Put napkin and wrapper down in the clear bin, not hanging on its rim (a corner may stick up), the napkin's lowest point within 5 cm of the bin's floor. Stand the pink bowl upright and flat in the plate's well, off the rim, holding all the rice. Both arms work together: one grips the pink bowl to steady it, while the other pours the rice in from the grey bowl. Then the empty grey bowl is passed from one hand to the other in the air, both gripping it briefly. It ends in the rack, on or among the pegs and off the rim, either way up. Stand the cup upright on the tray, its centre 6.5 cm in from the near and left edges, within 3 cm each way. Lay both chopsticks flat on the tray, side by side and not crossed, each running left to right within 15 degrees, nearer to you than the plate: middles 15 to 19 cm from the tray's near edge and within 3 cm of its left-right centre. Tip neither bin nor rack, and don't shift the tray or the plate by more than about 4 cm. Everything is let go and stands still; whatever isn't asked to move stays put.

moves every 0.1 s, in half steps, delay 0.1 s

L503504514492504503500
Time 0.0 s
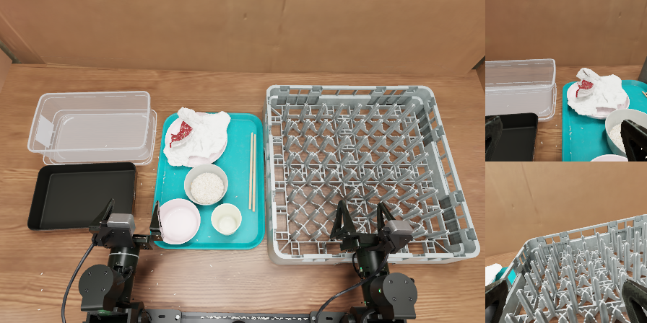C567 R571666296498503600597524501093 L445669297502510600600506498093

L505510528483508506500
L511514547470516510493
L517498558469522514493
L522478566472526518493
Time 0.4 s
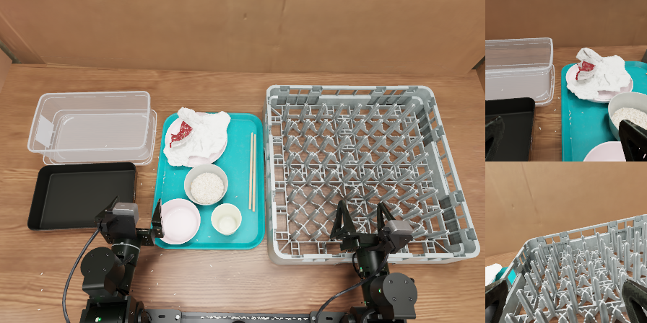C567 R571666296498503600597524501093 L445677301504527596600506494088

L523478568474530517500
L521478569475530519494
L521482569472530518495
L521484569472530518494
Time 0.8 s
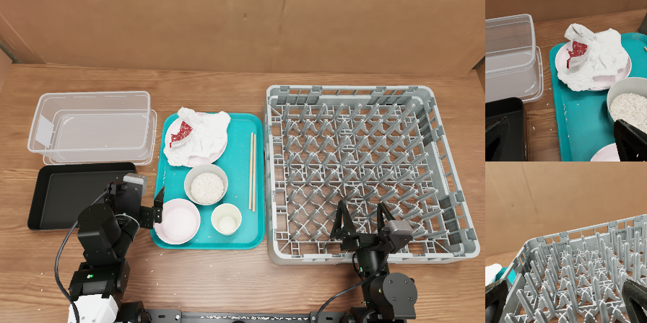C567 R571666296498503600597524501093 L447679311513549586598509480080

L519482572474530517500
L520480573476530516494
L523480575476532516495
L525484574474532517494
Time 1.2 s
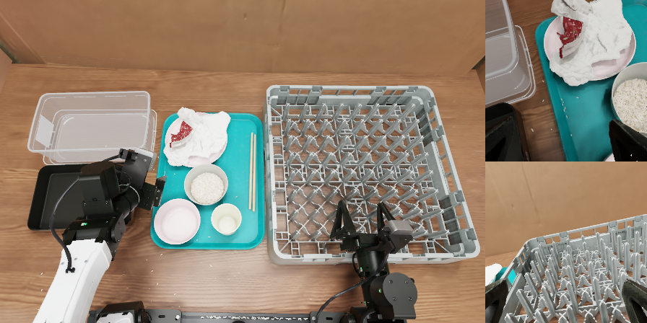C567 R571666296498503600597524501093 L448683320518570569594509467073

L523486577474532517500
L522488579473532515494
L520490580473530515495
L518492580476530516493
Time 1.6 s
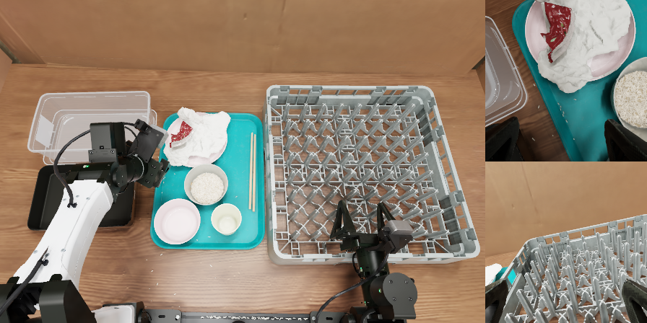C567 R571666296498503600597524501093 L451685329521586547588504452065

L517494577480528515495
L511494564487522513500
L509494554491518511500
L509494546491516511500
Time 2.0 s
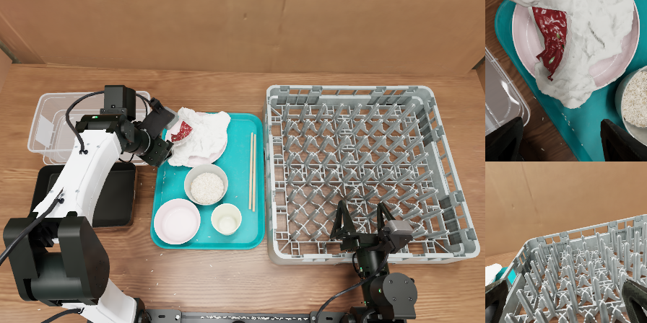C567 R571667296498503600597524501093 L453686338521593529581500442060

L511494545492516509500
L509496539494514508500
L508498535496512508500
L508496529500510506500
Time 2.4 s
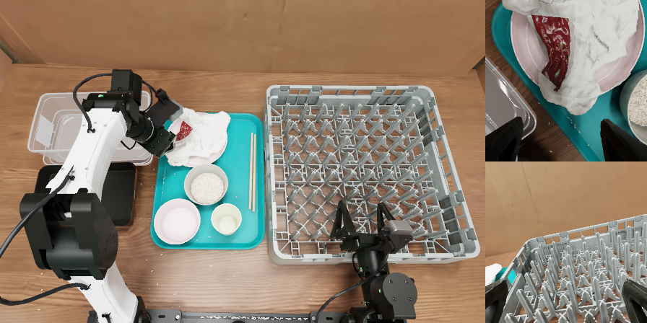C567 R571667296498503600597524501093 L453687343519596521578498438060

L507496527497510505494
L509496527496510506494
L508498531496510506500
L511500526499508504500
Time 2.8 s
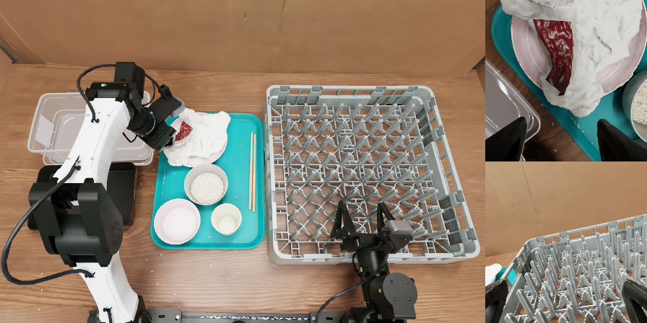C567 R571667296498503600597524501093 L453687346518597516576497436055

L508498518503506503500
L507496515503506501500
L506494513503506501500
L506494513503504501500
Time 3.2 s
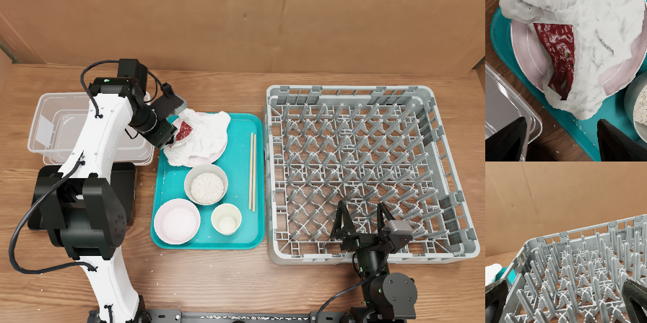C567 R571667296498503600597524501093 L454687347517597515576496435055

L506496511
L507500508
L504500505
hold
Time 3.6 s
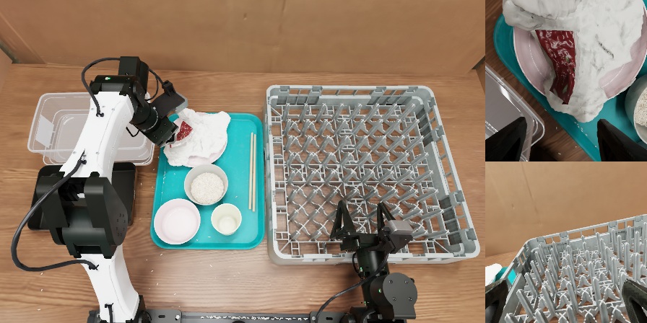C567 R571667296498503600597524501093 L454687348517597515575497434055

hold
hold
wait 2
L507516508500500500494
L513532515500498500495
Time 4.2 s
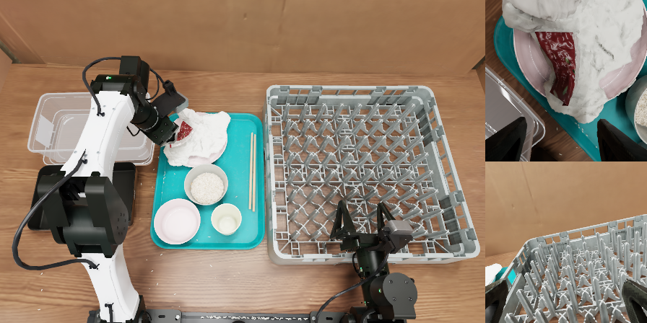C567 R571667296498503600597524501093 L454687348517597515574497433053

L517546513
L515546514
L508536504
L504540494496494499500
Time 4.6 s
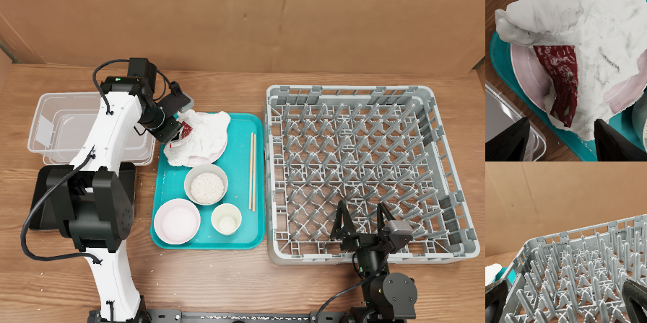C567 R571667296498503600597524501093 L457691352517597517573499432050

L504542492496494499500
L503544491494496500500
L503538491494496500500
L503536491496496499500
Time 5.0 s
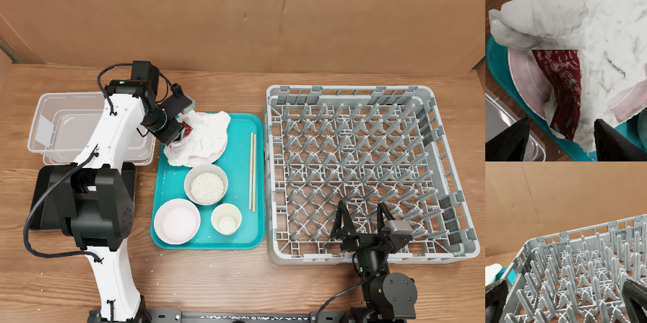C567 R571667296498503600597524501093 L457694353517597517574499433050

L503536491496496499500
L503534489494496500500
L503532489494496500500
L503532491496496499500
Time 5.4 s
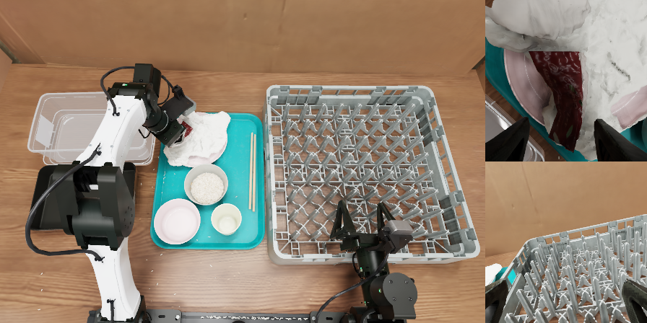C567 R571667296498503600597524501093 L458697353517597517574499433050

L503528489496496499500
L502526487494496500500
L502524487494496500500
L503522489496496499500
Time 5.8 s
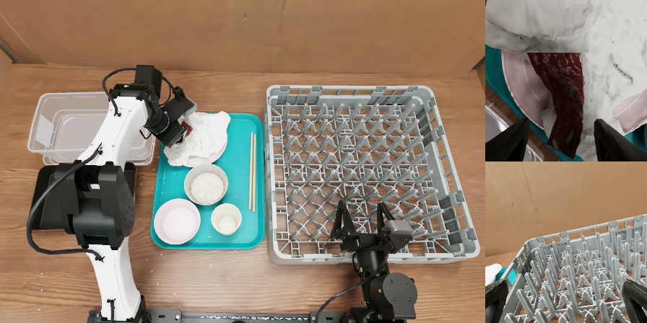C567 R571667296498503600597524501093 L458698353517597517574499433050

L501520489496496499500
L501520489496496499500
L501514491
L501508496
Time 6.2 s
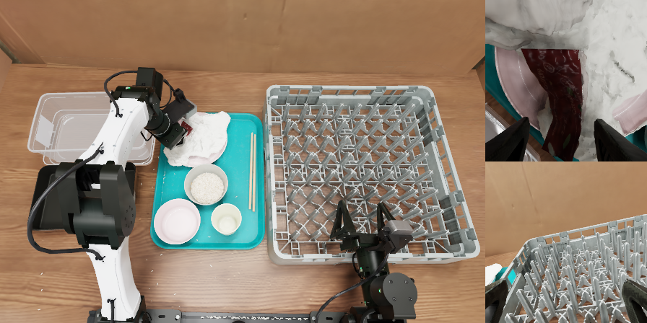C567 R571667296498503600597524501093 L458700352516597516575498434050

L501504497
hold
hold
hold
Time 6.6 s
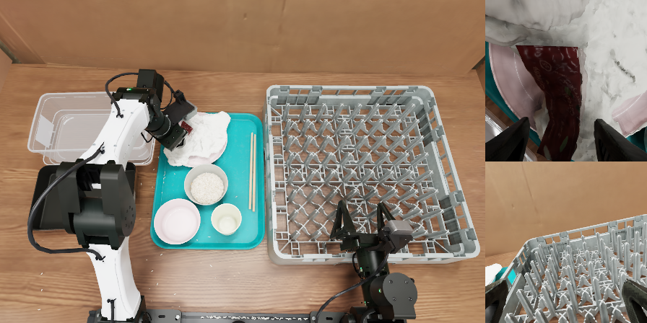C567 R571667296498503600597524501093 L458701352516597516575498434050

hold
L500498500500502500495
L500500500500502500495
L500498500500502500490
L500500500500502500490
L500500500500500500490
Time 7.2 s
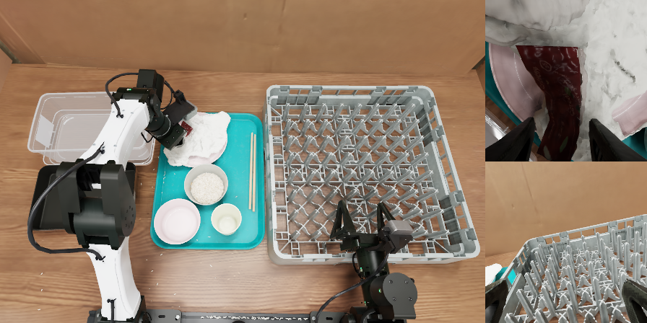C567 R571667296498504600597524501093 L458701352516597516576498434039

L500498500500500500490
L500498500500500500490
L500500500500500500490
L500498500500500500490
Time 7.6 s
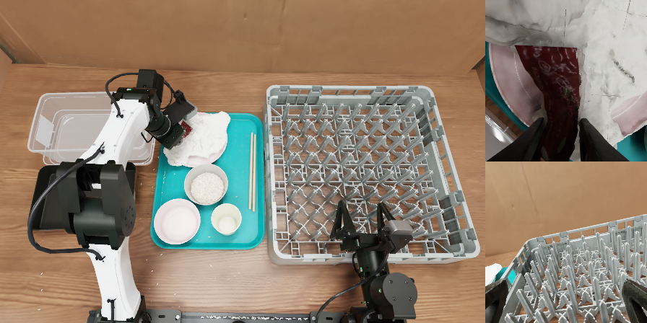C567 R571667296498504600597524501093 L458701352516597516576498434025

L500500500500500500490
L500498500500500500490
L500498500500500500495
L500498500500500500495
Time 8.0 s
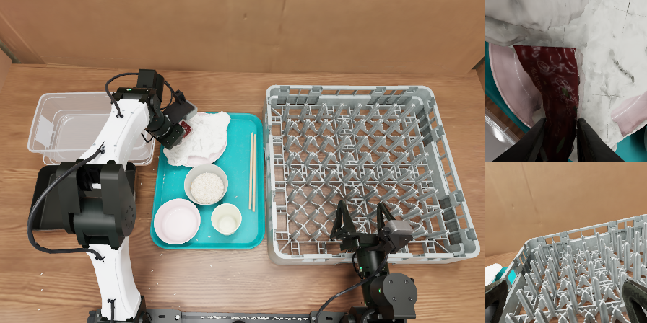C567 R571667296498504600597524501093 L458701352516597516576498434022

L499482504500500500495
L501466508500500500505
L499446515504498499500
L495436523508496497500
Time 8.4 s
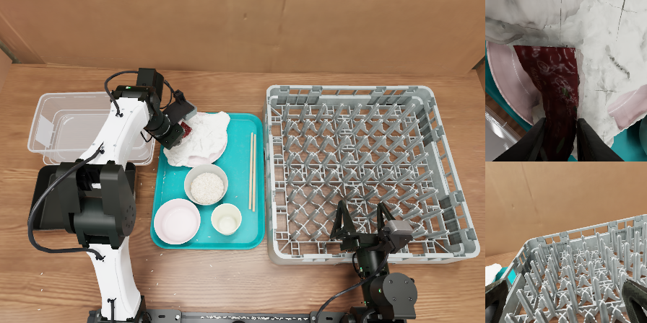C567 R571667296498504600597524501093 L458699351516598514575497435022

L480424515511486494500
L465414509516476492500
L454398501520466489500
L444376495523460486500
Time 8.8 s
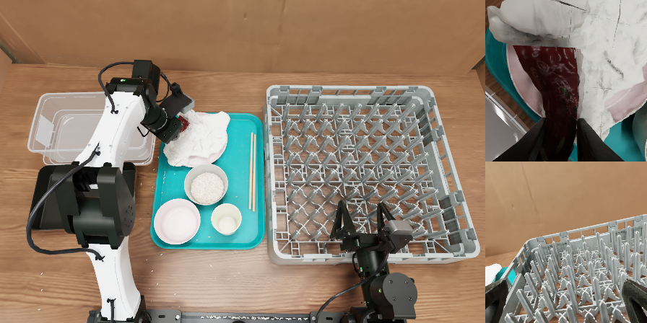C567 R571667296498504600597524501093 L456693352516597516578497438022

L460398492517470488500
L480436492510482491500
L497470492504490492500
L502478493504494492500
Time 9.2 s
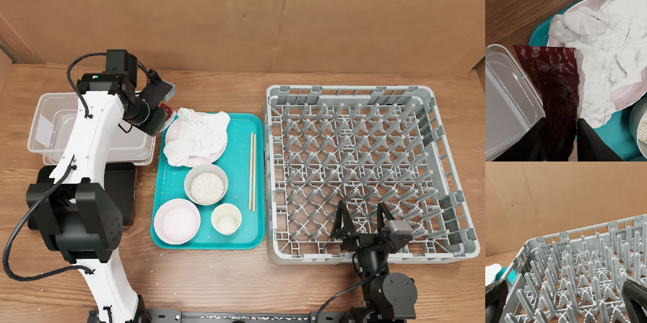C567 R571667296498504600597524501093 L450681352516595526586500449022

L501478496504496492500
L501478496504496494500
L499474498504498494500
L497478497
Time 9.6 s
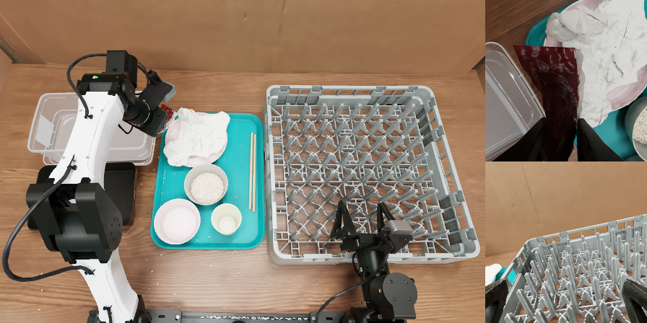C567 R571667296498504600597524501093 L451681352517595525586498450022

L497484499
L497492499
hold
hold
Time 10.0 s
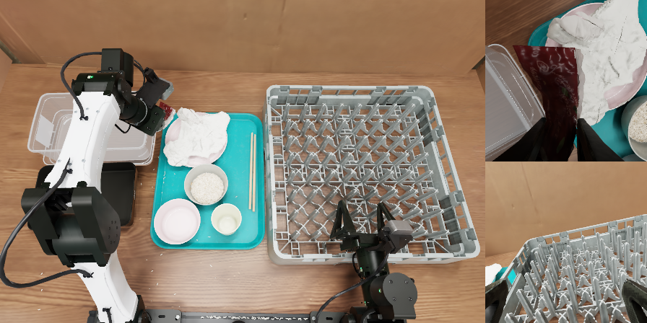C567 R571667296498504600597524501093 L450678352518595527587497450022

hold
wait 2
L484488527506504498500
L468478551513510494500
L471480554513510496500
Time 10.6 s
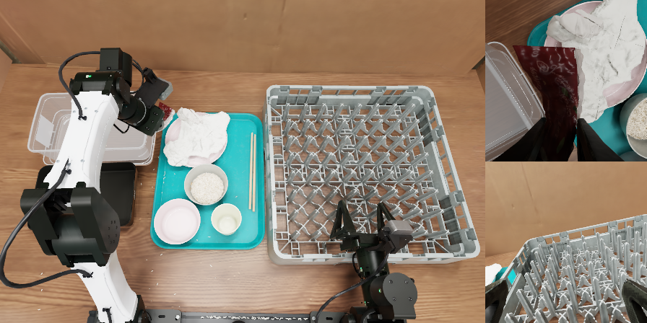C567 R571667296498504600597524501093 L449676352519594528587497450022

L458510545507508496500
L449532538501506496500
L435534540501504496500
L423536530499498498500
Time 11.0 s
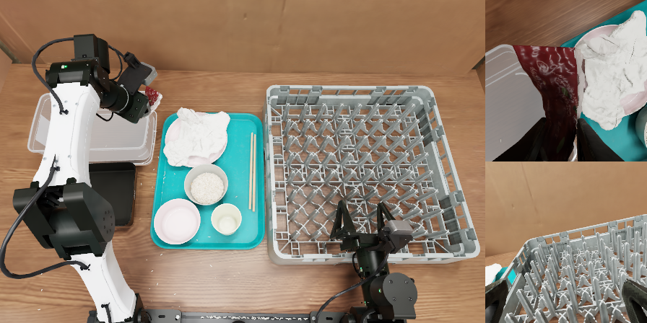C567 R571667296498504600597524501093 L440672359522591535587498450022

L424540519497494499500
L426544512496492499500
L428558511494490500500
L427570509492490503500
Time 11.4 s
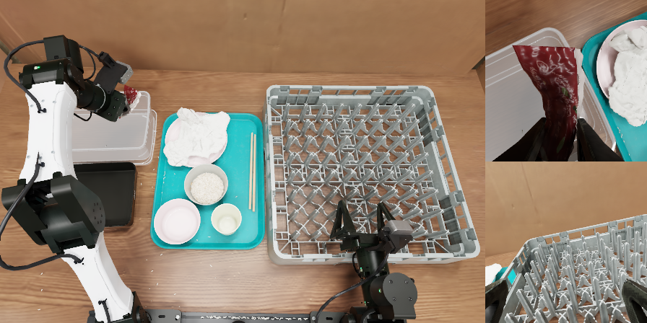C567 R571667296498504600597524501093 L427674360520591536590498456022

L434574509492490503500
L448594509489494504500
L461614504485496505500
L475620500482498504500
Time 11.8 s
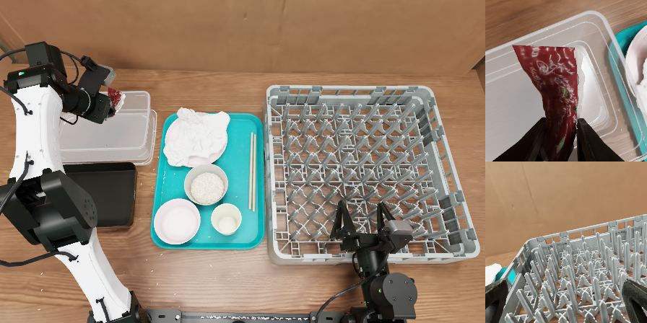C567 R571667296498504600597524501093 L417679361517591538593499462022

L484622495478500505500
L487614494481502506500
L488606496484502508500
L491600492483502506500
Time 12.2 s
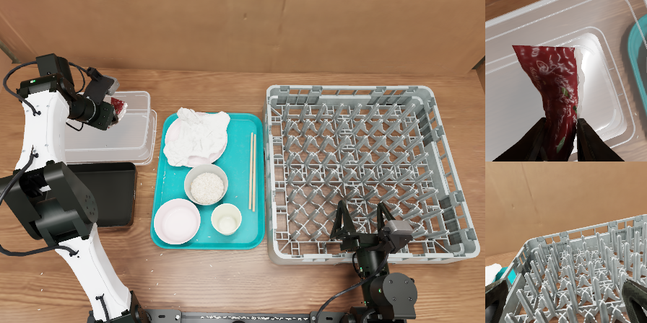C567 R571667296498504600597524501093 L415690362516593534593498463022

L494586494485502505500
L496580493487502504500
L496576495487502504500
L496576493487502504500
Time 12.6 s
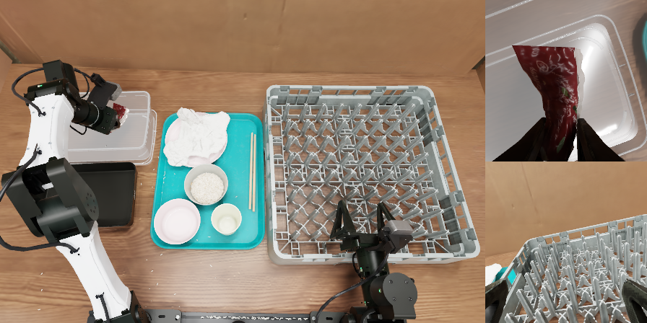C567 R571667296498504600597524501093 L414696361515594531593498464022

L498576494487502504500
L498574494487504504500
L498574494487504504500
L500572494487504504500
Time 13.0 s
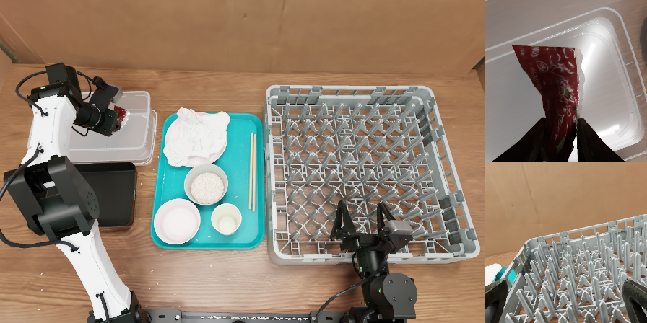C567 R571667296498504600597524501093 L413699361514594530593497464022

L500564494489504504500
L500558494489502504500
L501556496491504503500
L501556496491504503500
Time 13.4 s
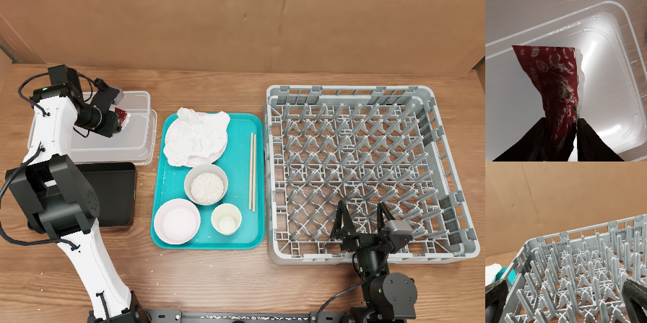C567 R571667296498504600597524501093 L413701361514595529593497464022

L503556495491504503500
L502556493491502503500
L501548491491502503500
L500528494492502503500
L500508500
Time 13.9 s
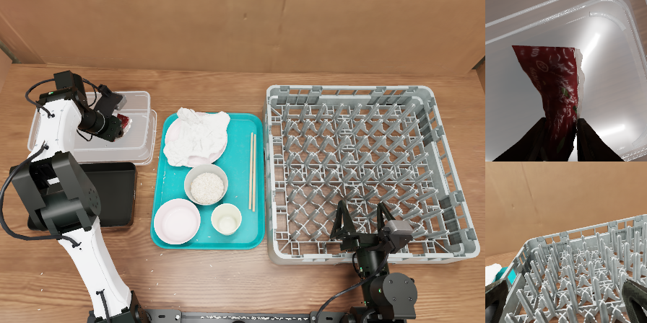C567 R571667296498504600597524501093 L413707360513596525593497464022

L501496504
L504492505
L504492505
L504492505
L502492506
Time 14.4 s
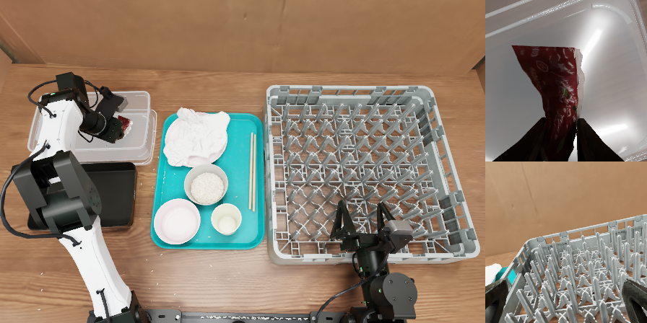C567 R571667296498504600597524501093 L413709360513596524593497463022

L499492504
L499492504
L499494504
L499496503
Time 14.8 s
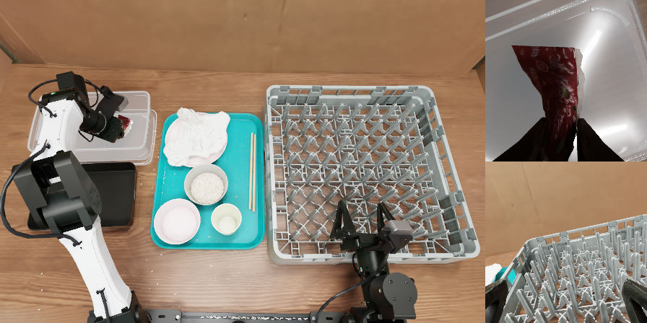C567 R571667296498504600597524501093 L413708360512596524593497463022

hold
hold
hold
L500500500500500500529
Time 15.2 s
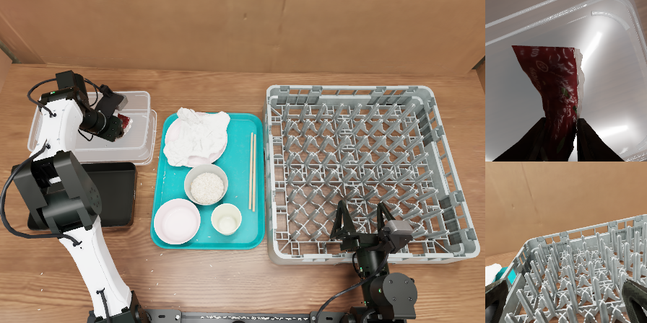C567 R571667296498504600597524501093 L413708361512596525593498463022

L500500500500500500529
L500500500500500500516
hold
hold
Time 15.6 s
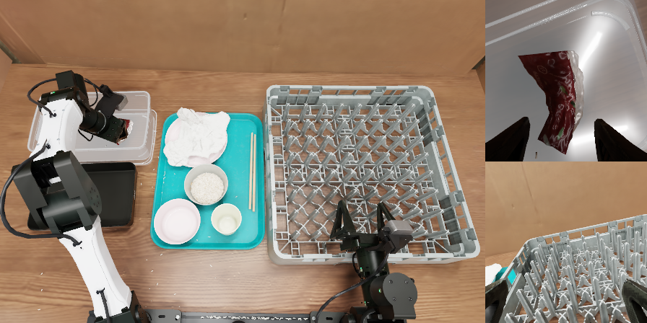C567 R571667296498504600597524501093 L413708361512596525593498463050

hold
L503470495506500498500
L504440492509500495500
L506398485513500494500
L508356485521500493500
L521330493527496493500
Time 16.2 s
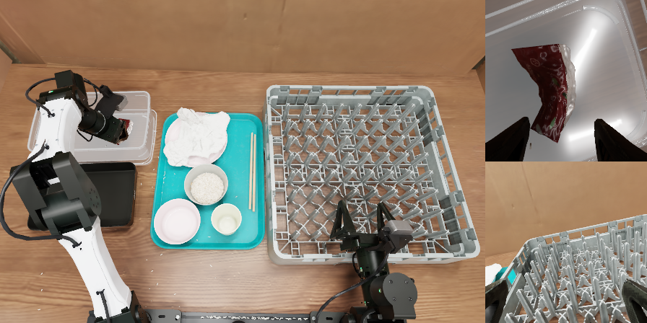C567 R571667296498504600597524501093 L414704358514596523593495463050

L532326494530490494500
L553368495523480494512
L572410495515472495512
L590448491506468494506
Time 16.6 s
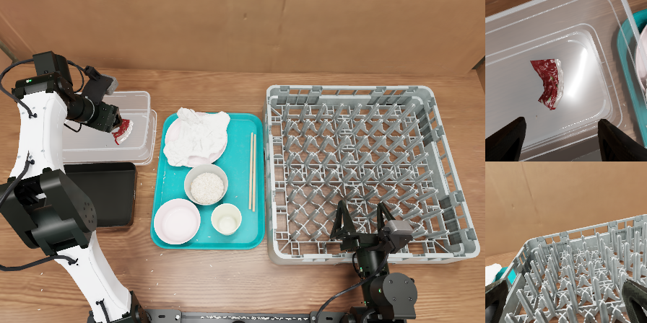C567 R571667296498504600597524501093 L418682358513593535594499467058

L590476487501464496511
L579482484499460498510
L570480483500458500505
L569480486501462502507
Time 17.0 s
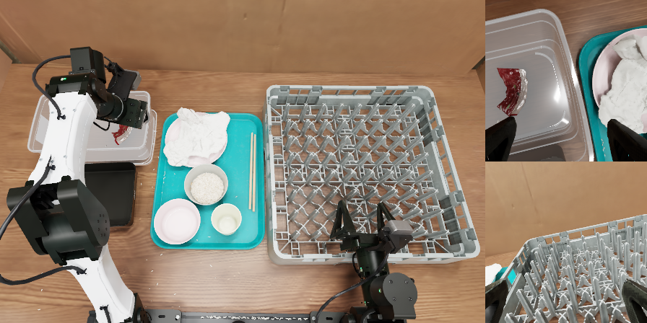C567 R571667296498504600597524501093 L435679358511593536597497478071

L569486486499468503507
L566492484499472503500
L564504483497480503500
L563518479492486503500
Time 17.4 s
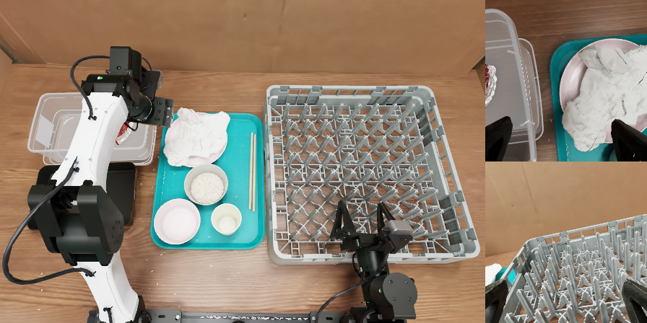C567 R571667296498504600597524501093 L450679358507593535599498488077

L560528478491492503500
L556546479489498504500
L555564482485502505500
L545574483483504506500
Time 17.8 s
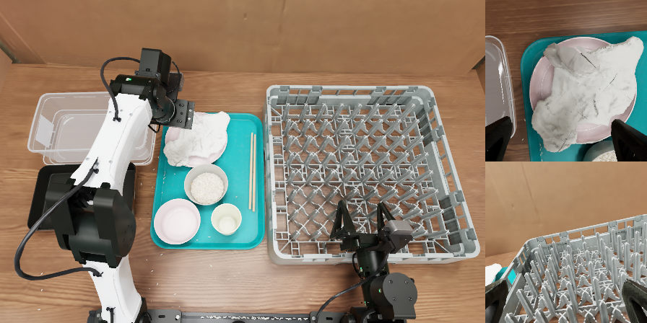C567 R571667296498504600597524501093 L462681356506594534599498487077

L537584490485504505500
L530582494489504504500
L516584503492500503500
L507586502492498503500
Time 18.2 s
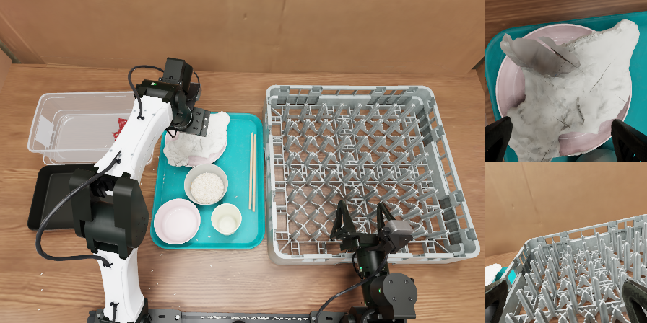C567 R571667296498504600597524501093 L470691356507596528598498483077

L499576498492496503500
L496564495492496503500
L496556495495496504500
L496552495495498504500
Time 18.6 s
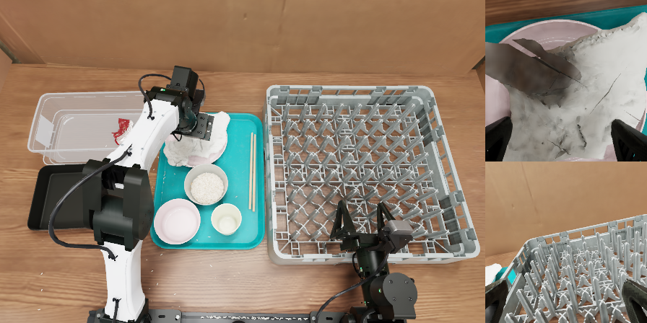C567 R571667296498504600597524501093 L471700358507596527598498483077

L496550493495498504500
L495544491495498504500
L495540491495498504500
L495540491495498504500
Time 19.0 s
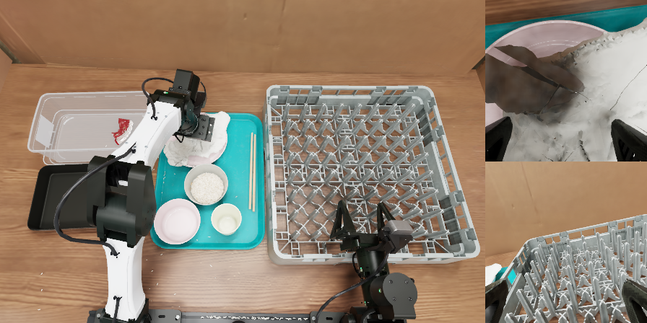C567 R571667296498504600597524501093 L471704360507596527598498483077

L495540491495498504500
L494536489495498504500
L494534489495498504500
L494532489
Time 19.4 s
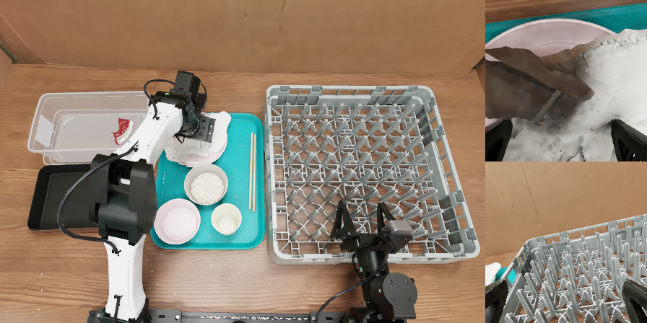C567 R571667296498504600597524501093 L471706360507596526598498483077

L494532489
L494530487
L494528487
L494528487495498504500
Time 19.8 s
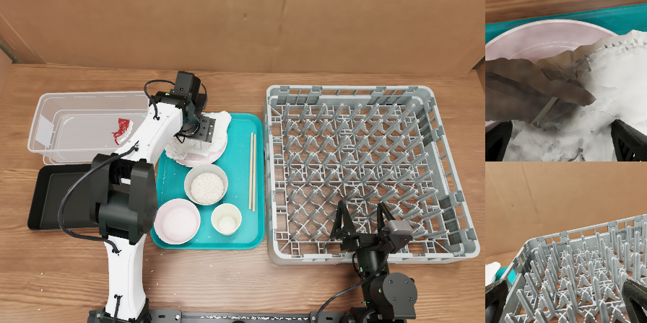C567 R571667296498504600597524501093 L471707360507596527598498483077

L494528487495498504500
L493526485494498502500
L494524487494498502500
L496518487494498502500
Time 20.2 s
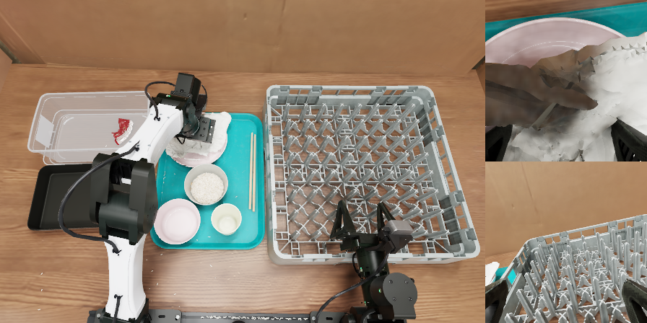C567 R571667296498504600597524501093 L471708360506596527598498483077

L495512491
L496510493
L496508495
L497508497
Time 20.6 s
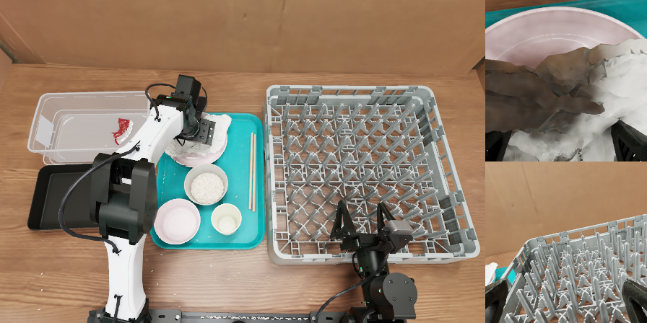C567 R571667296498504600597524501093 L471709359506596526599498483077

L497506497
L497506499
L497504499
L497504499
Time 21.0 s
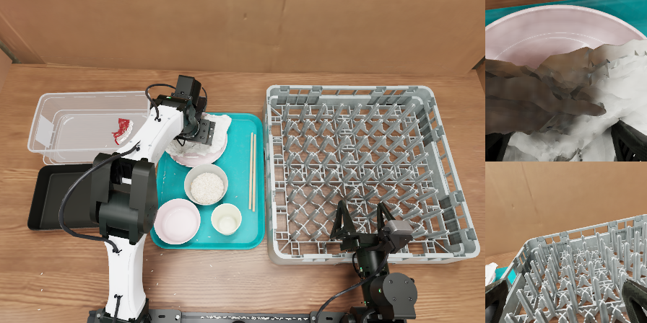C567 R571667296498504600597524501093 L471709359506596526599498484077

L497504499
L497504499
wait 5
L498502501500500500460
L498500501500500500460
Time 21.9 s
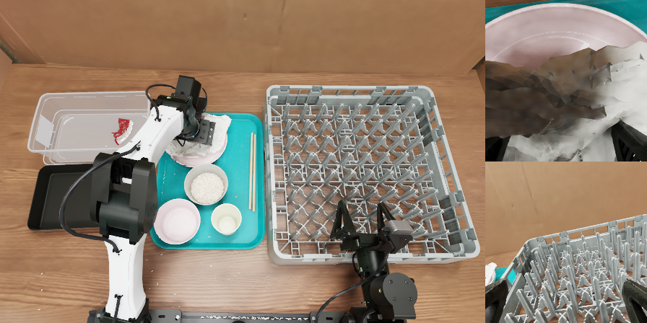C567 R571667296498504600597524501093 L471709359505597526599499484072

L501502497499500498460
L505504496499500496460
L505504496499500496460
L505504496499500496460
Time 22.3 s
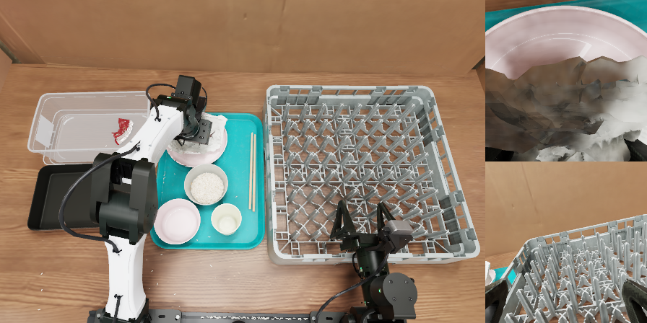C567 R571667296498504600597524501093 L470709359504596526599500484062

L506474500505500496490
L505446503511500494490
L504414507517500494490
L503382509523500492490
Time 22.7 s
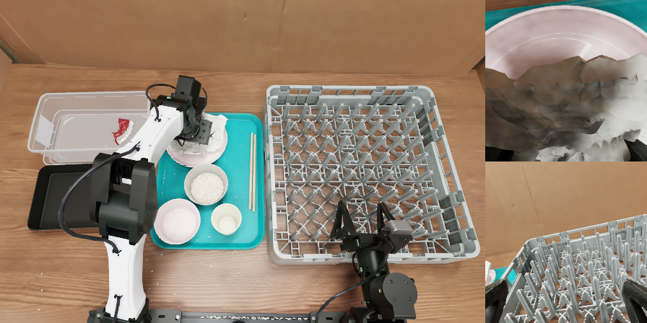C567 R571667296498504600597524501093 L470709359504596526599500484062

L501348516531500492490
L503350522531500492490
L503326528537500490490
L502350527533500491490
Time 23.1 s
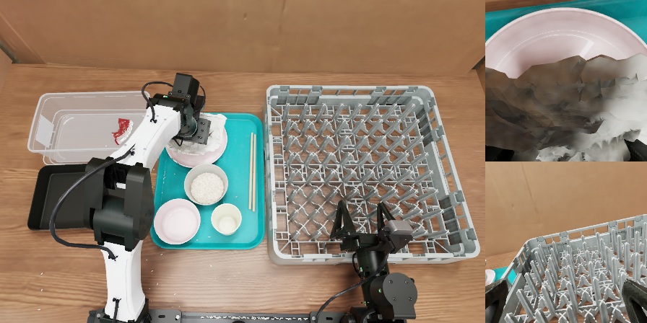C567 R571667296498504600597524501093 L470703357505596527599500484062

L496322527539500489490
L496334531539500489490
L498348532537500490490
L493326530541502491490
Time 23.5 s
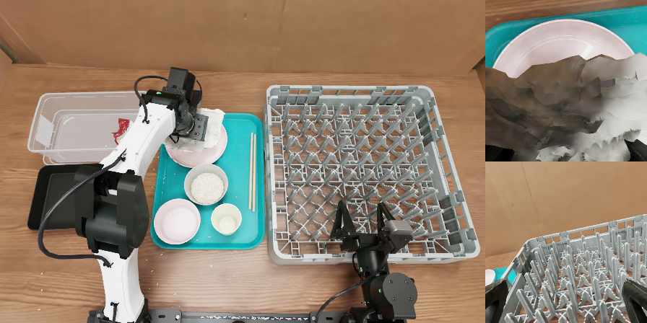C567 R571667296498504600597524501093 L469696356505595530599500484062

L496340527537502492490
L499346528537502492490
L502360531535502491490
L498340526537502490490
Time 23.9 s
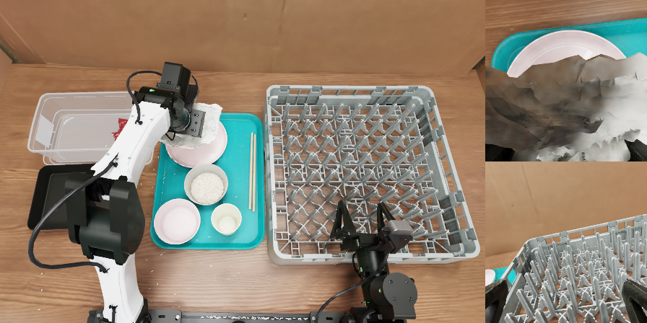C567 R571667296498504600597524501093 L468690357505594534599500484062

L497344524537502490490
L499348528537502492490
L495326523541504491490
L497340522537504492490
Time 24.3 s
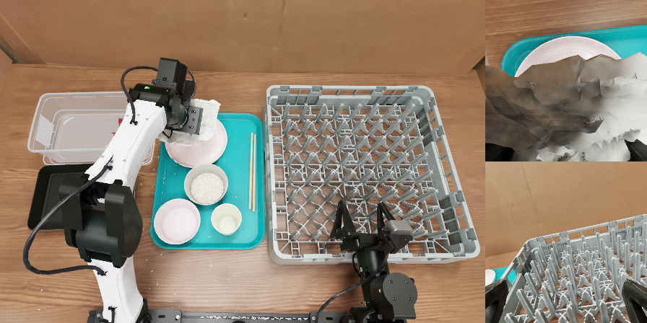C567 R571667296498504600597524501093 L467686357505593535599500485062

L499348522537502492490
L503362522535502491490
L504374518531502492490
L504376518531502492490
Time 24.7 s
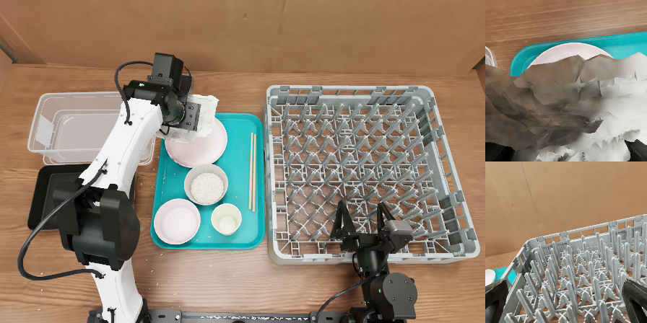C567 R571667296498504600597524501093 L466682357506592538599500485062

L504376520533502491490
L505388515529502492490
L503414509523502492490
L504450505513502496490
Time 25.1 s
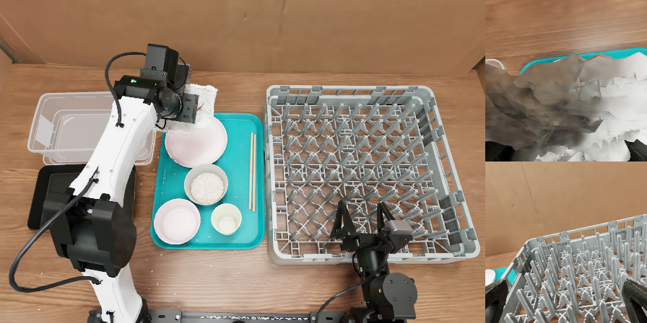C567 R571667296498504600597524501093 L466670359508588547599500484062

L503484503
hold
L501504502
L501506502
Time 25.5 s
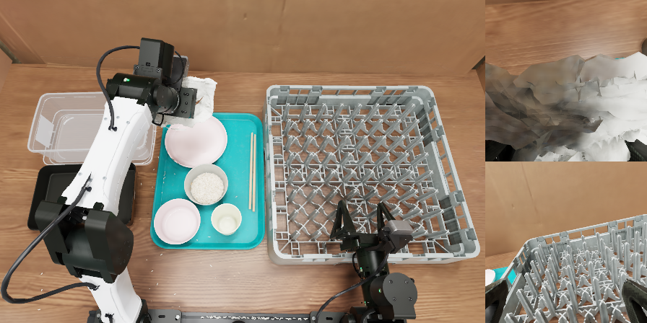C567 R571667296498504600597524501093 L466666360509586550599499484062

L501504502
L500506500
L500506500
L500506500
L500506500
L500506500
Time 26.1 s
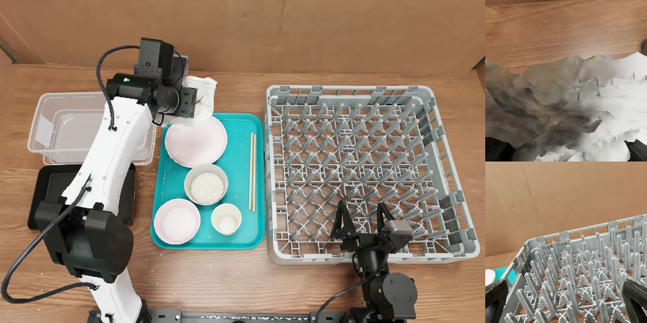C567 R571667296498504600597524501093 L466665360509586550599499483061

L500506500
L500506500498500501460
L500506500498500501460
L500506500498500501460
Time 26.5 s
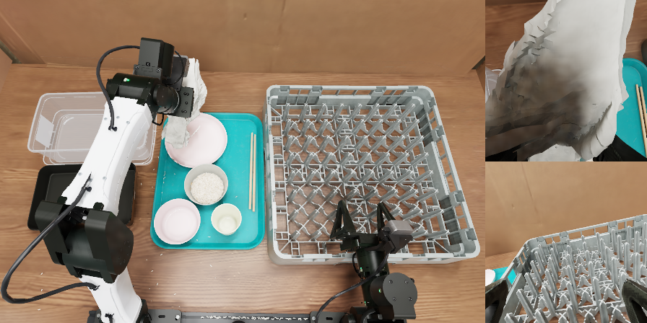C567 R571667296498504600597524501093 L466665360509586550599499483043

L500506500498500501460
L500504500
L500504500
L500504500
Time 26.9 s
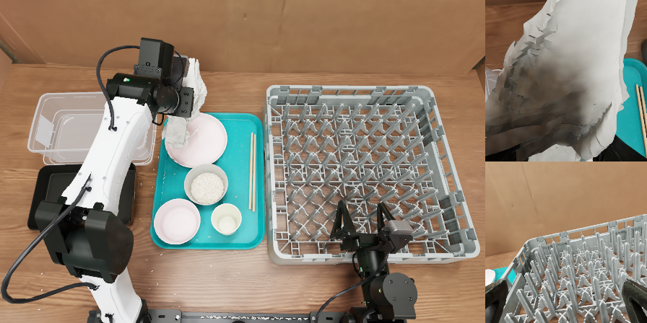C567 R571667296498504600597524501093 L466665360510586550599499483043

L500504500
L500506500
L500504500
hold
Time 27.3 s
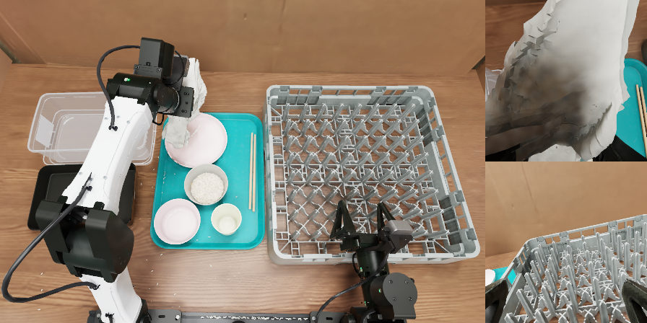C567 R571667296498504600597524501093 L467666360509586550599499483043

hold
hold
hold
hold
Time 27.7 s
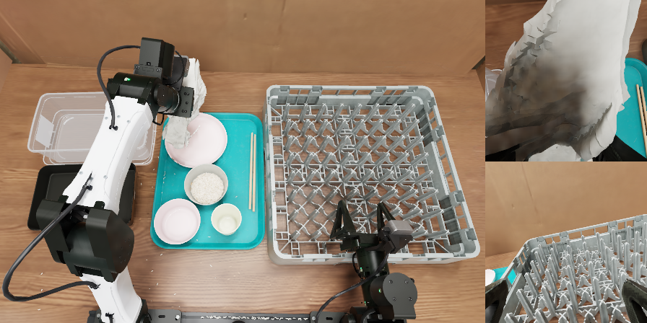C567 R571667296498504600597524501093 L467666360509586550599499483043

hold
hold
hold
hold
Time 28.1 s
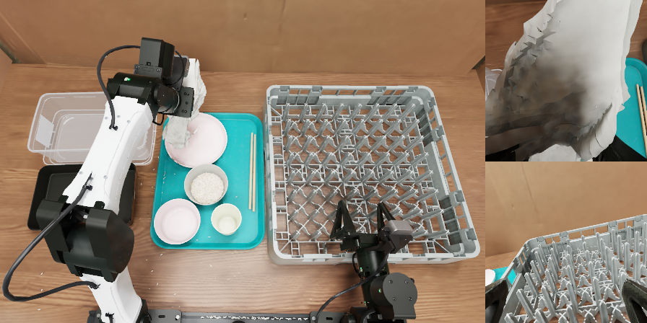C567 R571667296498504600597524501093 L467666360509586550599499483043

hold
hold
hold
hold
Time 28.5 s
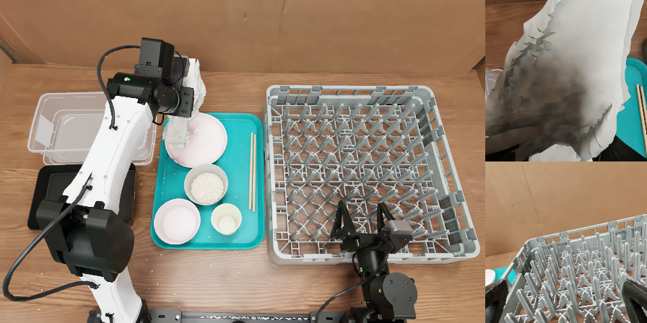C567 R571667296498504600597524501093 L467666360509586550599499483042

hold
hold
hold
hold
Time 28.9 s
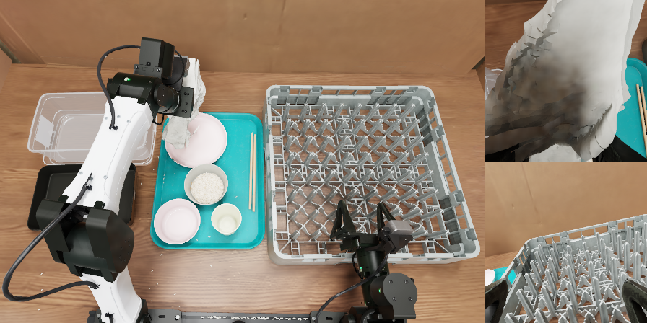C567 R571667296498504600597524501093 L467666360509586550599499483042

hold
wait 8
L472492505505510503490
L442484511510518505490
L448484509508518506490
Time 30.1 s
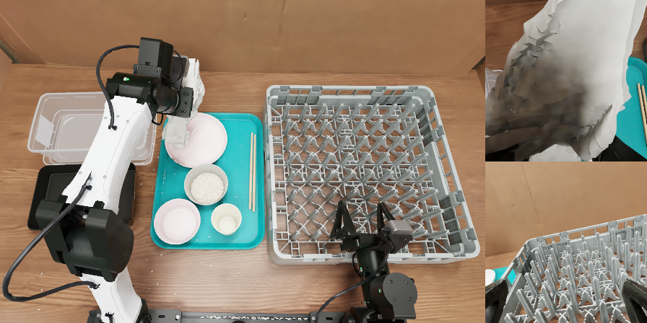C567 R571667296498504600597524501093 L465666360509586550598500482042

L444480508511522507490
L444472508513530506490
L440466509515536506490
L423464511517534507490
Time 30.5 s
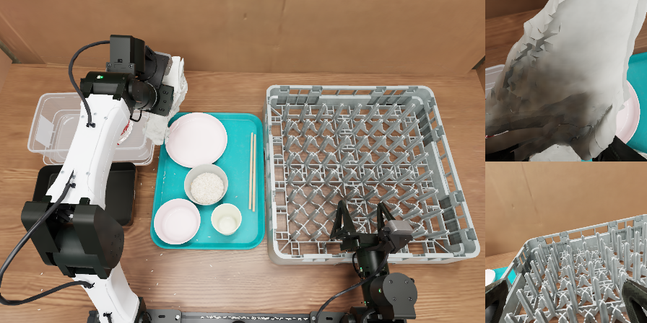C567 R571667296498504600597524501093 L453665362510585551596504473042

L425466510518536509490
L431474508516538510490
L460478507513530506490
L459490503510530505490
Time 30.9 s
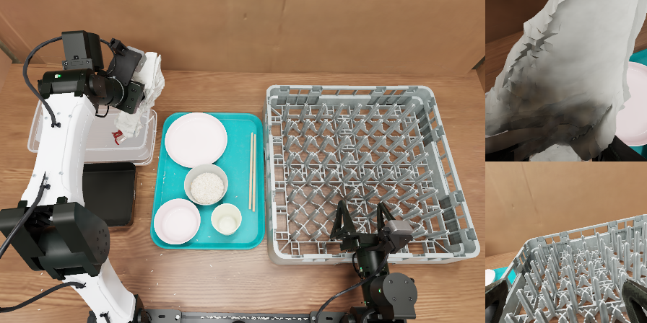C567 R571667296498504600597524501093 L438661364513582556592512462042

L449502500506530504490
L432506499506532506490
L450504502508524504490
L454502501508526504490
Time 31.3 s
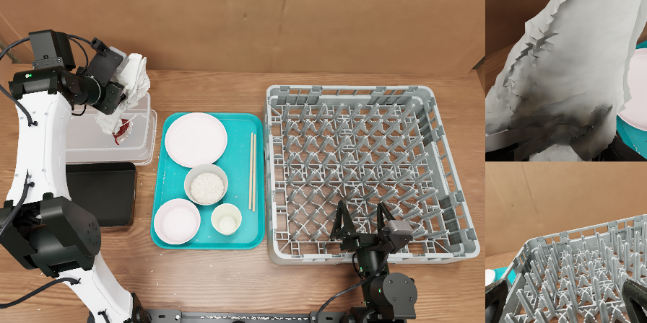C567 R571667296498504600597524501093 L427661364516581557586517452042

L451500499508528504490
L437502500508530506490
L451504499506522504490
L451508499506524506490
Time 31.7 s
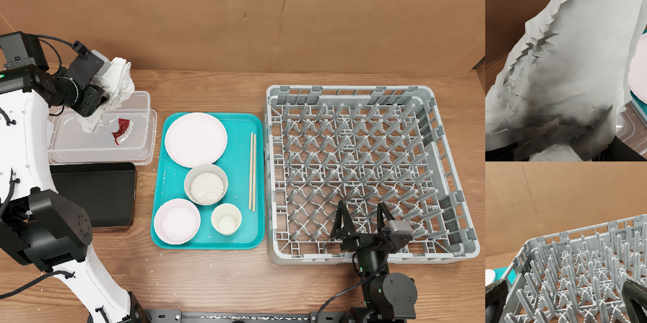C567 R571667296498504600597524501093 L416662363518581556581521445042

L449512498506526506490
L439516501506530506490
L436540498496524508490
L448558501490522509490
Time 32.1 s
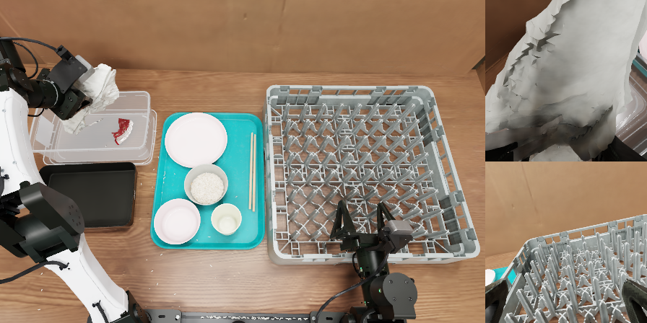C567 R571667296498504600597524501093 L405664362520582554574524437042

L465568501487520511490
L477578501484514509490
L483584499480510511490
L486578496478504511490
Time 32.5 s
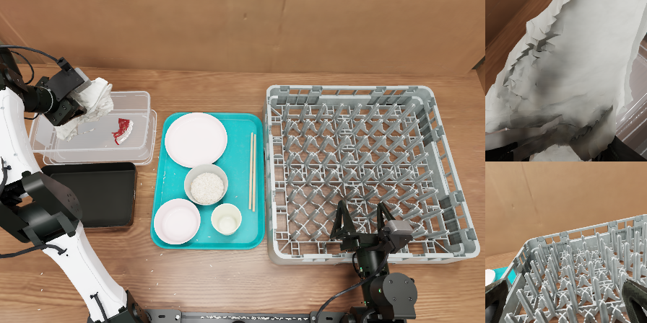C567 R571667296498504600597524501093 L399675362521587545567521429041

L491574497480502511490
L491566497482500510490
L497558499484502508490
L503552501487502506490
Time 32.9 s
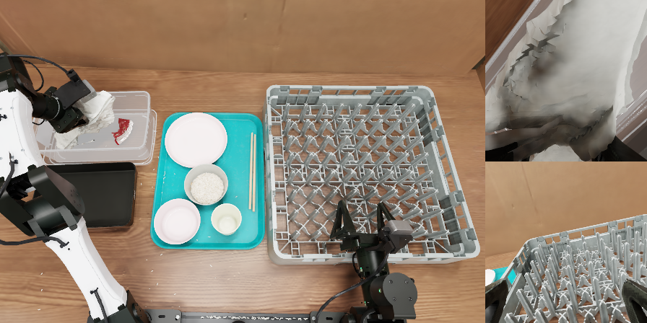C567 R571667296498504600597524501093 L396686361516592536566517427041

L507544502489502504490
L508538499491502503490
L508534499490502501490
L508532497492502501490
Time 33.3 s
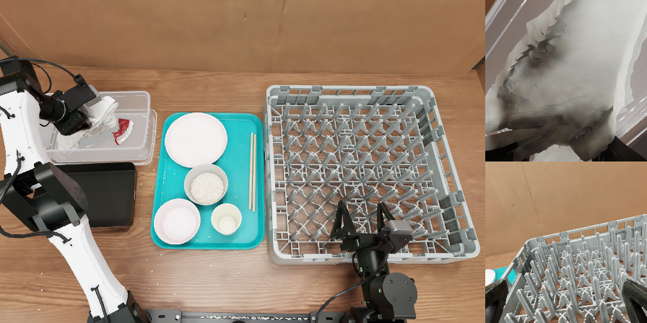C567 R571667296498504600597524501093 L395692361514594532565515426041

L506530500494502502490
L510528499492502501490
L510532499492502501490
L511530501494502500490
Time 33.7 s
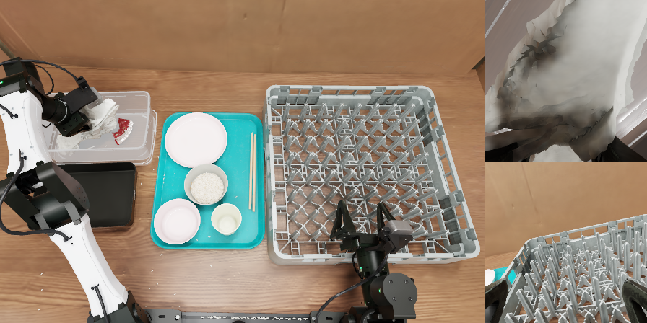C567 R571667296498504600597524501093 L395695361512595529565515425041

L511520501
L512514498
L512514498
L512514498
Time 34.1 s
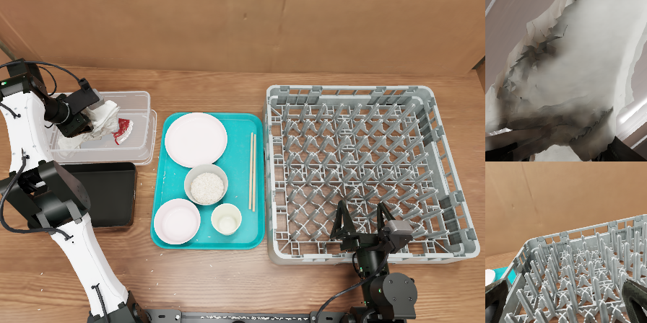C567 R571667296498504600597524501093 L395696361512595528565514425041

L512514498
L512514498
L508512497
L504510499
L501506497
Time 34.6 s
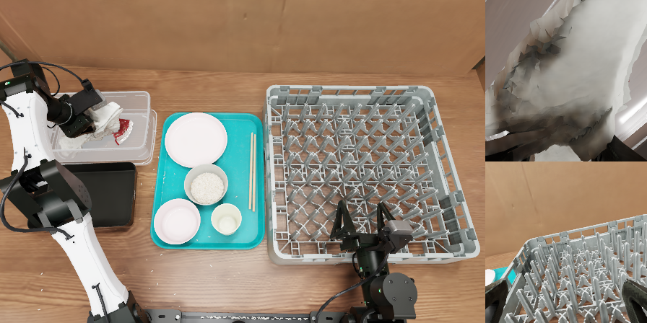C567 R571667296498504600597524501093 L396697361512596527564513424041

L501504497
L501504497
hold
hold
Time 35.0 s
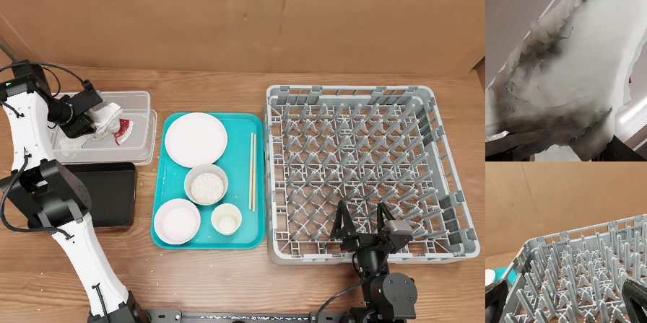C567 R571667296498504600597524501093 L396698361513596527564513424041

hold
hold
hold
hold
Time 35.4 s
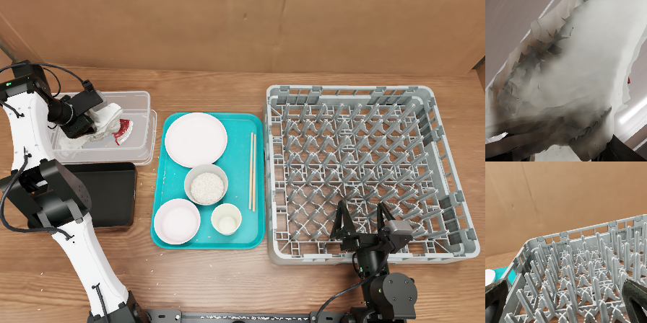C567 R571667296498504600597524501093 L396698361513595527564512424041

hold
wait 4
L498500501498500501532
L498500501498500501533
L497498503501500502526
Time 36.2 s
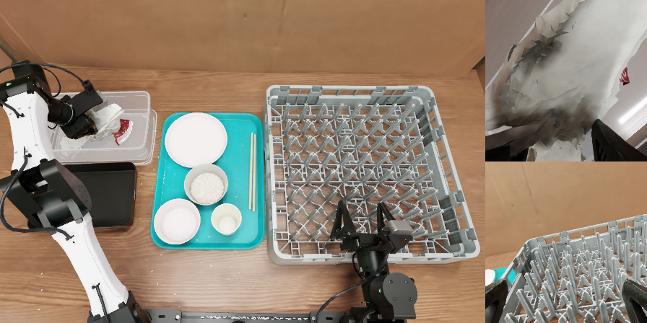C567 R571667296498504600597524501093 L396698361513596526564512424058

L496492508
L500488506
L500488506
L500490506
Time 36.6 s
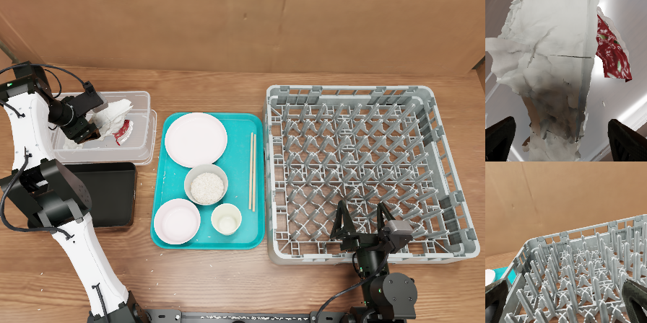C567 R571667296498504600597524501093 L396699361512596525564512424072

L502464499509496495500
L504434492512492492500
L515396476518484485500
L523356467526476483500
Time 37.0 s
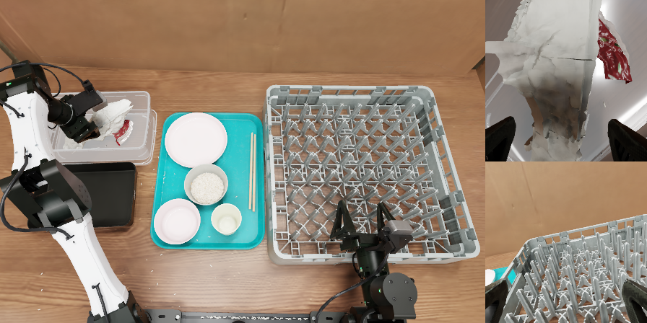C567 R571667296498504600597524501093 L397698360513596526565511425072

L533366453524468484495
L541402440518462484495
L548452434504464482500
L553488430496464482495
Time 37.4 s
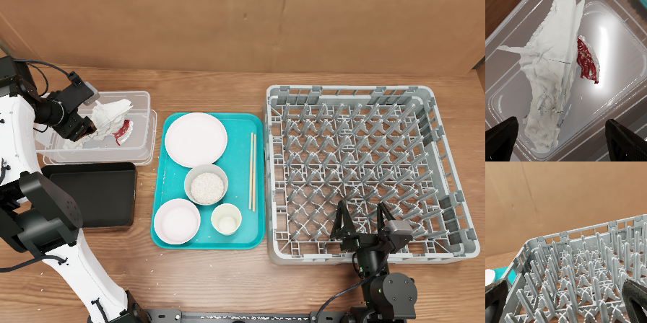C567 R571667296498504600597524501093 L402681353513592537575515436068

L555500429494464483495
L559498430496464487500
L557492431496464489495
L554492427495462491495
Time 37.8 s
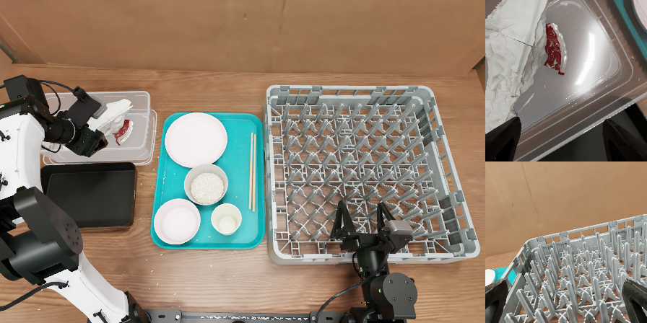C567 R571667296498504600597524501093 L410684343515593535586505449062

L548496429495462491500
L548500429493460492495
L548502429493460492495
L545504432493462492500
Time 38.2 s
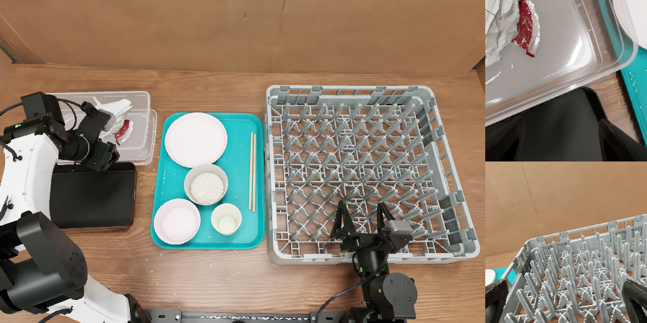C567 R571667296498504600597524501093 L419685332514594532593499463056

L545506432495462491495
L546508430493460492495
L546508430493462492500
L546508430494460494495
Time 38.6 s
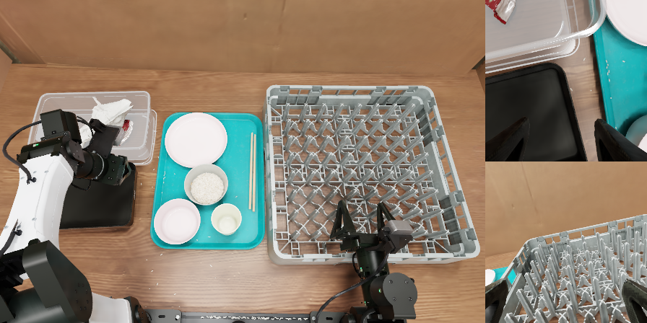C567 R571667296498504600597524501093 L428687321513595529598493479050

L546510428494458494495
L543512431494460494500
L543514431493460492495
L544516429493458492495
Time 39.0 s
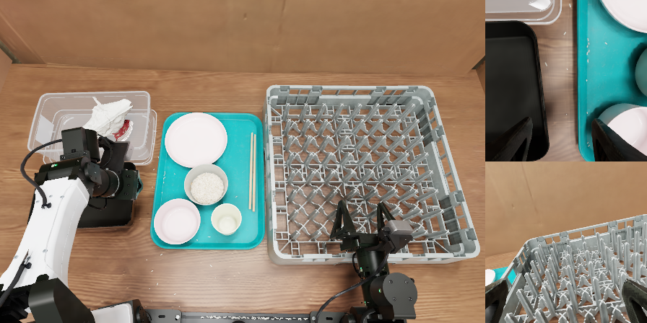C567 R571667296498504600597524501093 L437688311512596526599489496045

L544516429493460492500
L539514434494462494495
L531516441494464494495
L526516445494468496500
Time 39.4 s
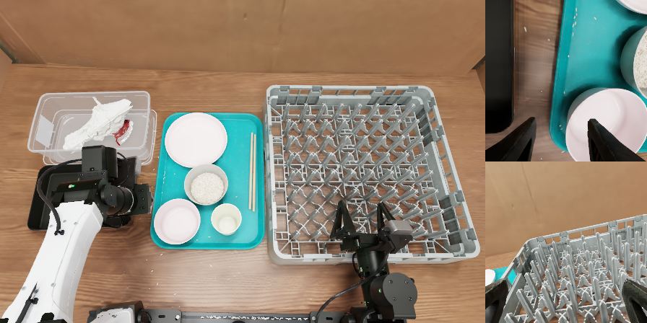C567 R571667296498504600597524501093 L445690302513596524598484511038

L520516451494472496500
L515514457495476497500
L507514464496482499500
L506512466496484499500
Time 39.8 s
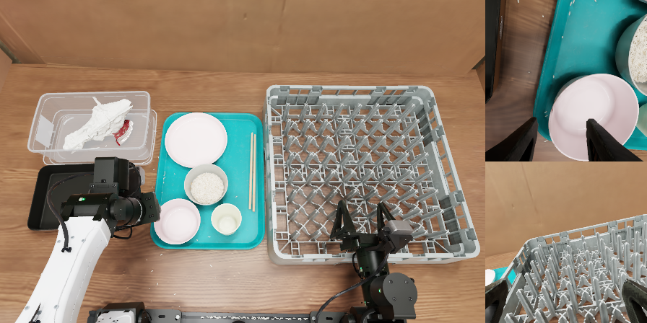C567 R571667296498504600597524501093 L449691297513596524596482522037

L504512467496486501500
L506512466496488501500
L504514467496488501500
L504514469496488501500
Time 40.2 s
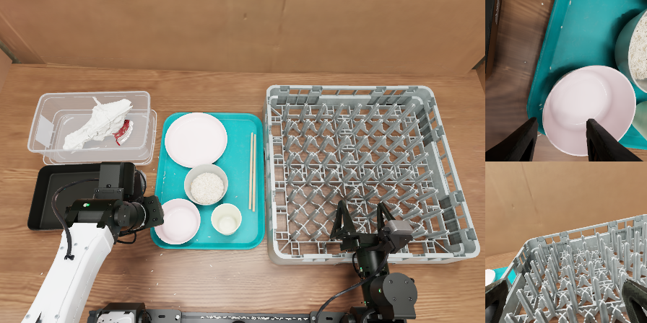C567 R571667296498504600597524501093 L451692294513596523594481527037

L503514470496490501500
L500512475496492501500
L495510478496494501500
L493510479
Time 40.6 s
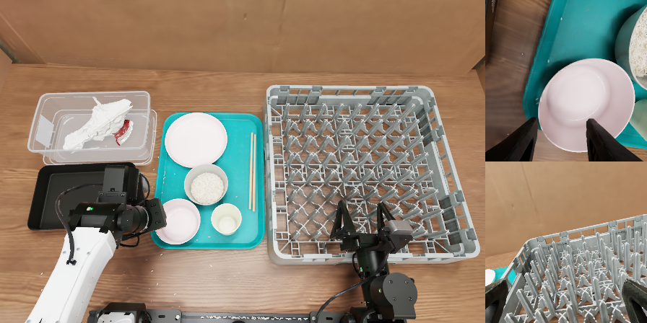C567 R571667296498504600597524501093 L452692293513597523593481530037

L494510481
L494510483
L494508487
L495504491
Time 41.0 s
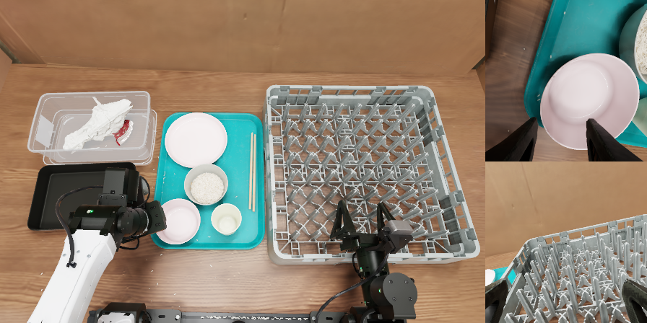C567 R571667296498504600597524501093 L452693291512597522593481531037

L496502495
hold
hold
hold
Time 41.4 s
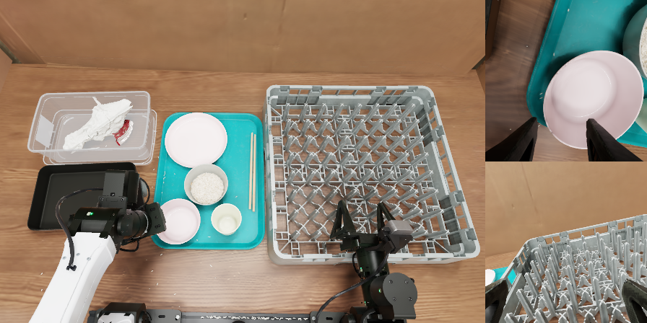C567 R571667296498504600597524501093 L452693290512597522593482532037

hold
L497514499493502498500
L493528498488502496500
L491544497481504494500
L492548496481506494500
L500536500489508493500
L506530504496508493500
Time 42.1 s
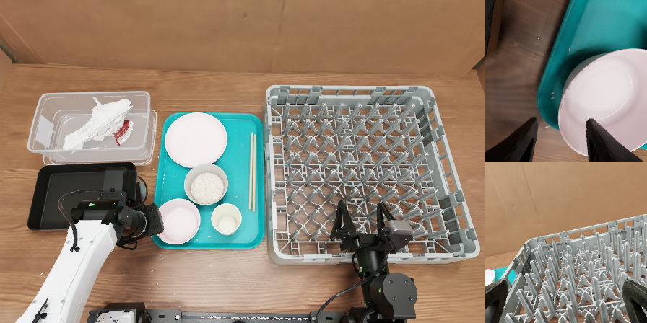C567 R571667296498504600597524501093 L449699289511599512593485534037

L506526506499506492500
L508528506499504492500
L508522504500504494500
L508520506500504494500
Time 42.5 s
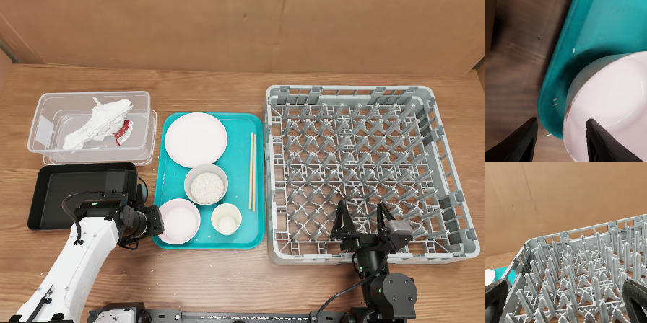C567 R571667296498504600597524501093 L449703289512599511593485533037

L508520506500504494500
L508520506500504494500
L508518504500504494500
L508514506500502494500
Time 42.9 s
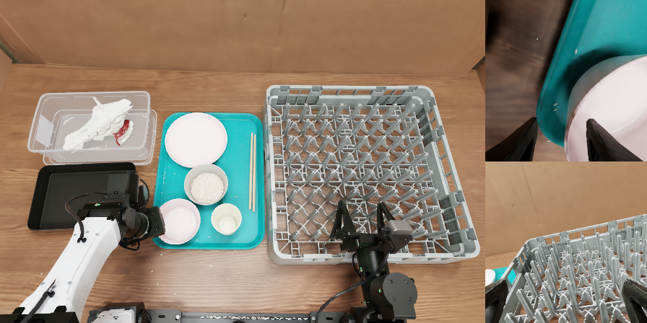C567 R571667296498504600597524501093 L449706289512599511593485533037

L506512506500502494500
L506510506500502494500
L508508506500502494500
L508506506500502494500
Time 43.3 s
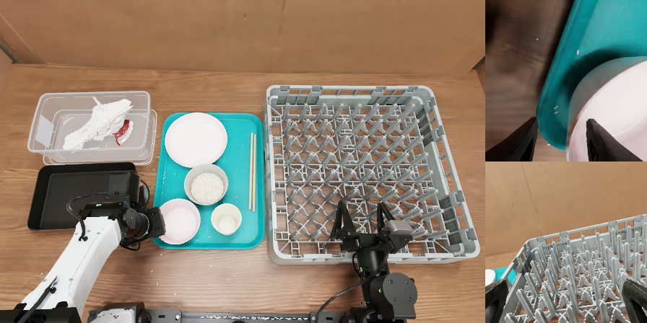C567 R571667296498504600597524501093 L449707288512599510593485533037

L508504506501504496500
L508504506501502496500
L506504504
L505502503
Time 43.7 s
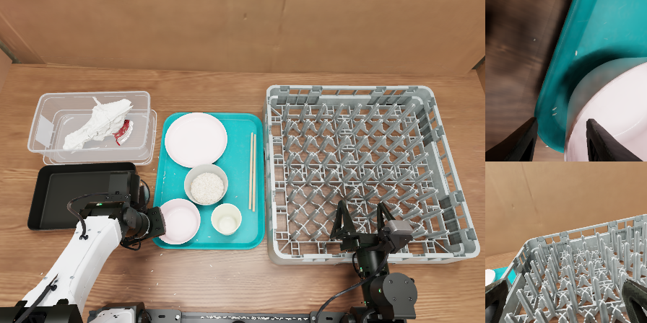C567 R571667296498504600597524501093 L449707289513599510593484533037

hold
hold
hold
hold
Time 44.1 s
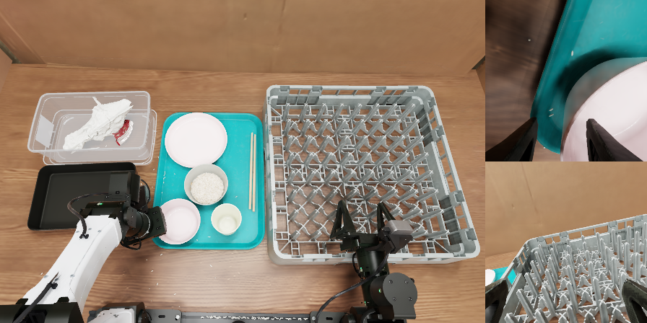C567 R571667296498504600597524501093 L450707289515598510593483532037

L501500502500502500463
L501500502500500500463
L499500503500500500487
hold
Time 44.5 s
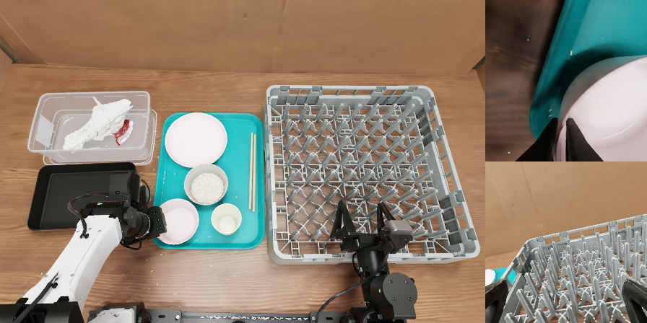C567 R571667296498504600597524501093 L450707289515598510593482532005

hold
hold
L489472499
L480444498
L474418504
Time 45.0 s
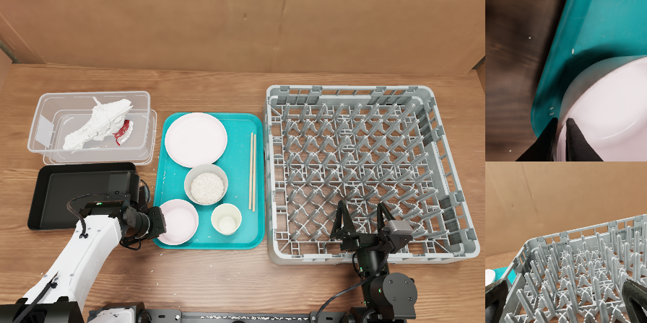C567 R571667296498504600597524501093 L450707288515599508593483533005

L471400522513502502496
L480422528517502501496
L490450522515504501496
L498472513508504499496
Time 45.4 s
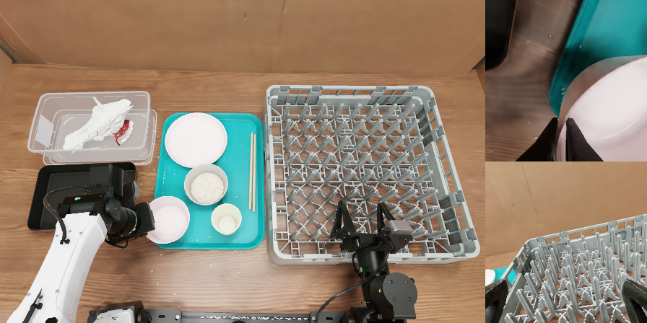C567 R571667296498504600597524501093 L446697288515599508593483533005

L499476511506502500496
L500474513508500499496
L500476513508500499496
L499480511508500499496
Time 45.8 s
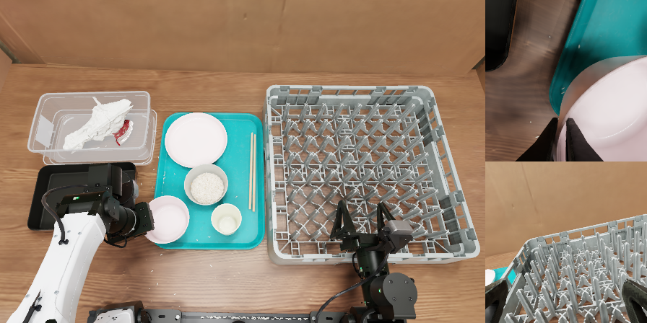C567 R571667296498504600597524501093 L446696288515599508593483532005

L500486506
L501492504
hold
hold
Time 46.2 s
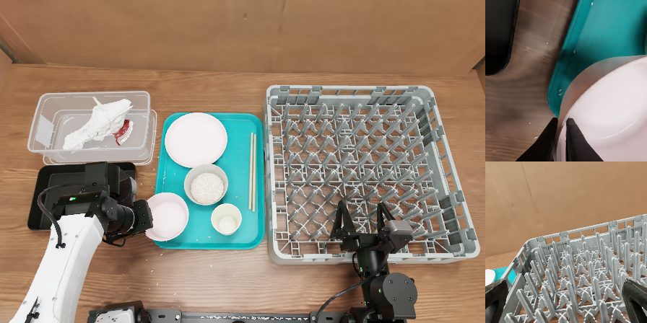C567 R571667296498504600597524501093 L446694289515598511593482532005

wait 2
R482504508495492497500 L497494528
R463506516487486494500 L492486558
R465508516487486494500 L493492555
R461496517489486491490 L494496557496502499496
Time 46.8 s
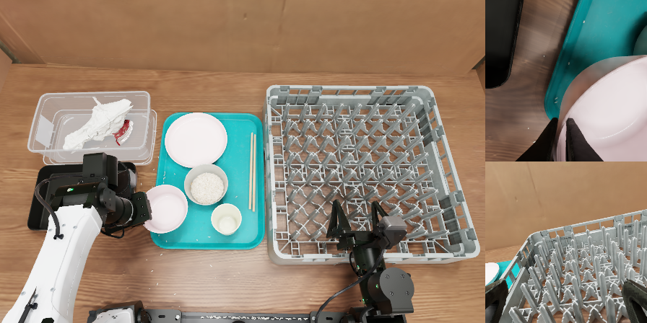C567 R568669297493509599597523504093 L445691295515598513593482531005

R458484518491486490490 L494496563
R449486523488482489495 L490492579
R466486518493488492500 L494500557
R466486520493488492494 L501504554496504499496
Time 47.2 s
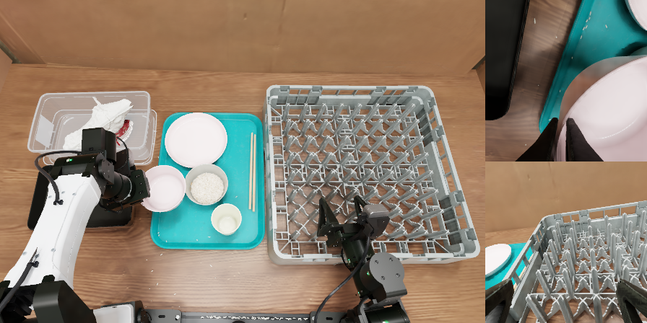C567 R560671300484519597597521512084 L443688307515598513593482531005

R458486520491484490494 L506506563494504500496
R447486526488480489500 L507506580496504499496
R460484520493484492500 L511510558
R456484521493482492494 L520514554494504500496
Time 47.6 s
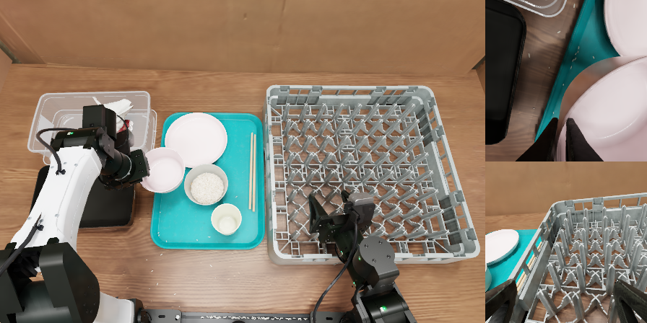C567 R554673303477529593597518518079 L442687318515598513594481530005

R448486521491480492494 L528516560494502500496
R437490525489476491500 L534520577
R451490518492480494500 L526524554
R449494519492480494493 L530528551494500500496
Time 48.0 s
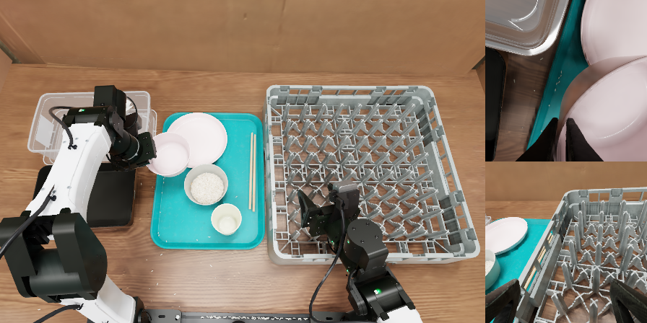C567 R547673307471538588596515525073 L446686330516598513594481528005

R440500522489476493493 L535528556494500500496
R427498526487474492500 L546532569494500502496
R443496519490478495500 L537532549492500501496
R439502520490478495492 L536536545492498503496
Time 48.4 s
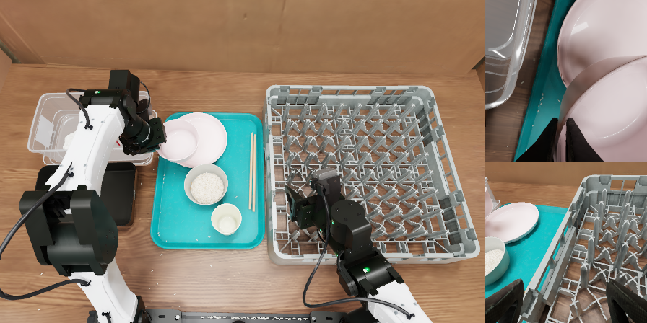C567 R538676310464547581593514533067 L451688340516598513595481526005

R428504526488476496492 L535536549494498502496
R415512530485472492500 L542538562494498502496
R413518531485474492492 L537552547492498503496
R413518531487474494492 L528562533492498503496
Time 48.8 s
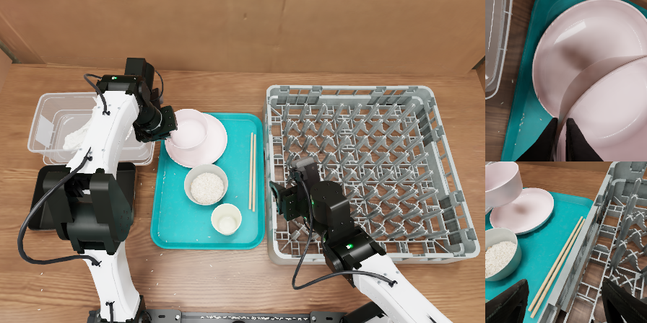C567 R528679315458555572590514541058 L456690349517598513595480526005

R413522531485476494500 L519568519492498503496
R439514518491482497500 L513554515495498504496
R437514519492482496492 L509556510
R432518523492482496492 L508560506
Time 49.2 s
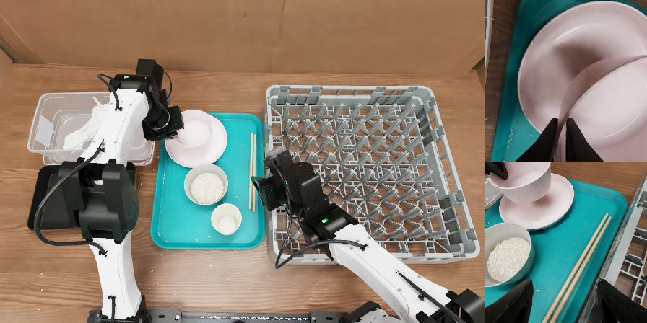C567 R517684319454562563586515549051 L458696352517598511594481526005

R417528530490480495500 L508572497495498504496
R439522518491484497500 L507576483487500504496
R442520517491486497492 L506570479485500505496
R441516518493486498492 L505564484489500504496
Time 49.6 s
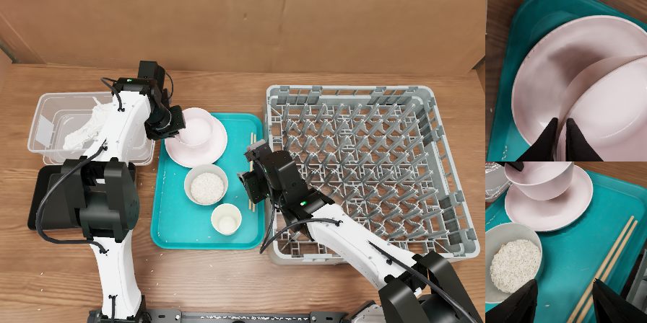C567 R508689324452567556583515554043 L458699355517598514594480526005

R435518521493484498500 L505560484489500504496
R444522514493486498500 L506558481489500504496
R455516511493488498500 L506556481489500504496
R460512507496488499500 L506556481489500504496
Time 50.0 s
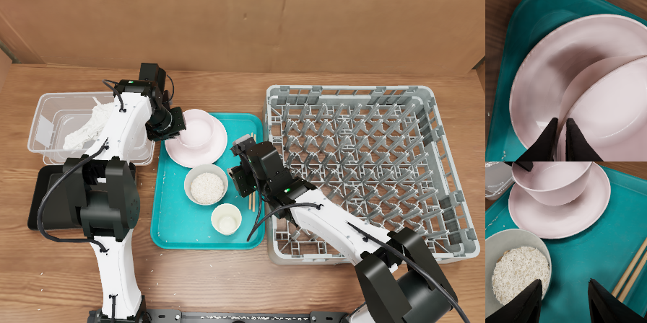C567 R500692327450570551581516557038 L459700355517598514594480526005

R465508508496488499500 L504554482489500504496
R468508506497490499500 L506552481489500504496
R470508504497490499500 L506552481489500504496
R471508501498490501500 L504552482489500504496
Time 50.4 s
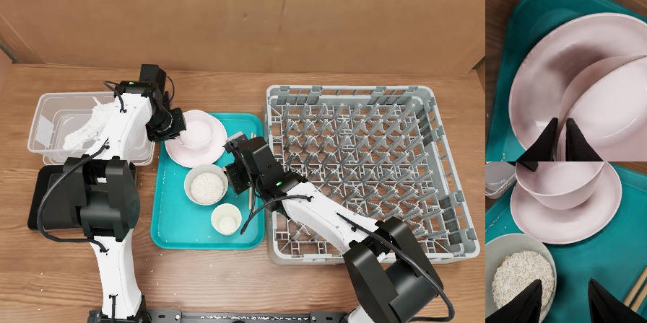C567 R496694329450572548579516559038 L459701355517598514594480526005

R472508503496492499500 L505552484489500504496
R473508502496492499500 L505544484489500504496
R477504501498492501500 L503528491495498504496
R482502497499494503500 L498516494
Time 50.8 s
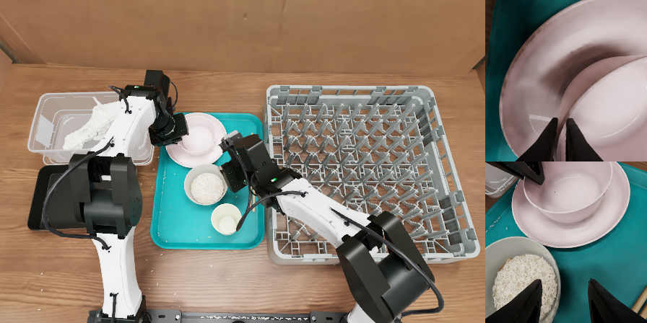C567 R494695330449573546578517560038 L459706353517598510595481526005

R484502497498494501500 L498514494
R486502496 L499512492
R484502497 L499512492
R486504496 L499512492
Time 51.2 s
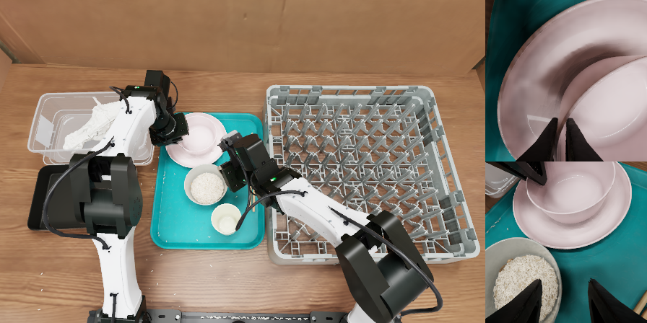C567 R494695330449573546578517560038 L460706354517598511594481527005

R489502497 L499512492
R493502498 L497512492
L497512492
L497512492
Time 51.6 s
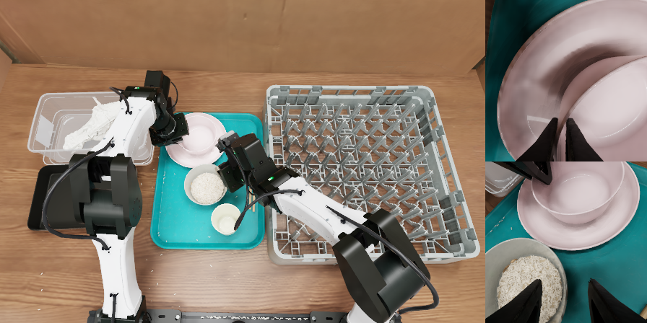C567 R492695330448573544577518562038 L460706354517598511594480527005

L497512492
L497512492
L497512492
L497512492
L497512492
R491506503500492500500 L497512492
R481514506500484500500 L497512492
R471524508500476500500 L497512492
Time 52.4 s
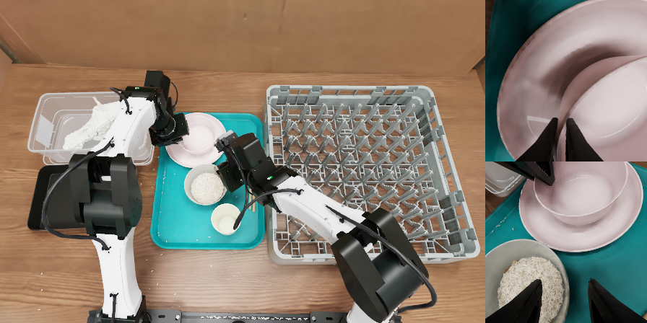C567 R491696330447573543575518563038 L460706354517598511594480527005

R468530506500472500500 L497512492
R480522504500478500500 L497512492
R490520501501484502500 L497512492
R496518501503490501500 L497512492
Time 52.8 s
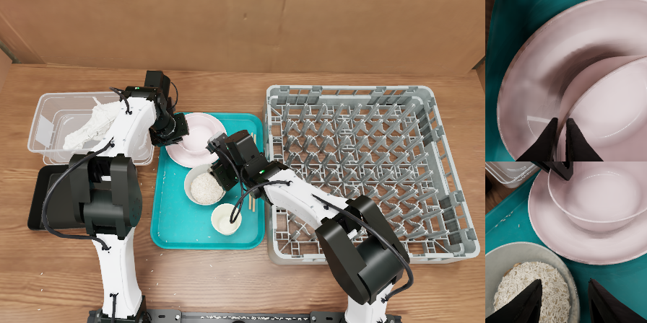C567 R486701331442574536567518572038 L460706354517598511594480527005

R497520503503494501500 L497512492
R501520504 L497512492
R504518505 L497512492
R505520503 L497512492
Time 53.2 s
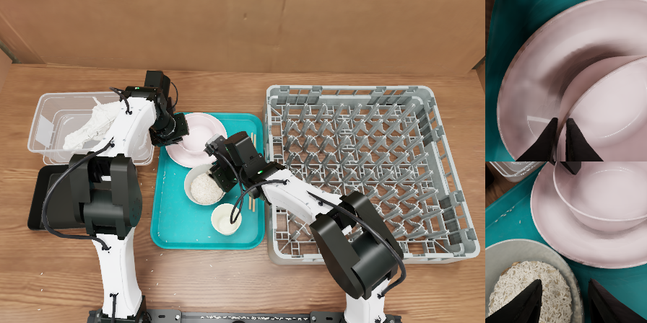C567 R485703331441573534565517574038 L460706354517598511594480527005

R507522502 L497512492
R508522499 L497512492
R509520497 L497512492
R511518496 L497512492
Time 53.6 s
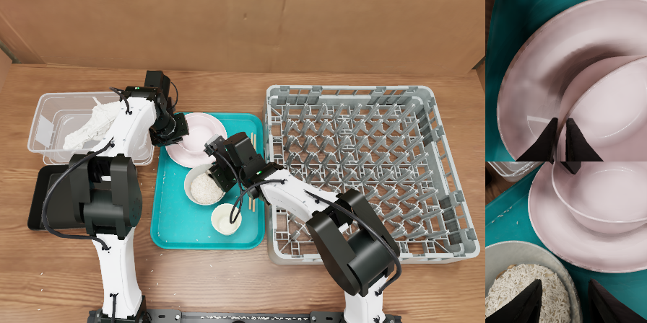C567 R484705331440572535564517575038 L460706354517598511594480527005

R511518496 L497512492
R513518496 L497512492
R513518494 L497512492
R513518494 L497512492
R513518494 L497512492
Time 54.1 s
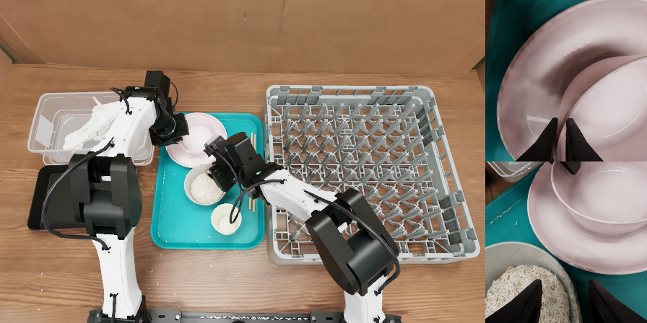C567 R484705332440572535564517575038 L460706354517598511594480527005

R512518492 L497512492
R509514495 L497512492
R506506500 L497512492
R505500503 L497512492
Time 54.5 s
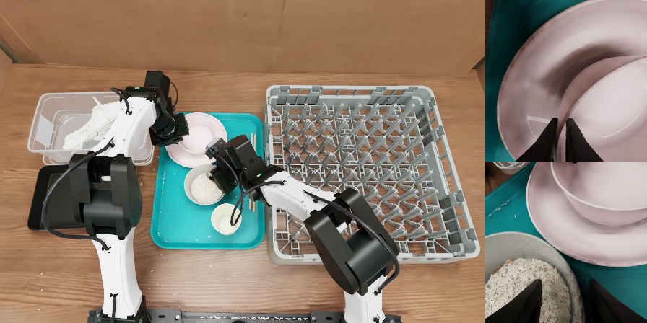C567 R485707330441573534564517575038 L460706354517598511594480527005

R503500503 L497512492
L497512492
L497512492
L497512492
L497512492
R500500500500500500462 L497512492
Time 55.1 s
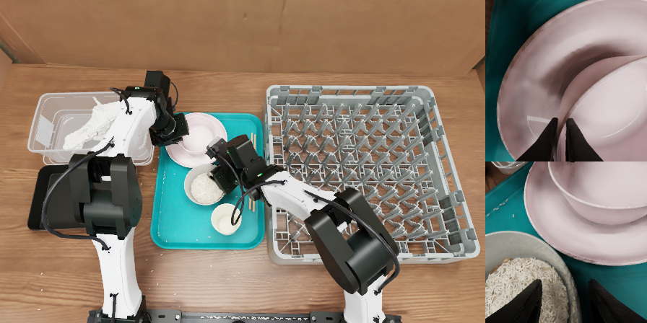C567 R485707331441573534564518575038 L460706354517598511594480527005

R500498500500500500462 L497512492
R500500500500500500486 L497512492
R501502497499500498493 L497512492
R502502499499500498493 L497512492
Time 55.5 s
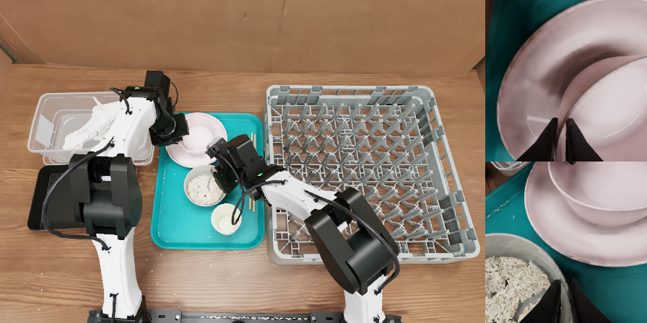C567 R485707331440573534564518575008 L460706354517598511594480527005

R502500499500500500493 L497512492
R497480499 L497512492
R495460497 L497512492
R491432497 L497512492
R488404502 L497512492
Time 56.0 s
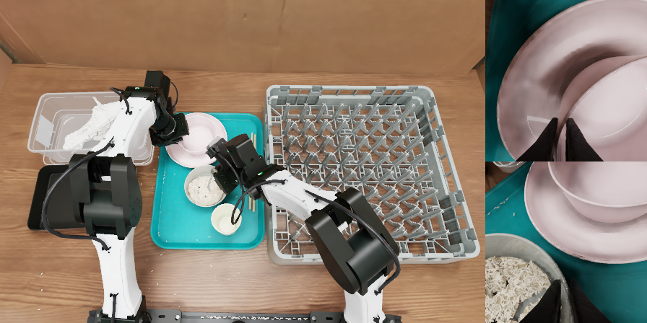C567 R486707330442575532564519574008 L460706354517598511594480527005

R484380514510502505493 L497512492
R474358523516500511493 L497512492
R471368527520500515493 L497512492
R472392524520500515493 L497512492
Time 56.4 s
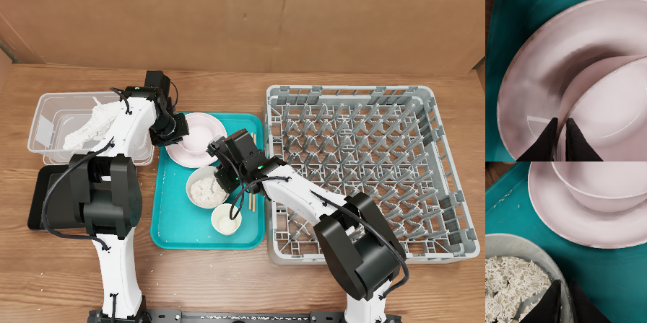C567 R487702328445579529566519573008 L460706354517598511594480527005

R478418516515500512493 L497512492
R480430511512500511493 L497512492
R480430511512500511493 L497512492
R479430513512500511493 L497512492
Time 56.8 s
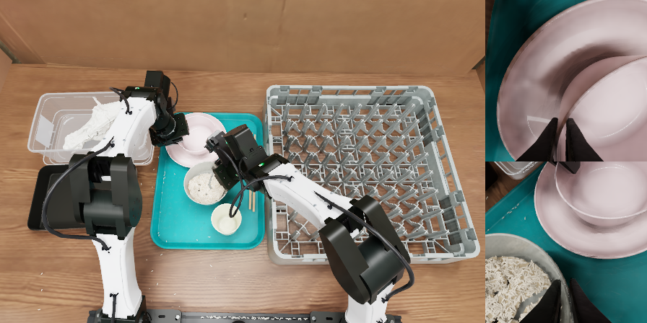C567 R487698329444577530566519573008 L460706354517598511594480527005

R481434513512500511493 L497512492
R486452509509500508493 L497512492
R494480502 L497512492
L497512492
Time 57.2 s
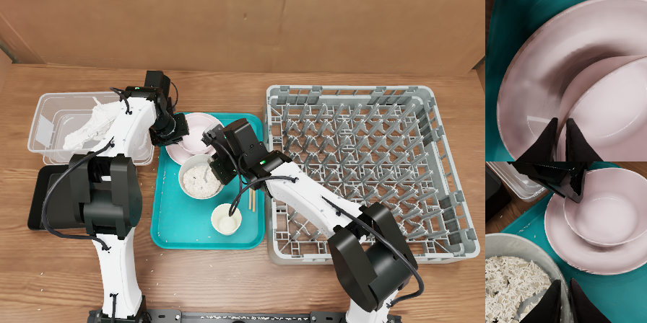C567 R484690331441573534564517575008 L460706354517598511594480527005

R500508500 L497512492
R500508500 L497512492
R500506500 L497512492
R500506500 L497512492
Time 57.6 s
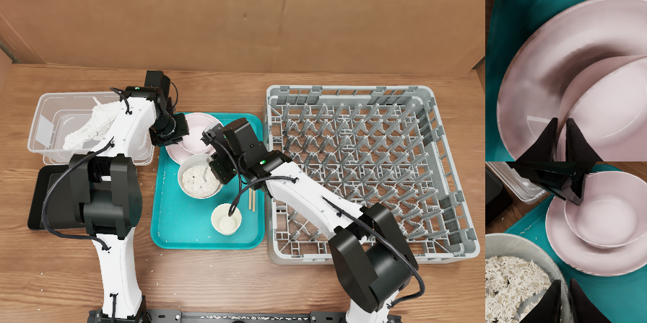C567 R484689331441573534565518574007 L460706354517598511594480527005

R500506500 L497512492
R500506500 L497512492
R500506500 L497512492
R500506500 L497512492
R500506500 L497512492
R515496514509506495493 L497512492
R528488529518512492493 L497512492
R547474546529520486493 L497512492
R563464557537526484493 L497512492
R557470540529520486493 L497512492
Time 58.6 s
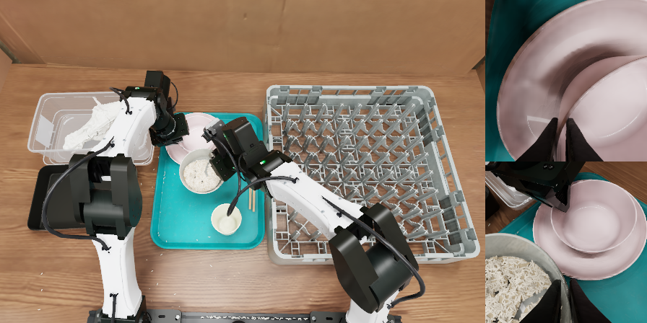C567 R486688335445571544569510571007 L460706354517598511594480527005

R563468543530522484493 L497512492
R569470551534526480493 L497512492
R571466563539530479493 L497512492
R569460570542532475493 L497512492
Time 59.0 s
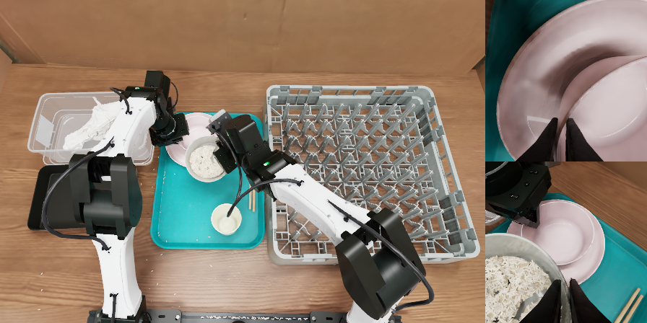C567 R491682343454566560576495565007 L460706354517598511594480527005

R560460573542534475493 L497512492
R550460576542536474493 L497512492
R534462584542536474493 L497512492
R522468592542538474493 L497512492
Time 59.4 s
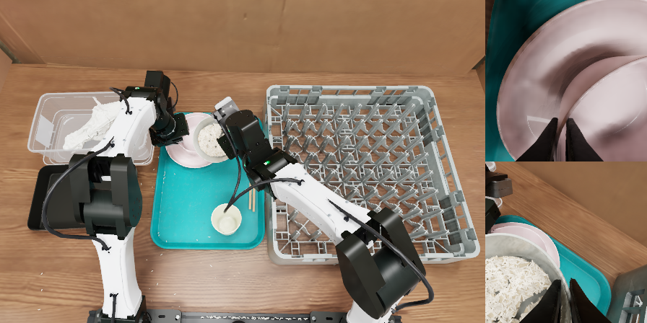C567 R497674354469553579584475549007 L460706354517598511594480527005

R511478589541538472493 L497512492
R504482583539536470493 L497512492
R510490556525528475493 L497512492
R506488551527520472493 L497512492
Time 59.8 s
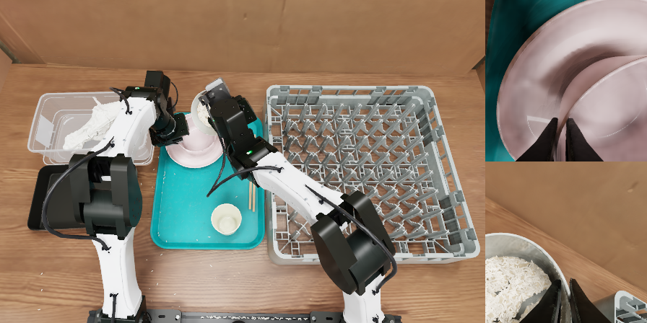C567 R495668368486536592587459529007 L460706354517598511594480527005

R495480554532516470493 L497512492
R480488547532500464493 L497512492
R475506525526488458493 L497512492
R472518509520478453493 L497512492
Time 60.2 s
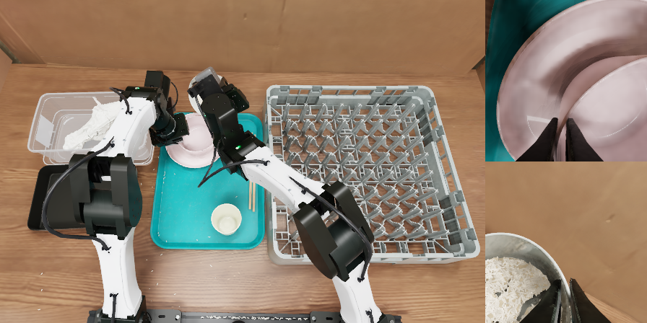C567 R492662375492519598583447517007 L460706354517598511594480527005

R467522502518472452493 L497512492
R465534495516468453493 L497512492
R466550492512470454493 L497512492
R477564493504478461493 L497512492
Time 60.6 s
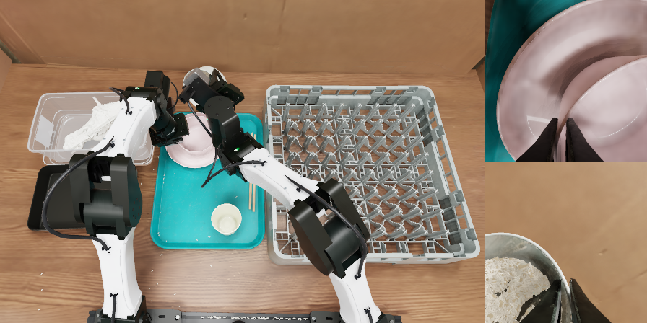C567 R487656376483506598572432516007 L460706354517598511594480527005

R481566494501482464493 L497512492
R485558492504482469493 L497512492
R487550492508482472493 L497512492
R489552493504486475493 L497512492
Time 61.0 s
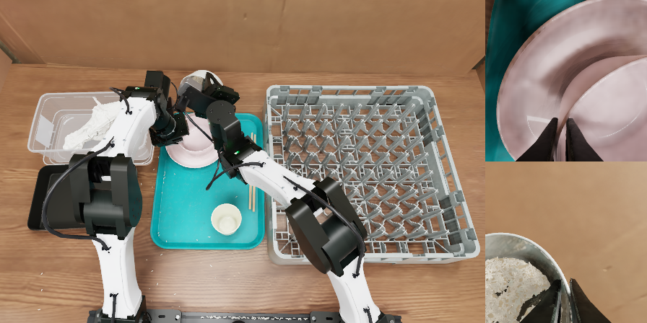C567 R483657375474503596561423519007 L460706354517598511594480527005

R489558493502488474493 L497512492
R491558492504488473493 L497512492
R494554494503488476493 L497512492
R497554497500492481493 L497512492
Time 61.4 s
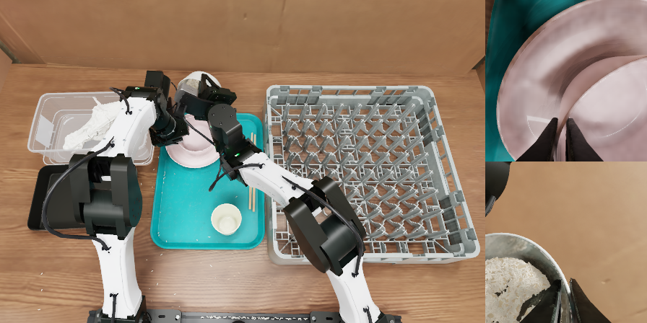C567 R480658374468500595554418518007 L460706354517598511594480527005

R502552499497496486493 L497512492
R506552500496498489494 L497512492
R509552501494500489493 L497512492
R509550501495500491493 L497512492
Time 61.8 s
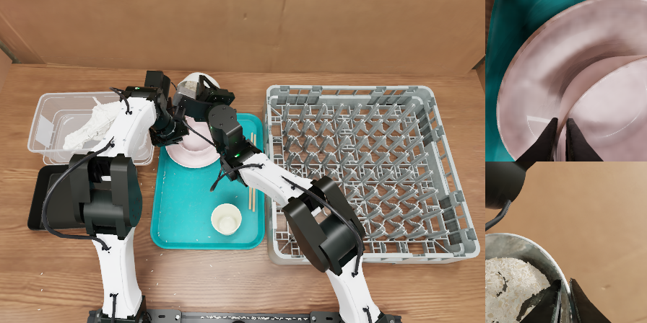C567 R479658373465499594550416518007 L460706354517598511594480527005

R507544502495500491494 L497512492
R504528501496500495494 L497510492
R503508501 L497512492
R503496501 L497512492
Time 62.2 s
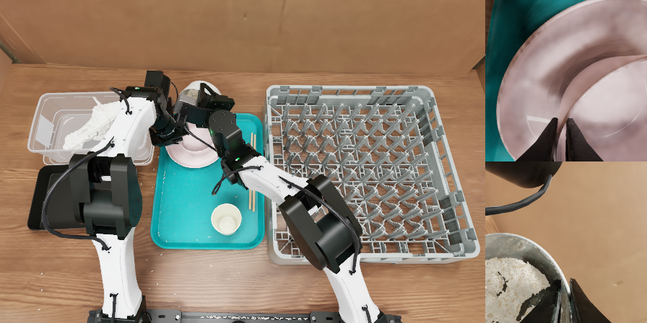C567 R479665373464504593546414521007 L460706354517598511594480527005

R503494501 L497512492
R503494501 L497512492
R503494501 L497512492
R503494501 L497512492
R503494501 L497512492
R503494501 L497512492
R503496501 L497512492
R503496501 L497512492
R503496501 L497512492
R502496499 L497512492
R500494500 L497512492
R500496500 L497512492
R496496493506498498494 L497512492
R492496488513496494494 L497512492
R487500481517494488494 L497512492
R482512477515492482494 L497512492
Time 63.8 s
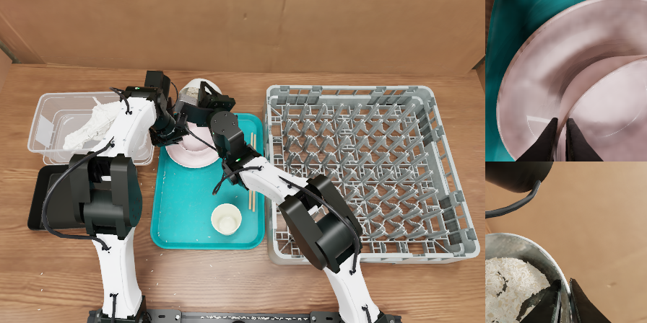C567 R479662373464498593547414517007 L460706354517598511594480527005

R479518475515492480494 L497512492
R479520475516492480494 L497512492
R477524474516492480494 L497512492
R472532471516490478494 L497512492
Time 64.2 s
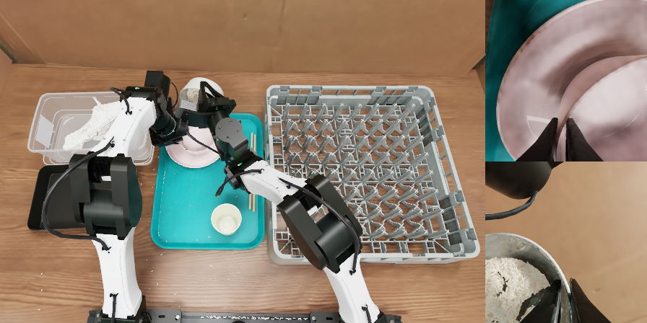C567 R480660370462489592543410507007 L460706354517598511594480527005

R469540470516492478494 L497512492
R469540470516492478494 L497512492
R472540478509494482494 L497512492
R474538479507496483494 L497512492
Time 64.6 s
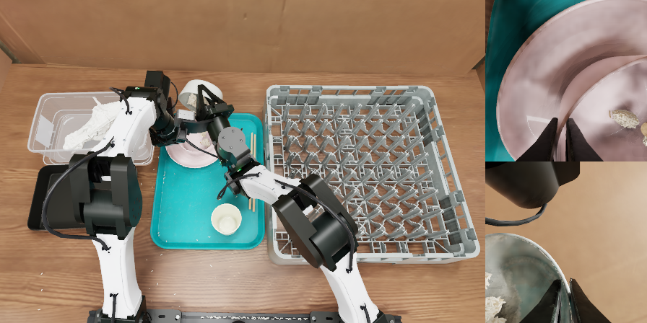C567 R478660367459482589537407498007 L460706354517598511594480527005

R475536477510496484494 L497512492
R478538478508496485494 L497512492
R476548478507498483494 L497512492
R475548477510498484494 L497512492
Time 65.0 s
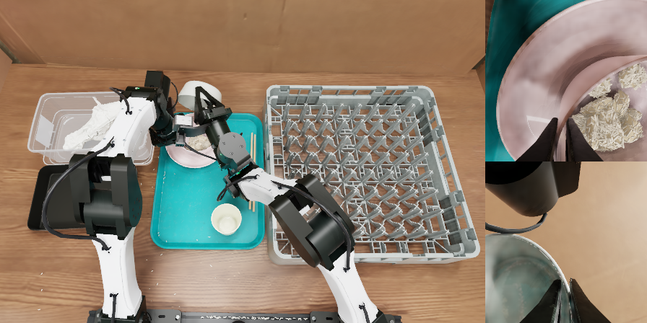C567 R477658365458476588535407490007 L460706354517598511594480527005

R477546480506498485494 L497512492
R480548485499498485494 L497512492
R482542489496498489494 L497512492
R484536490497496491494 L497512492
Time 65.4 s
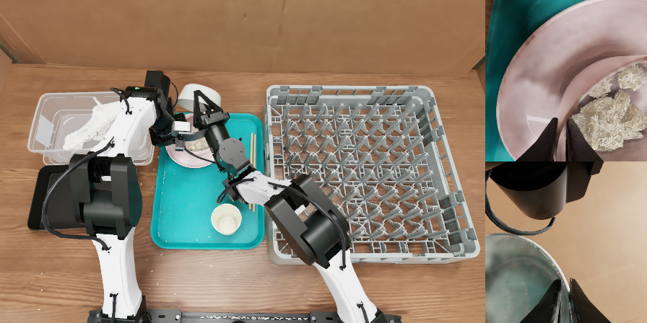C567 R476660364458473587532406486007 L460706354517598511594480527005

R484536490497496492494 L497512492
R484536490496496493494 L497512492
R485534492496498493494 L497512492
R489522493496498495494 L497512492
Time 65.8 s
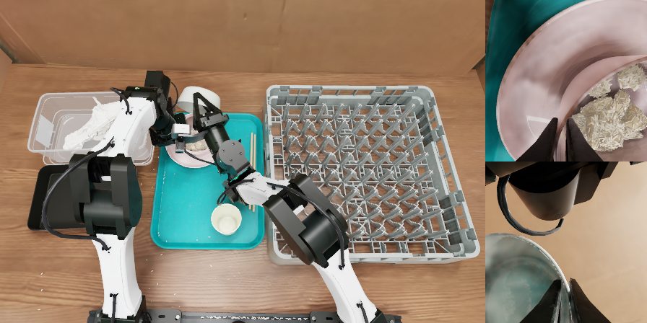C567 R475662363457474586530406486007 L460706354517598511594480527005

R495510497 L497512492
L497512492
L497512492
L497512492
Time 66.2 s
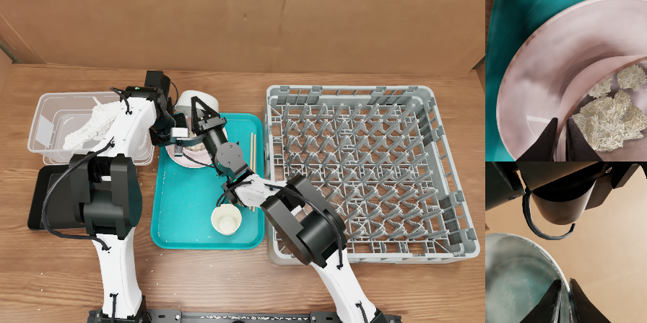C567 R474664362456475586528405487007 L460706354517598511594480527005

L497512492
L497512492
L497512492
L497512492
L497512492
L497512492
L497512492
R519494506492502507494 L497512492495502504530
R537490511481504513494 L497512492495502504530
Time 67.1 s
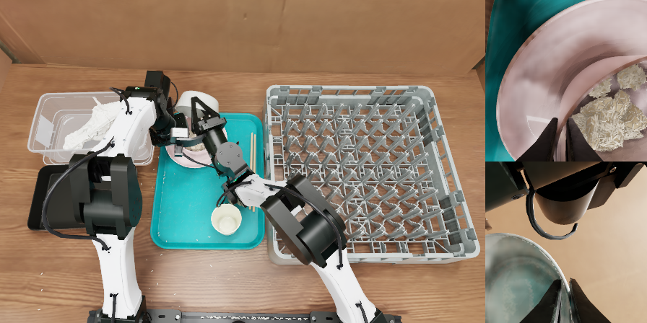C567 R474665362455477586528405488007 L460707353517598511594480527010

R557476513471506522494 L496508495497502503519
R575440515469510533494 L497504497
R583408517472514543494 L496498501
R584404512471516545494 L495496504
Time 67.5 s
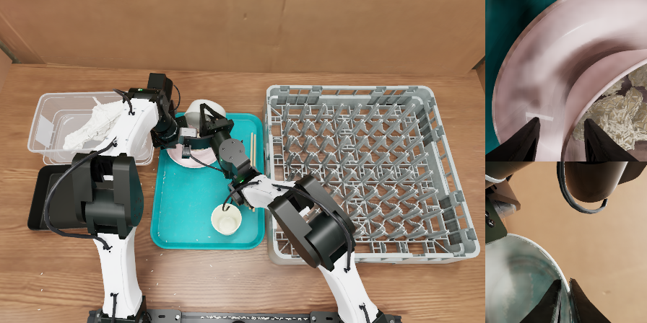C567 R480672364457495590529405508007 L460708352516598509595482527034

R577422504469518546494 L498480507
R571436498467518547494 L499462511
R563442492469518546494 L502446518
R559444489469518546494 L503434528508500497500
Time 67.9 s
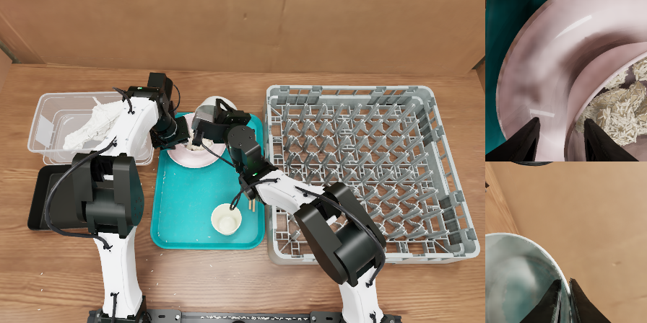C567 R490669364464510593543414526007 L460707351515599506595484527034

R555446488468518544494 L502434527508500497500
R553446487468520544494 L504436524510500499500
R549446484471520545494 L505434509514506497500
R544446481471520545494 L506428494516512497500
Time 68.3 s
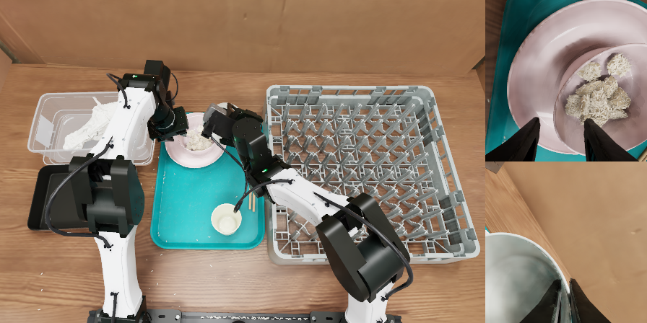C567 R497671361469528591556429541007 L460699353515599508595483527034

R539448483475518544494 L510406478522520497500
R531446486478516541494 L512382467528524495500
R523446488483512537494 L514374466532526496500
R520444489483512537494 L524378471536530494500
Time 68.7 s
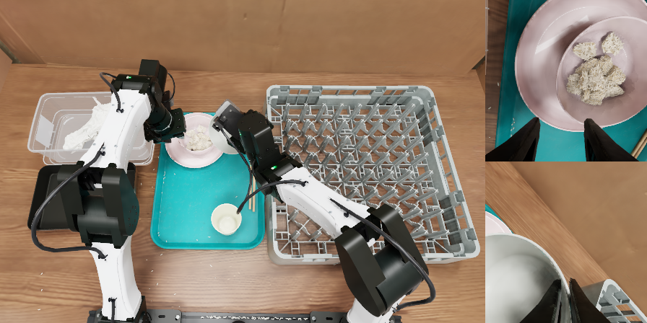C567 R503673357473543586569446548007 L460691348516598511596483520034

R518438490483512537494 L536390469534532493500
R513432494489512535494 L539408472527530493500
R509424497489512537494 L554412478529532492500
R511424494485512539494 L566414482531534492500
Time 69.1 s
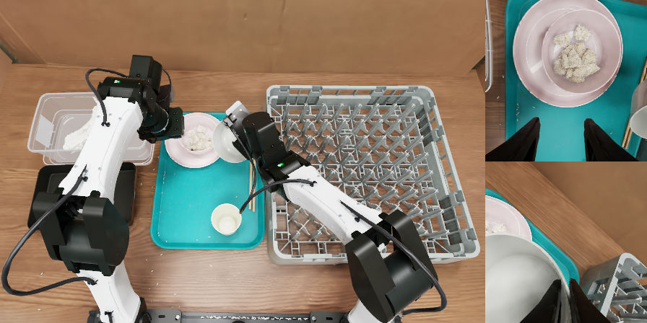C567 R507677353474555579576461552007 L463678344518596521598481505034

R510426499489510535494 L564422483527530491500
R510424499491512537494 L574426488528530491500
R509430497489510535494 L580430494528530491500
R509432495488510533494 L582434494527530491500
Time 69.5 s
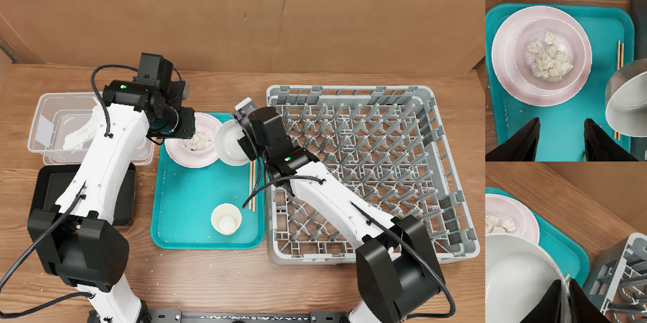C567 R510677350472564572582477552007 L472670343522593529597480489034

R508430497490510533494 L585434495527528491500
R506430498492510532494 L578432500527526491500
R504430499493510530494 L569432498527522491500
R503430501496508527494 L559430501526520489500
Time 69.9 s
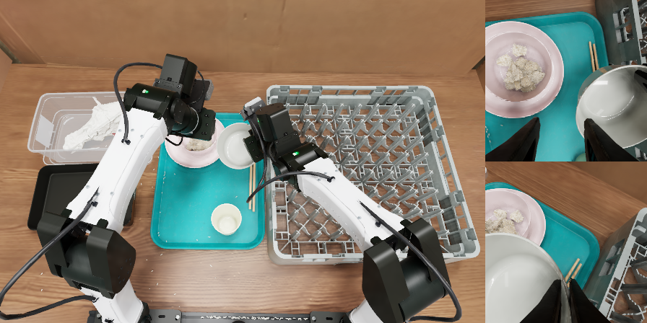C567 R512679347470571564586492550007 L484668342527591532595481475034

R500428506501506523494 L541432503522514491500
R501430504501506523494 L536434501520512491500
R503432503501506523494 L535432503522512491500
R505434503501506521494 L535430505522512491500
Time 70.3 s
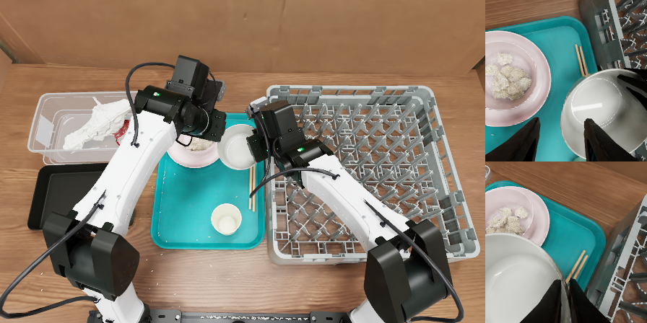C567 R514679345467574559588501548007 L490667342530589534593481468034

R504434505501506521494 L533430504522512491500
R502432506502506520494 L532428506522510491500
R500432506504506520494 L530428507522510491500
R501434504502506518494 L523430507520508491500
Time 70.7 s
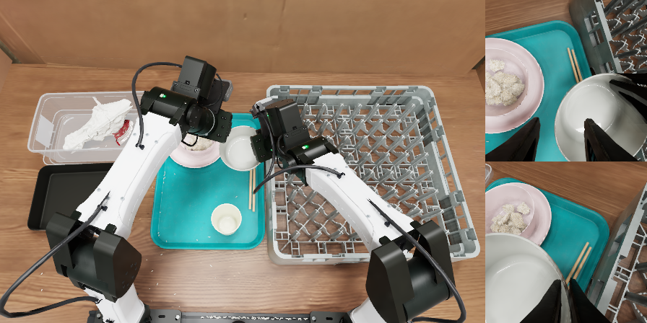C567 R515679344465576555589509545007 L493666342531588535592482465034

R505436503500506519494 L516434505518506492500
R503432508504504518494 L513438506518506492500
R500432513509504516494 L512438504516506492500
R496430514513502513494 L512438504516506492500
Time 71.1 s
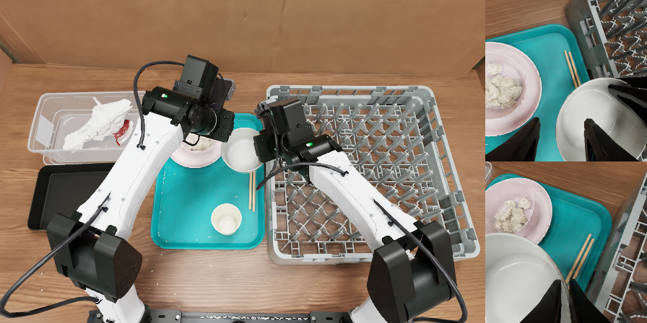C567 R516680342463578550589515542007 L494665342532588536591482463034

R496432512513502513494 L512438504516504491500
R496432514514502510494 L511448501514504491500
R496434514514502510494 L508462499510504492500
R498442513513502508494 L508480499505504496500
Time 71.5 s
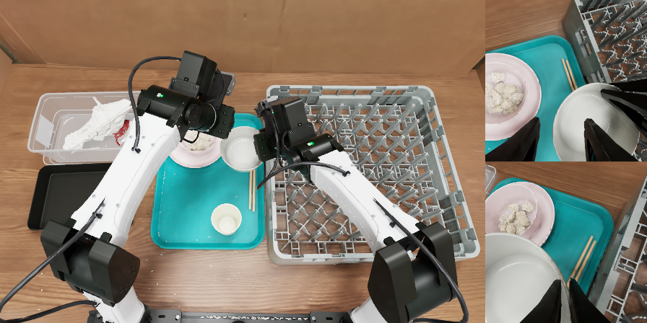C567 R516677343462577552589516542007 L495659343534585541590482461034

R500466506508502506494 L506496500
R501490504 L504504499
R501504502 L502506499
R501506502 L500506500
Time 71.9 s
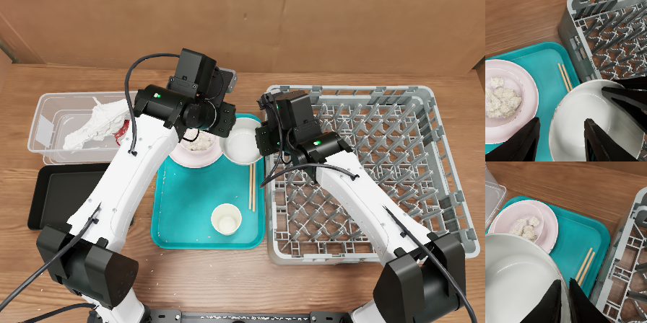C567 R515671344460573555589517542007 L496657343536583542590482459034

R500506500 L498506501
R500508500 L498506501
R500508500 L498506501
R500508500 L498506501
R499508498 L498506501
R499508498 L500506500
R501508497 L498506501
R501508497 L502532499
R501508497 L504552499
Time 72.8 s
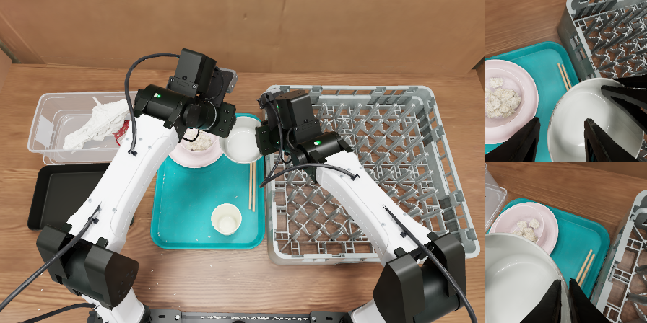C567 R515670344459572556589517542007 L496657344536583543589482459034

R501508497 L501568491494498502500
R501508497 L499564484492498503500
R501508497 L499548485
R501508497 L497540486
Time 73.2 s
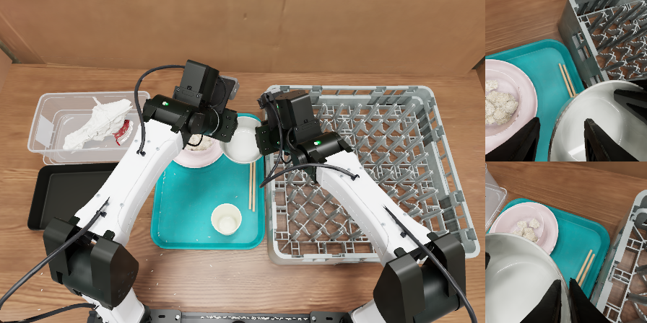C567 R515670344459572556589517542007 L497665344536583542589482459034

R499508498 L496532487
R500506500 L496522487
R500504500 L496520487
R500504500 L496518489
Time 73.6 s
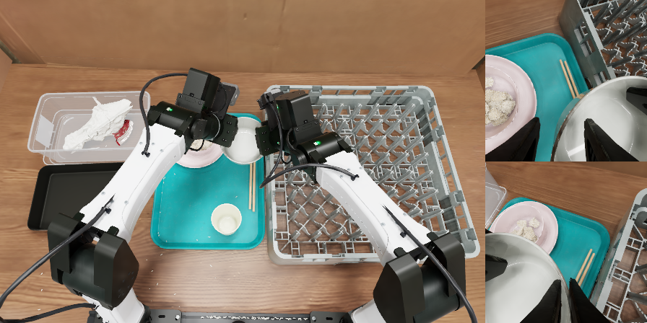C567 R515671344459572556589517542007 L497670344536583542589482459034

L496518487
R500504500 L496516487
L496514487
L496510489
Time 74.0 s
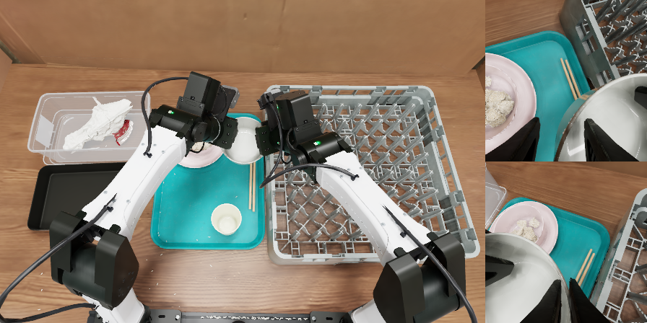C567 R515671344459572556589517542007 L497673344536584541589482459034

L496508489
L496506489
L496506487
L496504487
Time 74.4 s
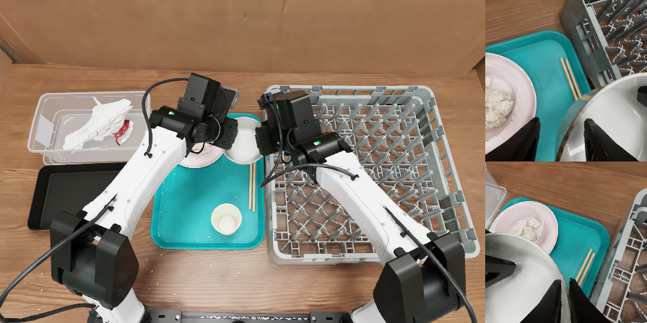C567 R515671344459572556589517542007 L497673344536583541589482459034

L496504489
L495502491
L496500495
L496500499
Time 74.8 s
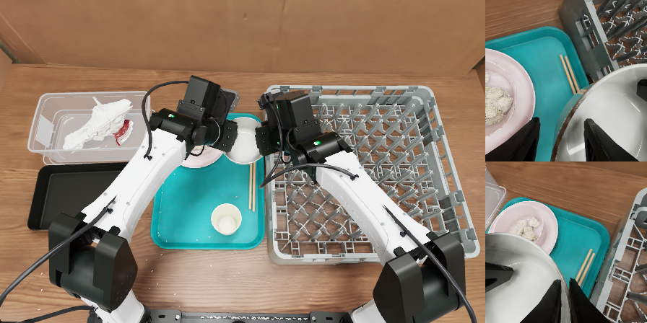C567 R515671344459573556589517542007 L497674342536584541589481459034

hold
hold
L498500501500500500467
L498500501500500500467
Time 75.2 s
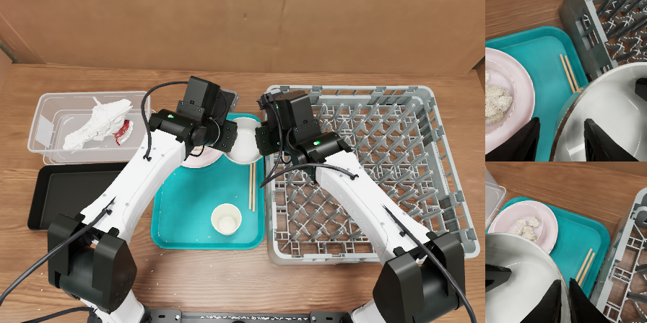C567 R515671344460573556589517542007 L497673342536584541590481460023

L500500500500500500489
L505498496499506496494
L505498496499506498494
L505498496499506498494
L505498496499506498494
L505498496499506498494
L507498496499506498494
L507498496499506498494
L507498496499506498494
L508498497499506498494
L508498497499506496494
L508498497
L508498497
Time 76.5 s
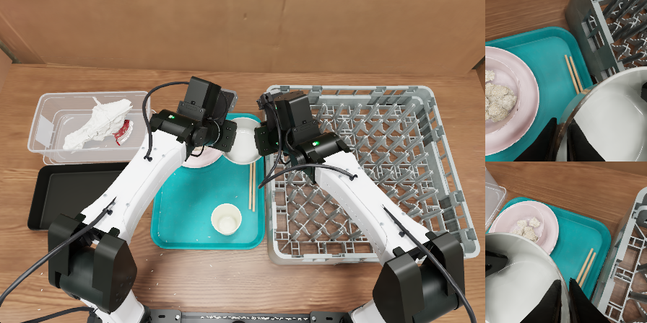C567 R515671344460573556589518542007 L496674343534584543591483462007

L508498497
L508498497
L508498497
L508498497
R503500501499498498532 L508498497
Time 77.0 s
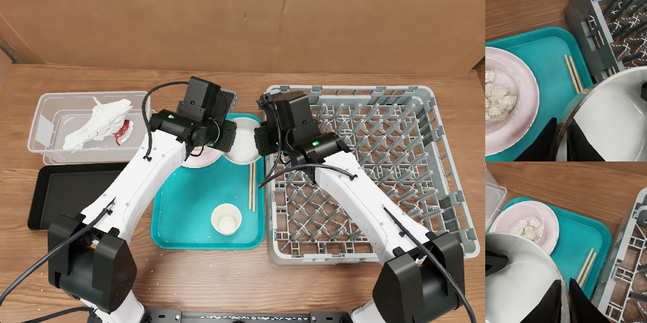C567 R515671344459573556589518542007 L496674343534584542591483461007

R503500501499498498532 L508498497
R503500501499502498521 L501498504
R491496497 L480502517503482509494
R489496499 L477502518504480511494
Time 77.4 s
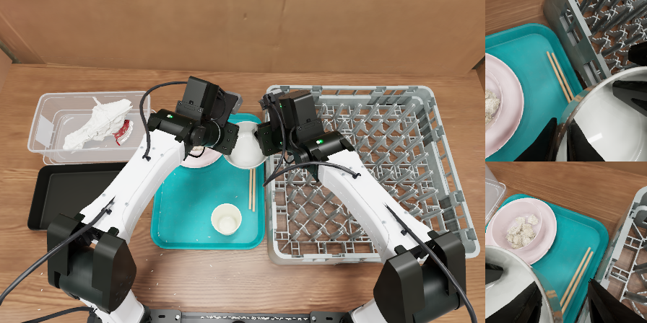C567 R517672344459573554588517544037 L499673340543583537585477453007

R494496500 L477502518504480511495
R492478503 L477502518504482511494
R489458506 L478502518506484511495
R487438511 L480502515506488511495
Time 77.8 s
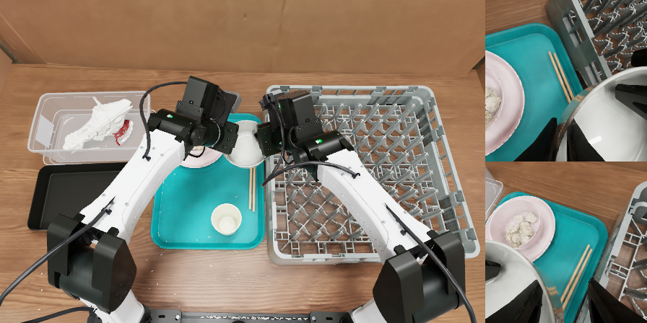C567 R517671344461575554589517542037 L499673341542583538587476456007

R487428513506500504500 L483504512506492511495
R494432506506502504500 L488504508503494509495
R500440500 L491502505502496506495
R525452479503506501500 L495502504
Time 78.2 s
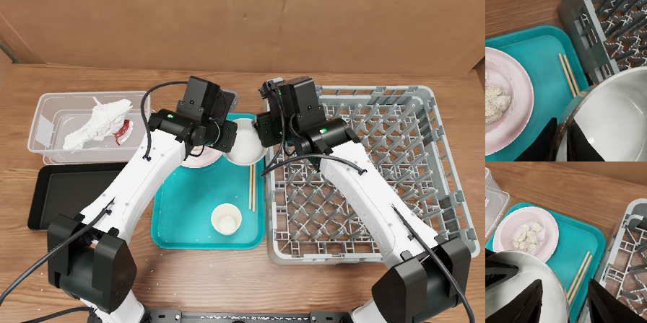C567 R516663345461574554589517541037 L497673342536584541589481460007

R547456463504510499500
R550454460506510500500
R562452452508512499500 L519500494
R572462449506514498500 L537500490500502500495
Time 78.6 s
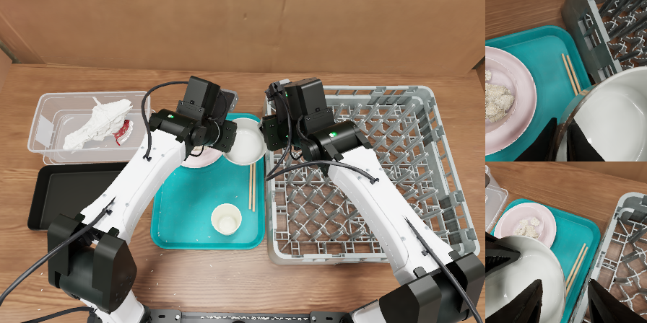C567 R520659340463575555591516539037 L496674342535584541590482461007

R580474442503516495500 L550502486
R561476456503512497500 L539502489498502501495
R561476455503512497500 L542508488
R566480451503512497500 L552512485494498502495
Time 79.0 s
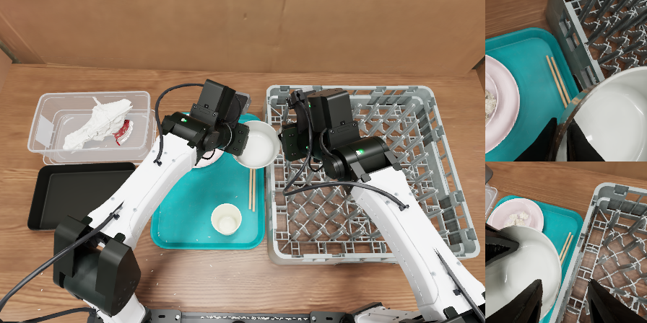C567 R530655333469575558593513533037 L504672340537583542589482458007

R577482441503514495500 L568522477491500503495
R559480455505512496500 L553526481489500504495
R559482455505510496500 L548528480489498506495
R566492451503510495500 L551526481490496508495
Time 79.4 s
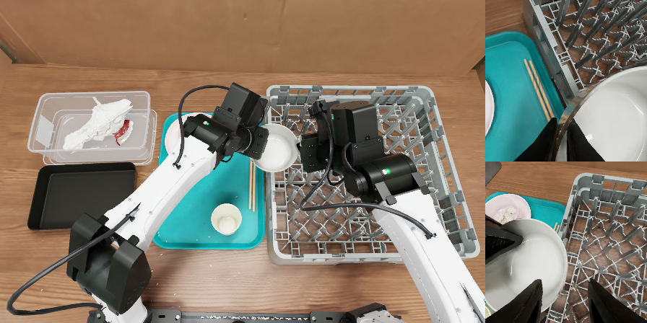C567 R540653326474576560596512526037 L515671337538583540588481456007

R580496442500512494500 L566524476492498507495
R557490456504508494500 L550524479491498505495
R556492458505508496500 L546526480491496505495
R563502454503508495500 L549524482492496507495
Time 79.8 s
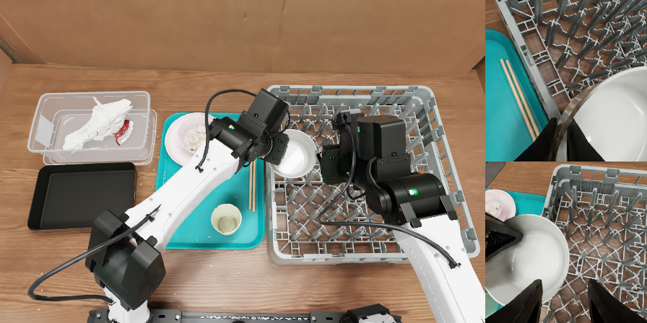C567 R550652320480576561598510519037 L525671334537584539588482455007

R577508445500510494500 L565526479492498507495
R553502455503506495500 L548528480492498507495
R551504456503504495500 L545528483492498507495
R556512454503504495500 L543526484492496507495
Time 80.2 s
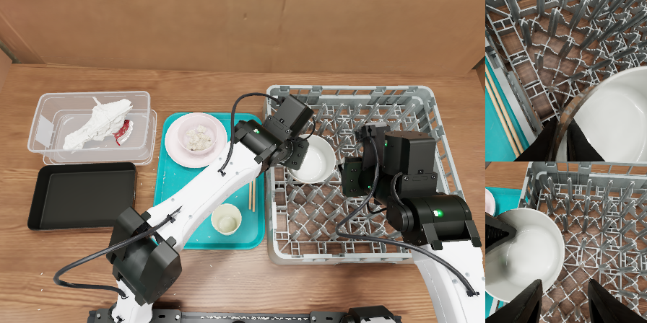C567 R562652313488577563599506512037 L535672331537585537587482455007

R569518448501506496500 L556526484492498507495
R545512458 L541528482492498507495
R541512459501500497495 L530534488494498506495
R543516458501500497495 L520538491494496506495
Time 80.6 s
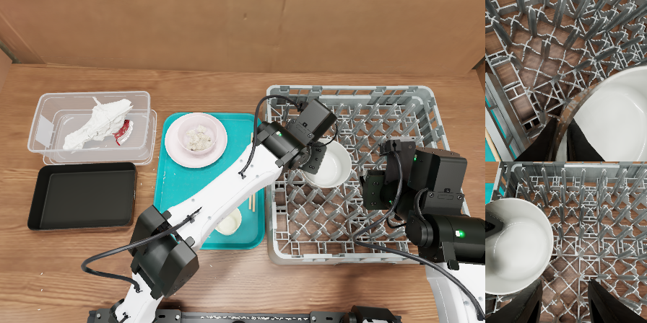C567 R573654307495577563600503504037 L544672328537586536587482455007

R548518455501502497500 L520538491494498506495
R538514462501500497500 L518540490492498509495
R527512468 L510548491492498509495
R520512472502496499500 L503552495494498506495
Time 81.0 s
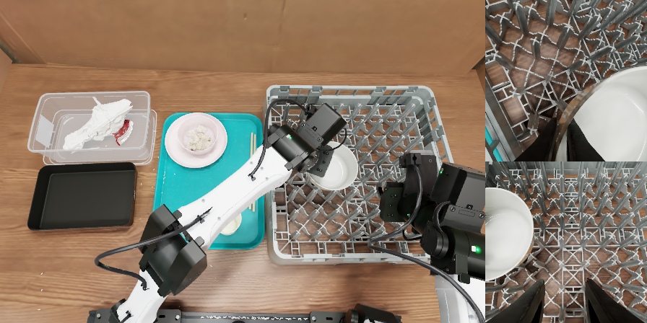C567 R582656302501578563600501498033 L548674327536586535588482455007

R515512474 L497554497496498506495
R510510478503496501500 L492562494494498508495
R504508482 L488566489491500511495
R497506484503494501500 L488558489493500511495
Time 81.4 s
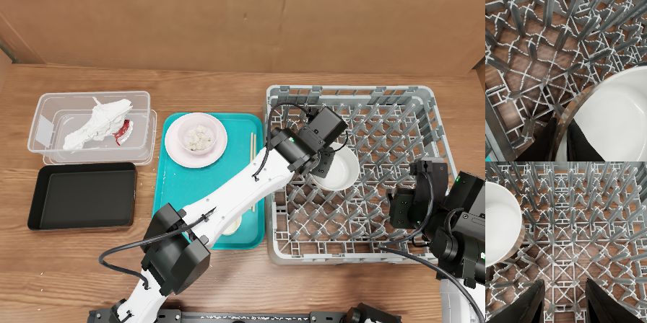C567 R587657299503578563600499497033 L549676328537586536588481456007

R492504488503494501500 L491558490492500509495
R488504489503494503500 L488562489493500511495
R489504491501496504500 L488558489492500509495
R489504491 L488556489492500509495
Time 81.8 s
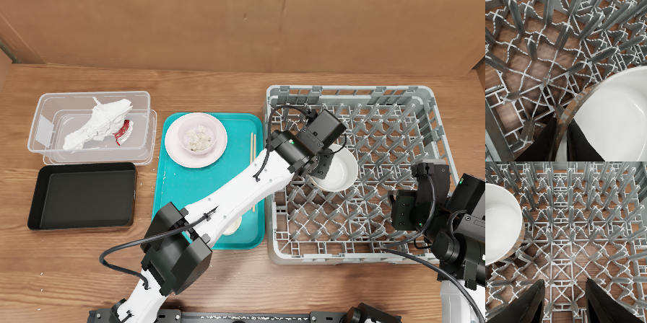C567 R588658299503578563600499497033 L550678328537586536588481456007

R491504490 L487550487492500509495
R491504492 L488546489492500509495
R494502496 L488542489492500509495
L488542489492500509495
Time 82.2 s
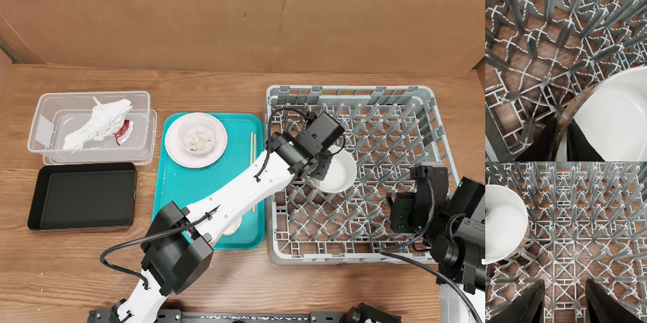C567 R587658298501577563600500498033 L549680328536586536588481456007

L488542489492500509495
L488542489492500509495
L491536490494500508495
L494528494496500506495
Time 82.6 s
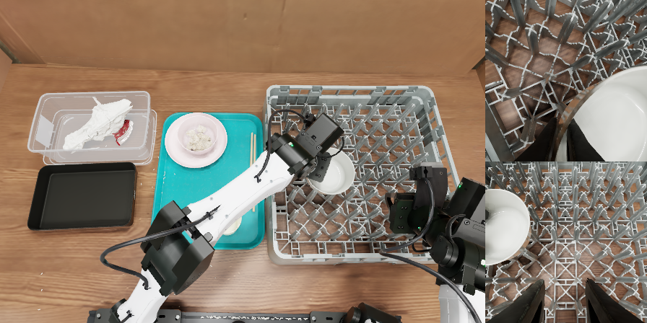C567 R586658298500577564600501499033 L549682327535587535588482456007

L497518497
L499510498
L499504498
hold
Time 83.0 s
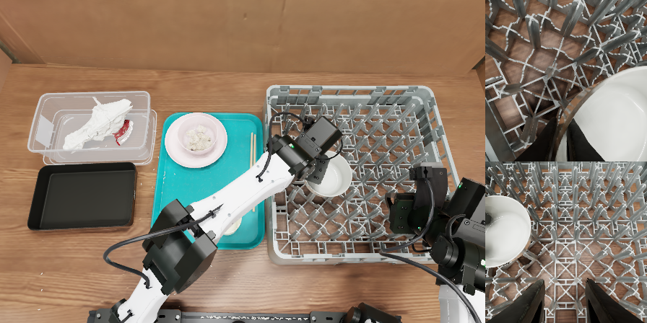C567 R586658297500577564600501499033 L548685326533588534588483456007

hold
hold
hold
L500498500500500500533
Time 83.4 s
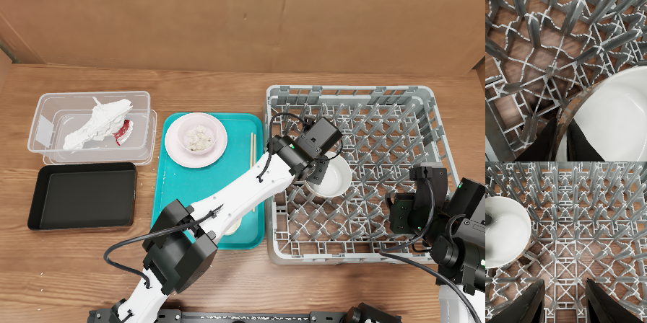C567 R586658297500577564600501499033 L548685326533588534588483456007

L500498500500500500533
L500498500500500500521
hold
hold
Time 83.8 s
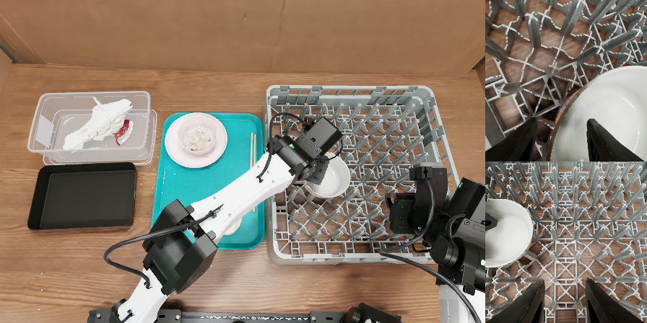C567 R586658297500577564600501499033 L548685326533588534588483456038

hold
L503480503
L506462504
L514440510
L520428515504500494500
L511430509504500494500
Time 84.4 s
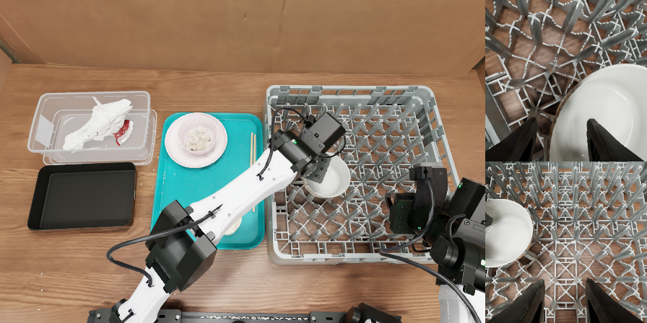C567 R586658297500577564600501499033 L548681326531590532589484457038

L501436502504500494500
L476452485503500497505
L452456470503500497505
L444454464505500496500
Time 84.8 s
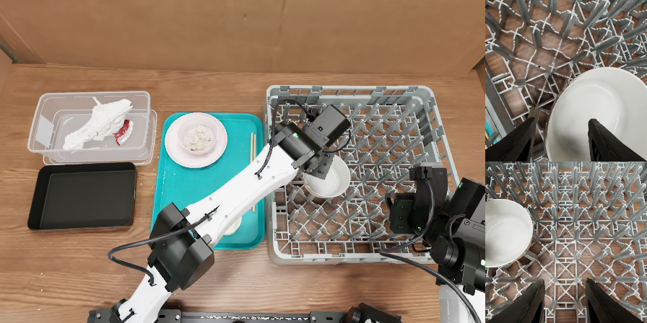C567 R586658297500577564600501499033 L546677324530590531589485457041

L440446465510502492510
L434456465512504492510
L429476463509504497505
L427488463511506501510
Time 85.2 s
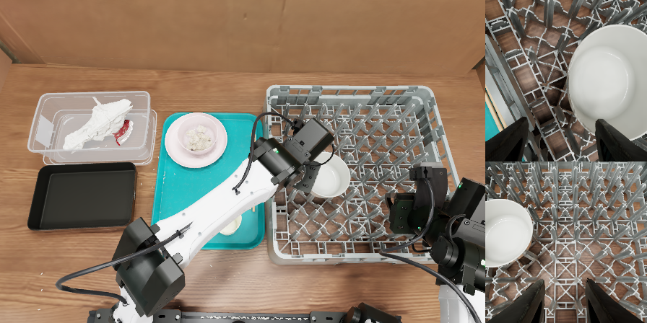C567 R586658297500577564600501499033 L537674316531590532588485456052

L425496466513506500510
L419498466513506502505
L438490478511506501500
L441490480513506500509
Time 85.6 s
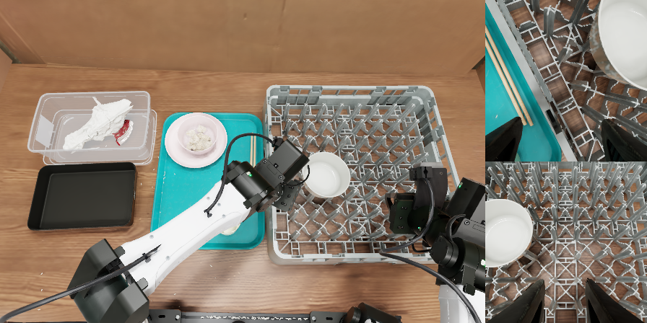C567 R586658297500577564600501499033 L526678308530589533587487453061

L437496476513506500509
L423504464511506503505
L442494479511504501500
L442494479513506500510
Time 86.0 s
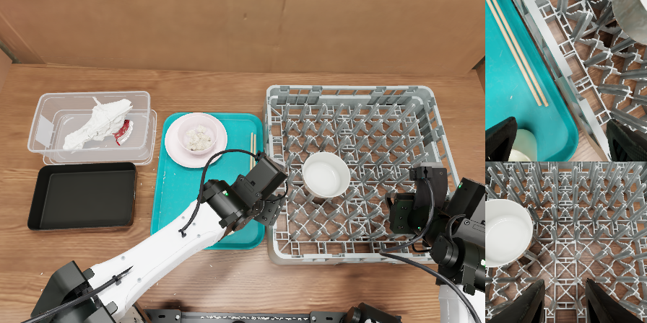C567 R586658297500577564600501499033 L517681302530589534586490450070

L439500476513506500510
L425508466511506503505
L444500478511506501500
L448500482511506501510
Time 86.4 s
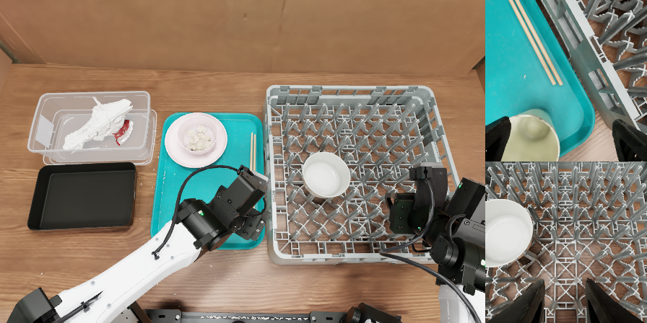C567 R586658297500577564600501499033 L507683296529588536585493448079

L449504481511506501510
L448506477511506501505
L456500481510504499500
L462498487510504499500
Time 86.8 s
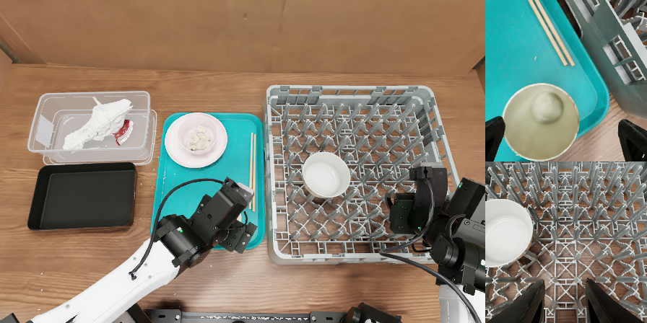C567 R586658297500577564600501499033 L499686291529588538584495445089

L475496496508502499500
L480496498508502499505
L480496498506502500505
L478496497506502500500
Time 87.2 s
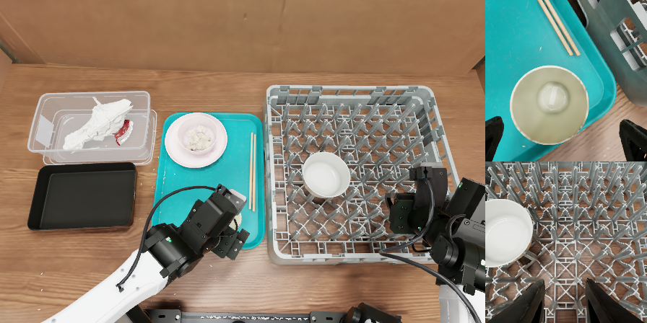C567 R586658297500577564600501499033 L496687289529587539583497444091

L478494499508502497500
L478496497506502498500
L480498496506502498500
L484496497506502498500
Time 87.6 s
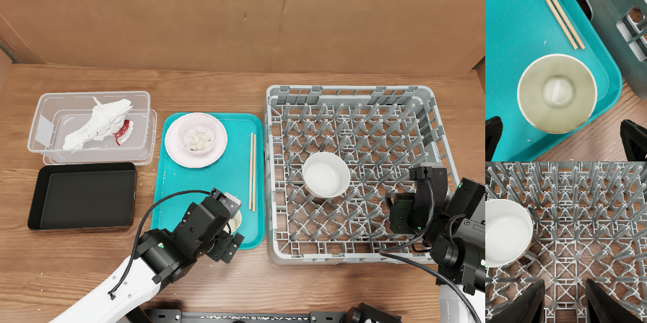C567 R586658297500577564600501499033 L493688287529587540583498444092

L489496499
L495492504
L495492504
L496492506
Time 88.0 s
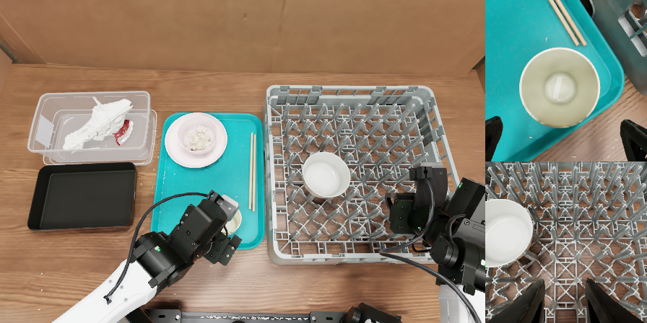C567 R586658297500577564600501499033 L492688287529587540582498443092

L495492504
L497494503
hold
hold
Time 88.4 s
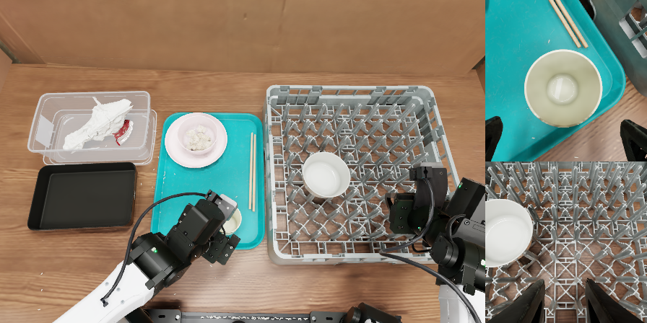C567 R586658297500577564600501499033 L491687287530586542582499443092

hold
hold
L510520511
L516536522
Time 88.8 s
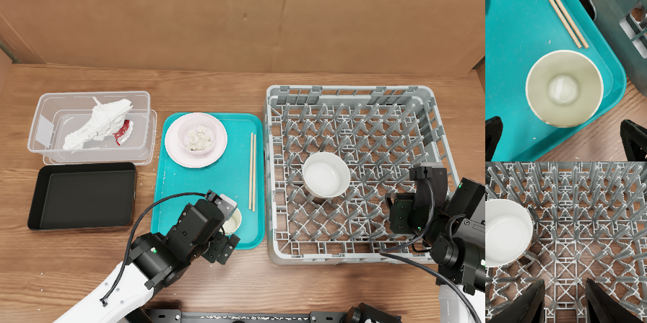C567 R586658297500577564600501499033 L491687288530585543582499443092

L510542518
L506546511494502506500
L510538511495502504500
L510536511495502504500
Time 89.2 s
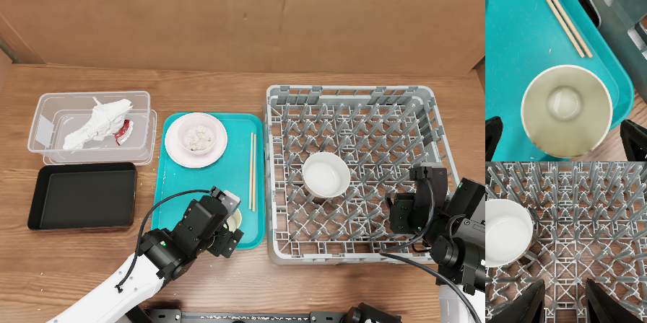C567 R586658297500577564600501499033 L493692292531584544583499444092

L506534506494502502500
L506528504
L505526503
L506526500494502502500
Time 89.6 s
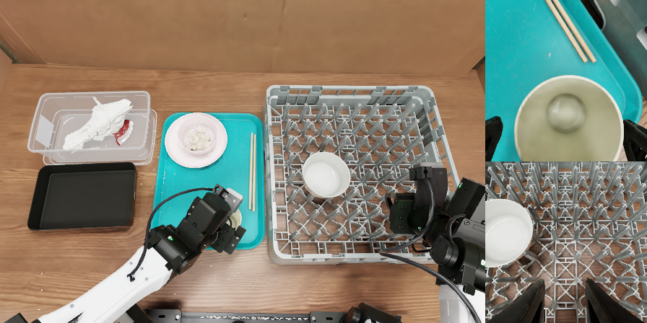C567 R586658297500577564600501499033 L494696294530584544583500444092

L506526500494502502500
L506524498494500502500
L504520499
L503518497
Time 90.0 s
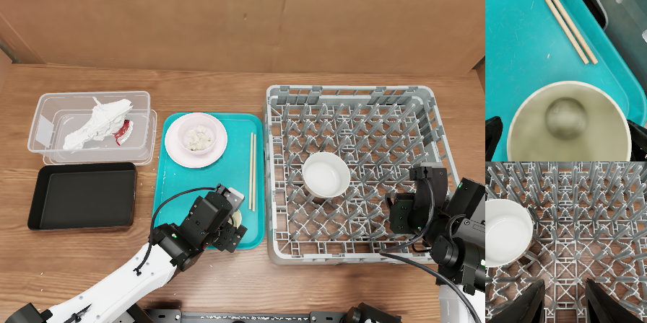C567 R586658297500577564600501499033 L495698295530585544582500443092

L503516497
L503514495
L501512496
L501512496
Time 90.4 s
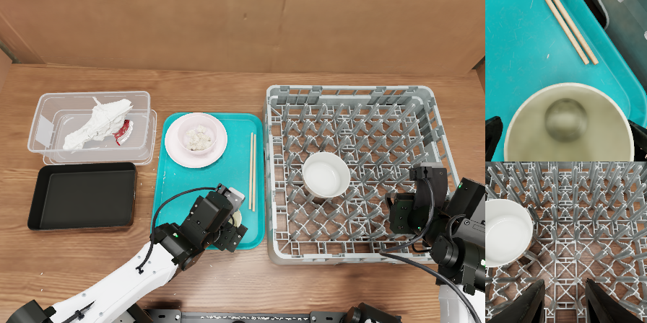C567 R586658297500577564600501499033 L495698295530585544582500443092

L503512495
L503510495
L503506497
hold
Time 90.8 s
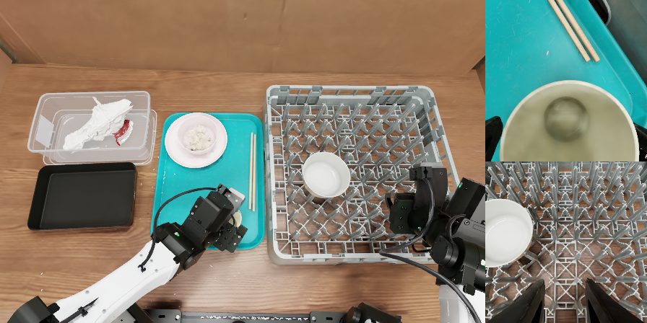C567 R586658297500577564600501499033 L495700295529586542582500443092

hold
hold
hold
L500500500500500500495
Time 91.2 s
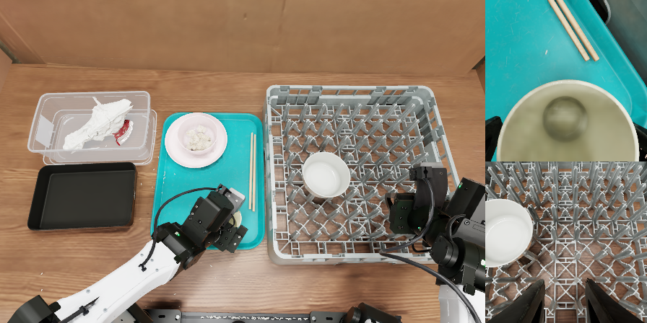C567 R586658297500577564600501499033 L495700295530586542582499443092

L500500500500500500495
L500500500500500500493
L500498500500500500493
L500498500500500500493
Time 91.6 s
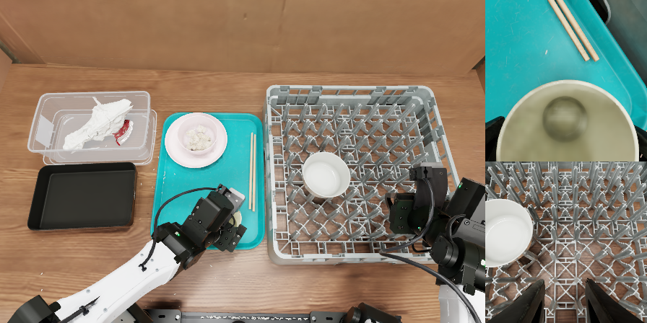C567 R586658297500577564600501499033 L495700295530586542583499444084

L500500500500500500493
L498500501500500500493
L498500501500500500493
L500500500500500500493
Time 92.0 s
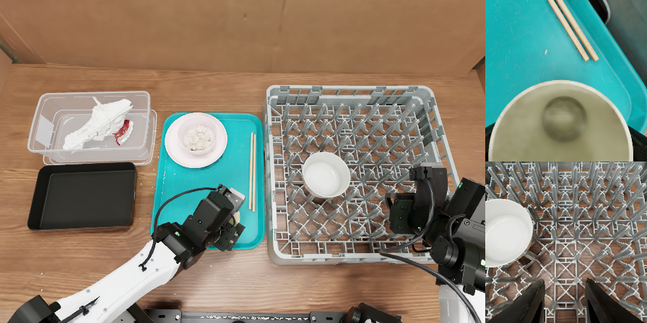C567 R586658297500577564600501499033 L495700295530586542582499443075

L500500500501502502493
L500500500500500500495
L500498500500500500495
L494482502500500500506
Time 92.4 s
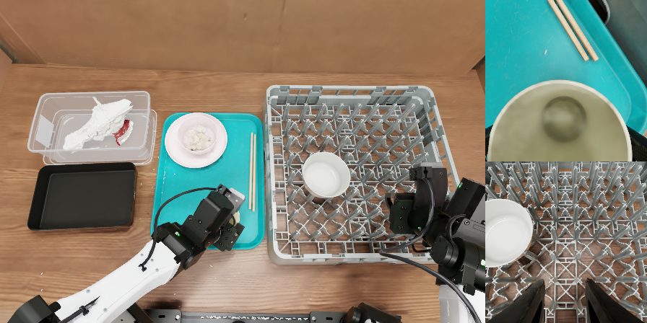C567 R586658297500577564600501499033 L495700295530586542582499443073

L491464505
L490446508
L495430516506502498500
L508432523511502494500
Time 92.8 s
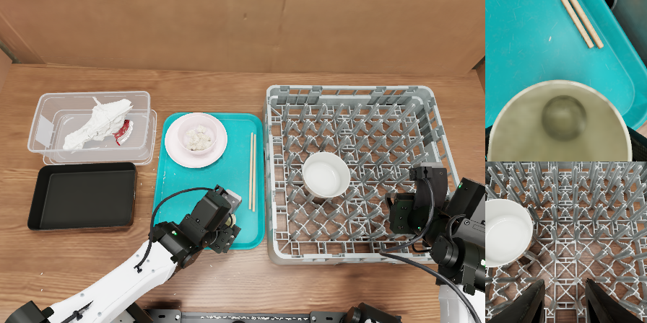C567 R586658297500577564600501499033 L492699293527589538583499444073

L513442525512502492500
L510460518508502493500
L507466515507502496500
L509466516509502495500
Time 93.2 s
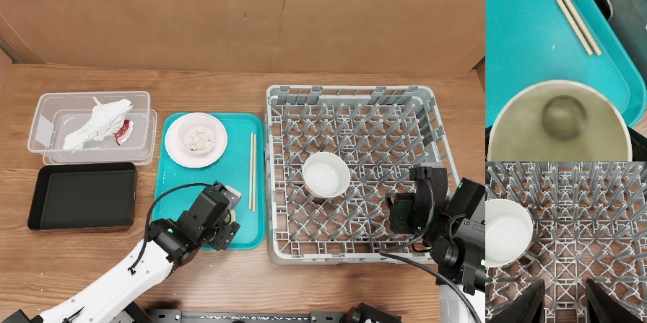C567 R586658297500577564600501499033 L492695294527588539583499444073

L509466516509502495500
L509470514507502496500
L505480509
L501492504
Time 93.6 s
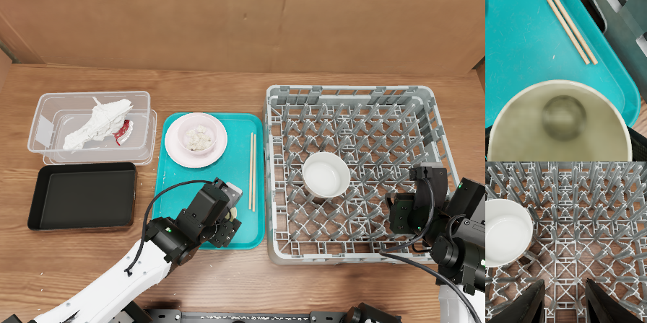C567 R586658297500577564600501499033 L494692295529586541582499443073

hold
hold
hold
R475508513496498499500 L472500499499492498500
R449514523494498500500 L444502497502486499500
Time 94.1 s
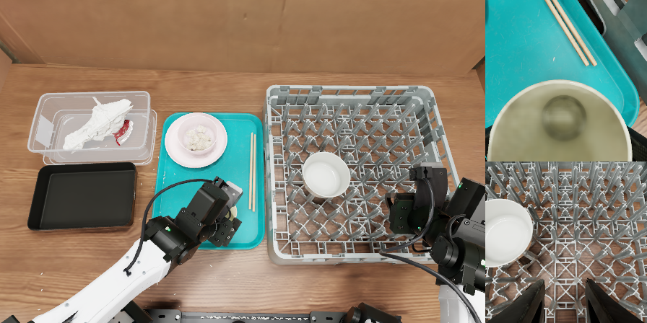C567 R586658297500577563600500499033 L493691296530586541582499443073

R430522531489500499504 L422506494500484500500
R430526536487508500500 L414524482495484504500
R434528537485512501500 L412536476491486505500
R463514529492514501500 L442534477491492505500
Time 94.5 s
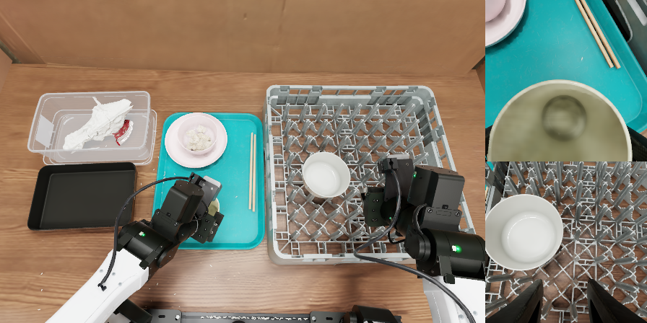C567 R573662301496582558600500506036 L482687298527584548588499453073

R463506533496516499500 L444532478493492504500
R448498540497512499500 L438534478492492503500
R430500549496508499500 L423536477491488503500
R454494540498510501500 L448532477491494503500
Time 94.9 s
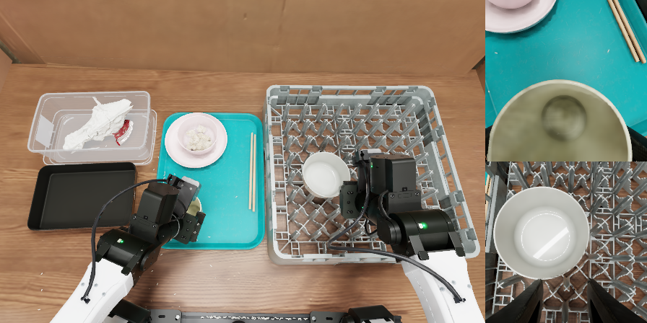C567 R564667305498586551600500504036 L471688297522584550592499461073

R452494541500510500508 L463536477491498503500
R442494542500510500508 L465540478492498501500
R425502548496506501500 L458544476490494501500
R447500538498508501500 L472540478490498501500
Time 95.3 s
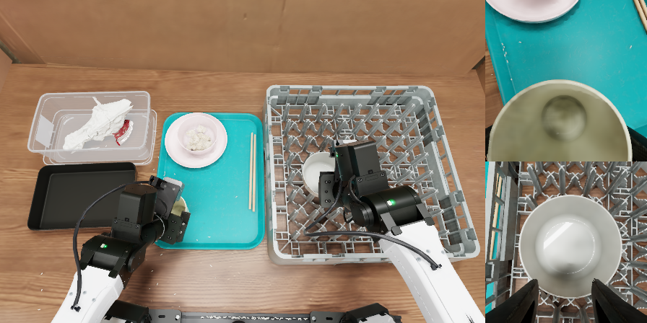C567 R554669309499589547600499504043 L463688297519584551594499466073

R445500537496508501500 L487546479490502501500
R437500540496506501500 L495556478490502501500
R420506545494504502500 L495564478492502501500
R443506532496506501500 L496556482492500501500
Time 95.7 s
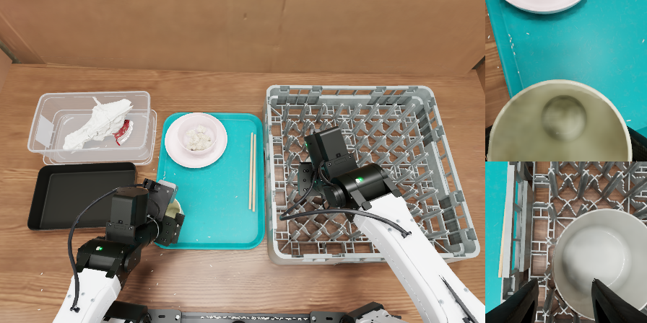C567 R545671314500591542600499503043 L460691296519584551594500467073

R441504532496506501507 L498552482490500501500
R434502537494506500507 L499548484490500501500
R418508544494504500500 L499548484490500501500
R439510533 L500546481490500501500
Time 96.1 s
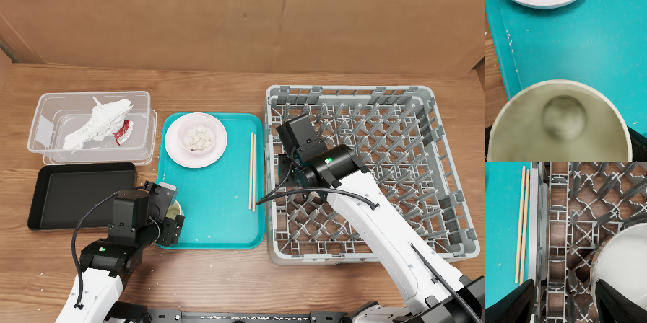C567 R535674319500593537600499503050 L460694296518584552594500467073

R439510533496504501500 L500542481490502501500
R434508535494504500500 L500540481490502501500
R415512543492502501500 L498540482492500501500
R436514530494502500500 L498538482492500501500
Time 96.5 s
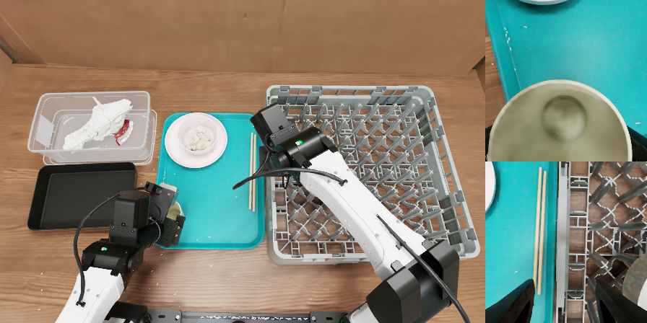C567 R525676324501595532600499502050 L460696296518584551594500467073

R440512528496502501507 L500536481490500501500
R443508525494502502507 L501534483492500501500
R435510528 L499534484492500501500
R442514521495502504500 L498534482492500501500
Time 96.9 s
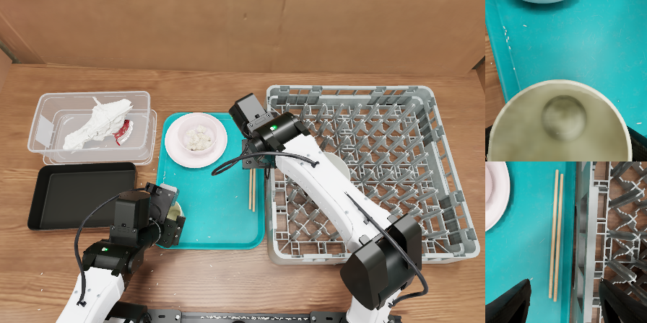C567 R517678328502596528600498502056 L460697296518584551594500467073

R449512517495502504500 L499528484492500501500
R460508513 L501516491
R463508510497500503500 L501506497
R465508508 L501504497
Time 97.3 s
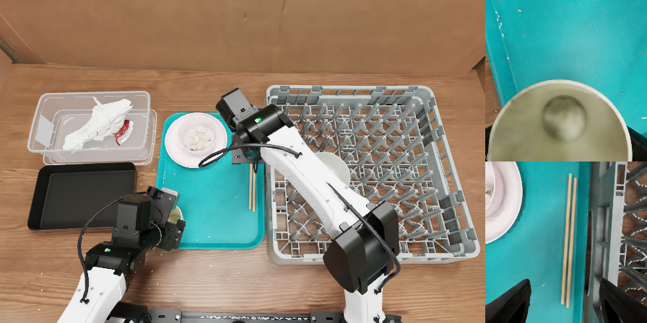C567 R512680330502597526600498501056 L459700294518585549594499467073

R463510510 L499504498
R465512508497500503500 L499504498
R466512507 L499504498
R466510507496500501500 L501504497
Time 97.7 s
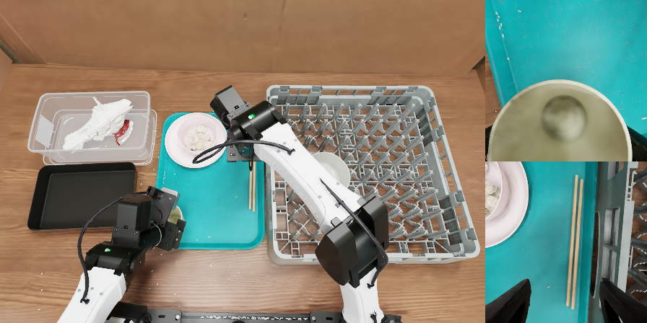C567 R509680332502597525600498501056 L459700294518585549594499467073

R472508503 L501504497
R475508502 L499504498
R481508500 L499504496
R482506502 L499504496
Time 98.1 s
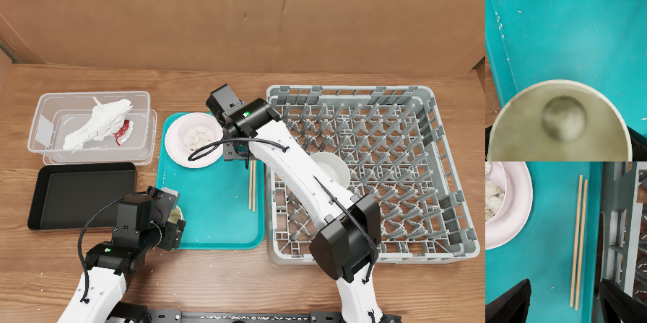C567 R507681332502597524600498501056 L459700295518585549594499467073

R482508502 L501504496
R482508502 L499504496
R485508499 L499504496
R491504499 L499504496
R496500499 L501504496
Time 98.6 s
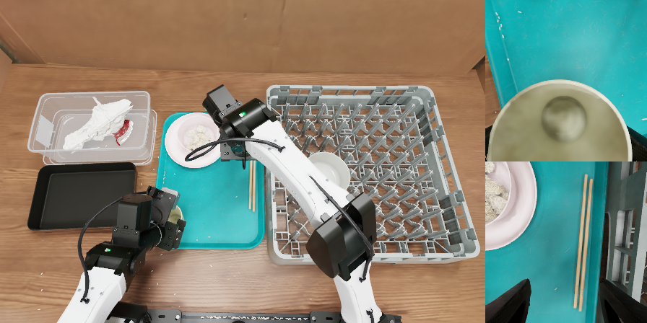C567 R505682332501597524600498502056 L459700295518585549594499467073

L501504496
L499502496
L499502496
hold
L499502498497500499520
L499502498497500499520
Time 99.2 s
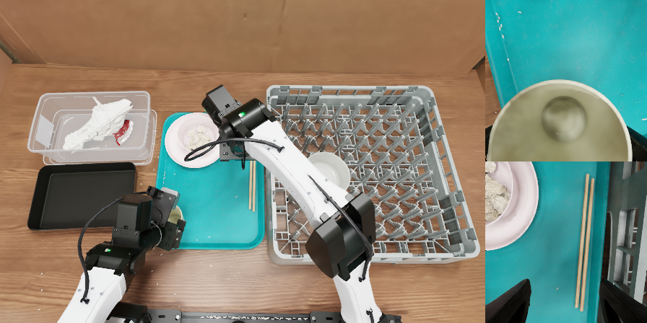C567 R505682332501597524600498501056 L459700294518585549594499467077

L501496504500500500512
L503482514506500498500
L503482514506500498500
L503482514506500500500
R505528503497502499500 L503482514506500500500
R512558504494504496500 L501484515506500500500
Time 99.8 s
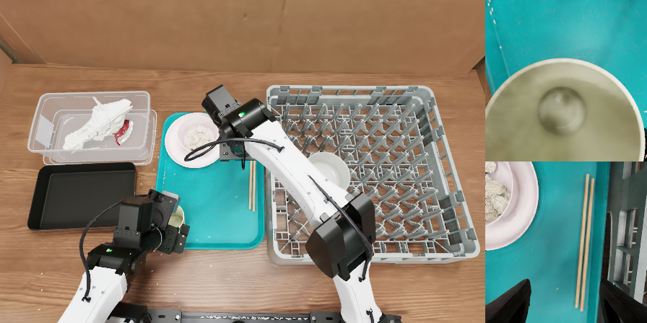C567 R505682333501597524600499501056 L459703292518587546594498467092

R513558502494504496500 L500484513
R523578499489506491500 L495466497
R526588502491508490500 L492450482
R525584500491508490500 L491448484
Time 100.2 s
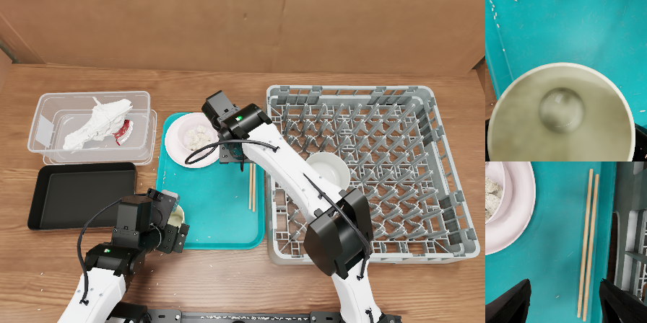C567 R504689333502597523600498501056 L459700292518587546594498467092

R528580497491506490500 L481442487508496499500
R530568501494506494500 L469440483506492500500
R528560503496506495500 L465436484508492499500
R530564501496506493500 L454440501512486498500
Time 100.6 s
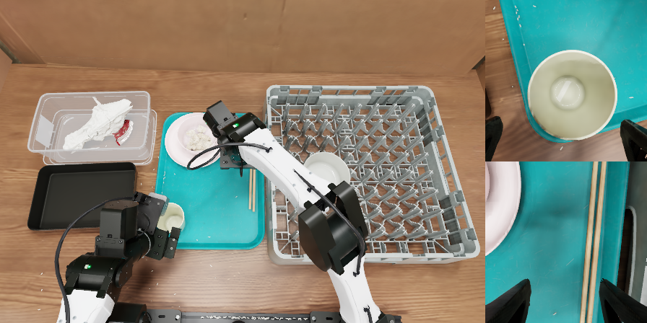C567 R505699333504598520600496500056 L455690288516586549596498472092

R527568498496504493500 L444452508512480498500
R526560496496504493500 L452466507510482499500
R526548496496504493500 L460472507508484499500
R525536498496504495500 L464476506508486499500
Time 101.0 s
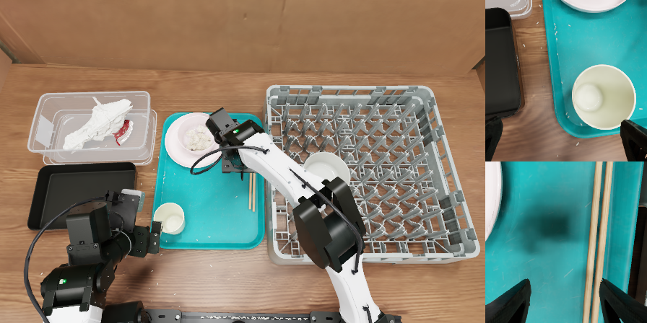C567 R506706333504598519600496499056 L446682289510582556599499485092

R523530499499504496500 L465478508506488500500
R525528498496504495500 L472482505506490500500
R526526496496504495500 L478484505504494501500
R525524498496504495500 L484488503504496499500
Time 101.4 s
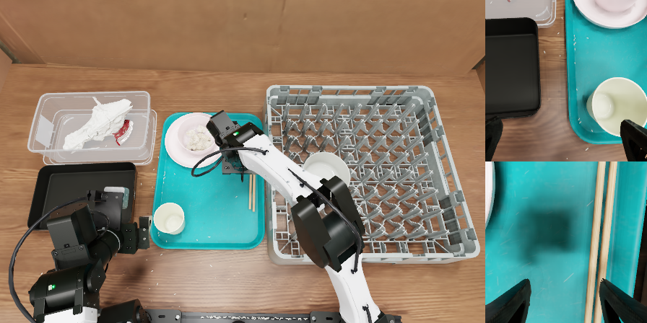C567 R506708333504598520600496499056 L440678290504580560600499495092

R522524497496504495500 L484488503504496499500
R523524499496504495500 L486490503504496499500
R523524499496504495500 L488490502
R523524499499504496500 L489490504503498501500
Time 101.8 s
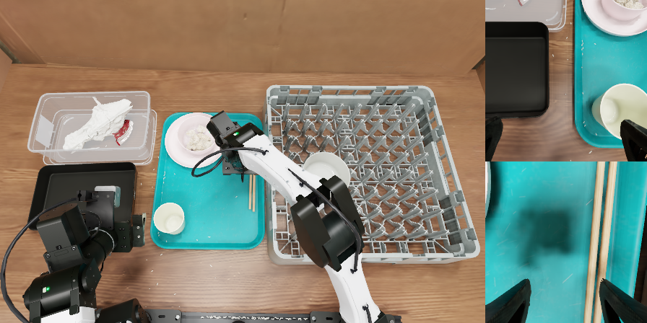C567 R506709333505598519600495499056 L437676291502578562600498499092

R521522499 L491490503503498501500
R522520497496504495500 L494494502
R523516499496504495500 L496496501
R521516499499504496500
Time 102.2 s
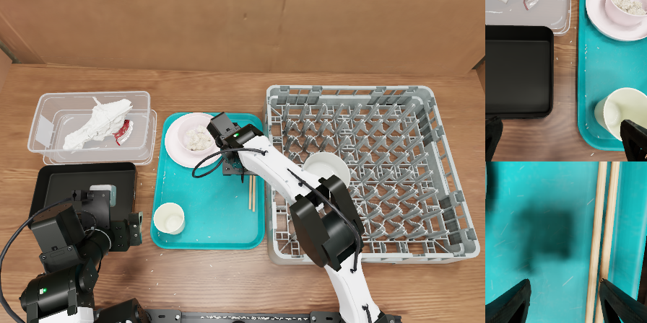C567 R506710333505598519600496499056 L436675291501577563600498501092

R520514498
R514510497
R505502503
R501498504
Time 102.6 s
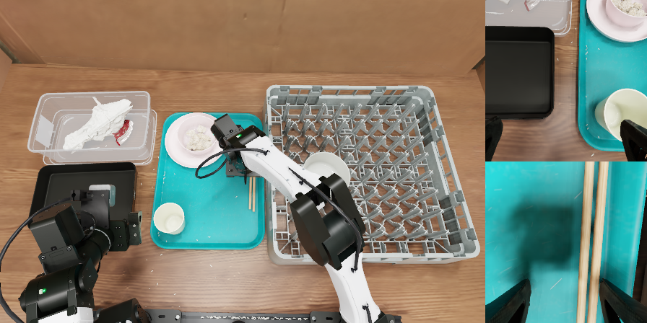C567 R509712333506598518600494497056 L435675291500577564600498501092

hold
hold
hold
hold
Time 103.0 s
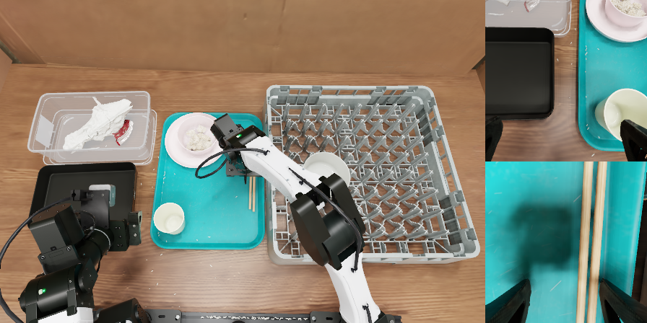C567 R509712333507598518600494497056 L436674291501577564600499501092

R502508499
R502516499
R497514499497500499495
R491508499497500499495
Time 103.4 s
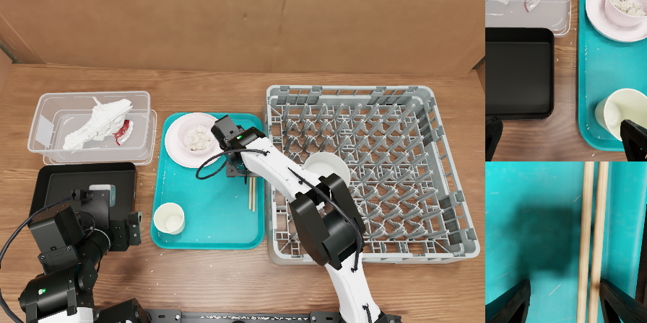C567 R509713333506598519600494497055 L436674291501577564600499500092

R489506499497500499491
R491506499497498499491
R492506501497498499491
R493506498497498499491
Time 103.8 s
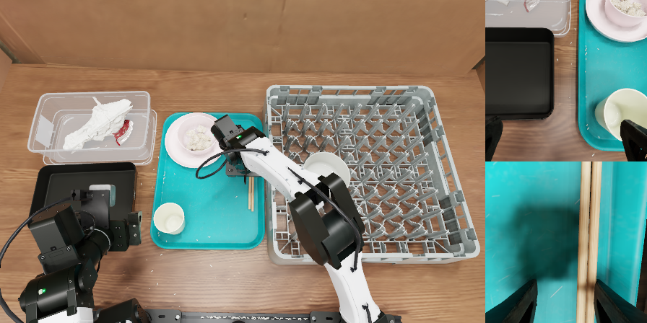C567 R509713334506598519600494496044 L436674291501577564600499500092

R493506498497498499491
R493506498497498499491
R495504497499498498491
R497504499499498498491
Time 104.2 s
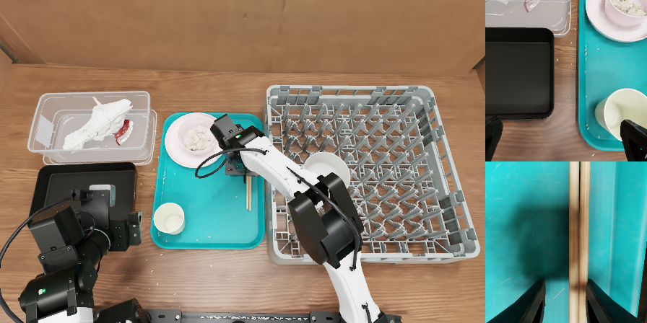C567 R508714334506598519600495496031 L436674291501577564600499500092

R501504497499500498491
R499504498500500500491
R501504496498500501491
R501504496497500499491
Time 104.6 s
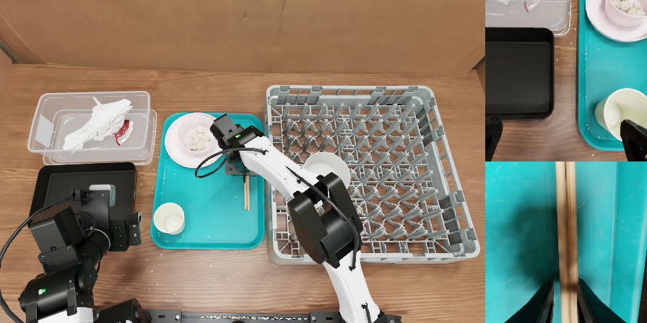C567 R508714334506598519600494496017 L436674291501577564600499500092

R501504496497500499493
R501504497500500500494
R499504498500500500495
R501504496498500501495
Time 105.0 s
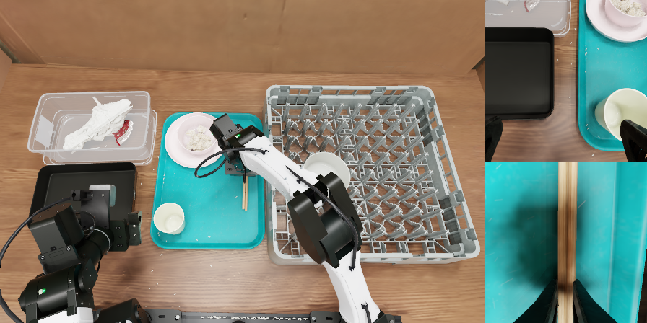C567 R508714334506598519600494497012 L436674291501577564600499500092

R503504495497500499495
R501504496498500501506
R499504498
R496482493
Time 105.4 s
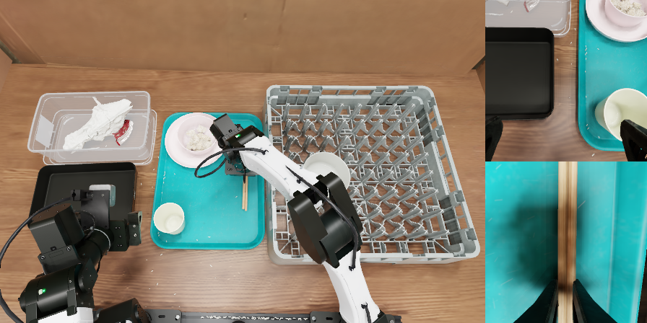C567 R508714334506598519600494497012 L436674291501577564600499500092

R491460486
R481434487
R466410499506500504500
R448390515512500511500
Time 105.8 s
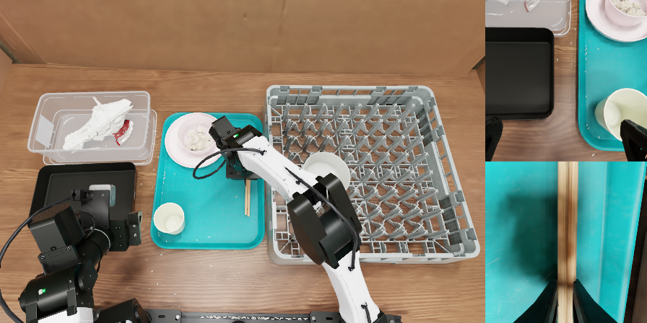C567 R510712330511599513599489497012 L436674291501577564600499500092

R444386523515500512500
R457414523514502510500
R471448520511502509500
R485472513508502506500
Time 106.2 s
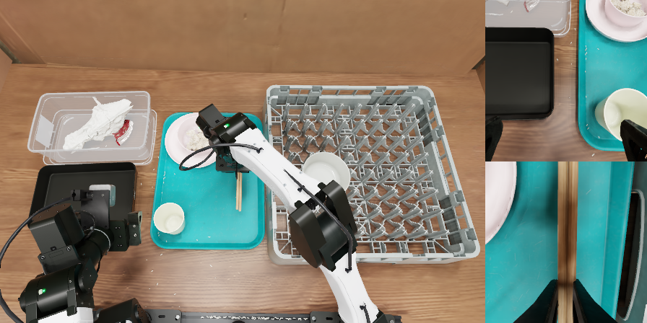C567 R504699330509598515600491498012 L436674291501577564600499500092

R489476512508500506500
R490470514508500506500
R491470511508500506500
R490470514508500506500
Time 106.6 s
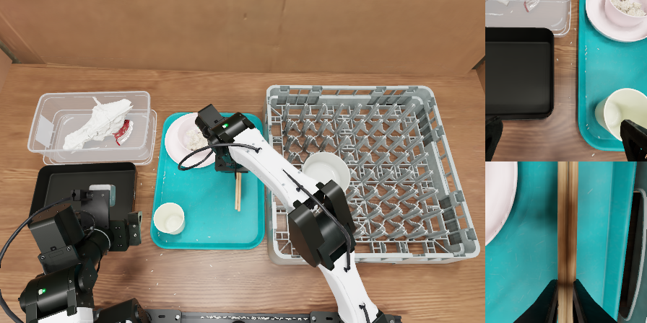C567 R503700331509598515600491497012 L436674291501577564600499500092

R492474509508500504500
R494478508506500504500
R497484503
R499484503
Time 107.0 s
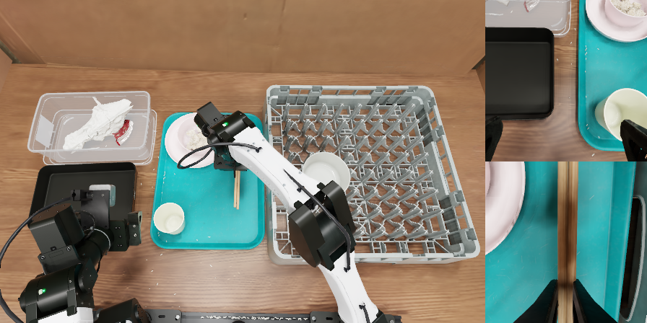C567 R502698331508598517600492497012 L436674291501577564600499500092

R499484503
R499486503
R499486503
R499486503
R499490503
R498496501
hold
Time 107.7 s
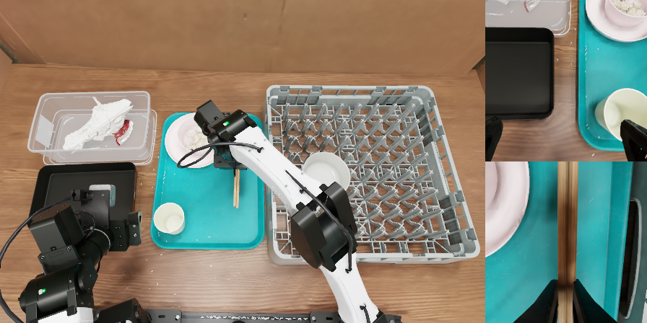C567 R502696332507598518600494497012 L436674291501577564600499500092

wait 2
R487498492500488500508
R474496485500478500500
R458492476498462501500
R448490469498452501500
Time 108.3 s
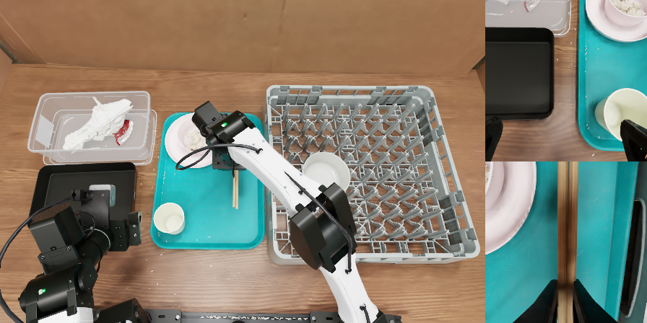C567 R500696331506598518600493502012 L436674291501577564600499500092

R446490470499444503500
R446490470497442503500
R452494476497442505500
R457498478497440503500
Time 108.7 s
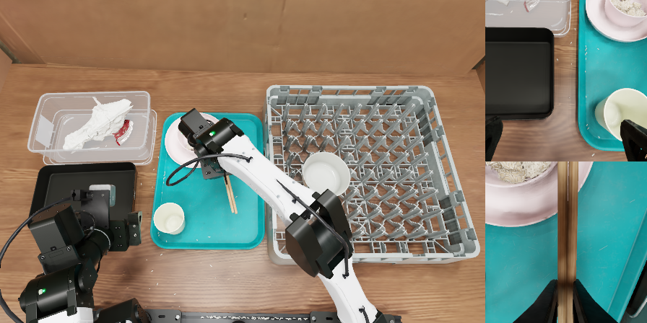C567 R493694326502598519596493526012 L436674291501577564600499500092

R464504480497440503500
R468506479495438504500
R472508480495438504500
R478514478494438502500
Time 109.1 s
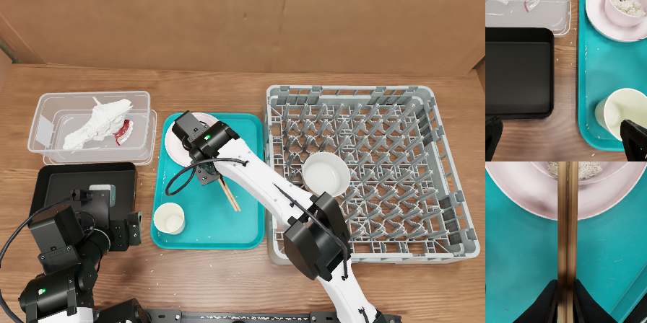C567 R487694325495598518586495551013 L436674291501577564600499500092

R480520479494438500500
R484526476492436501500
R486530477492436501500
R488534477492436501500
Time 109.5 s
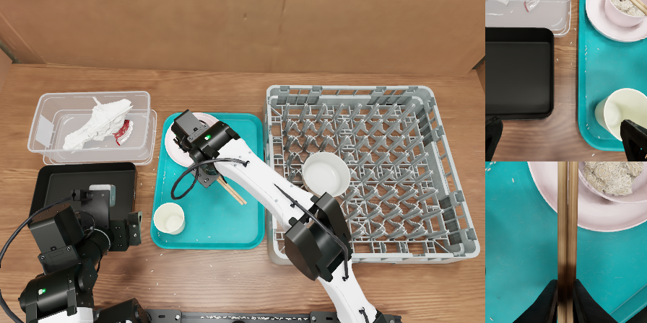C567 R484693324489598517568495573013 L436674291501577564600499500092

R491538478491436499500
R491540480491438499500
R492548482489438499500
R492556484489438499500
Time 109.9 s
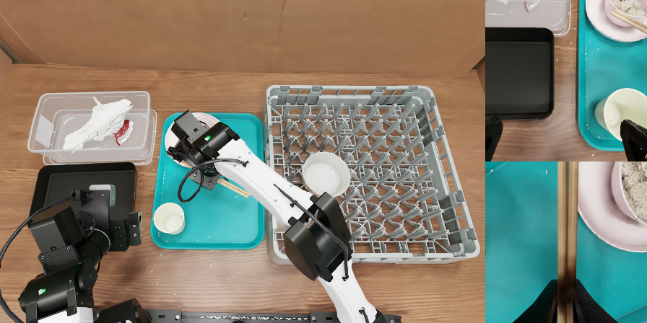C567 R482694322485598513544495590013 L436674291501577564600499500092

R495574485489438499500
R496590487489440497500
R504592486485456494500
R511600484483468493500
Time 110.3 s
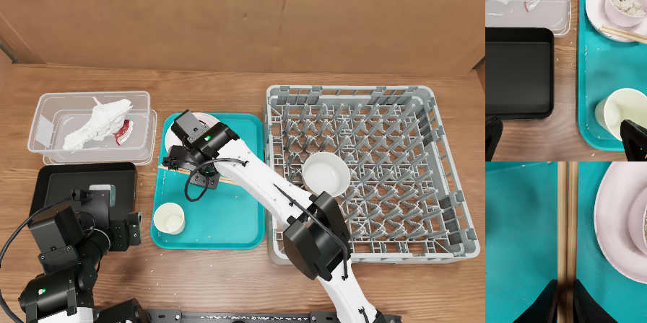C567 R479695322480597510518494598013 L436674291501577564600499500092

R512596485484476495500
R514592485484482495500
R515590482483486493500
R515584482483490493500
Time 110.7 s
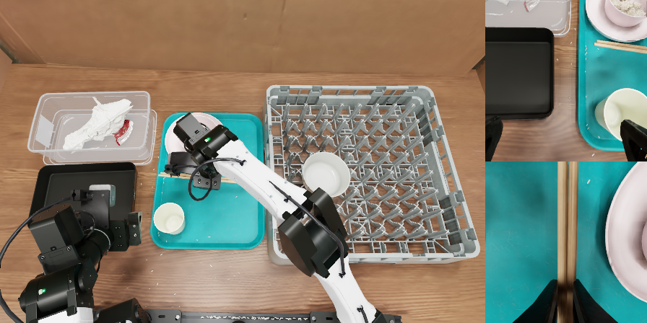C567 R479700322479597508506494600013 L436674291501577564600499500092

R515582482483492493500
R513582483483496493500
R516580484483496493500
R515582482483498493500
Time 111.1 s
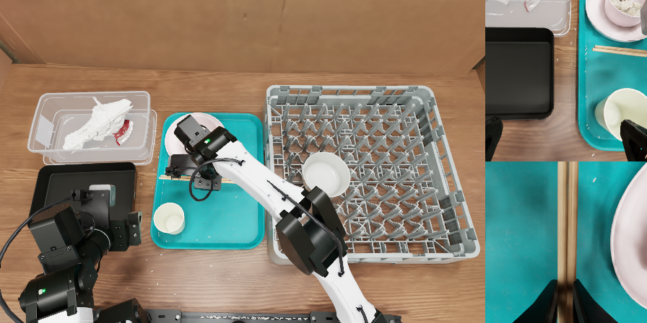C567 R479702322479598507504494600013 L436674291501577564600499500092

R515580482483498493500
R517578482483498493500
R517576482483498493500
R517572482483498493500
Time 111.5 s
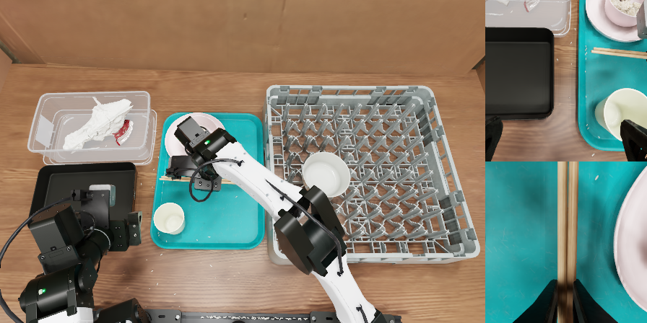C567 R479704322479598507504494600013 L436674291501577564600499500092

R515570482484498495500
R516570484484498495500
R517568482483498493500
R516558484485498494500
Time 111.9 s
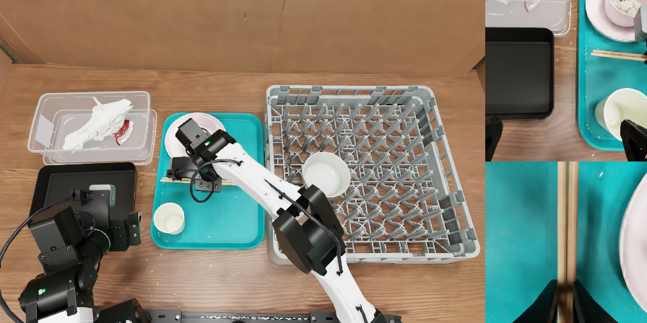C567 R479707321480598505503496600013 L436674291501577564600499500092

R509534489492498496500
R501510496
R496498501
R496496501
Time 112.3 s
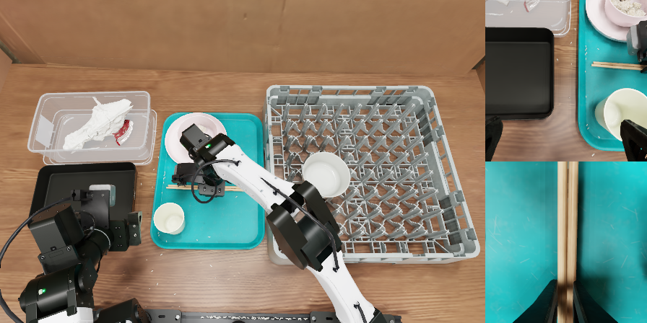C567 R481713320482598499502501600013 L436674291501577564600499500092

R496496501
R496496501
R498498501
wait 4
R500498500500500500528
R500498500500500500528
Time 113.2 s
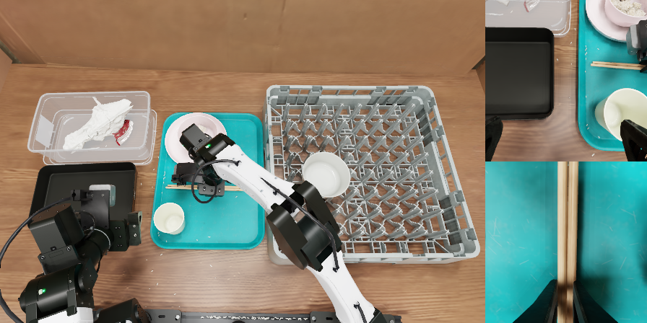C567 R481713320482598500502501600019 L436674291501577564600499500092

R500498500500500500515
hold
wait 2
R497480503
R496462506
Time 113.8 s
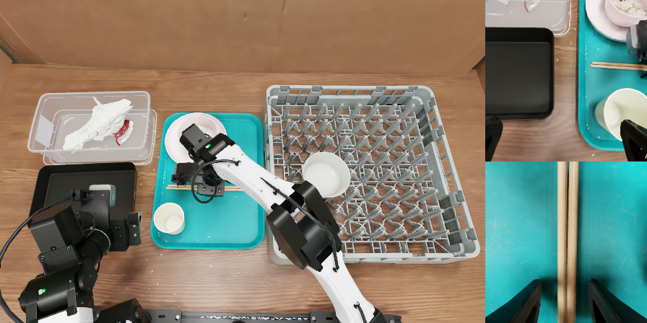C567 R481713320482598500502501600040 L436674291501577564600499500092

R490442509
R488434515503502503500
R501434510504512507500
R515436506505520509500
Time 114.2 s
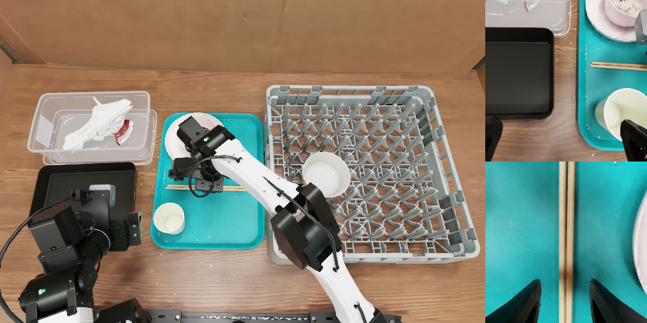C567 R481706320482598499503501600040 L436674291501577564600499500092

R536420494504534511509
R546392498508542516509
R550376498511548520509
R552380498509552520505
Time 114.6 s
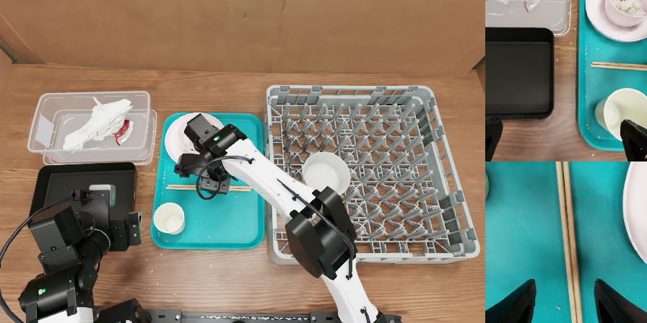C567 R486698319480598502516501599049 L436674291501577564600499500092

R554394491506552517507
R554404491503552516505
R544420494504544513505
R537430496504538511500
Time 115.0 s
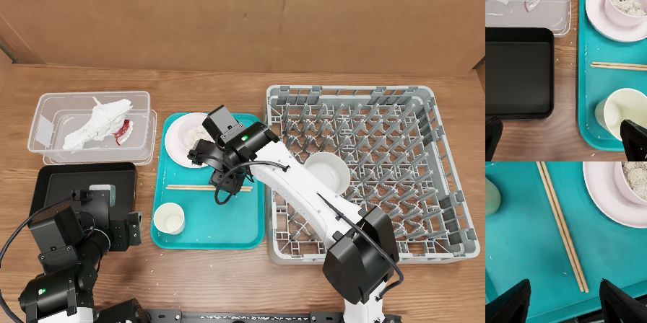C567 R494683317474596511538500592057 L436674291501577564600499500092

R525454498503526508500
R518472498502518506500
R516484497503510501500
R512484498503508501500
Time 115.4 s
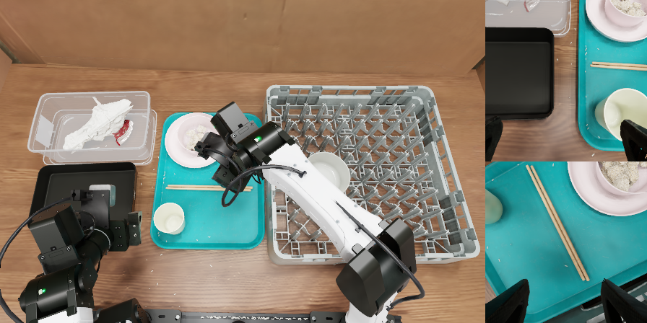C567 R497678317472595514548501588059 L436674291501577564600499500092

R509478503505506503500
R509476503505506503500
R509480503505506503500
R507486502
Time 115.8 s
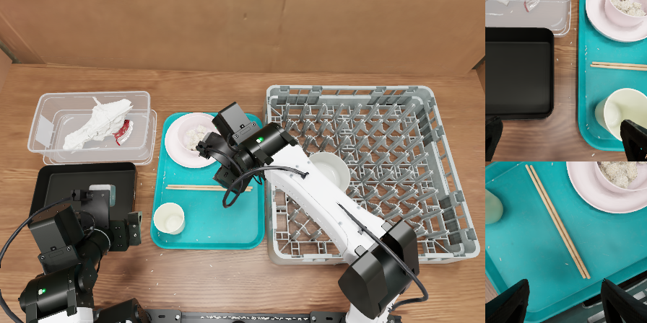C567 R497676316471595515549501587059 L436674291501577564600499500092

R503496503
R501502502
R501504502
R501504502
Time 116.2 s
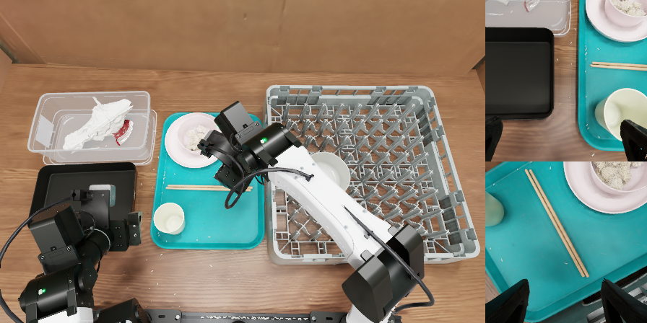C567 R498675316471594516551501586059 L436674291501577564600499500092

hold
hold
hold
hold
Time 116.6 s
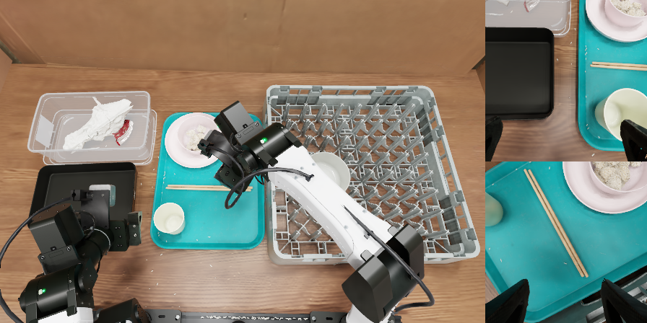C567 R498675316471594517551501586059 L436674291501577564600499500092

hold
hold
hold
hold
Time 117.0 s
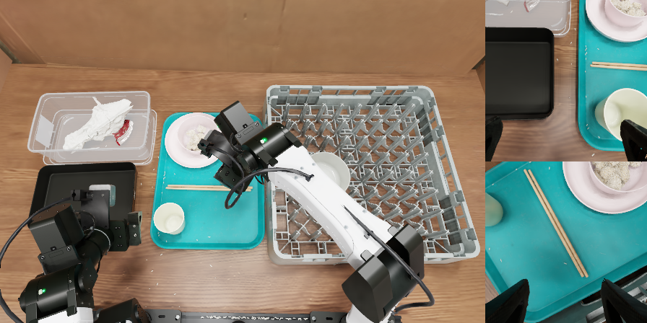C567 R498675317471594517551501586059 L436674291501577564600499500092

hold
hold
hold
hold
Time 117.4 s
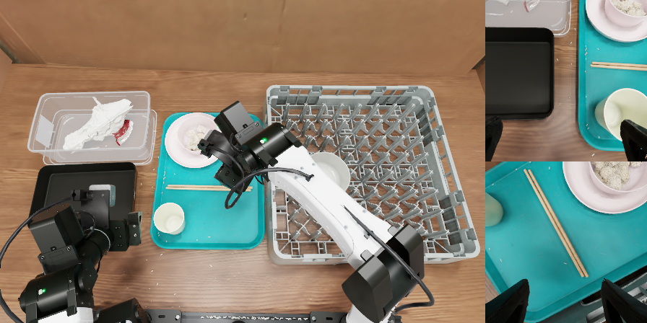C567 R498675316471594517551501586059 L436674291501577564600499500092

done
